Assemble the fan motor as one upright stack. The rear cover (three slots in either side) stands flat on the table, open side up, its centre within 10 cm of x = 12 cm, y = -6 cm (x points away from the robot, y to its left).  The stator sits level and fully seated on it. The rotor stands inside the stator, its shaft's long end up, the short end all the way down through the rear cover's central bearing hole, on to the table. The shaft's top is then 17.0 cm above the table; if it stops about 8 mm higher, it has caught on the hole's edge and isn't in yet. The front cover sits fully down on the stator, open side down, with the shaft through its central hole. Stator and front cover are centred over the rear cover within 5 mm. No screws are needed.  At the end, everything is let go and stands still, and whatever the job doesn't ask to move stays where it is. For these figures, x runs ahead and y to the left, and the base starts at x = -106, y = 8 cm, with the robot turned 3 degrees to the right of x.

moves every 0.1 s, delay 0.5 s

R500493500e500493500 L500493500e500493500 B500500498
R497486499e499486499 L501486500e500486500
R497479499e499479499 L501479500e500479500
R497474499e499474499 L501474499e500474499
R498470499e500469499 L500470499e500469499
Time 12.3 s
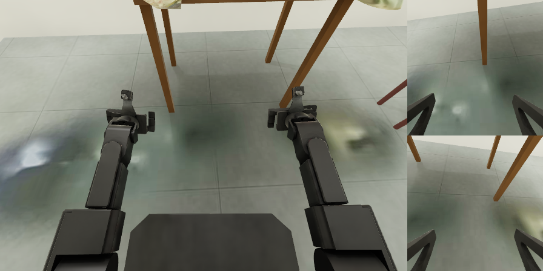C560 R575628353506553584599486502099e586605236 L443630348490554583599514504099e440606231

R499466500e500465500 L500466500e500465500
R499461500e499462500 L500462501e500462500
R498459501e498458499 L501458501e501458500
R499459501e498454499 L501458501e502454499
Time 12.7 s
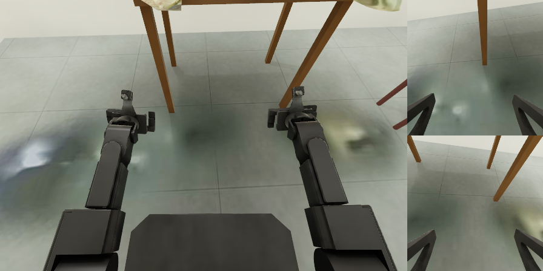C560 R575628353506553584599486502099e586605236 L443630348490554583599514504099e440605231

R499460500e498450499 L501458501e502450499
R500459500e498446498 L501459501e502446499
R500459501e498442498 L500458501e502442498
R500459501e496439498 L500458501e503439498
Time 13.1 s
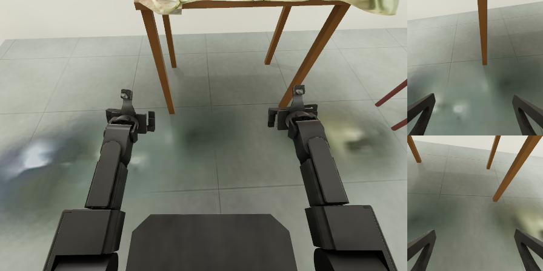C560 R573627351510554584599486497099e579606233 L441629351493555583599514500099e432606234

R500459501e495435497 L500457502e505435498
R500464502e493439497 L500463502e506438498
R500470502e493442497 L500470502e507442498
R500469502e492438497 L500468502e507438498
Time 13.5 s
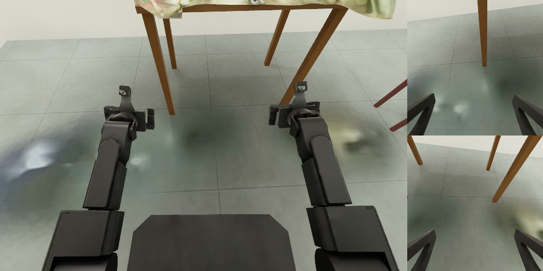C561 R572626347508554584599486500099e582607231 L441628345491556583599513502099e435608228

R500472501e492441497 L499471501e507441498
R500467502e492437497 L500467502e507437498
R500471501e492440497 L499471501e507440498
R500467502e492436497 L500466502e507436498
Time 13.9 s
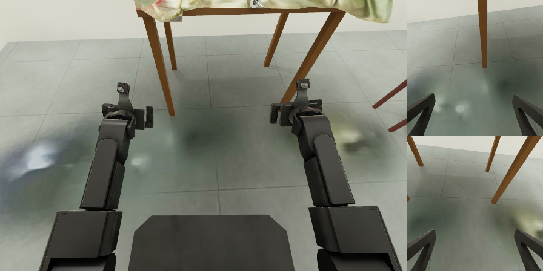C560 R567619352508554584599486500099e577603236 L436621350491555583599513502099e428604234

R500470501e492439497 L500469502e507439498
R500473502e492442497 L500472502e507442498
R500469502e492438497 L500468502e507438498
R500472501e492441497 L499471501e507441498
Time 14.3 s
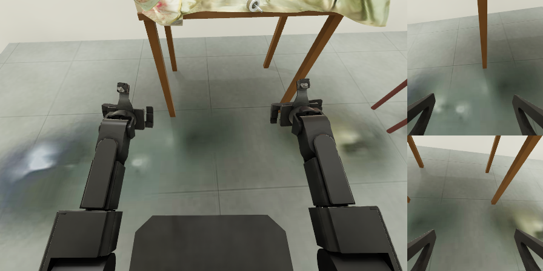C561 R569620354506554584599486501099e581605238 L438623349489555583599513504099e432605233

R500467501e492437497 L500467502e507437498
R500471501e492440497 L499471501e507440498
R500467502e492436497 L500467502e507436498
R500471501e492439497 L500470502e507439498
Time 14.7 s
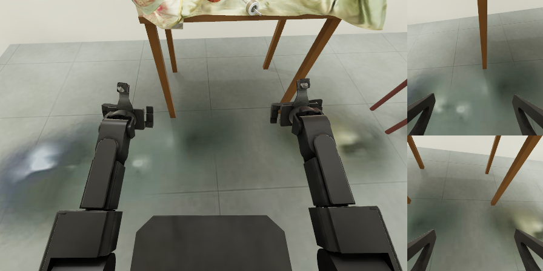C560 R571620348507554584599486501099e582605232 L440622344490555583599513503099e433605228

R500473502e492442497 L500472502e507442498
R500470502e492438497 L500469502e507438498
R500472501e492441497 L499471501e507441498
R500467501e492437497 L500467502e507437498
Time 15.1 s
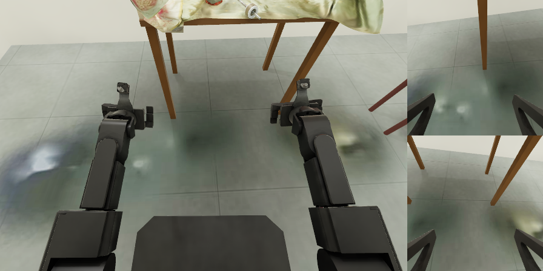C561 R574623349507554584599486500099e585607232 L443625345490555583599513503099e436607229

R500471501e492440497 L499471501e507440498
R500467502e492436497 L500467502e507436498
R500471501e492439497 L499470502e507439498
R500473502e492442497 L500472502e507442498
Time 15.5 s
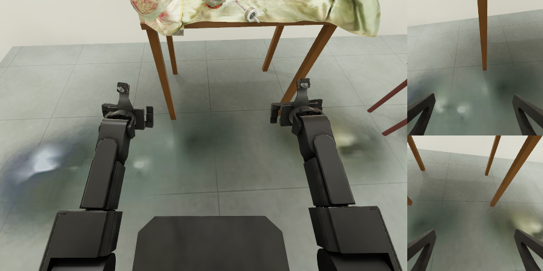C560 R574621350507554584599486501099e585605234 L442623346490555583599513503099e436605230

R500470502e492438497 L499469502e507438498
R500472501e492441497 L499471501e507441498
R500467502e492437497 L499467502e507437498
R500471501e492440497 L499471501e507440498
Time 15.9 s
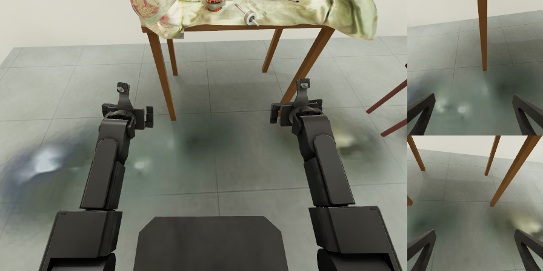C560 R571624353508555583599486500099e581608236 L440626350491555583599513502099e432608234

R500467502e492436497 L499466502e507436498
R500471501e492439497 L499470502e507439498
R500473502e492442497 L499473502e507442498
R500470501e492438497 L499469502e507438498
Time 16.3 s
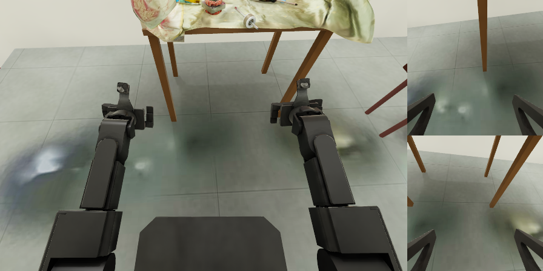C561 R570622347509554584599486498099e578607230 L438625346492555583599513500099e429607230

R500472501e492441497 L499471501e507441498
R500468502e492437497 L499467502e507437498
R500472501e492440497 L499471501e507440498
R500467502e492436497 L499467502e507436498
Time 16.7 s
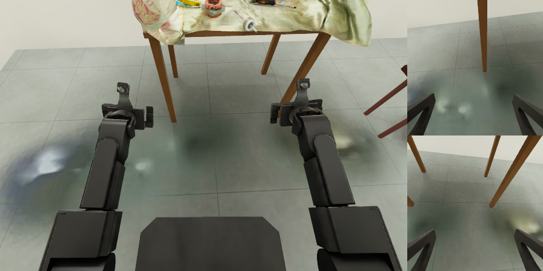C561 R572622350507554584599486500099e582607234 L441624347491555583599513502099e433607231

R500471501e492439497 L499470502e507439498
R500474502e492442497 L500473502e507442498
R500470502e492438497 L499469502e507438498
R500472501e492441497 L499471501e507441498
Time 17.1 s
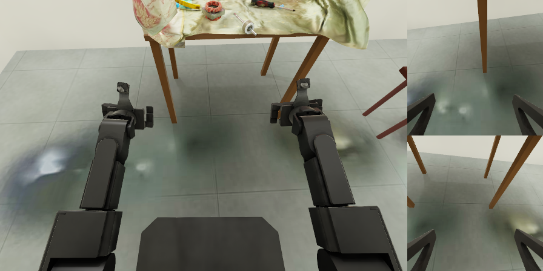C561 R573622347508554584599486500099e583606231 L441624345491555583599513502099e433607229

R500467501e492437497 L500467502e507437498
R500471501e492440497 L499471501e507440498
R500468502e492436497 L500467502e507436498
R500471501e492439497 L499470502e507439498
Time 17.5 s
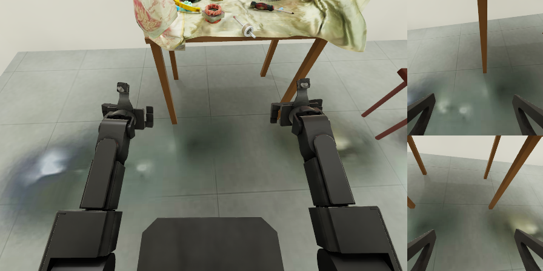C560 R575623352508554584599486500099e585608236 L444625350491555583599513502099e436608233

R500473502e492442497 L500473502e508442498
R500470501e492438497 L499469502e508438498
R500472501e492441497 L499471501e508441498
R500468502e492437497 L499467502e508437498
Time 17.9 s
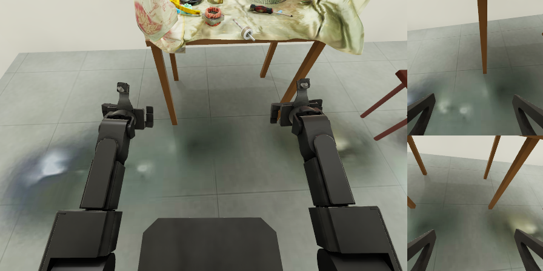C560 R573621349509554583599486499099e582605232 L442623348492555583599513501099e433605232

R500472501e492440497 L499472501e508440498
R500467502e492436497 L499467502e508436498
R500471501e492439497 L499470501e508439498
R500474502e492442497 L499473502e508442498
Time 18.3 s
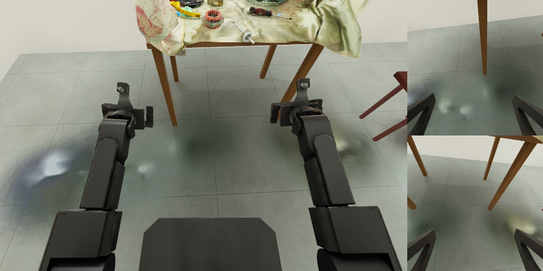C561 R571622347508554584599486499099e581606231 L440624346491555583599513501099e431607229

R500470501e492438497 L499469502e507438498
R500472501e492441497 L499472501e507441498
R500468501e492437497 L499467502e508437498
R500472501e492440497 L499471501e508440498
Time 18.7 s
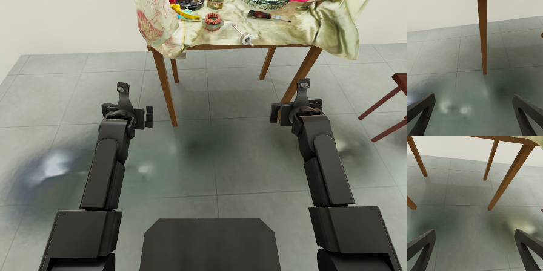C560 R575623352508554584599486499099e585607235 L444625350491555583599513501099e436607234

R500468502e492436497 L499467502e508436498
R500471501e492439497 L499470502e507439498
R500474502e492442497 L499473502e508442498
R500470502e492438497 L499469502e508438498
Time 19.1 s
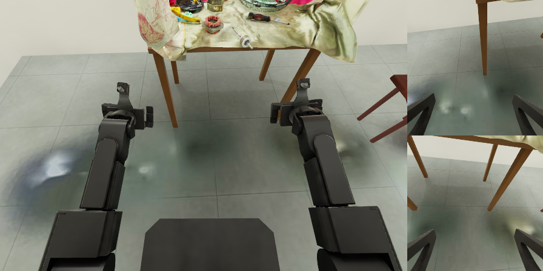C560 R570625349509554584599486498099e578609232 L438627348492555583599513501099e429610232

R500472501e492441497 L499471501e508441498
R500468501e492437497 L499467502e508437498
R500471501e492440497 L499471501e507440498
R500467502e492436497 L499467502e508436498
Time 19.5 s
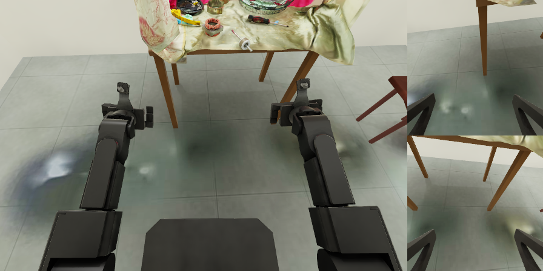C560 R574621351508554584599486499099e583605234 L443623350492555583599513501099e434606233

R500471501e492439497 L499471502e508439498
R500474502e492442497 L499473502e508442498
R500470502e492438497 L499469502e508438498
R500472501e492441497 L499471501e507441498
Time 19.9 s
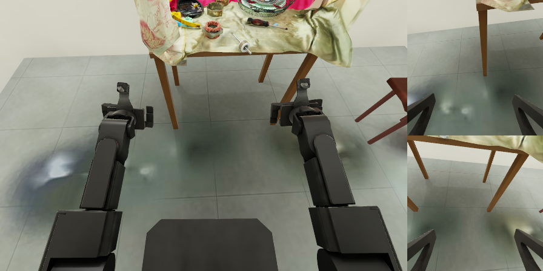C561 R572623349508554584599486499099e581607232 L441625347491555583599513501099e432607231

R500468501e492437497 L499467502e508437498
R500471501e492440497 L499471501e508440498
R500467502e492436497 L499467502e508436498
R500471501e492439497 L499470502e508439498
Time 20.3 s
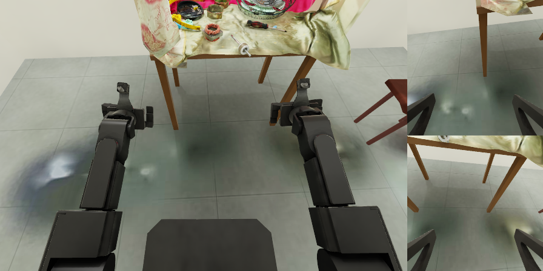C561 R568621347508554584599486500099e578606230 L437623344491555583599513502099e429606228

R500473502e492442497 L499473502e508442498
R500470502e492438497 L499469502e508438498
R500472501e492441497 L499471501e508441498
R500468501e492437497 L499467502e508437498
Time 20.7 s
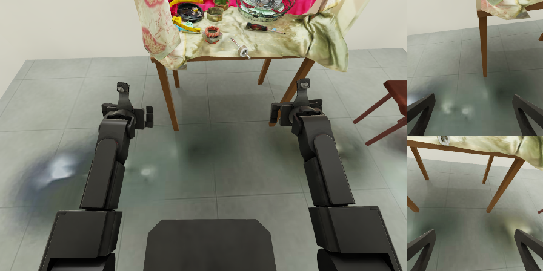C561 R573622349508554584599486500099e583606232 L442624347491555583599513502099e434606230

R500471501e492440497 L499471501e508440498
R500467502e492436497 L499467502e508436498
R500471501e492439497 L499470502e508439498
R500473502e492442497 L499473502e508442498
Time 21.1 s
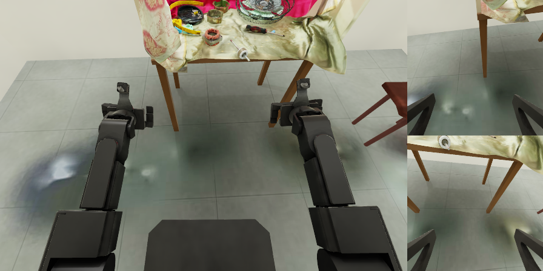C560 R574621348508554584599486499099e584605231 L443623346491555583599513502099e434606230

R500476502e492444497 L499475502e507444498
R500478501e492447497 L499477501e507447498
R500481500e492450497 L499480501e508450498
R500482500e492453497 L499483500e507453498
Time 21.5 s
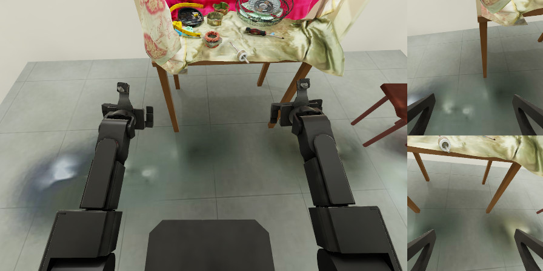C561 R573621349507555584599486501099e584606233 L441623345490555583599513503099e434606229

R500483500e493456497 L500484500e507456498
R500484500e494459497 L499483500e507459498
R500484499e494461497 L500483500e506461498
R500483499e494464498 L499483499e505464498
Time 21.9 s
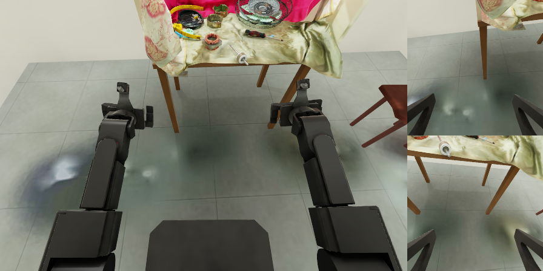C560 R572622352508554584599486500099e582606236 L441624350491554584599513502099e433606233

R498483500e494467498 L500484499e505467498
R498483500e495470499 L501483500e505470499
R499484500e495473499 L502484500e505473499
R501483500e497475499 L502484500e504476499
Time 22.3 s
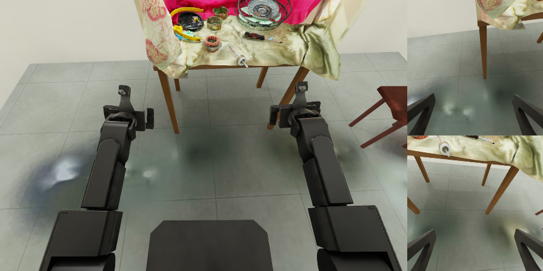C560 R576622353508554584599486499099e585603236 L444624351492555583599513501099e436603234

R501483500e498478499 L500483500e502478499
R499483500e499481500 L499483500e501481500
R499485500e499484500 L500485500e501484500
R499488500e499487500 L500488500e501487500
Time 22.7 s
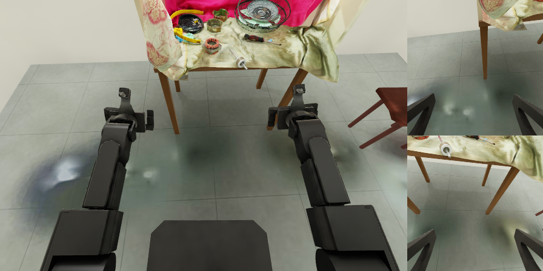C561 R569627350508554584599486500099e578606233 L437629348492555583599513501099e430606231

R499491500e499490500 L500491501e501490500
R499494501 L500493501
R499496501 L500496500
L500497500
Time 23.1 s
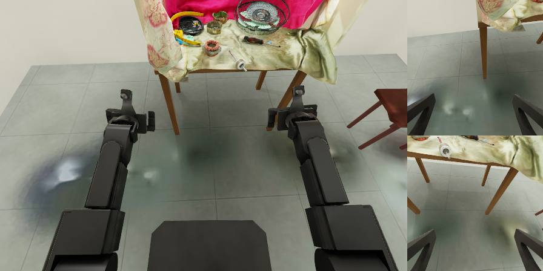C561 R572628349508554584599486500099e581605231 L441630346491555583599513502099e434606229

L500498501
L500498501
L500498501
L500498500
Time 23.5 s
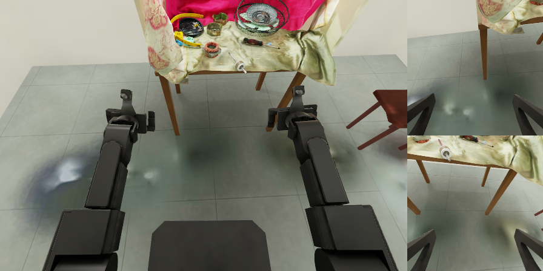C560 R568627354507554584599486501099e577605237 L436629351491555583599513502099e430605232

hold
R493497496499499501500 L501501486
R487494491498498501500 L503504471499501499500
R483490489498498502500 L504508460
R488494490 L503505471499502499500
R486496489499497501500 L503500475
R485496487497497501500 L502498472501501499500
R482494485497497502500 L502499465500502498500
R486495490499498502500 L501505471
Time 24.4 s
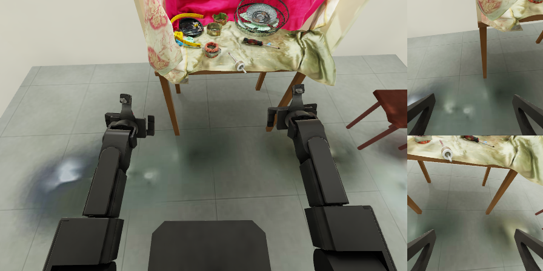C560 R566625353506555583599487501099e576605236 L436631344491555583599513502099e430606228

R486494491499498501500 L501503473
R485495488497497501500 L502499472501501499500
R481493486497497502500 L502499465500502498500
R487496489498498502500 L501505471
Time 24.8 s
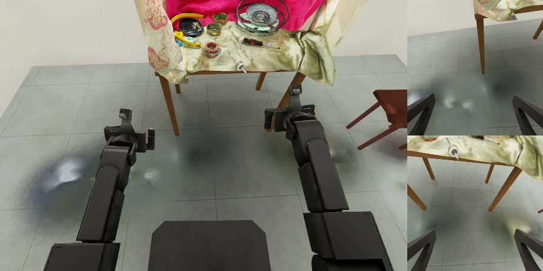C560 R562624349504558581599488504099e575606234 L438633333493556583599513500099e430605217

R486495490499498502500 L500503473
R485495487498497502500 L501500471501502499500
R481494485497497502500 L502500465
R486496489498498502500 L500505470497501499500
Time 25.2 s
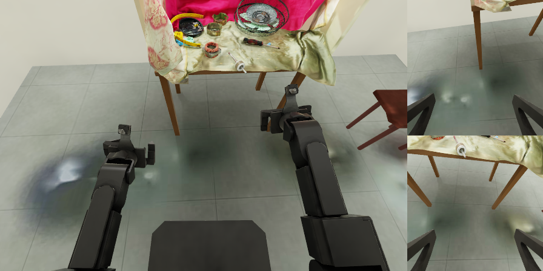C560 R557622346501561580599490506099e573606232 L440635322496557582599511498099e431603206

R486494491499498502500 L500503473498502499500
R486495488497497501500 L501498473
R481493485497497502500 L500500465500502499500
R486495489 L499506469497502499500
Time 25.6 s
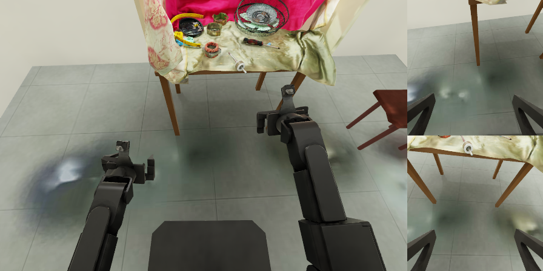C560 R552620342498563578599492509099e572607231 L441637310498557582600509496099e431600195

R486495489499498502500 L499503474
R486495487497497501500 L500499473500502499500
R482493485497497502500 L501502465
R486494490 L499505470
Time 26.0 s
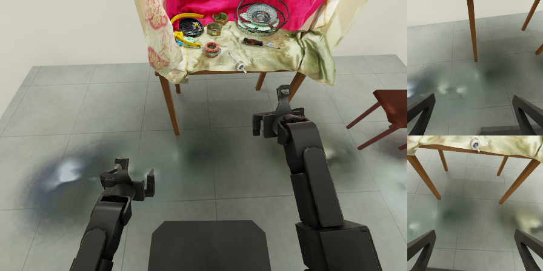C560 R547618338495566575599494512099e570607229 L443640296500559581600508494099e431595184

R486495490499498502500 L500504473498502499500
R486496487497498501500 L501501472
R483494485497497502500 L500504464499502499500
R486495489499498502500e503499497 L500506468496502500500
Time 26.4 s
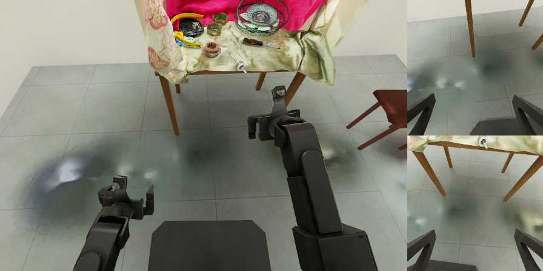C560 R542616334492568573599497515099e567608228 L444642285502560580600506492099e431590175

R494497494e508498499 L500505472497502500500
R498500496 L501503472500502499500
R504501497 L502506463498503499500
R504501497 L501508467496502499500
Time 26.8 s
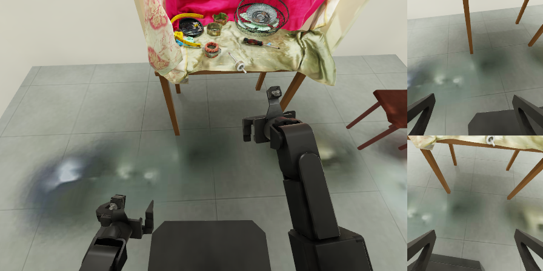C560 R537614331489570570599499517099e565608227 L445644273504560580599505491099e431583167

R503501497 L500508470497502499500
R502501498 L501508468498503499500
L502509463497503499500
L501510465495502500500
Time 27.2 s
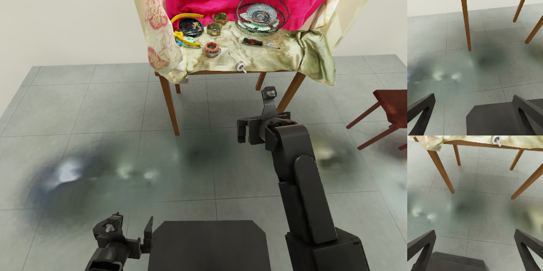C560 R534613330487570570598501517099e565608227 L446645265506560580599504490099e431578161

L502509472496502500500
Re506498502 L503505479499503499500
Re507498502 L503506478498503499500
L502507477497502500500
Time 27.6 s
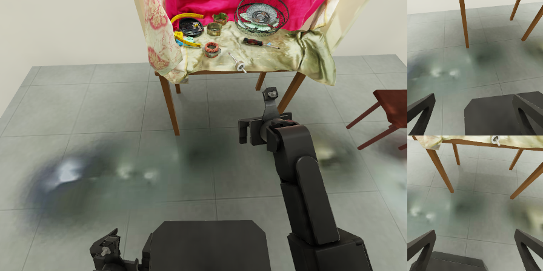C560 R535613329487570570598500518099e566608226 L446646254508560579599502489099e430571156

R500498501 L502506480497502500500
R499498501 L503504485498502500500
R499498501 L502503487
R499498501 L503504487498502499500
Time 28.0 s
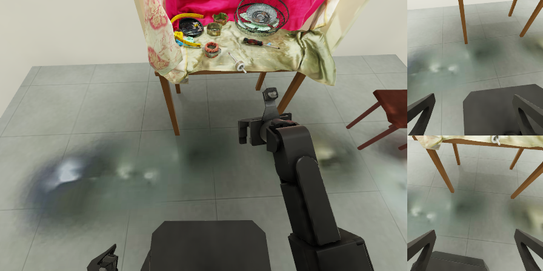C560 R535613329487570570598500518099e567608227 L447648246509561578599501488099e430566152

R499498501 L503504486498502499500
R499498501 L502503487
L501503488
L502502492
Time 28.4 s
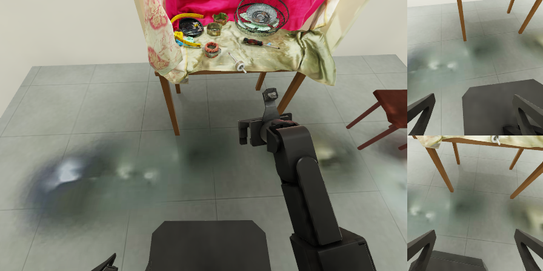C560 R535614329487570570598500518099e568607227 L448650241510562578599501487099e430564151

L502502494
L502502495
L502502495
L501501495
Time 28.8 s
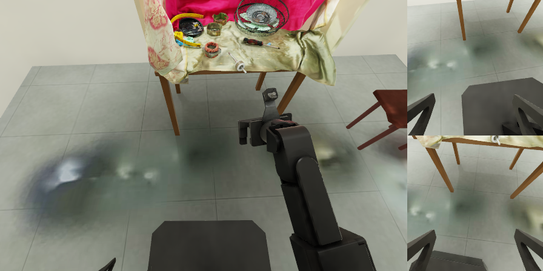C560 R535614329487570570598500518099e568608227 L448650238510563577599501486099e430563150

L500500496
L499500497
hold
hold
hold
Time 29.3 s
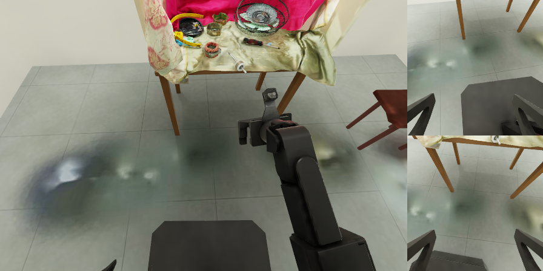C560 R535614329487570570598500518099e568608227 L448651237511563577599500486099e430562150

hold
B505500500
B510499500
B515499501
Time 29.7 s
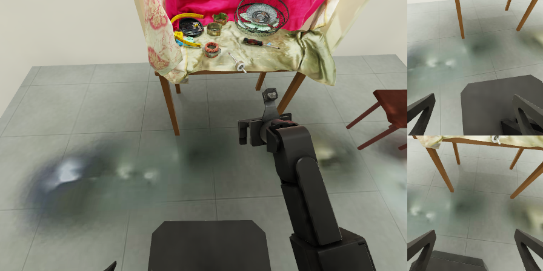C560 R535614329487570570598500518099e568608227 L448651236511564576599500485099e429562150

B518498500
B520497500
B520497500
B520497500
B520496500
B520496500
B520496500
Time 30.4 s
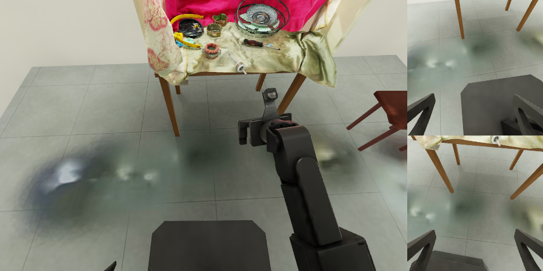C560 R540615328488570570598500517099e573609225 L453652235512564576599500485099e434563149

B520496500
B520496500
B520496500
B520496500
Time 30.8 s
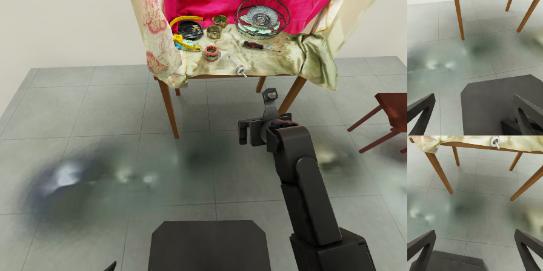C560 R539616327488570570598500517099e572610225 L453653235512564576599500484099e433564149

B520496500
B520496500
B520496500
B520496500
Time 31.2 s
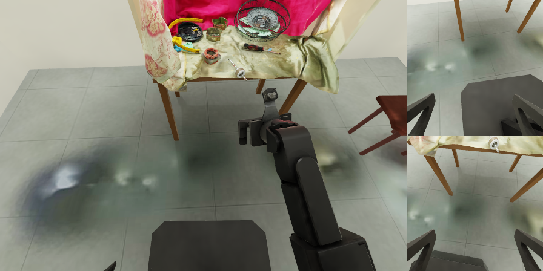C560 R536615327487570570598500518099e570609225 L450653233511564576599500485099e431564147

B520497500
B520497500
B520497500
B520496500
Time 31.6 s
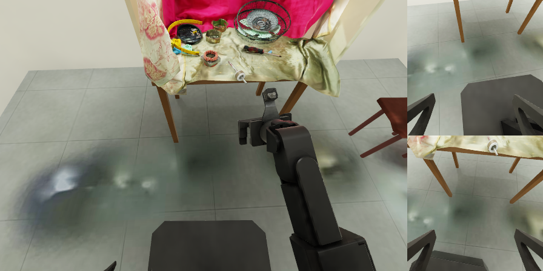C560 R539616327487570570598500518099e572610225 L452653234511564576599500485099e433564148

B520496500
B520496500
B520496500
B520496500
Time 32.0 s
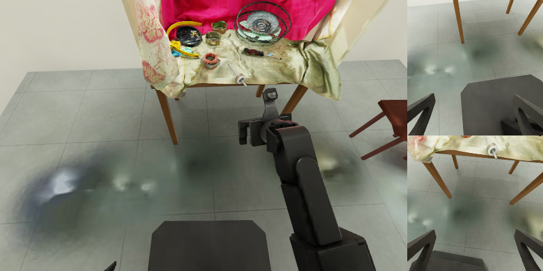C561 R540612325488570570599500517099e573606223 L453650233512564576599500484099e434561147

B520496500
B520496500
B520496500
B520496500
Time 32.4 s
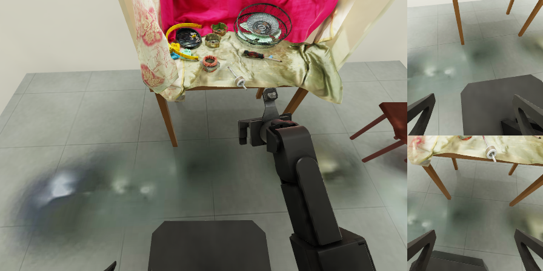C560 R539617327487570570598500518099e573611224 L453654234511564576599500485099e434565147

B520496500
B520496500
B520496500
B520496500
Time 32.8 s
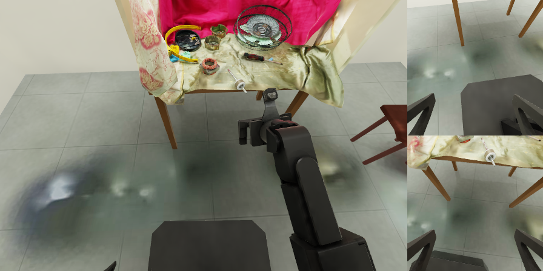C561 R538617326489570570599500516099e570611223 L450655235513564576599500483099e430566149

B520496500
B520496500
B520496500
B520496500
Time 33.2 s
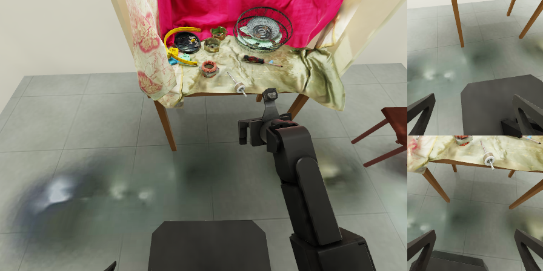C560 R538615325488570570598500517099e571609222 L452652232512564576599500484099e432563146

B520497500
B520497500
B520497500
B520496500
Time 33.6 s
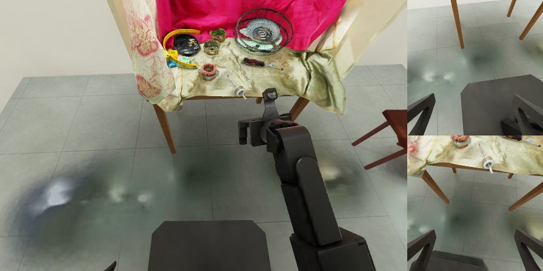C560 R539612327488570570598500517099e572606225 L452650234512564576599500485099e433561148

B520496500
B520496500
B520496500
B520496500
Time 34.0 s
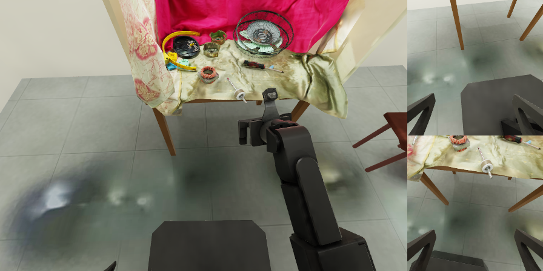C560 R540616328488570570599500517099e572610225 L453654236512564576599500484099e433565150

B520496500
B520496500
B520496500
B520496500
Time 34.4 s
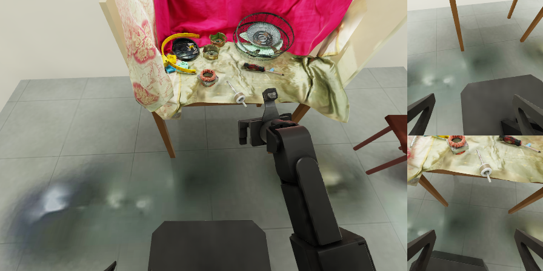C561 R540615327488570570599500517099e573609224 L453653234512564576599500484099e433563149

B520496500
B520496500
B520496500
B520496500
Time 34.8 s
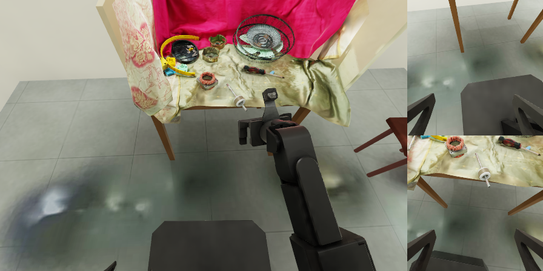C560 R538613327488570570598500517099e571607225 L451650234512564576599500484099e432561148

B520496500
B520496500
B520496500
B520496500
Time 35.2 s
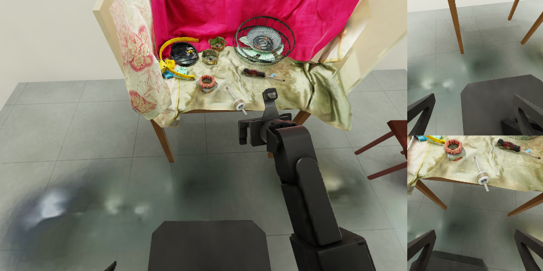C561 R537615327488570570599500517099e569609225 L450653235512564576599500484099e430563149

B520497500
B520497500
B520497500
B520496500
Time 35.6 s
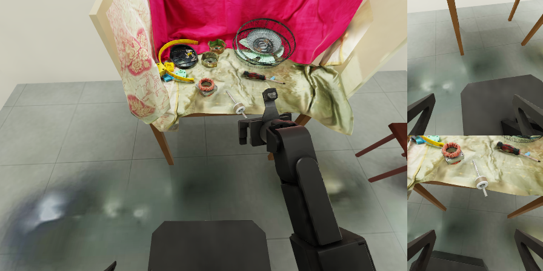C560 R539613325488570570599500517099e572607222 L452651233512564576599500484099e432562147

B520496500
B520496500
B520496500
B520496500
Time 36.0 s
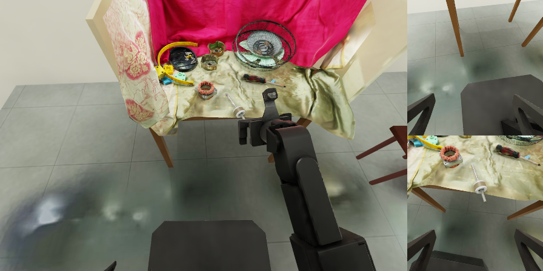C561 R537617325488570570599500517099e570611223 L450654233512564576599500484099e431565147

B520496500
B520496500
B520496500
B520496500
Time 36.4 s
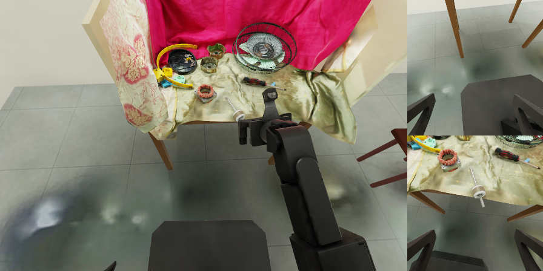C561 R536619323488570570599500517099e569613220 L449656230512564576599500484099e430567144

B520496500
B520496500
B520496500
B520496500
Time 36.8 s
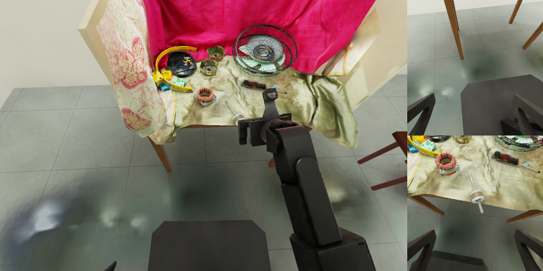C561 R535614326487570570598500518099e569608223 L449651233512564576599500485099e430562147

B520496500
B520496500
B520496500
B520497500
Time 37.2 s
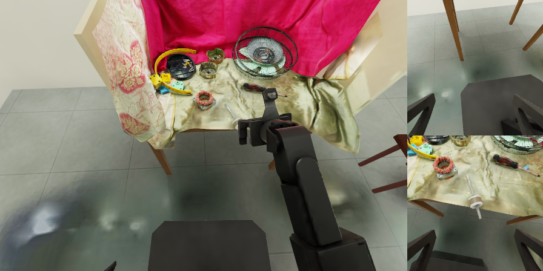C561 R541616328487570570598500518099e575610226 L455654235511564576599500485099e436565149

B520497500
B520497500
B520496500
B520496500
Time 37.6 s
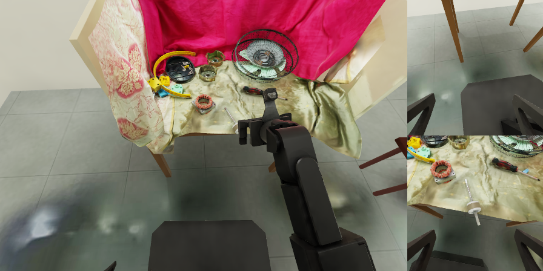C561 R538615325488570570598500517099e571609223 L451653233512564576599500484099e432564147

B520496500
B520496500
B520496500
B520496500
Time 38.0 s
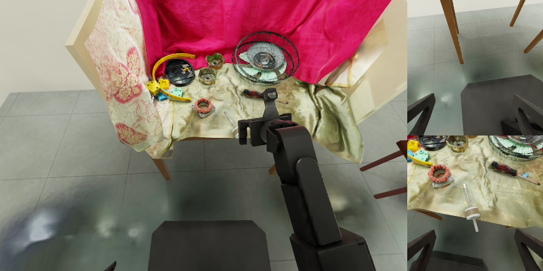C560 R538619325488570570598500517099e570613223 L451656232512564576599500484099e432567146

B520496500
B520496500
B520496500
B520496500
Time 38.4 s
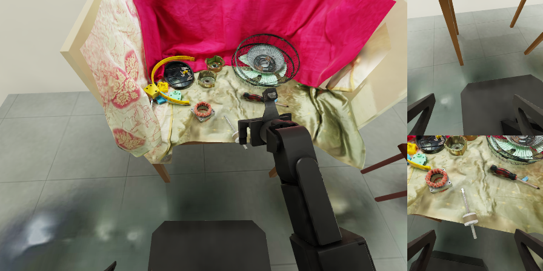C560 R535617325488570570598500517099e568611222 L449654232512564576599500485099e429565146

B520496500
B520496500
B520496500
B520496500
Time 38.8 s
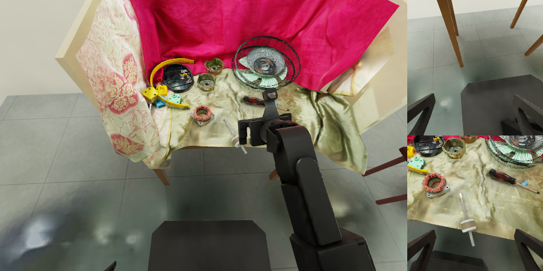C561 R537616328489570570599500516099e568610225 L449654237513564576599500483099e428565151

B520496500
B520496500
B520496500
B520497500
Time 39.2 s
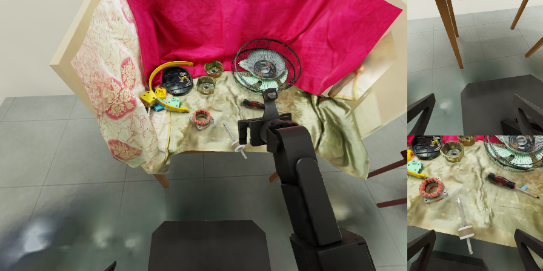C561 R538614329487570570598500518099e572608227 L452651236511564576599500485099e433562150

B520497500
B520497500
B520496500
B520496500
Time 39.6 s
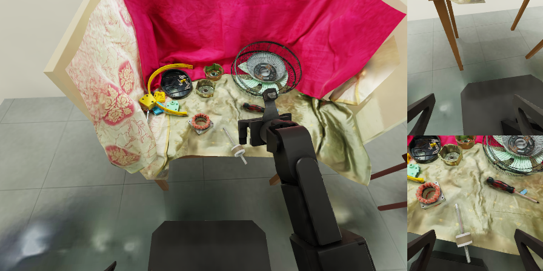C561 R537621325489570570599500516099e568614223 L449658234513564576599500483099e428569148

B520496500
B520496500
B520496500
B520496500
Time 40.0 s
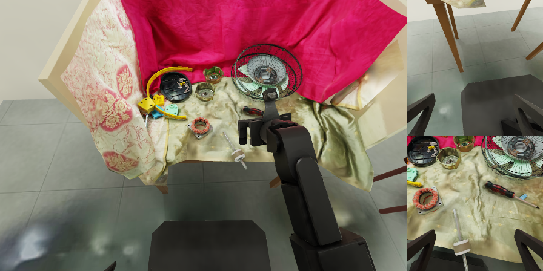C560 R540615324488570570599500516099e572609221 L452652232512564576599500484099e432563146

B520496500
B520496500
B520496500
B520496500
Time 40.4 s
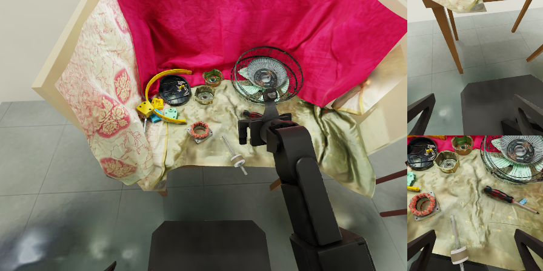C560 R535615329488570570599500517099e567609226 L447653237512564576599500484099e427563151

B520496500
B520496500
B520496500
B520496500
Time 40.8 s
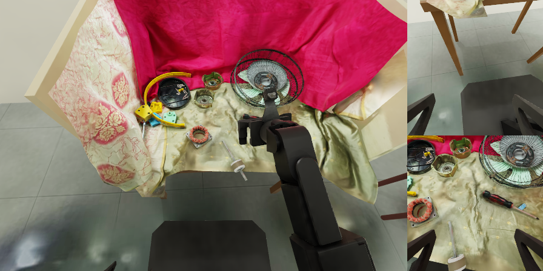C561 R539615327488570570599500517099e572609225 L452652235512564576599500484099e433563149

B520496500
B520496500
B520497500
B520497500
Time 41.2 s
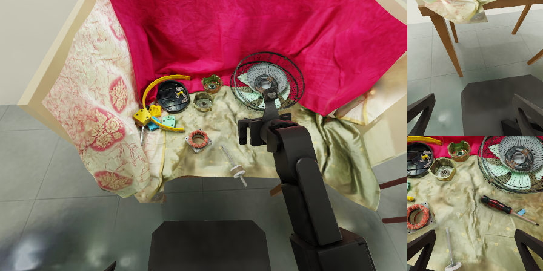C560 R540614327487570570598500518099e573608225 L454652234511564576599500485099e435563148

B520497500
B520496500
B520496500
B520496500
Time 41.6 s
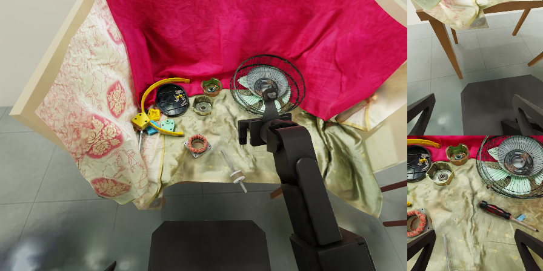C560 R539615328488570570599500517099e571609225 L451653236512564576599500484099e431564150

B520496500
B520496500
B520496500
B520496500
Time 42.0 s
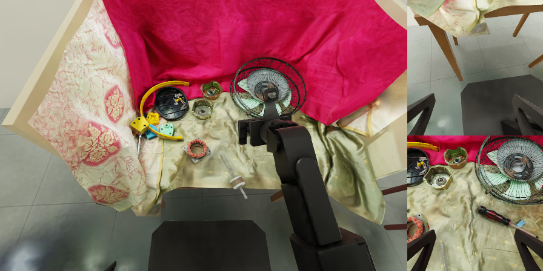C561 R539613328488570570599500517099e572607226 L452650236512564576599500484099e433561150

B520496500
B520496500
B520496500
B520496500
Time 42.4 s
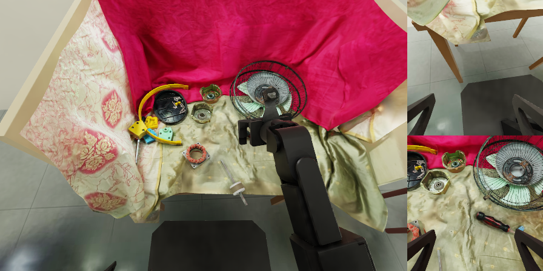C560 R538615326488570570599500517099e570609224 L450653234512564576599500484099e430564148

B520496500
B520496500
B520496500
B520496500
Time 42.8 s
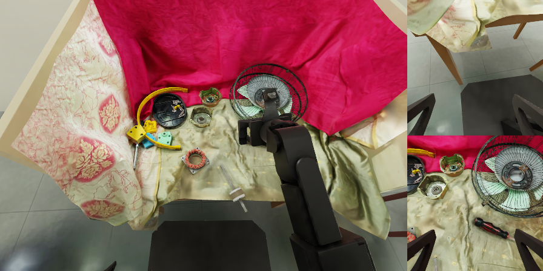C560 R537617323488570570599500517099e569611220 L450655231512564576599500484099e430566145

B520496500
B520496500
B520497500
B520497500
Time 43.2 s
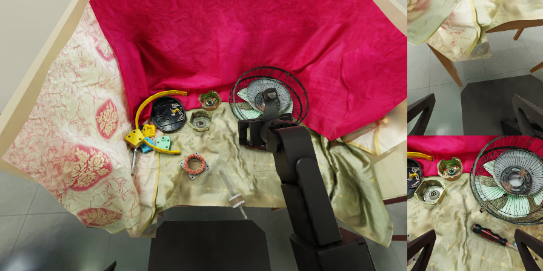C561 R538614325488570570598500517099e571608222 L452652232512564576599500485099e433563146

B515497500
B510497500
B506498500
hold
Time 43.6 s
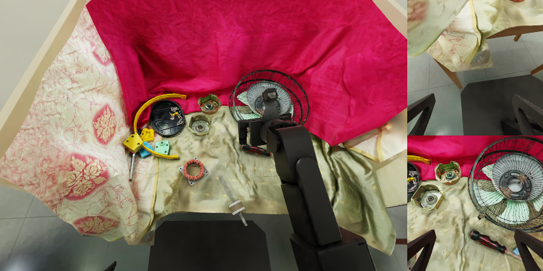C560 R540616327488570570599500517099e572610224 L453653234512564576599500484099e433564149

hold
hold
hold
R491505510498500500500
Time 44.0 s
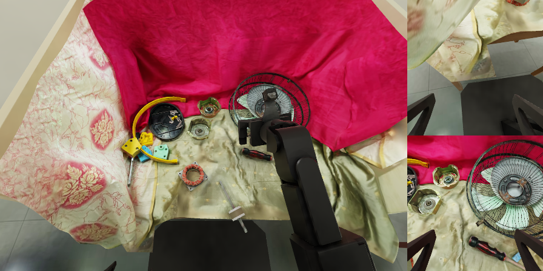C561 R536615325488570570599500516099e568609222 L449652233513564576599500483099e428563147

R482512520496500499500
R474515527495500499500
R468512530496500501500
R469514528496500501500
R472517526495500500500e488495535
R472516526495500500500e490493537
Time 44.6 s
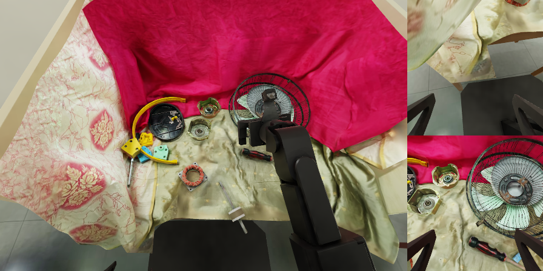C561 R536617326489572569599499516099e567609224 L448652233513564576599500483099e428563147

R471514528496499499500
R472515527495500500500
R467515525494499501500
R469514526495499500500e486486538
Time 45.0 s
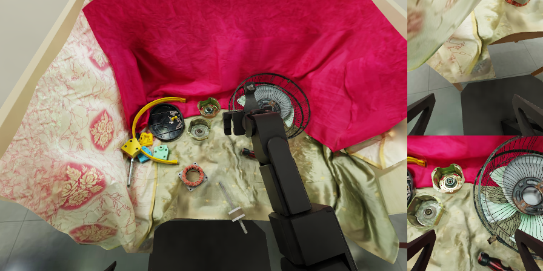C561 R527623336491576564599499514099e560608235 L448652233513564576599500483099e428563147

R474513525496500499500e491485538
R481509517497499498500
R486509512497500500500
R482509510
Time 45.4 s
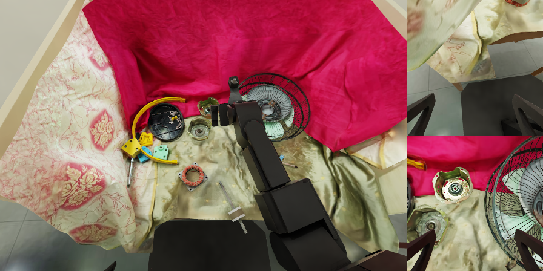C561 R518629346492580560599500514099e556606248 L448652233513564576599500483099e428563147

R483506512498499501500e495488521
R485502511e499488522
R490500511500498498500
R496503508
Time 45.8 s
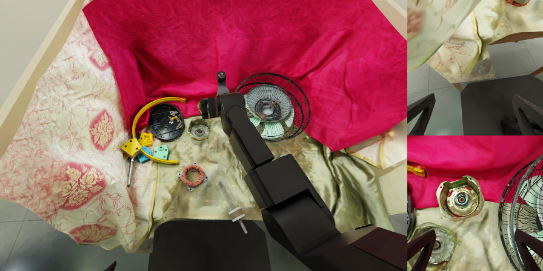C561 R512634354494582556599498513099e553601260 L448652233513564576599500483099e428563147

R495505506
R493502506499500500500e500491514
R493500507e501489516
R492497509
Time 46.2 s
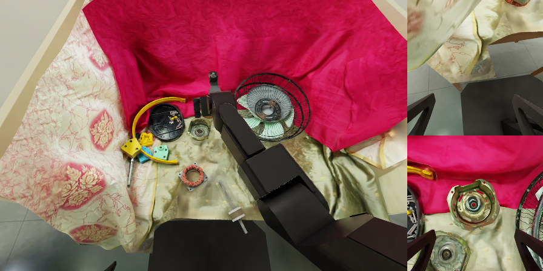C561 R506637358492583555599501514099e550599265 L448652233513564576599500483099e428563147

R500499507
R500500502
R499498502
R499497502
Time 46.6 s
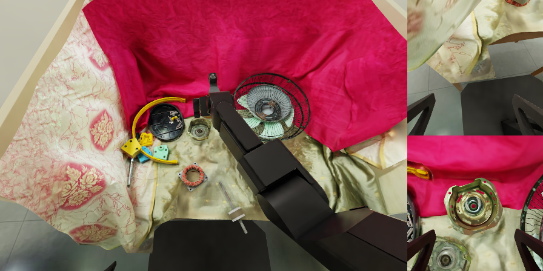C561 R503639359492584553599501514099e550597269 L448652233513564576599500483099e428563147

R499497502
R499497502
R499497502
R499497502
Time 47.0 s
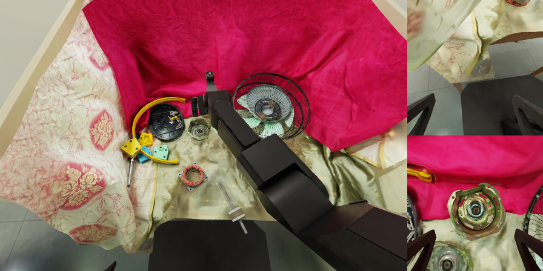C561 R504640361493584553599500514099e550595271 L448652233513564576599500483099e428563147

R499497502
R499498501
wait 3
R499504503499500500500
R499509507
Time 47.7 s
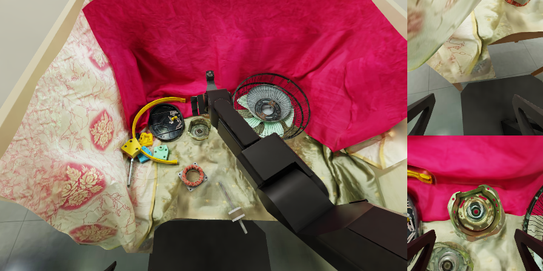C561 R504639361493584554599500514099e550595272 L448652233513564576599500483099e428563147

R501512509
R498512507
R495512506
R494512506e497488514
R495510506e498488515
R500507507
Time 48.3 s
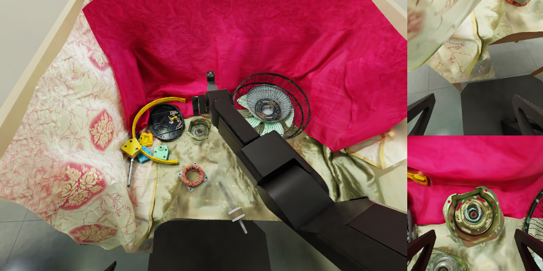C561 R505642364494584554599499514099e550594274 L448652233513564576599500483099e428563147

R501508504
R500507501
R496505500
R493503503
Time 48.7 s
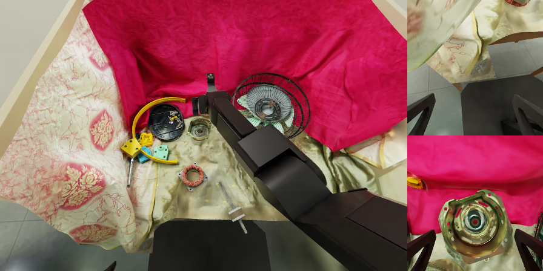C561 R503646366491585553599502513099e549591277 L448652233513564576599500483099e428563147

R493503504
R495503504e497489511
R496503501e499492508
hold
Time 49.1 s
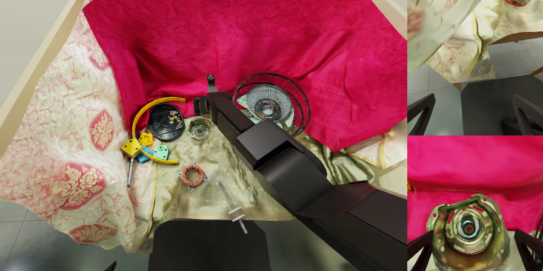C561 R505650368494585553599499513099e548588280 L448652233513564576599500483099e428563147

hold
hold
hold
hold
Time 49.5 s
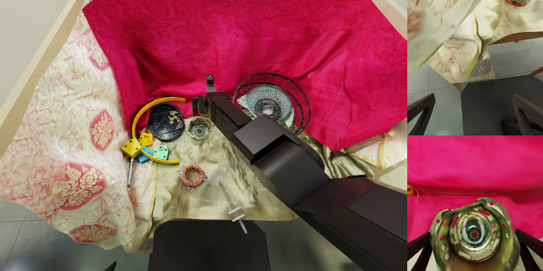C561 R503651370492585552599501513099e547586283 L448652233513564576599500483099e428563147

hold
hold
R500499499500501500472
R500500499500501500472
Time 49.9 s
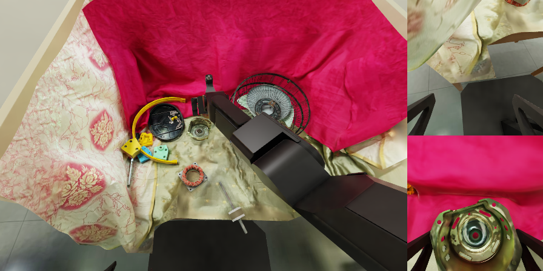C561 R503651370492585552599501513099e547585284 L448652233513564576599500483099e428563147

R499499499500500501485
R499500499500500501492
R500500499500500501492
R500499500500500500492
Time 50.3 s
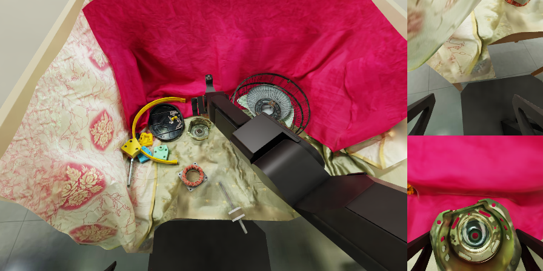C561 R503651370493585553599500513093e547585284 L448652233513564576599500483099e428563147

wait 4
R502483495
R503466489
R503456486504500502490
R508462479503501501490
R508476471503502501490
R507485467503502502490
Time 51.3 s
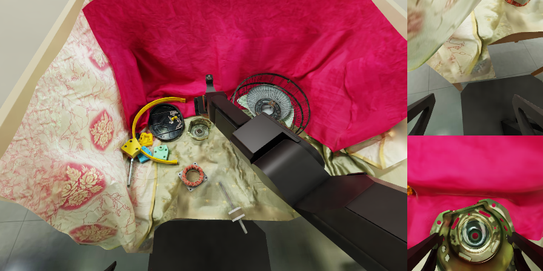C561 R503650369493585552599500513081e548586283 L448652233513564576599500483099e428563147

R508493463501502501490e520514475
R510495464501503500490e520512476
R511493466502503500490
R509493464502503501490
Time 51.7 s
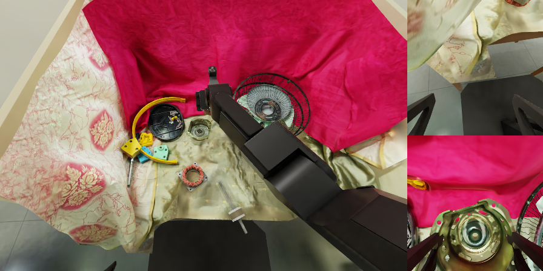C561 R507636362495585553600500509081e555592276 L448652233513564576599500483099e428563147

R504497473
R507497474501502500490
R511495470501504500490
R511495464501503501490
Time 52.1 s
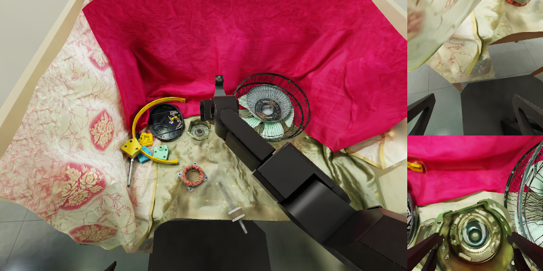C561 R511635350498585553600500504080e561597267 L448652233513564576599500483099e428563147

R507501471
R507502473500501500490
R509501470501503500490
R511502466500503500490
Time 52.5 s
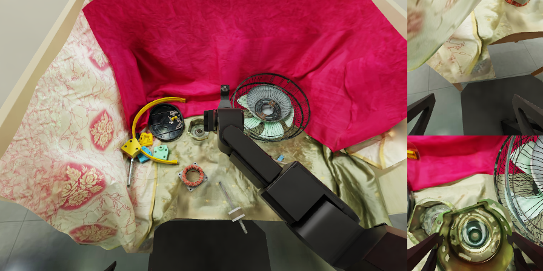C561 R514633339501584554600500499080e565601259 L448652233513564576599500483099e428563147

R507507472
R505507482
R505507487
R505509486
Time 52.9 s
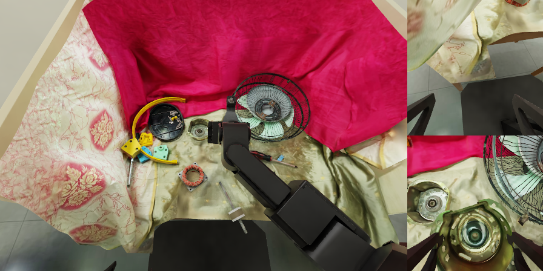C561 R518633327503583555600500493080e568604249 L448652233513564576599500483099e428563147

R505512483
R504510485
R504506490
R503504492
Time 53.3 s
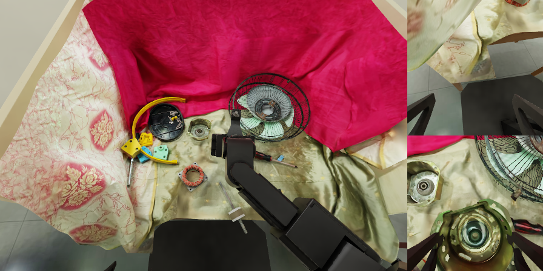C561 R520636319504584554600500492080e570606242 L448652233513564576599500483099e428563147

R503505491
R503505491
R503506490
R503504492
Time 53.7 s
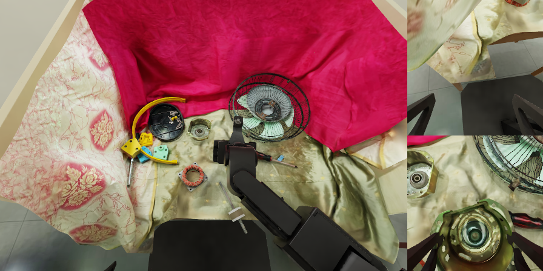C561 R521640315505584554600499492080e572606238 L448652233513564576599500483099e428563147

R502502495
R502500497
R502500497
R502500497
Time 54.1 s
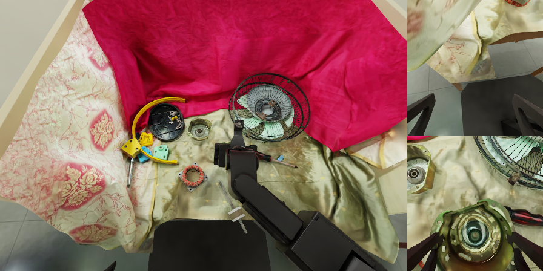C561 R522641313505584554600499492080e572607236 L448652233513564576599500483099e428563147

R502500497
R501500497
R500500498
hold
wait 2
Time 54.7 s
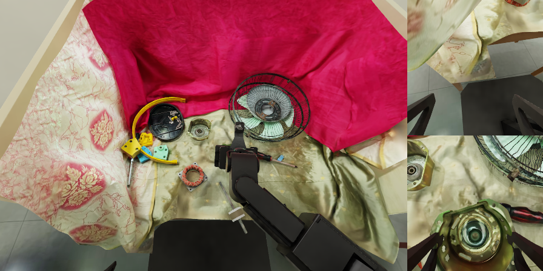C561 R523642312505584554600499492080e573607235 L448652233513564576599500483099e428563147

R500505500
R500511500
R501512498
R501513498
R500510499
R500509500
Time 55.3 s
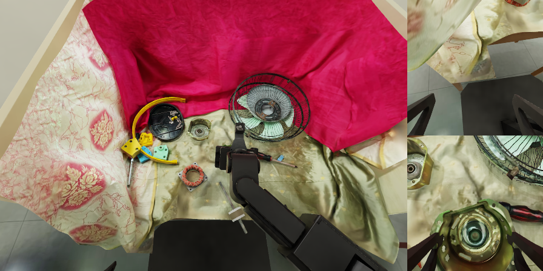C561 R522642312504584554600500493080e573607234 L448652233513564576599500483099e428563147

R499508500
R500508500
R501509500
R501508500
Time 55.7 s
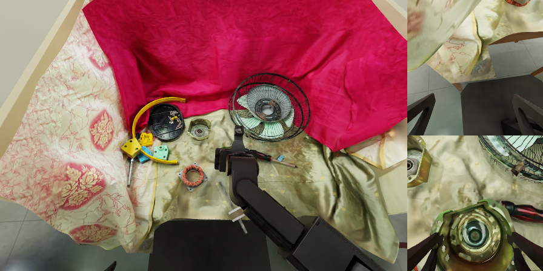C561 R522646311504584555600500493080e573607233 L448652233513564576599500483099e428563147

R500505500
R499502501
R498501501
R498500501
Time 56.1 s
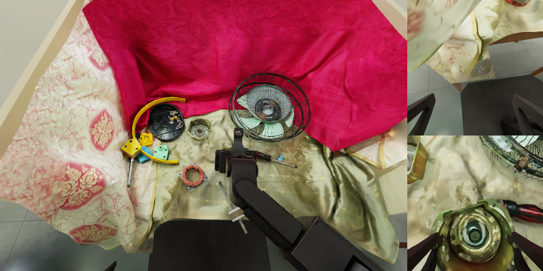C561 R523648311504584555600499494080e573607233 L448652233513564576599500483099e428563147

R498500501
R497500501
R498499501
hold
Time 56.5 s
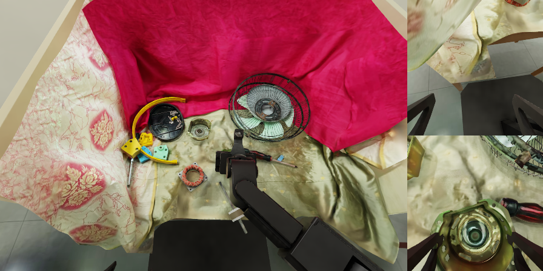C561 R523650311505584554600499493080e573607233 L448652233513564576599500483099e428563147

hold
hold
hold
R500499500501501500519
R500499500501501500519
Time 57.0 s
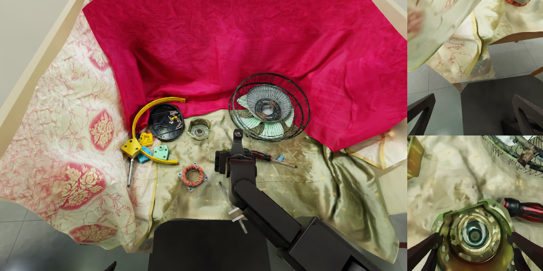C561 R523650311505584554600499493080e572607233 L448652233513564576599500483099e428563147

R499500499499500501514
hold
hold
hold
hold
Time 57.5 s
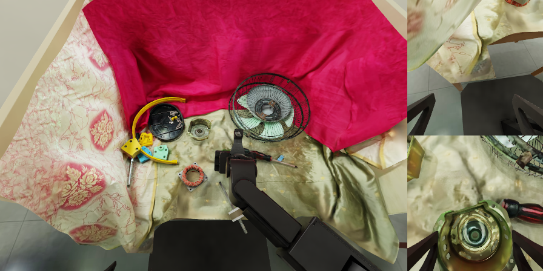C561 R523650312505584554600499493090e572607233 L448652233513564576599500483099e428563147

R500486494
R500472489
R493465488504496501500
R490470485506492501500
R488482477506488501500
R484490473507484501500
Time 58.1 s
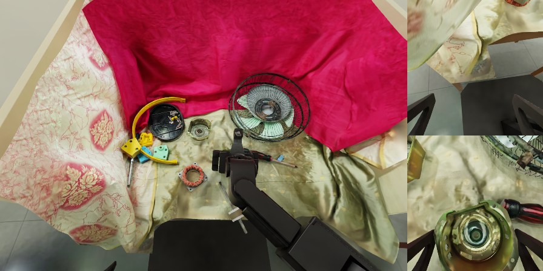C561 R523650311505585553600500492097e572607233 L448652233513564576599500483099e428563147

R482493472507483501500
R481494472506482501500
R481493473507482502500
R481493472507482502500
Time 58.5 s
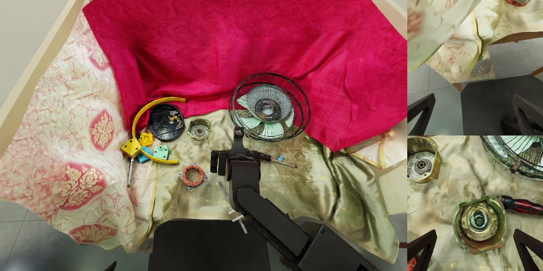C561 R519638305499581558600501500097e575607230 L448652233513564576599500483099e428563147

R482497472506483501500
R482499475506483501500
R484506480504485500496
R488510485503487500500e508496499
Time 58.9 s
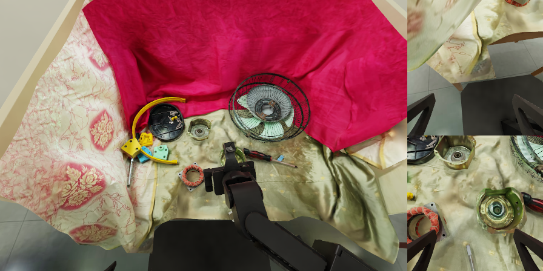C561 R512636297485575564598502521097e581605224 L448652233513564576599500483099e428563147

R492510490501491499500e505497499
R499514494499495498493
R499513497500496498493
R500513499500496498500
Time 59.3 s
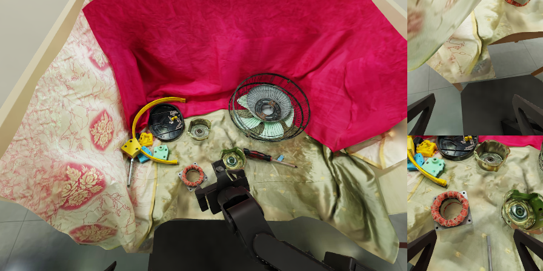C561 R503635287466567565589501546097e586604222 L448652233513564576599500483099e428563147

R499510500500496498500
R500510500500496498500
R499509500501496498500
R500509502501496498500
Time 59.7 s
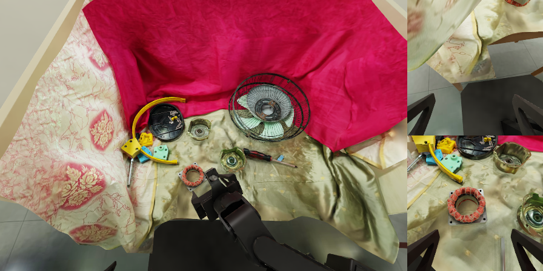C561 R499638285459566563585501553089e587603222 L448652233513564576599500483099e428563147

R501506504501497498500
R503502506
R503500506
R502499505
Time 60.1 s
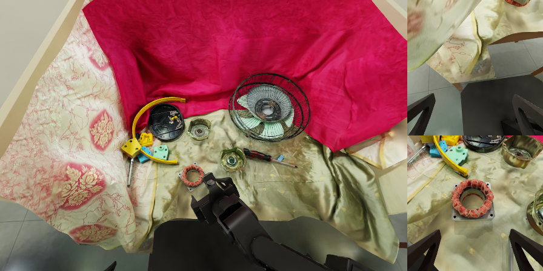C561 R497642282457567560582502557087e587603222 L448652233513564576599500483099e428563147

R502499505
R502499505
R503499504
R502500501
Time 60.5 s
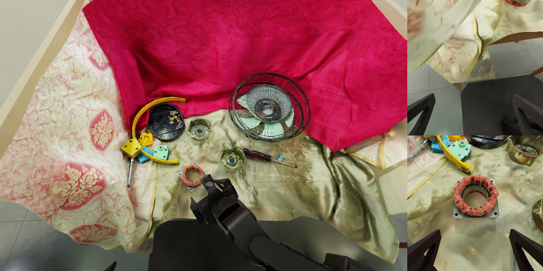C561 R497644282456568559581502559087e587603223 L448652233513564576599500483099e428563147

hold
hold
hold
hold
R497505503
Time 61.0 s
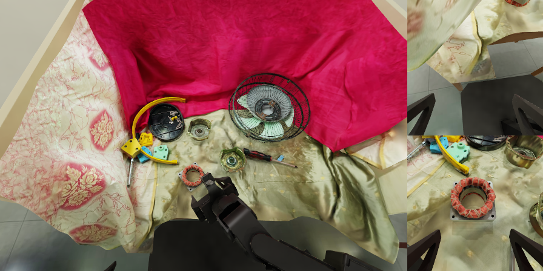C561 R497644283456567560581500559087e588603224 L448652233513564576599500483099e428563147

R495511505
R493514506
R491513505
R486507507
R486505510
R486502512
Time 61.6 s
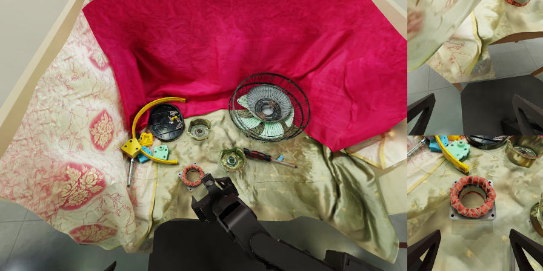C561 R498645284456567560580499560087e588603224 L448652233513564576599500483099e428563147

R488500512
R488498510
R491497506
R491497505
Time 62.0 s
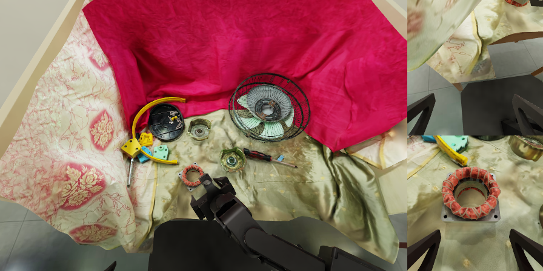C561 R496651286457568559580499560087e585604227 L448652233513564576599500483099e428563147

R491498505
R490498507
R489497508
R491497506
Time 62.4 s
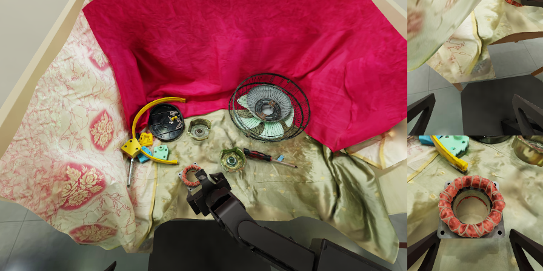C561 R493652289457568559580498560087e582605229 L448652233513564576599500483099e428563147

R493496504
R495497502
R495496501
R495496501
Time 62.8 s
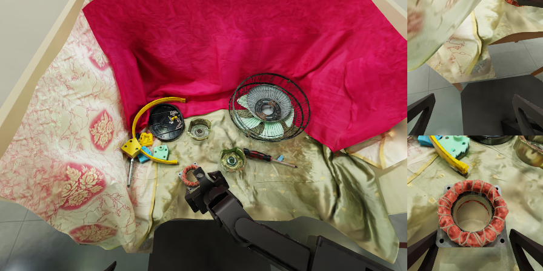C561 R492653291457568559580498560087e581605231 L448652233513564576599500483099e428563147

R494496501
R495496502
R498498501
hold
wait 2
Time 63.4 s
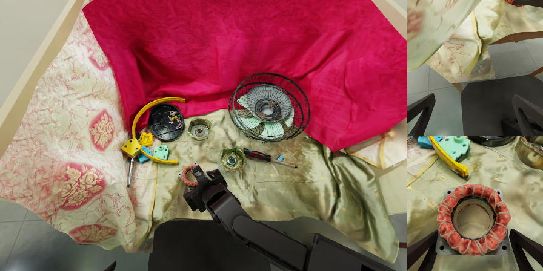C561 R491653292457568559580499560087e579605232 L448652233513564576599500483099e428563147

hold
R500499500500500500469
R500499500500500500469
R500499500500500500481
R500499500500500500480
R500499500500500501480
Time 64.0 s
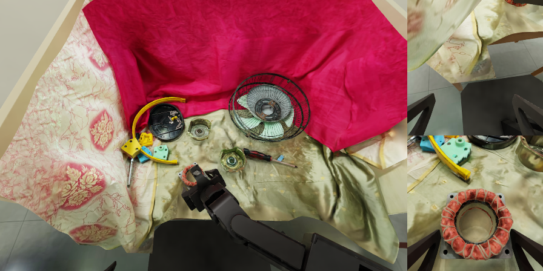C561 R490652292456568559580500560087e579606232 L448652233513564576599500483099e428563147

hold
hold
hold
hold
R501490499
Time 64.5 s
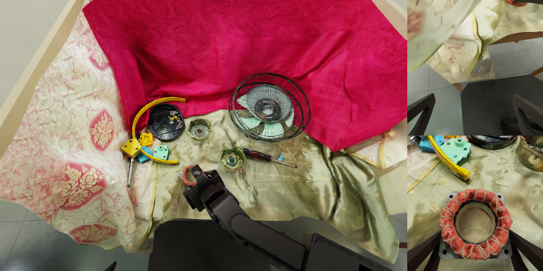C561 R490652292456568559580500560076e579606232 L448652233513564576599500483099e428563147

R501481499
R504466502
R507453505503499502490
R514448512505502503490
R519450518505506504490
R526463522504511503490
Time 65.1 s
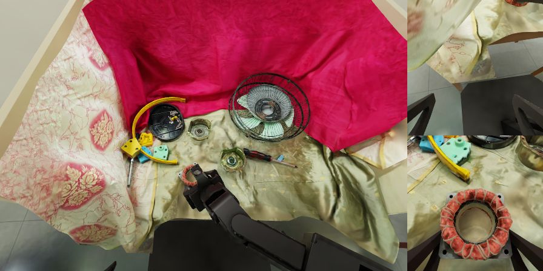C561 R490652292457569558580501560076e579605232 L448652233513564576599500483099e428563147

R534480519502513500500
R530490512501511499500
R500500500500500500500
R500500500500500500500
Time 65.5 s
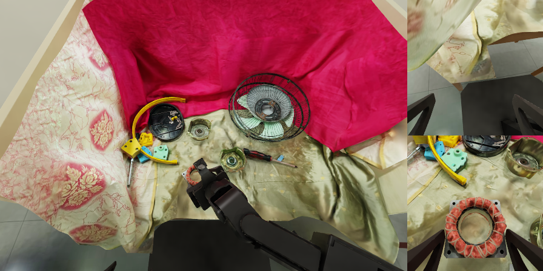C561 R495637294458569559582502557057e584604232 L448652233513564576599500483099e428563147

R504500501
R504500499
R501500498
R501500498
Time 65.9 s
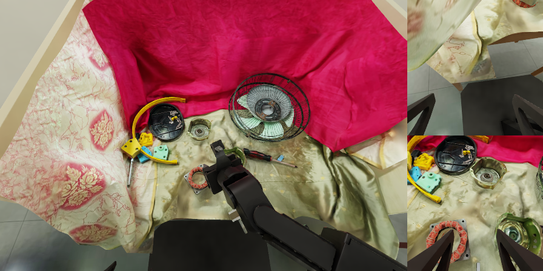C561 R504632301466567566589500545054e586603231 L448652233513564576599500483099e428563147

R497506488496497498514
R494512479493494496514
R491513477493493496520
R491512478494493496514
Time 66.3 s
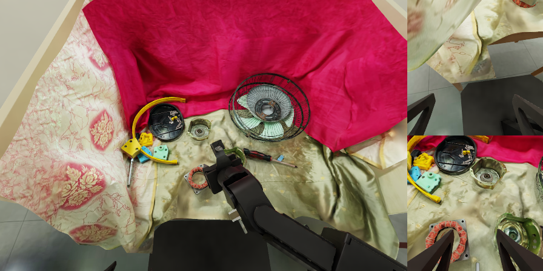C561 R504632301466567566589500545054e586603231 L448652233513564576599500483099e428563147

R493511481495495496507
R496507488497497498500
R496506489497497498513
R497507488497497498513
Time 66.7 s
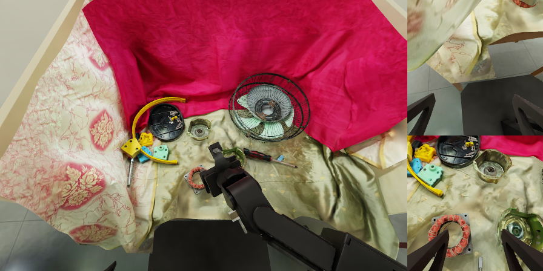C561 R502635296466572560587500550072e586603232 L448652233513564576599500483099e428563147

R495507488497497498508
R497506489497497498500
R497506489498497498500
R497506490498497498500
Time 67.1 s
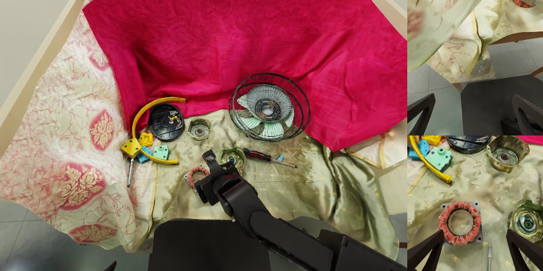C561 R501638292466577555585500553084e586603232 L448652233513564576599500483099e428563147

R497506489497497498500
R498504492498498499500
R498502495
R499502495
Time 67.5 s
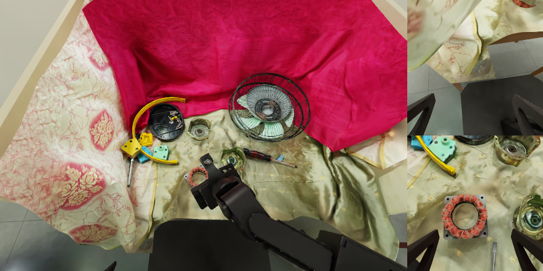C561 R500640290466579552583499556091e585603232 L448652233513564576599500483099e428563147

R499502495
R499502495
R499502495
R499502496
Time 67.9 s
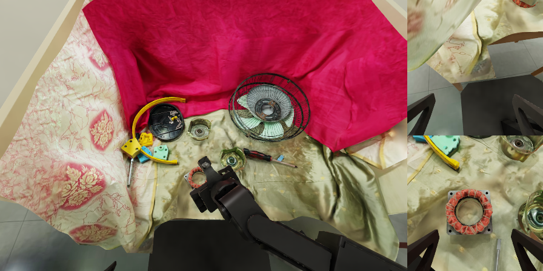C561 R499641288466580549582499557091e585603232 L448652233513564576599500483099e428563147

R500501497
R500500497
R500500498
R499500498
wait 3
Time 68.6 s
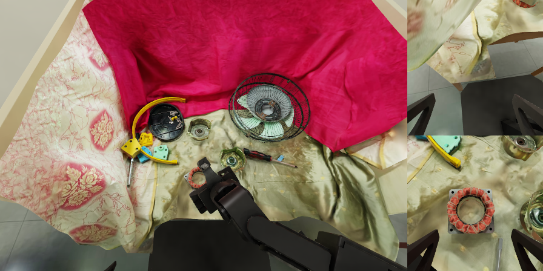C561 R499641287466581549581499558091e585603232 L448652233513564576599500483099e428563147

hold
R498504502
R495510505
R493513507
R490512509
R493504508
R495504508
R495504509
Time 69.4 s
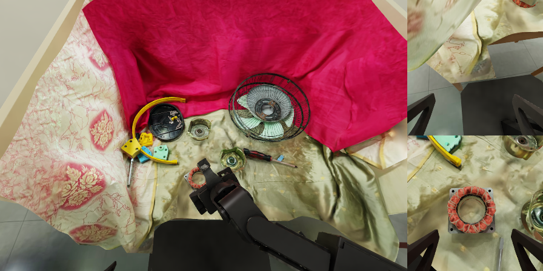C561 R499643287466581548581499558091e585604232 L448652233513564576599500483099e428563147

R494505510
R495500510
R495498511
R495498513
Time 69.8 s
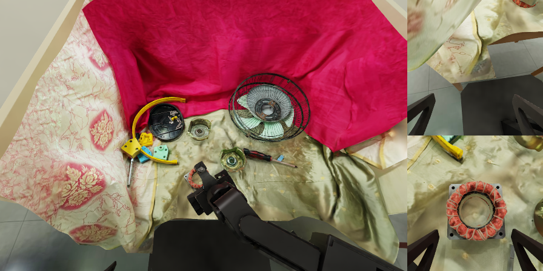C561 R497649287467582547581499558091e582604232 L448652233513564576599500483099e428563147

R494500514
R494500514
R495498513
R497495511
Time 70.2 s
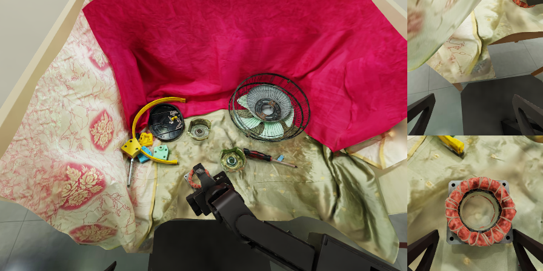C561 R496652286467582546581500558091e581605232 L448652233513564576599500483099e428563147

R497493511
R498493511
R497493511
R497493511
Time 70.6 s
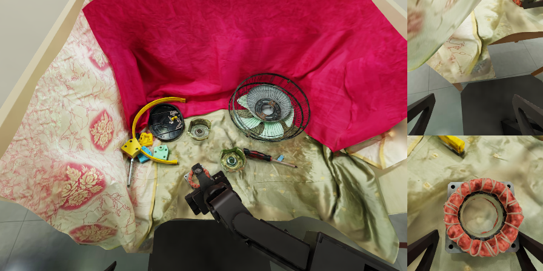C561 R495654287467582546581500559091e580605232 L448652233513564576599500483099e428563147

R497494508
R499497504
hold
hold
hold
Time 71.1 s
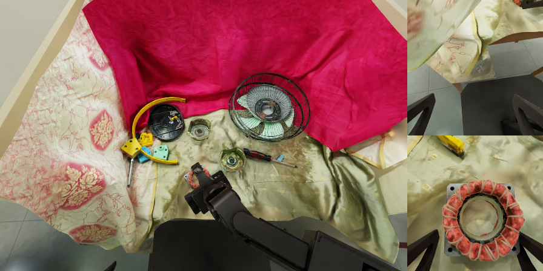C561 R494654289467582547581500559091e579605233 L448652233513564576599500483099e428563147

R500499501500499500464
R500499501500499500464
R501499500500500500477
R501499500500500500480
R501499499500500500480
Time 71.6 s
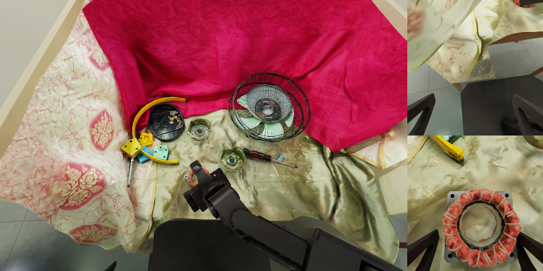C561 R494653289466581547581500559091e579605234 L448652233513564576599500483099e428563147

R501499500500500500480
hold
hold
hold
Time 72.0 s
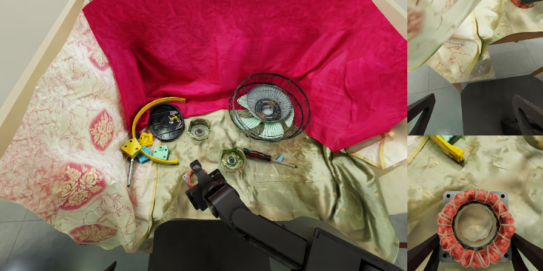C561 R494653290466581547581500559076e579605234 L448652233513564576599500483099e428563147

hold
R500495500
R500490500
R499486500
R497482501
R497483503
R497485504503499502490
R497489504
R498490504
R498490505
R498490505
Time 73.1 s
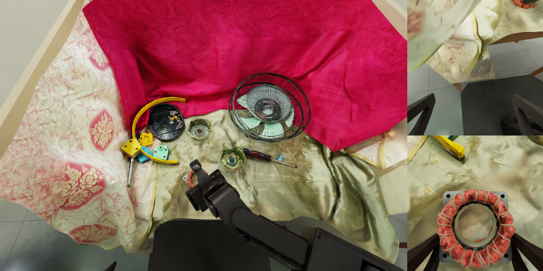C561 R494652289467583544581501559076e579605234 L448652233513564576599500483099e428563147

R498491504
R498493503
R499496502
R500498501
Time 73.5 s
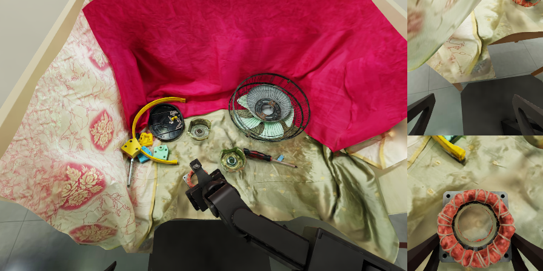C561 R494651289467583545581501559076e579605234 L448652233513564576599500483099e428563147

hold
hold
R503489502
R506480504
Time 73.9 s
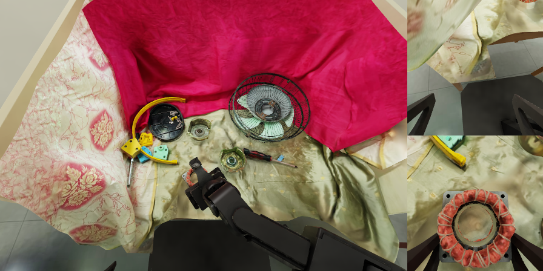C561 R493649290466582546581501559076e580605235 L448652233513564576599500483099e428563147

R508474507
R508473507501501501490
R514477510501504501490
R518479513501506501490
R527485516501510500490
R532489519501513500490
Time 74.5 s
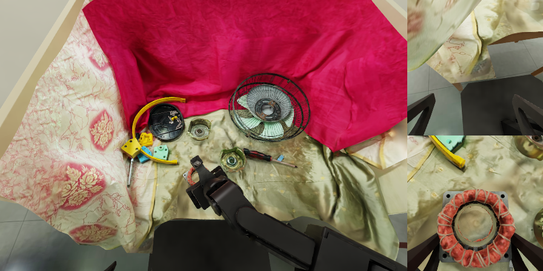C561 R495645290466583545580500560076e581604235 L448652233513564576599500483099e428563147

R535493519500514500490
R535496516499514500490
R523499507499510500490
R520501505498509500490e502500488
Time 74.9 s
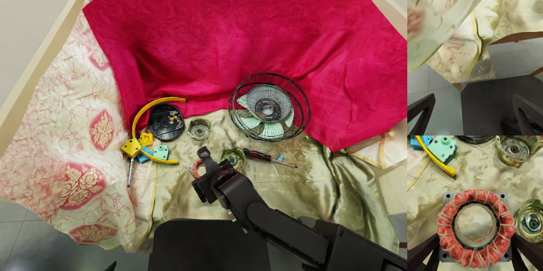C561 R502636294469582548584500554076e585603236 L448652233513564576599500483099e428563147

R521501505498509501490
R523500507499510500490
R517506502498508500490
R513511500498506500490
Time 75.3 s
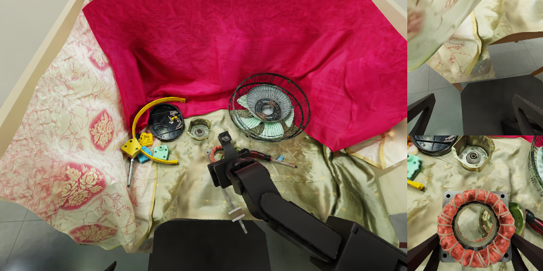C561 R513633302478581554592499539076e588602236 L448652233513564576599500483099e428563147

R512513499497505500490
R508516496497504500490
R503517493497502500490
R502518491496501499490
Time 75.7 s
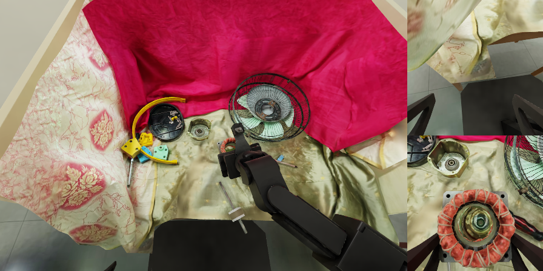C561 R520632307484580557596499529076e589601235 L448652233513564576599500483099e428563147

R502517492497501499490
R500516492497501500490
R499517491497501500490
R498514491497501500490
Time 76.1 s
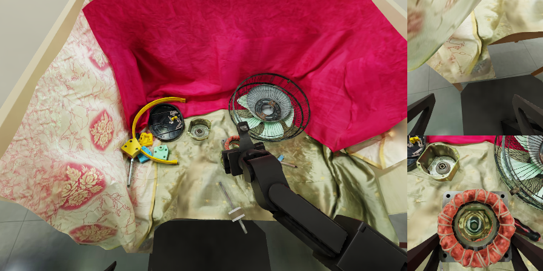C561 R523633309486579559597499524076e590601234 L448652233513564576599500483099e428563147

R498511491496501500490
R497508492496501501490
R496508492497500501490
R497508492
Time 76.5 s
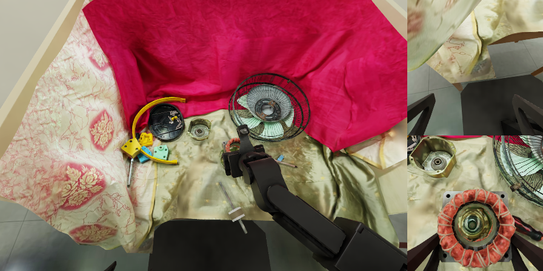C561 R524636309487579559597498523076e590602233 L448652233513564576599500483099e428563147

R497507493497501501490
R498505495
R499503497
hold
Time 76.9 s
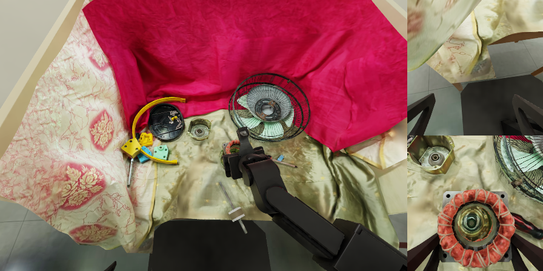C561 R525638308488580559597498523076e589602232 L448652233513564576599500483099e428563147

hold
hold
hold
hold
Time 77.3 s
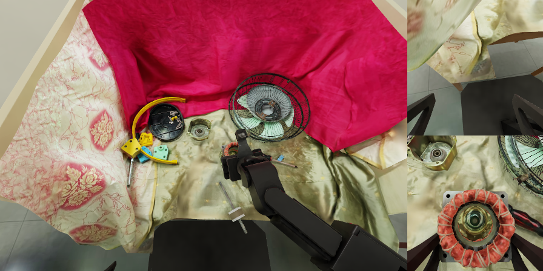C561 R524640306487581557597499523076e588602231 L448652233513564576599500483099e428563147

R499502501
R498505501
R498505500
R498505500
R499505500
R499505499
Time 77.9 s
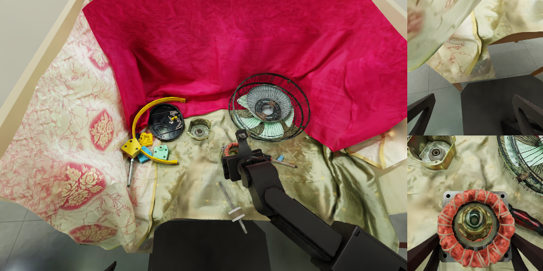C561 R524640306487581557597499522076e588602231 L448652233513564576599500483099e428563147

R499505499
R498506500
R499505499
R499502499
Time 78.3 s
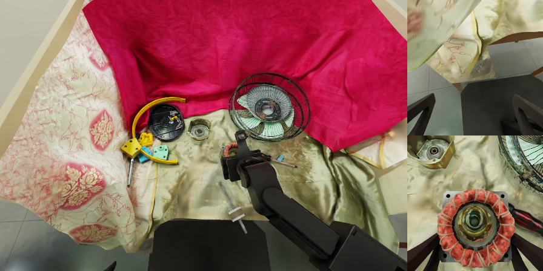C561 R524642307487581557597499522076e588602231 L448652233513564576599500483099e428563147

hold
hold
hold
R499500500
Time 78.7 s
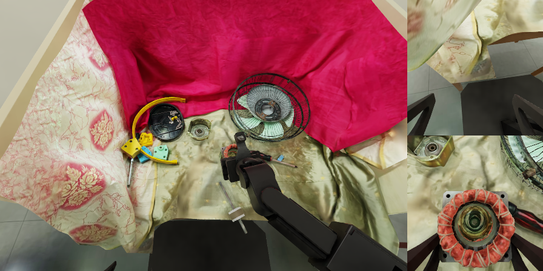C561 R524645307488581557598499522076e587603231 L448652233513564576599500483099e428563147

R498502500
R499503500
R499503500
R500502500
R500502500
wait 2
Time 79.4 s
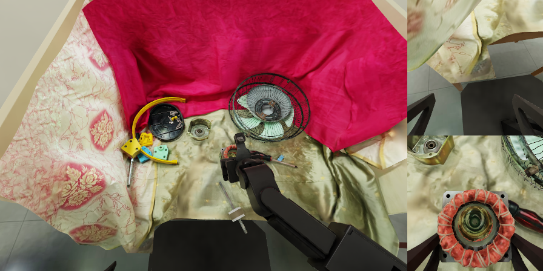C561 R523645307488581557598499522076e587603231 L448652233513564576599500483099e428563147

hold
hold
R499500500
R499501500
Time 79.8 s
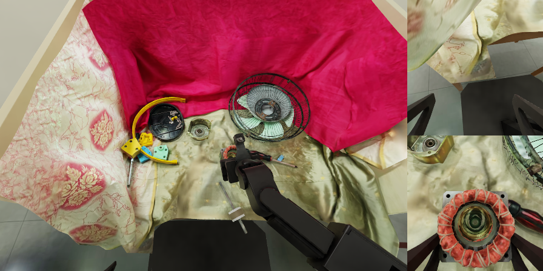C561 R523646307488581557597499522076e587603231 L448652233513564576599500483099e428563147

R500502499
hold
hold
hold
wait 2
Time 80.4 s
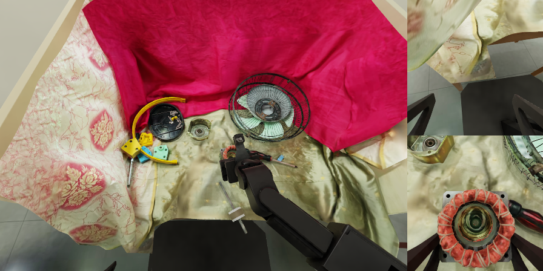C561 R523647307487581557597500522076e587603231 L448652233513564576599500483099e428563147

R501500500500500499519
R501500500500500499519
R500501499499500500516
hold
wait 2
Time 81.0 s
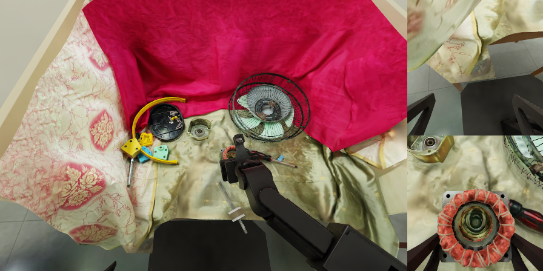C561 R523647307487581557597500522077e587603230 L448652233513564576599500483099e428563147

hold
R501486498
R501470495
R500456498
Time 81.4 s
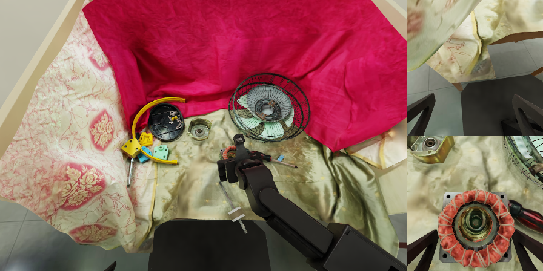C561 R523647307487581557598500522093e587603230 L448652233513564576599500483099e428563147

R499454500503499501500
R492466510503501500500
R483475522504503500500
R482484522503503500500
R475495519502504501500
R476506519502506499500
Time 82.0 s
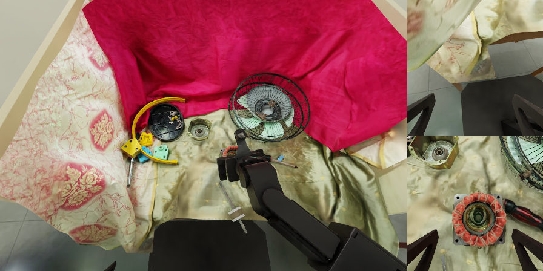C561 R522635304487582555598501521093e585603232 L448652233513564576599500483099e428563147

R470509523501507499500
R468506525502507500500
R471506526502507499500
R473508524501507498500
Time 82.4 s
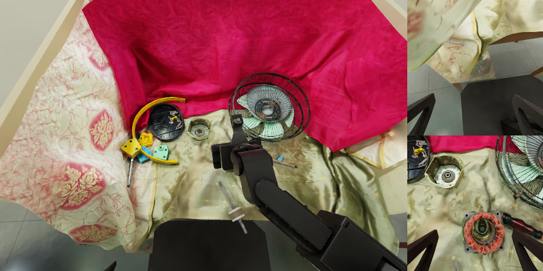C561 R517628311491580560599500515093e578605238 L448652233513564576599500483099e428563147

R474509524500506499500
R477509522500506499500
R485509520499506498500
R489508516498504498500
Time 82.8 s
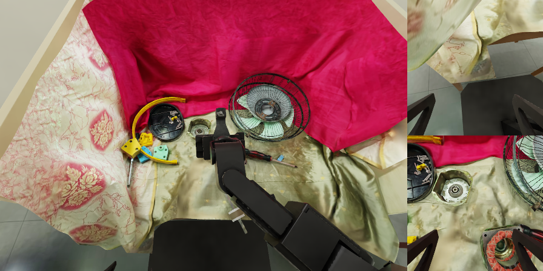C561 R505630320497578562600501504093e563606243 L448652233513564576599500483099e428563147

R495508514497502499507
R499509511495501500507e501491522
R503509510496501499500e505491523
R502503512499499497500
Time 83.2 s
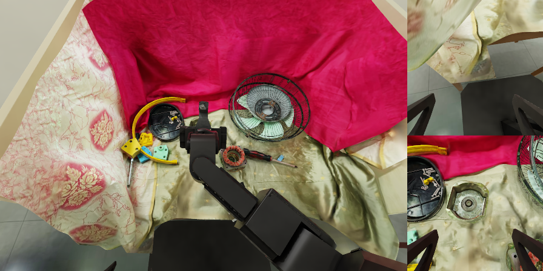C561 R496633327501577563600501497093e551606249 L448652233513564576599500483099e428563147

R506507508497500497500
R506510506496501498500
R503507508497501499500
R504505509497501499500e504492518
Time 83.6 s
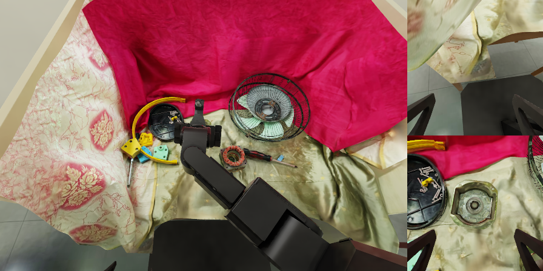C561 R491636332502581558600503493099e546604254 L448652233513564576599500483099e428563147

R502501507e505492516
R503496508502498497500
R505499503
R506501501
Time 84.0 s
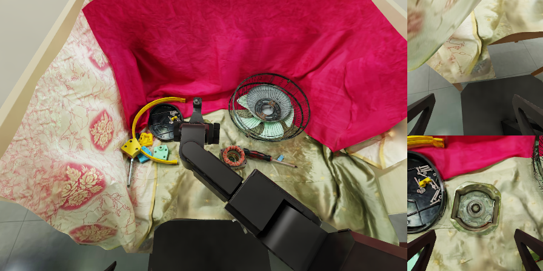C561 R493640333504583555600500493099e545602259 L448652233513564576599500483099e428563147

R506501502
R506501502
R506501502
R504500502
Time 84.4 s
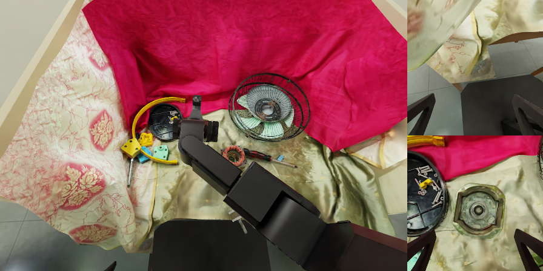C561 R491639334502585553600502492099e545600262 L448652233513564576599500483099e428563147

R502499501
R500498501
R500498501
R500499501
hold
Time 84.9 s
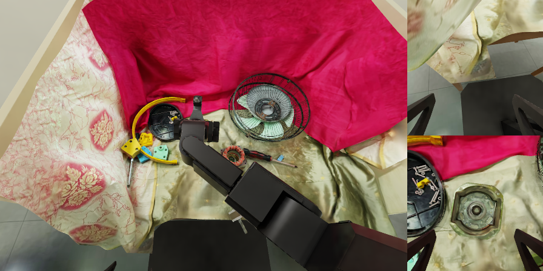C561 R492640334503585553600501492099e546600262 L448652233513564576599500483099e428563147

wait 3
R501503504
R501508507
R501511508
R501511508
R500511508e498494510
R498510508e498493511
R499506510
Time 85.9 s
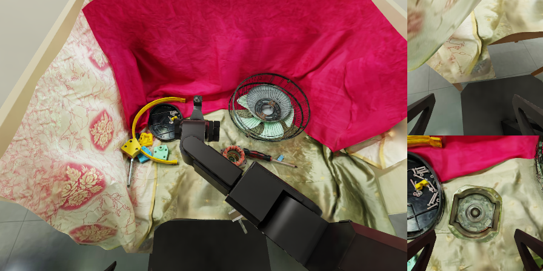C561 R493641336504584554600500493099e546600262 L448652233513564576599500483099e428563147

R498507505
R498508502
R496504500
R494502502
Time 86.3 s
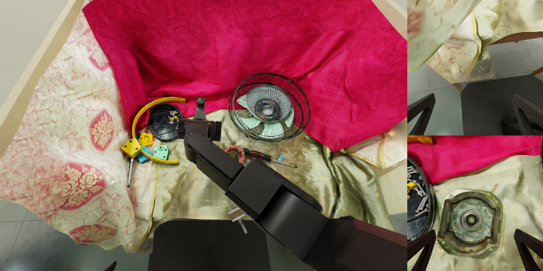C561 R495646339504585553600500492099e546599264 L448652233513564576599500483099e428563147

R492502503e497494509
R493503504e497493511
R496500506
R497501501
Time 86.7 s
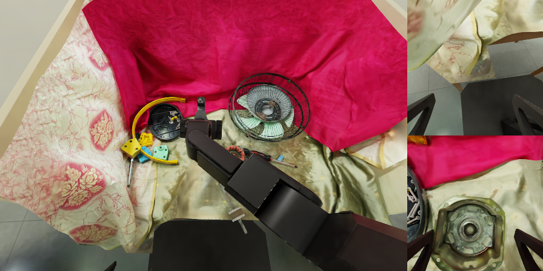C561 R496649342506584554600498493099e546598267 L448652233513564576599500483099e428563147

R496502498
R496500498
R496500498
R495499498
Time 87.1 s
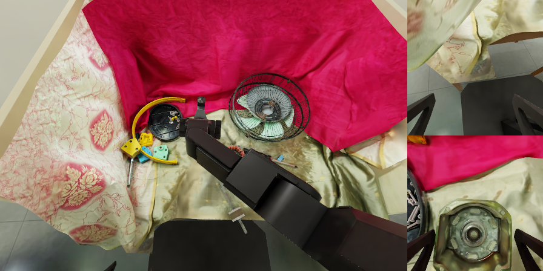C561 R495651344504584554600500492099e546596269 L448652233513564576599500483099e428563147

R495499498
R496499498
R495499498
R496499498
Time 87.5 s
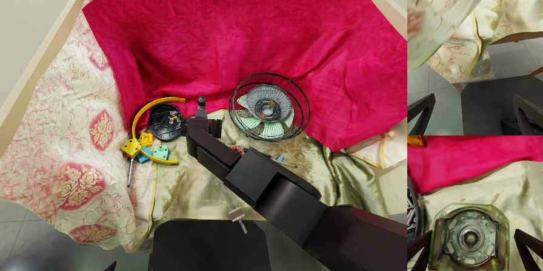C561 R496651344505584554600499492099e546596270 L448652233513564576599500483099e428563147

R496499498
R498499498
R499500499
hold
R500500499500500500472
R500500499500500500472
R501499500500501500484
R501499500500501500492
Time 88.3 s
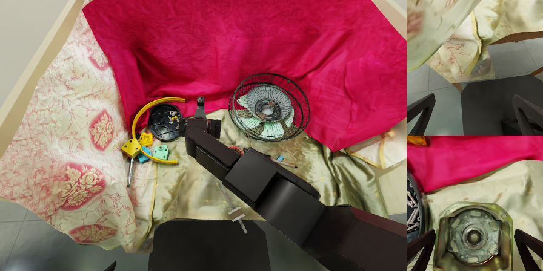C561 R495651344505584554600499492099e545596270 L448652233513564576599500483099e428563147

R500499500500500500492
R500499500500500500492
hold
hold
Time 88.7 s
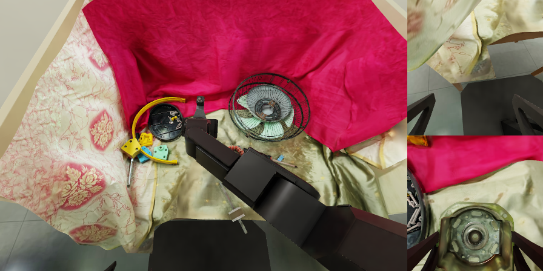C561 R494651344504584554600500493081e545596269 L448652233513564576599500483099e428563147

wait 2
R500482499507499500490 L516484509498499492500
R501465498514499500490 L532469517496498484500
R500465493515495503490 L536459524500498483500
R507481485511494504490 L532463521501498485500
R515489483509494503490 L529469516499497487500
R511492488506496501490 L521478510500498491500
R507489488507495503490 L522477511501498490500
R506486485509492505490e529504486 L524477511498498488500
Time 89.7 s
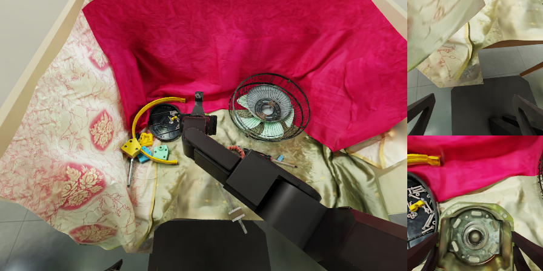C561 R492640344501576565600503494081e548598267 L456645237521565573598485485099e429562147

R510488478508492505490e535505480 L530470515499498486500
R515496485505495501490 L521476513501498491500
R511492483507494504490 L520477514500499489500
R509484479511490506490 L524475515497499485500
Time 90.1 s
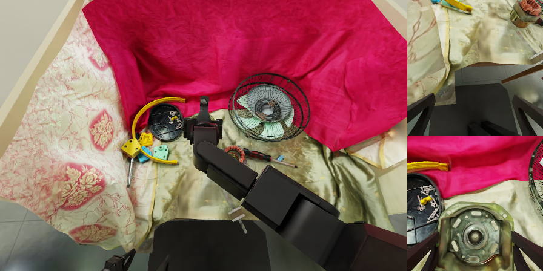C561 R496637340495570572600506500081e556601261 L464638241528563572595472488099e430563146

R510488477507492505490 L521475516500499488500
R518492476507493504490 L519475519501499486500
R513483475512489507490 L520478516497501482500
R515480468513488508490 L518477519498503482500
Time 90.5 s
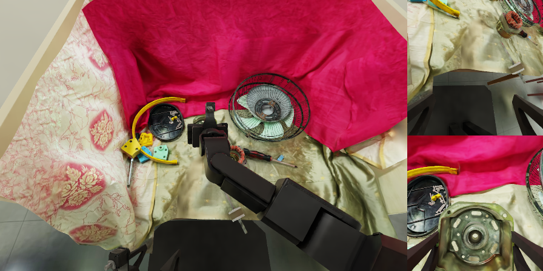C561 R497632334483559579598512513081e567603254 L473631243537562569589455493099e433564146

R520485467512489507490 L516477520498503481500
R518484469512488507490 L513480516497504482500
R518481471512488507490 L512482515498504483500
R519481471512489507490 L512483515498504482500
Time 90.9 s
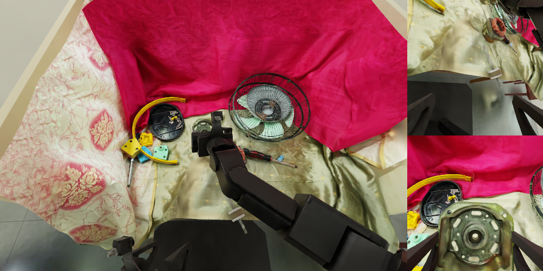C561 R498628327468547582595517527081e576603247 L480624247548558566579439496099e434567148

R518482470512489507490e535482480 L513484514497504482500
R516484469512488507490 L512486513496505483500
R517484471512489506490 L513488511495505482500
R518484472512489505490 L512490512495504483500
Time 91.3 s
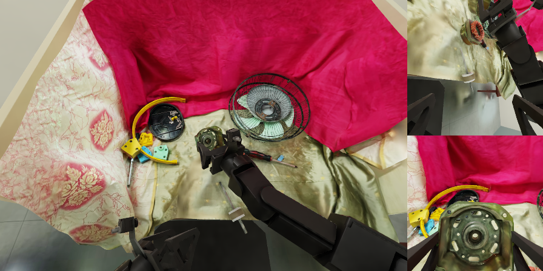C561 R502621314448526582585521548081e592600237 L487617254565545562558419498099e432574153

R516484469513488506490 L512490512495504483500
R514485468512487506490 L513489512495504482500
R513488467511487505490 L513489513495504482500
R511496480506493502490 L508495508497502490500
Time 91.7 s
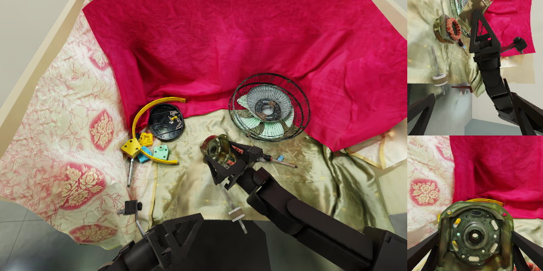C561 R506613302433503574573521565081e604593231 L492608259578527556533406500099e430580160

R510498483505494501490 L508495508498501491500
R508492479507492504490 L510492507496502487500
R510495479506492502490 L511493509496502488500
R509499488504496500490 L507495507498501493500
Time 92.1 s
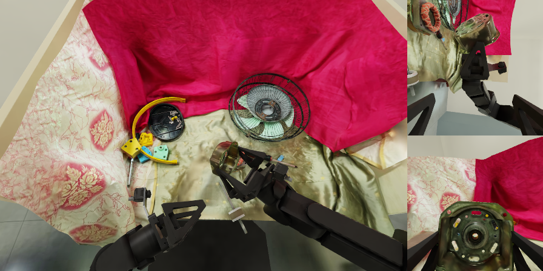C561 R511604292422480560558513580081e614587230 L496603264586510550507400507099e430586166

R507498490503497500490 L505498502499500497500
R506497488504496501490 L503499500
R506498488503495501490 L503499500
R506499490503496500490 L503499500
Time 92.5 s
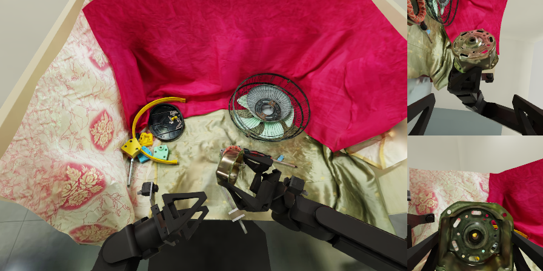C561 R514600283418468547548507588080e617583230 L499600267588497547491401511099e432590170

R506499492503497500490 L503499500
R506498493502497500490 L502500500
R506499492503497499490
R506498492503497500490
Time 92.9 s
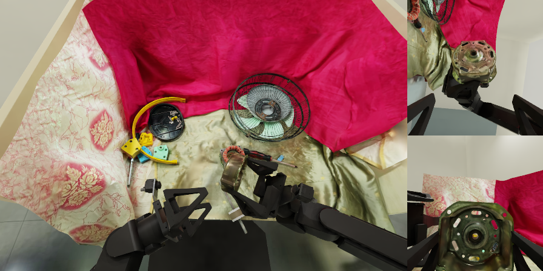C561 R515598280417463542543504590080e619581230 L500600268588496547490401512099e432591172

R505500495
R504501497
R503502498
R503502498
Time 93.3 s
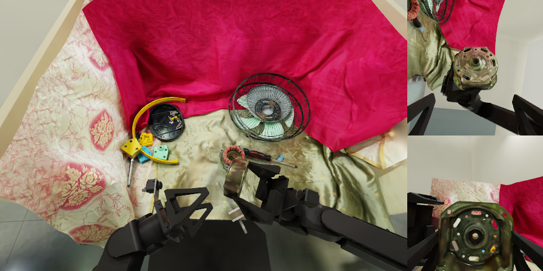C561 R516597277417460538541502591080e620580230 L500600267588496547489401512099e433591172

R503502498
R503501498
R503501498
R502500499
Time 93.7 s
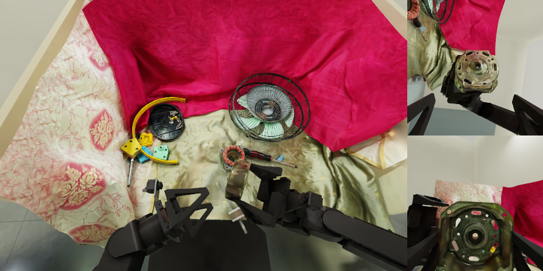C561 R517596276417458536539501592080e620580230 L501600267588496547488401512099e433591172

hold
hold
hold
L509498508
L518498515
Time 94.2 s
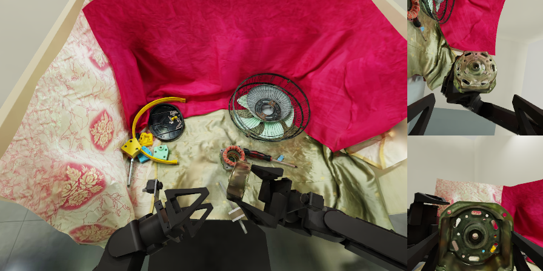C561 R517597276416459535539500592080e621579230 L501600267588496547488401512099e433592172

L524495519
L521497517
L513499509
L510500507
L510502507
L511500508
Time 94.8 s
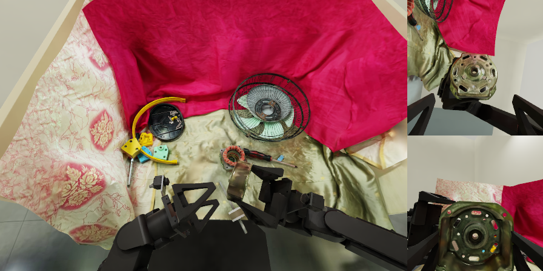C561 R518597275416459535539500592080e621579230 L506599272588494547487402513099e437595175

L507499506e498504511
L506500504e495503509
L506501502
L505502503
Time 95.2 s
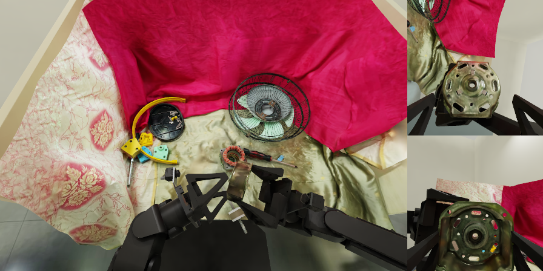C561 R518597275416459535539500592080e621579230 L511599275588494547486402513099e441598180

L505502504
L505502504
L503501503e494502508
L502501502e494501506
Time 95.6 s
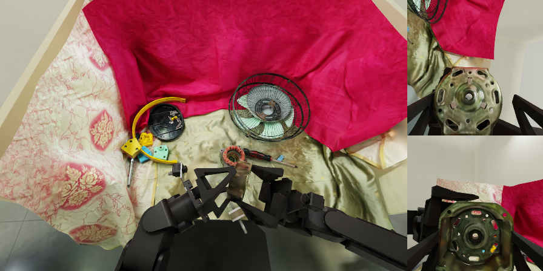C561 R518597275416459535539500592080e621579230 L515598277588493547485402513099e443600182

hold
L497503500
L497503499
L497503499
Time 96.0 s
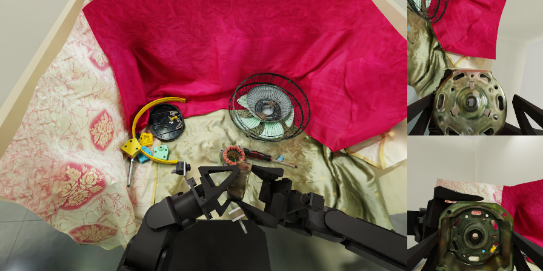C561 R518597275416459535539500592080e621579230 L517598279588494548486402513099e443601184

L497502499
hold
hold
hold
hold
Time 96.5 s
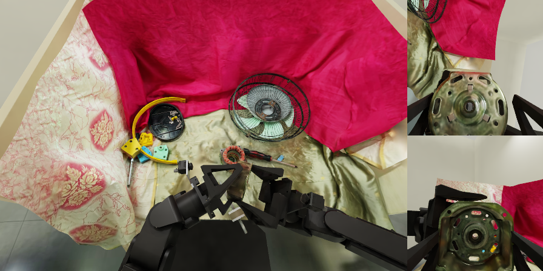C561 R518597275416459535539500592080e621579230 L518598278588493547486402513099e443601185

L500499501501500500472
L500499501501500500472
L500499501500500500485
L500498501501500500489
L500498501501500500489
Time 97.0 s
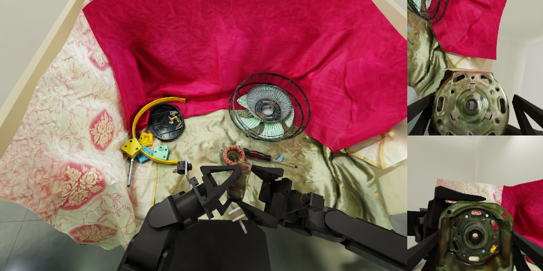C561 R518597275416459535539500592080e621579230 L517598278588494547487402513099e442601185

L500498501501500500489
hold
hold
hold
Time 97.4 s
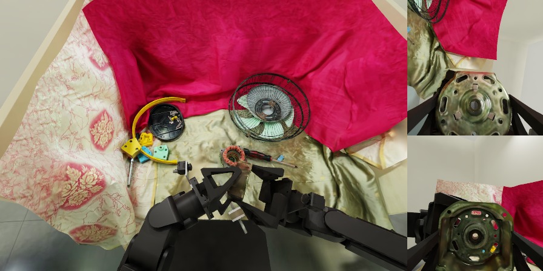C561 R518597275416459535539500592080e621579230 L517599278588494546487402513083e442601185

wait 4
R500499500500500500521
R500499500500500500521
R500499500500500500515
L500501497
L500502497
L500501498
hold
hold
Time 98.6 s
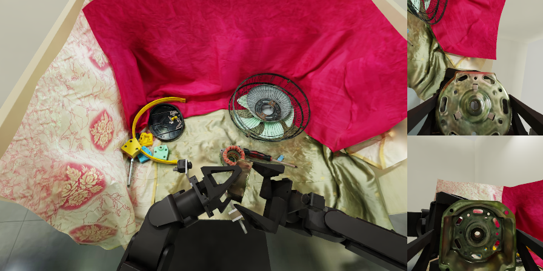C561 R518597275416459535538500592098e621579230 L517598279588494546487401511083e441601186

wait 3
L489502504500500501490
L477505508501500503490
L475510506504500509490
L482511503508500514490
R512505495499500499500 L488510500510500517490
R524512491 L489508498510500517490
R522519493495503493500 L489506497510501516490
R512524494491506489500 L490505496510501516490
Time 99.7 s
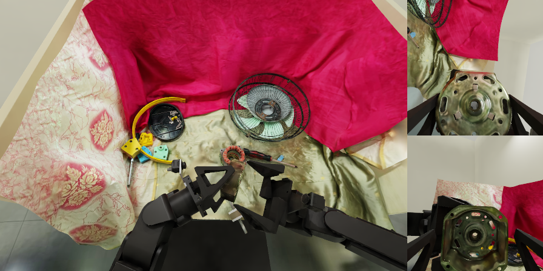C561 R518597275416459535538500592099e622578230 L511602280588499547493401511083e437600186

R503515496489507491500 L491506495510501516490
R499511499488507490500 L492505495510502515490
R496508499489508490500 L492508493509502516490
R495507500489508489500 L492508493509501516490
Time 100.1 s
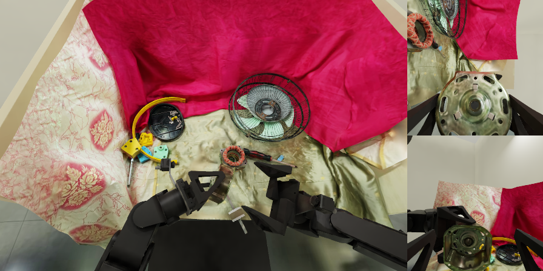C561 R523598274415460535539499592099e624576230 L506608280587514547516401500083e431599187

R494507500488508490500 L492506493509501515490
R494505501489508490500 L493506492509501515490
R493506501489509490500 L492507493509501516490
R492505501488509491500 L493507493508501515490
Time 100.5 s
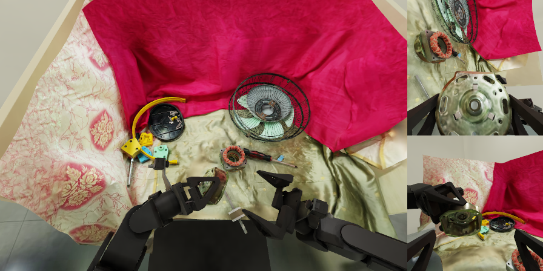C561 R524608274415483549549506587099e626574225 L501613280582529550540410486083e425598187

R489504501488509492500 L493507494509501516490
R488503502489509492500 L492508494509501516490
R488504501489509492500 L493508492508501515490
R488505501489508492500 L492509492508501516490
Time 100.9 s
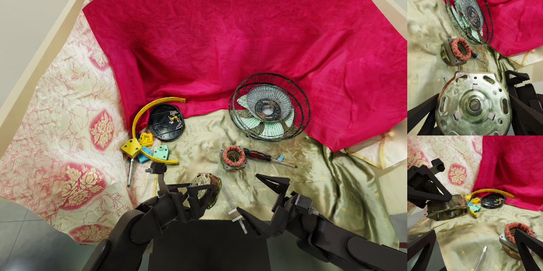C561 R524616275422514561562509578099e625574222 L496619278571543555564428473083e421595186

R487505500489508492500 L493509493508501515490
R488505502490509491500e474524490 L492510493508501515490
R486506501489508492500e471525492 L492512493507501516490
R487507501488509492500 L492514492507501516490
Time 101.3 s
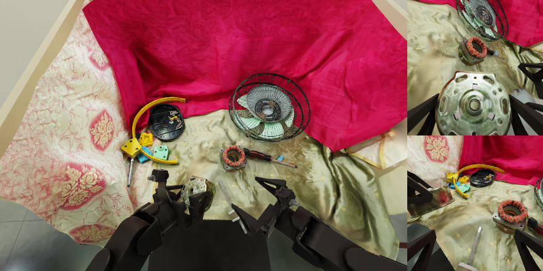C561 R523621276434536566573510568099e622578219 L492624277561551561578448465083e419594184

R490508503489508491500 L492516491507501516490
R488508504489507491500 L492517491506501517490
R489510506489507491490 L497511492502500509490
R489510509491506493490 L503505494e506499494
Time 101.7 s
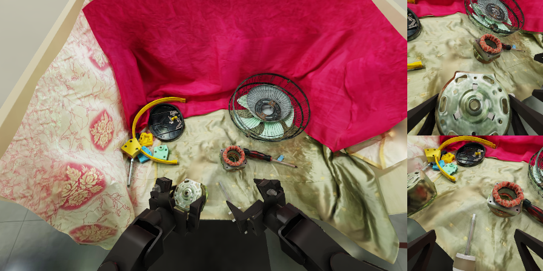C561 R522627277450558564582506557099e615586217 L487627277548555569588474460083e418592182

R493507507494504495495 L504501497
R495507505495501497477 L502500498
R496506504495500497476 L502500499
R496505506496501498488 L502500499
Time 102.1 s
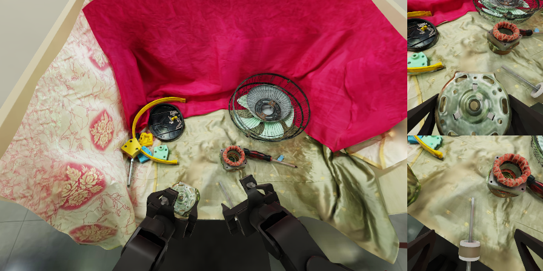C561 R520633275469577555588502547097e604594217 L483632275535557575591501458083e419591180

R493504505496501499500 L502500499
R494505504495501498500
R494505506496500499500
R494502506498500500500
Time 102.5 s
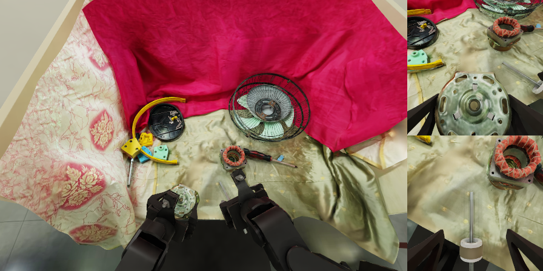C561 R520637276479586547591499543063e598598220 L483632274534557575591501457083e419591179

R496500505
R495498505
R495497505
R495497505
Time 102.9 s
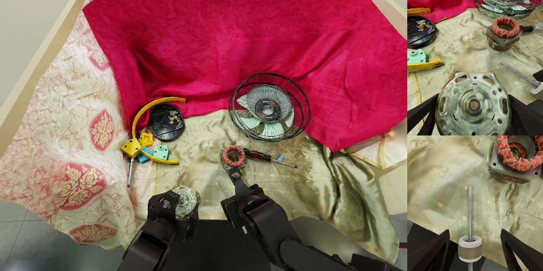C561 R519640276482589541591499542064e596599222 L483633274534557574591501458083e420591178

R495497505
R497497504
R499498503
hold
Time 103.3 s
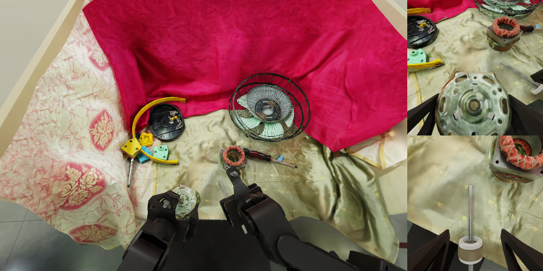C561 R519641276483590539591499542064e596599223 L483633274534557575591501458083e420591178

hold
hold
hold
R498504502496500498488
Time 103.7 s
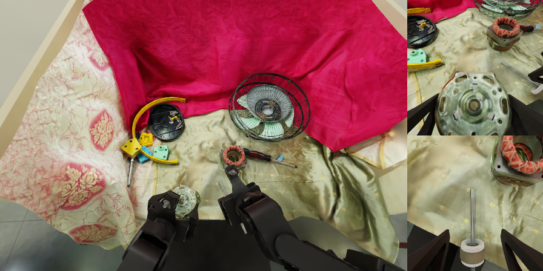C561 R518640276482590540591500542064e595600224 L483633274534557575591501458083e420591178

R496509505493500497488
R493511509493500497482
R495512508493501496489
R497514507492501496482
R497513507493500496488
R500507507497501498494
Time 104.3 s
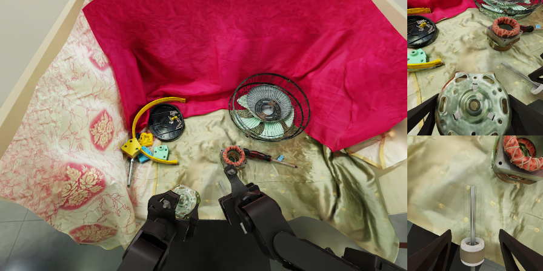C561 R517642277484592535590500543052e593600226 L483633274534557575591501458083e420591178

R500507505498501499500
R501509501
R500509503498500499500
R500504503
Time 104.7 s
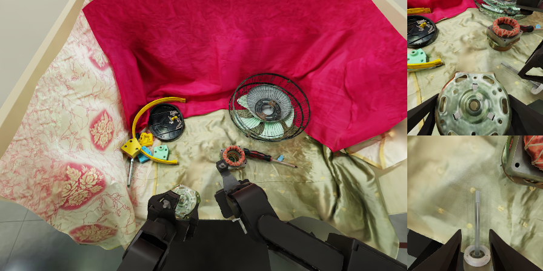C561 R515647279488596525590500543031e589602231 L483633274534557575591501458083e420591178

R500503504
R500505503e501498506
R500507502e501498506
R502507503
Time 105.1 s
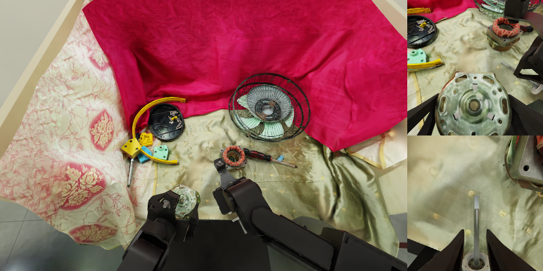C561 R515650280490597522590500543028e587603233 L483633274534557575591501458083e420591178

R502505499
R502503497
R501501497
R501501498
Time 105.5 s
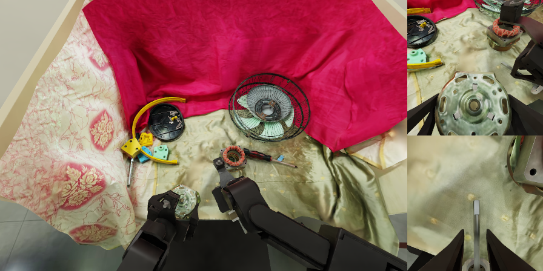C561 R514652282490597522591500542028e586603234 L483633274534557575591501458083e420591178

R501501497
R501501497
R501500498
R501500498
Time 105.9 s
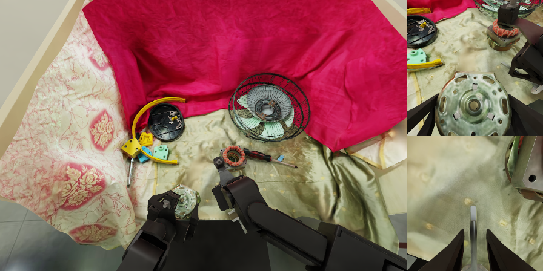C561 R515654282490597522591500542028e586603235 L483633274534557575591501458083e420591178

hold
R500500499500500500472
R500499499500500500472
R501499499500500500487
R500499500500500500494
R500499500500500500494
R500499500500500500494
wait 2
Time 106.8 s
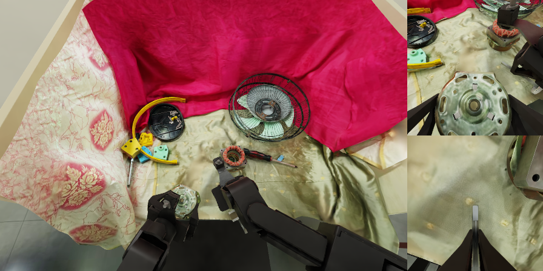C561 R515654282490597522591500542007e586602235 L483633274534557575591501458083e420591178

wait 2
R499484501507500503494
R499468501514500506494
R499471499510500506494
R500473493509499506494
R500466498514500507494
R500472496509500506494
R500476498509499507494 L510496511498507501490
R501472505515499508494 L519493523496514502490
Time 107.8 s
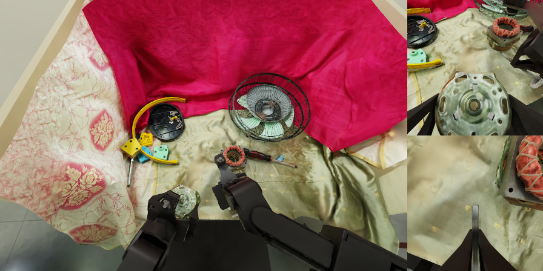C561 R514647284487594533591498542007e588602234 L483633274534557575591501458083e420591178

R505479501509499505494 L513488526501509501490
R506483503509499505494 L512486529503510502490
R506479512515500508494 L519493520497515503490
R506486505509500505494 L514492517499510502490
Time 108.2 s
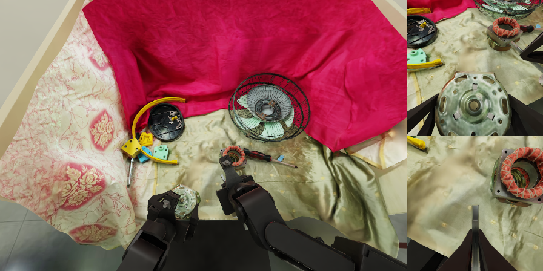C561 R514638284479586546591499542007e592601229 L484634273535559573590500456083e420591180

R508487506508500505494 L510488529502509503490
R507480513514499509494 L517494523497514504490
R510486509510500505494 L513494518499510502490
R512487508509501504494e511493490 L501493516503503501490
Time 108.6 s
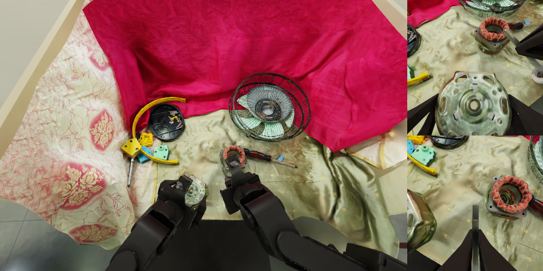C561 R514630287471574561590499543007e596599227 L491633280545564562582499443083e419597191

R506481511514500508494
R510479515516500509494 L498503496
R513481516516500507494 L498501498
R515483517516500506494 L497501499
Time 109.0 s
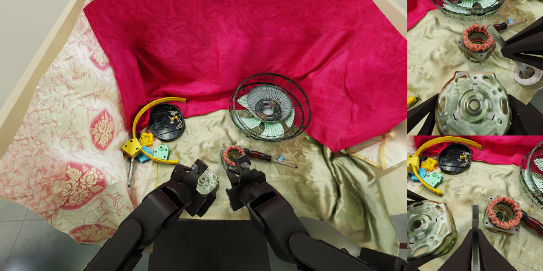C561 R516625291464560571589501545007e601596224 L498629288552567553572499430083e419601205

R512483515516500508494 L498501499
R513483516516500507494
R513483517516500507494
R513482517517500507494
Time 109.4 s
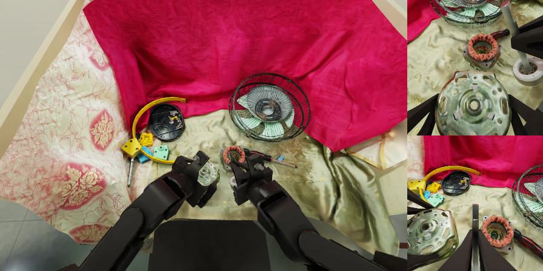C561 R518616297456536583589501546007e605594222 L498628291552566554571501430083e419602209

R513482518517501507494
R511485518515501507494
R510486520514500506494
R506494519511501504494
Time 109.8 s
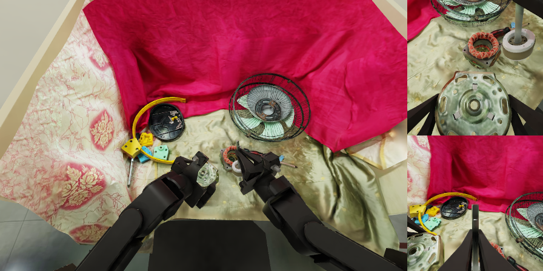C561 R520610301452512587587502548007e608592222 L498628291552566554571501430083e418601209

R503502517509501503494e490507506
R497511513505501502494
R495514511
R496510509
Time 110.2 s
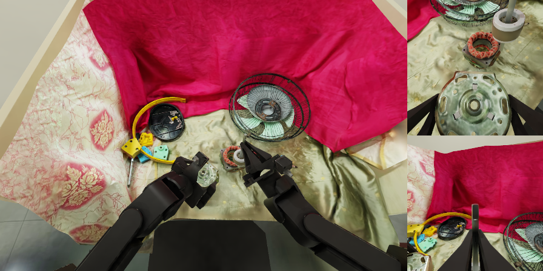C561 R523605305450488586587502550007e608591222 L498628291552566553571501430083e418601209

R497502507
R496499506
R495498506503500501494
R494500507
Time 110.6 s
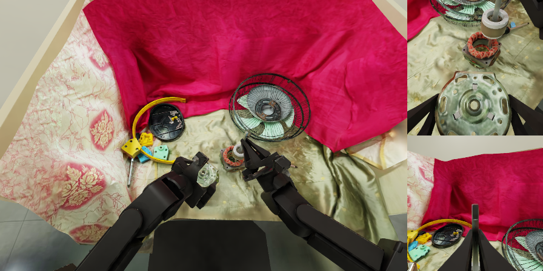C561 R524609308451480585587501550007e606593224 L498629291552566553571501429083e418601209

R495499507
R495499506
R495498505
R494499506
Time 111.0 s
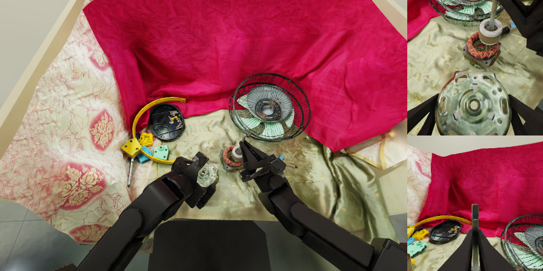C561 R524614309452480586587500549007e604595225 L498629291552566553571501429083e418601209

R494495505
R496493506
R497493504
R497493504
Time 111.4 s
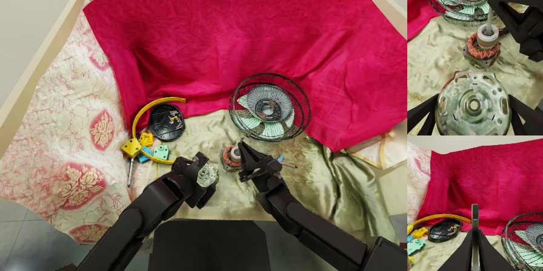C561 R523617310452480586587500549007e602596225 L498629291552566553571501429083e418601209

R497493504
R497493504
R497493504
R498494503
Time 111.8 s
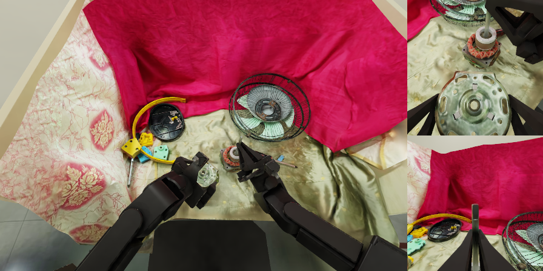C561 R523618310452479585587500549007e601596226 L498629291552566553571501429083e418601209

R499497501
R500497501
R500498500
R500498500
R500498500
hold
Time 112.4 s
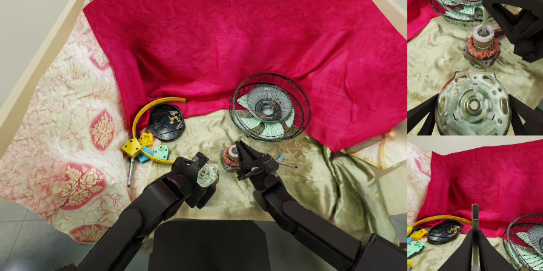C561 R522617311452478585587499549007e601596226 L498629291552566553571501429083e418601209

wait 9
R501499499
R502499497
R503500496
R504501494
R503503496
R501504497
R501506498
R502507499
R502507499
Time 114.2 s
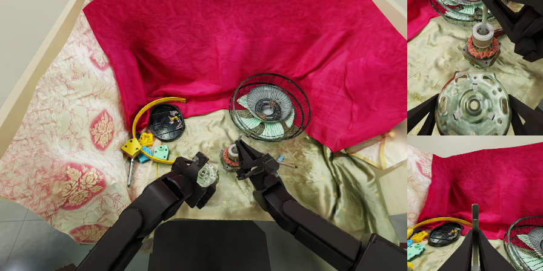C561 R522615311452477585587500549007e601596226 L498629291552566553571501429083e418601209

R502507499
R502505499
R502505499
R501505499
R501505499
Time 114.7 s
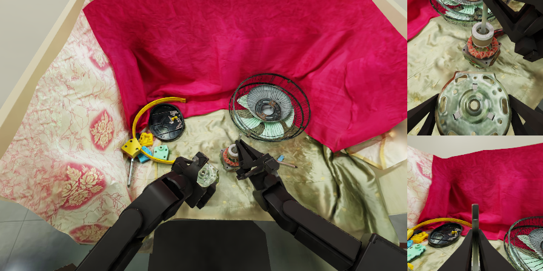C561 R522615311452476585587500549007e601596226 L498629291552566553571501429083e418601209

R501504499
R501502499
hold
hold
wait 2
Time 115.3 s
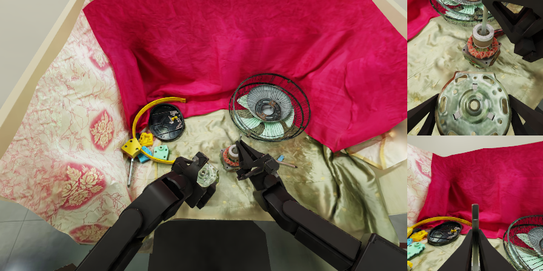C561 R522616311452477585587499549007e601596226 L498629291552566553571501429083e418601209

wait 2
R500501499
R500502499
R500502499
R500502500
R499502500
R499503500
R499504499
R499506500
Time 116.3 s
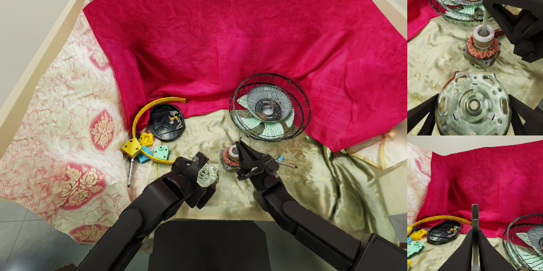C561 R522617311452478585587499549007e600596226 L498629291552566553571501429083e418601209

R499508500
R499510500
R499509500
R500500500
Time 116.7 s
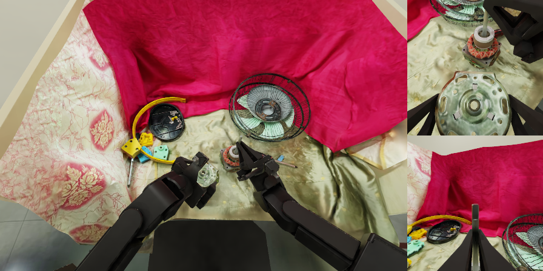C561 R522617311452477585587499549007e600597226 L498629291552566553571501429083e418601209

R500500500
hold
hold
R500500500
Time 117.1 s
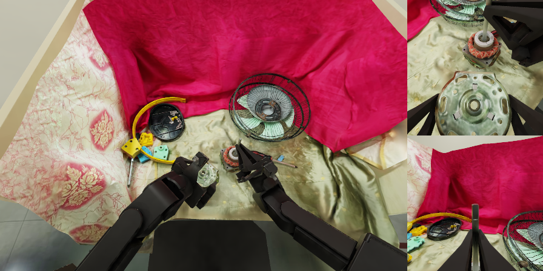C561 R522621310452478585587499549007e600597226 L498629291552566553571501429083e418601209

R500502500
R500505500
R500506500
R499506501
R499505501
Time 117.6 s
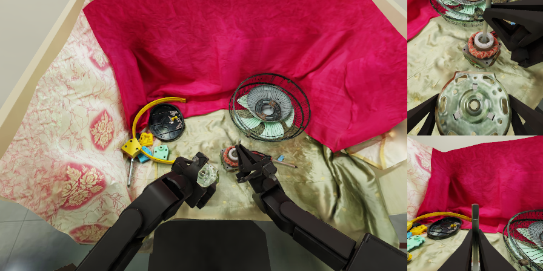C561 R522621310452478585587499549007e599597226 L498629291552566553571501429083e418601209

R499505501
R499507501
R499504501
R499501502
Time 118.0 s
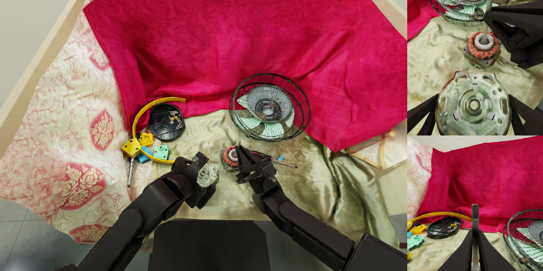C561 R522622310452477585587499549007e599597226 L498629291552566553571501429083e418601209

R499500502
R498499502
R498499502
R498499502
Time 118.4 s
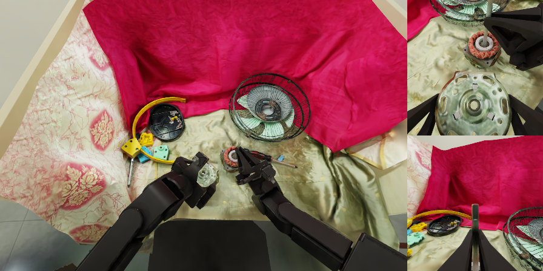C561 R523624310452477585587499549007e598598226 L498629291552566553571501429083e418601209

R499499502
R499499502
R500499502
R500498502
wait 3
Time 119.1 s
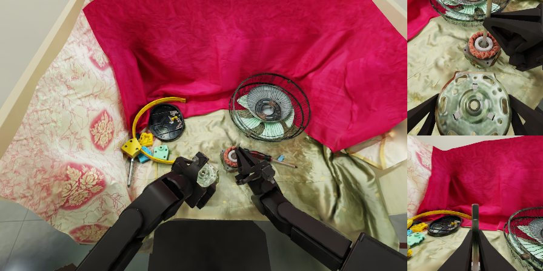C561 R522624310452477585587499549007e598598226 L498629291552566553571501429083e418601209

R501499500501500501534
R500499500501500501534
R500500501500500500526
R501501499499500500506
R501501499
R501501499
R501501499
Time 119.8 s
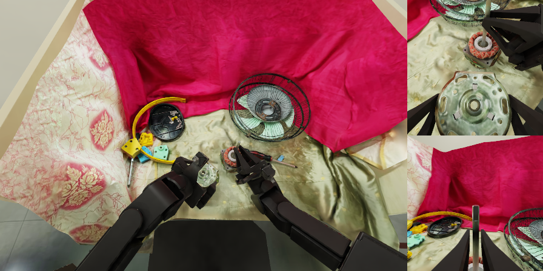C561 R522624310452476584587499549024e598598227 L498629291552566553571501429083e418601209

R501501499
R501501499
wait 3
R506500491 L506485503501500499490
R510500483 L512472506502500498490
R513499478499500499500 L518460508503501496490
R510501481 L518464509504501495490
R509498486497499497500 L518463510505500494490
R509493489496498497500 L518464508504500496490
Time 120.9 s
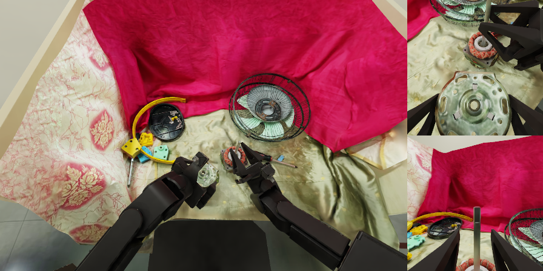C561 R522624310452476584587500549039e598598226 L498629290552567553571501429083e419602210

R513491485495497496500 L523454510505501494490
R510495487497498497500 L517463510505501495490
R508492490495498496500 L518469512504500496490
R509492491491498494500 L522472513
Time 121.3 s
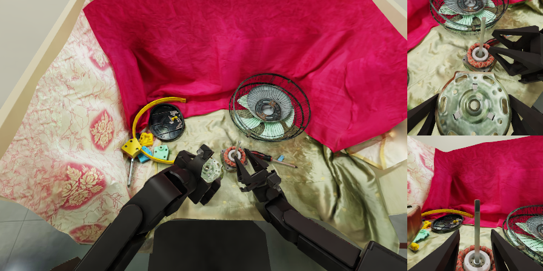C561 R525625305452478585587500550039e601596223 L501621292553566553570501429083e421603213

R512486489493497495500 L527466517503501496490
R513489489493497494500 L528472522502501497490
R511489490491497494500 L527483525
R510487490491497494500 L532486526500500500490
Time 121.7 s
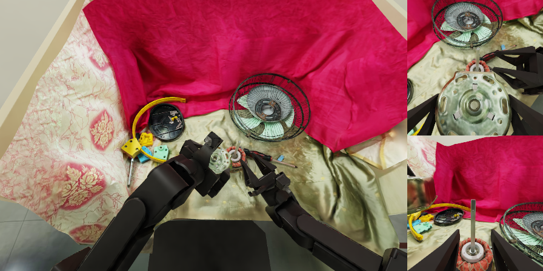C561 R528624302448489585585498552039e609591221 L506611295555564554570501428083e427606219

R514485488490496492500 L529497523498500501490
R516484488488496492500 L525504522499499501490
R517481487488496491500 L514517513
R515481489489496491500 L507521505
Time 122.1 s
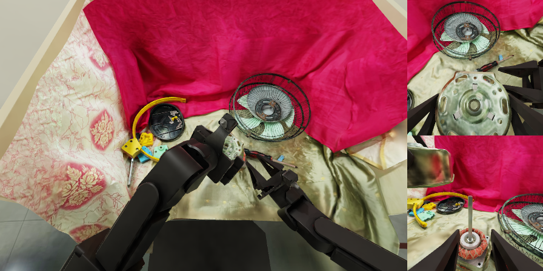C561 R532622299445503584584498555039e615585220 L514602301557562554569500428083e435607226

R507484492494497496500 L501516501e494498501
R507486493495497496500 L501511500e494498503
R509490492491497494500 L500510499
R511486493493496494500 L499509500
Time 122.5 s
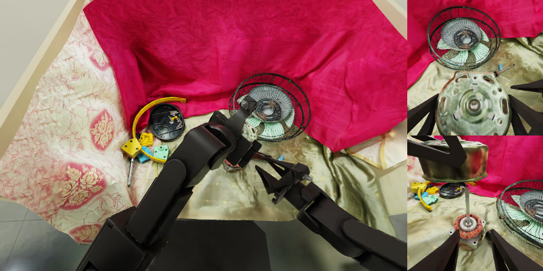C561 R540619295444529577580497560039e625575221 L524603310556563553569499428083e444608236

R507487498498498497500e508486499 L499504500
R503489498498498498500e504491498 L499503500
R504490499497499497500 L499502500
R504492495496498497500 L500503500
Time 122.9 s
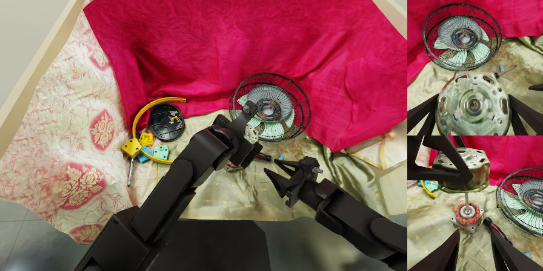C561 R543617292444542572578499562039e630567222 L525608310556563553569499428083e444608237

R506491496496498496500 L500504500
R507491497496498496500 L500504500
R504490498497498498500 L499503499
R503491500 L499502499
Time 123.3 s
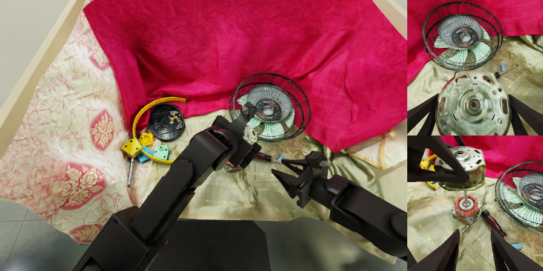C561 R546615291445550567576499564039e634561222 L525609311556563554569500428083e443608237

R501492503 L500502499e496498503
R500493503 Le497498503
R500493503
R500493503
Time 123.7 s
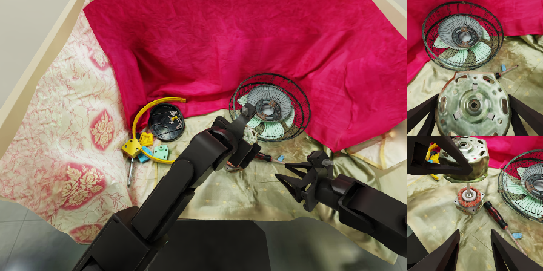C561 R548615287446558561575501566039e636558223 L525610311556563554569500428083e443608237

R500493503 L500498501
R501494503 L500498501
R501496502
R500498501
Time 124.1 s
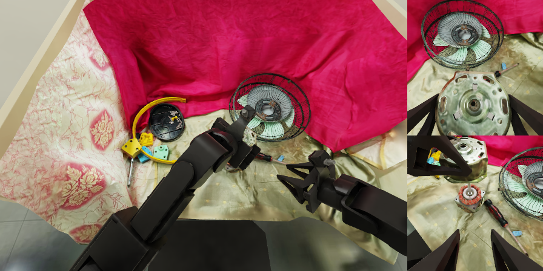C561 R548614287446559560575501566039e636556223 L525611310555564553569500428083e442608237

hold
hold
hold
hold
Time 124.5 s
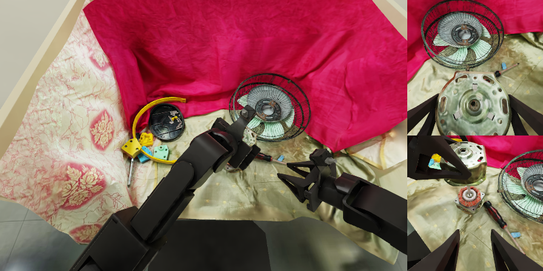C561 R548613287446559560575501567039e637556223 L525611310555564553570500428083e442608237

L501501501
L502504502
L501507502
L501507501
L500507500
L500507500
L500507499
L499507499
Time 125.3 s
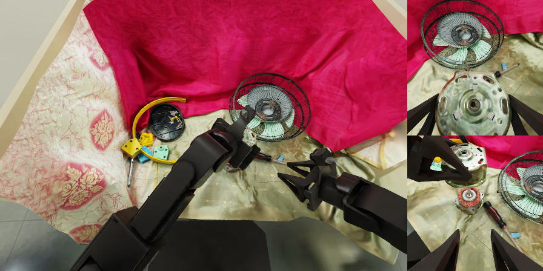C561 R548613288446559560575501567039e637556223 L525612311556564553570500428083e442608237

L499505500
L498503500
L498501500
hold
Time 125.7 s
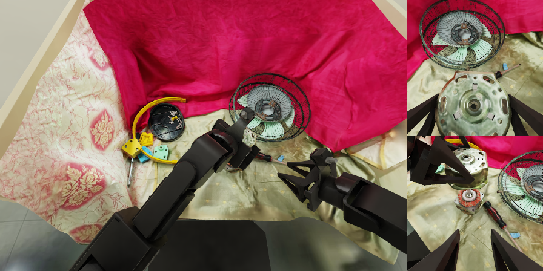C561 R548613288446559560575501567039e637556223 L525614311556563554570499428083e442608237

hold
L498502499
L498504498
L498504498
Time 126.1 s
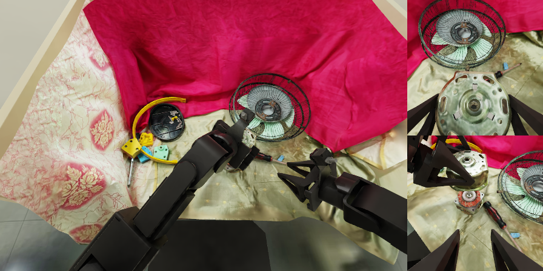C561 R548613288446559560575501567039e637556223 L525615311556563554570499428083e441608237

L499504497
L499502498
hold
hold
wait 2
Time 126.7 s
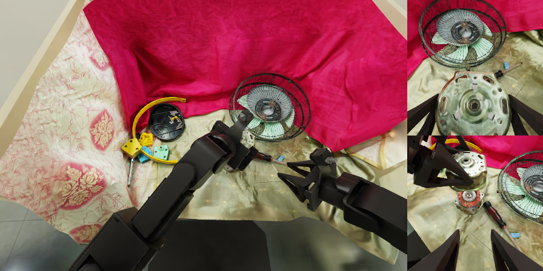C561 R548613288446559560575501567039e637556223 L525616311556563554570500428083e441608236

hold
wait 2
L501500500
L501501500
L501503500499500501490
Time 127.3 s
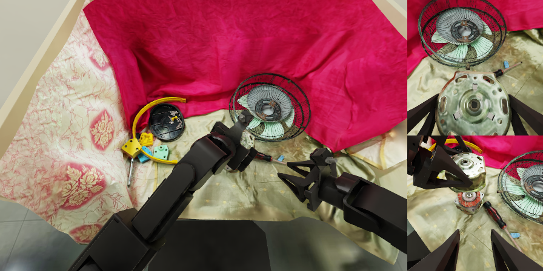C561 R548613288446559560575501567039e637556223 L525616311555564554570500428083e441608236

L500504500
L501503501
L501503501499500501490
L501505501
L501505501
L501505501
L501505501
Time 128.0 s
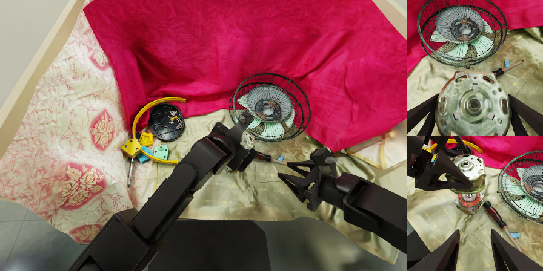C561 R548613288446559560575501567039e637556223 L525618311555564553570500428083e441608236

L500506500
L500506500
L500507500
L500507500500500499490
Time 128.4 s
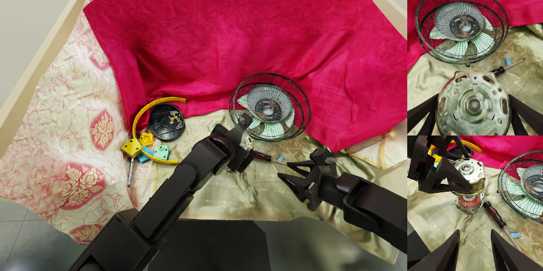C561 R548613288446559560575501567039e637556223 L525620311554565553570500428083e441608236

L500507500
L499508499
L500507500
L500506501
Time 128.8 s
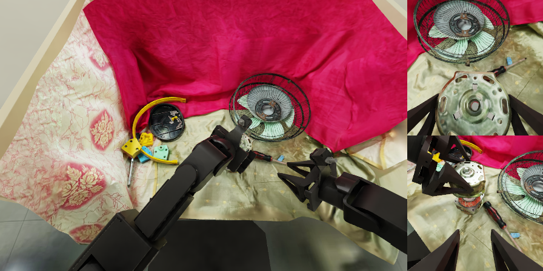C561 R548613288446559560575501567039e637556223 L525622311554565553570500429083e440608236

L500506500
L499507500
L499506500
L499507500
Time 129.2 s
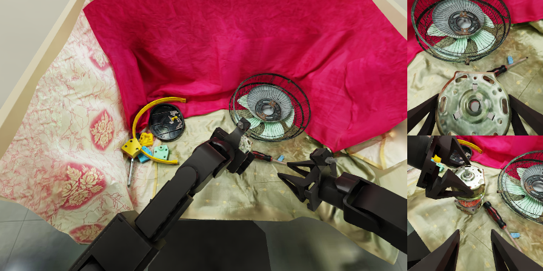C561 R548613288446559560575501567039e637556223 L525625311555564553570499429083e440608235

L500507500
L500507500
L500507500500501500490
L500507500
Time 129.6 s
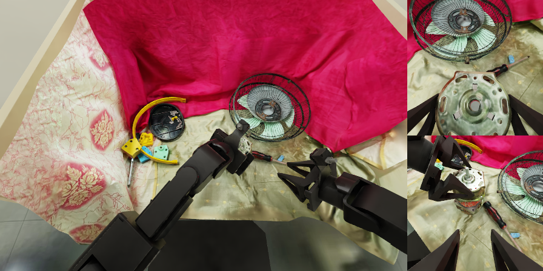C561 R548613288446559560575501567039e637556223 L525627312555564553570499429083e440608235

L499507500
L500503500
hold
hold
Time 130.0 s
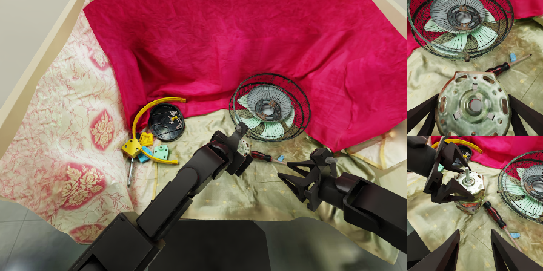C561 R548613288446559560575501567039e637556223 L525630312556564553570499428083e440608235

hold
L501500499
L502500498
L503500497
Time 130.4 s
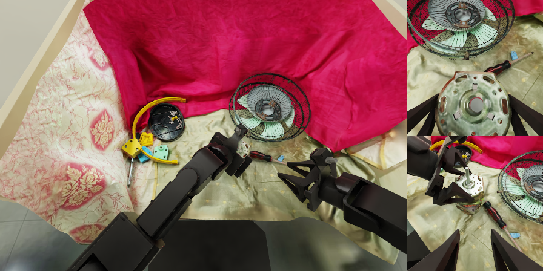C561 R548613288446559560575501567039e637556223 L525631312556564553569499428083e439608235

L503500496
L503499497
L503498499
L503497500
L503497501
L503497501
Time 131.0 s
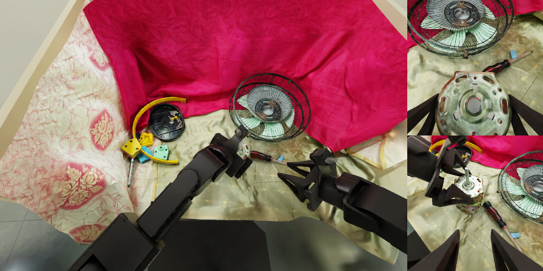C561 R548613288446559560575501567039e637556223 L525632311555564553569500428083e439608234

L502497501
L501497501
L501497501
L501498501
L500498501
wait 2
L500500502
L500501503
L500503502
L500505501
L500506501
L500506500
L500506500
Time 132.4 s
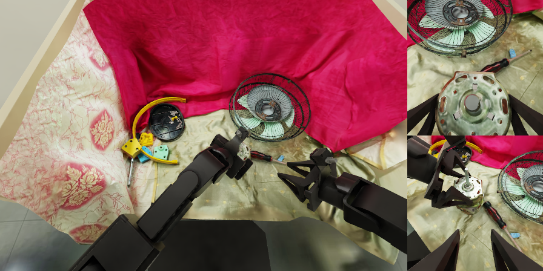C561 R548613288446559560575501567039e637556223 L525633310556564553569500428083e439608234

L500505500
L500506500
L500507500
L500507500
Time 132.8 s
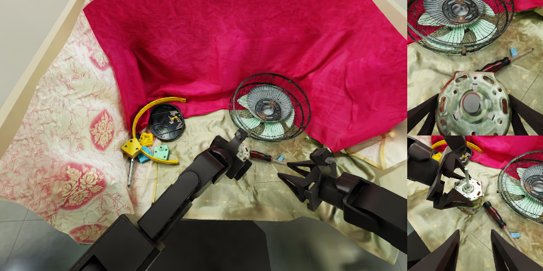C561 R548613288446559560575501567039e637556223 L525635310555565552569499428083e439608234

L500506499
L500504499
hold
hold
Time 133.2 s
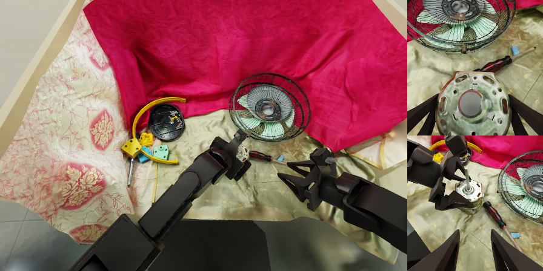C561 R548613288446559560575501567039e637556223 L525637310556564553569499428083e439608234

hold
L500501499500500501518
L500501500500500501518
L501500500500500500514
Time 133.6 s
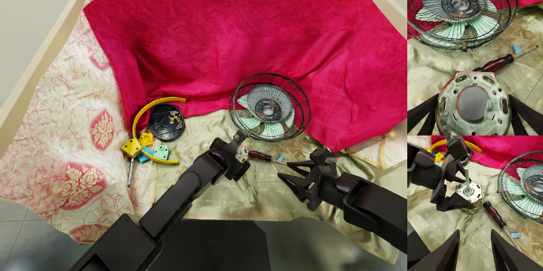C561 R548613288446559560575501567039e637556223 L525638311555564553569499428083e439608234

hold
hold
hold
hold
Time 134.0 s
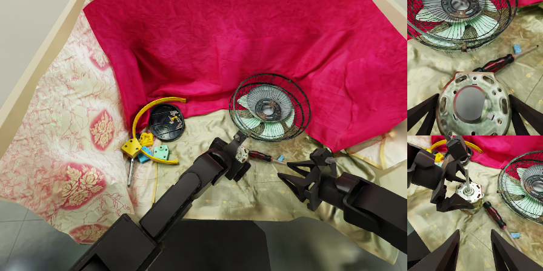C561 R548613288446559560575501567039e637556223 L525638311555564553569500428097e439608234

L492493492
L484487483
L477479478
L470480476
L478484485
L480481487
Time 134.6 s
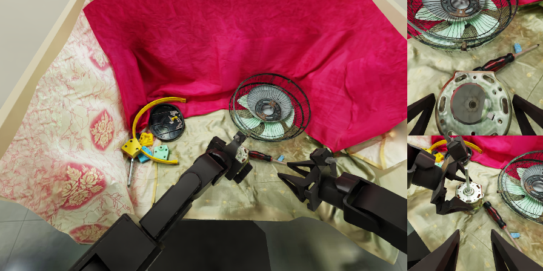C561 R548613288446559560575501567039e637556223 L525639310555565553569500428098e439608233

L476479484
L472479480
L479485486
L484485490
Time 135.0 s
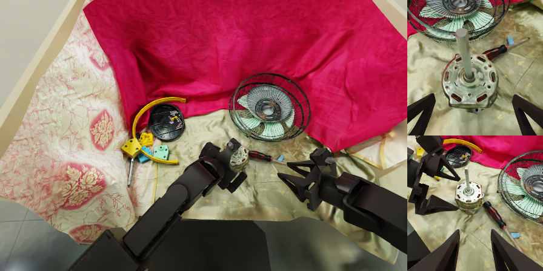C561 R548613288446559560575501567039e637556223 L518633302555564553569501427098e432607226

L485485491
L482487490
L485489491
L487490494
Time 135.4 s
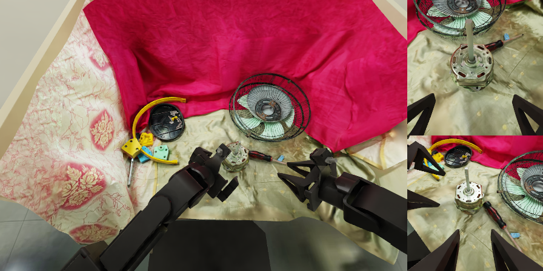C561 R548613288446559560575501567039e637556223 L511628296555564553569501427098e426605220

L489491495
L489492495
L489493495
L489493495
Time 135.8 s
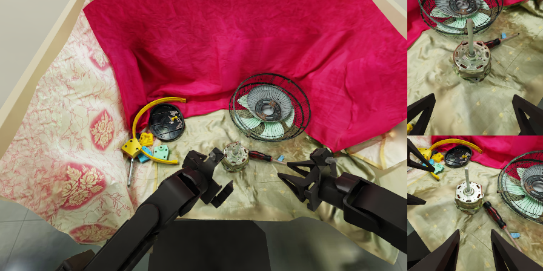C561 R548613288446559560575501567039e637556223 L507625292556564553569501427098e422604216

L489493496
L492494497
L494496499
L494497500
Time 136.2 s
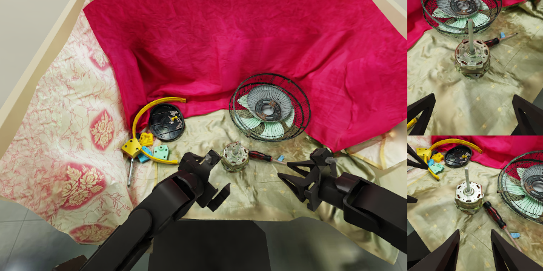C561 R548613288446559560575501567039e637556223 L505623290556564553569501427098e419603214

L494497500
L494497500
L494497500
L496497500
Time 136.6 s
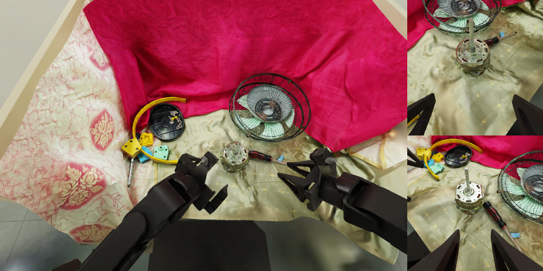C561 R548613288446559560575501567039e637556223 L504622289556564553569501427098e418602213

L499498500
L499498500
hold
hold
hold
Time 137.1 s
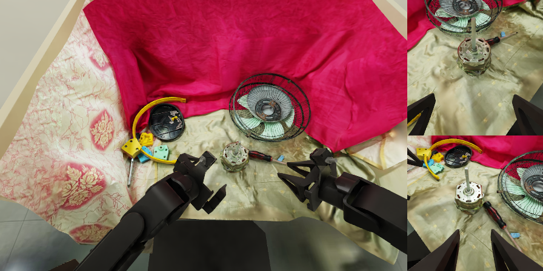C561 R548613288446559560575501567039e637556223 L503621289555564554569501428098e417601213

hold
hold
hold
hold
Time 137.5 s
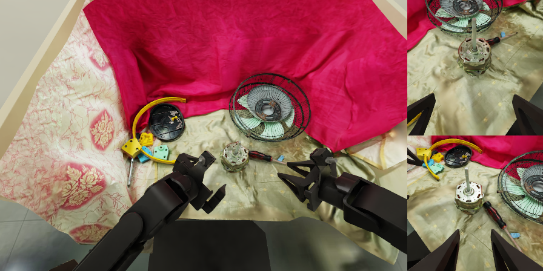C561 R548613288446559560575501567039e637556223 L502621289555564554569501428098e417601213

hold
hold
hold
hold
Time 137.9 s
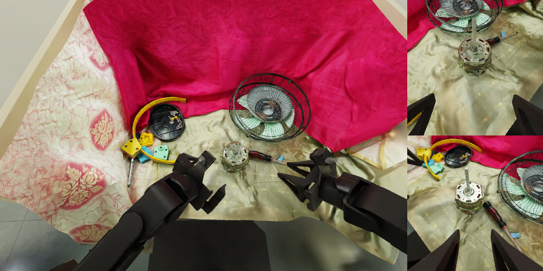C561 R548613288446559560575501567039e637556223 L502621289555564554569501428098e417601212

hold
hold
hold
hold
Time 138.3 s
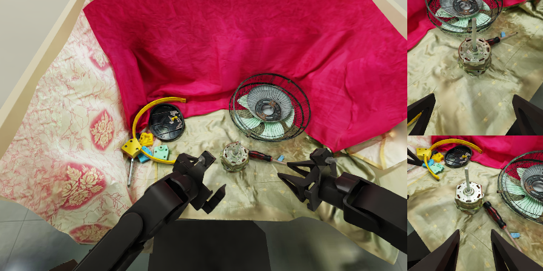C561 R548613288446559560575501567039e637556223 L502621289555564554569501428098e417601212

done
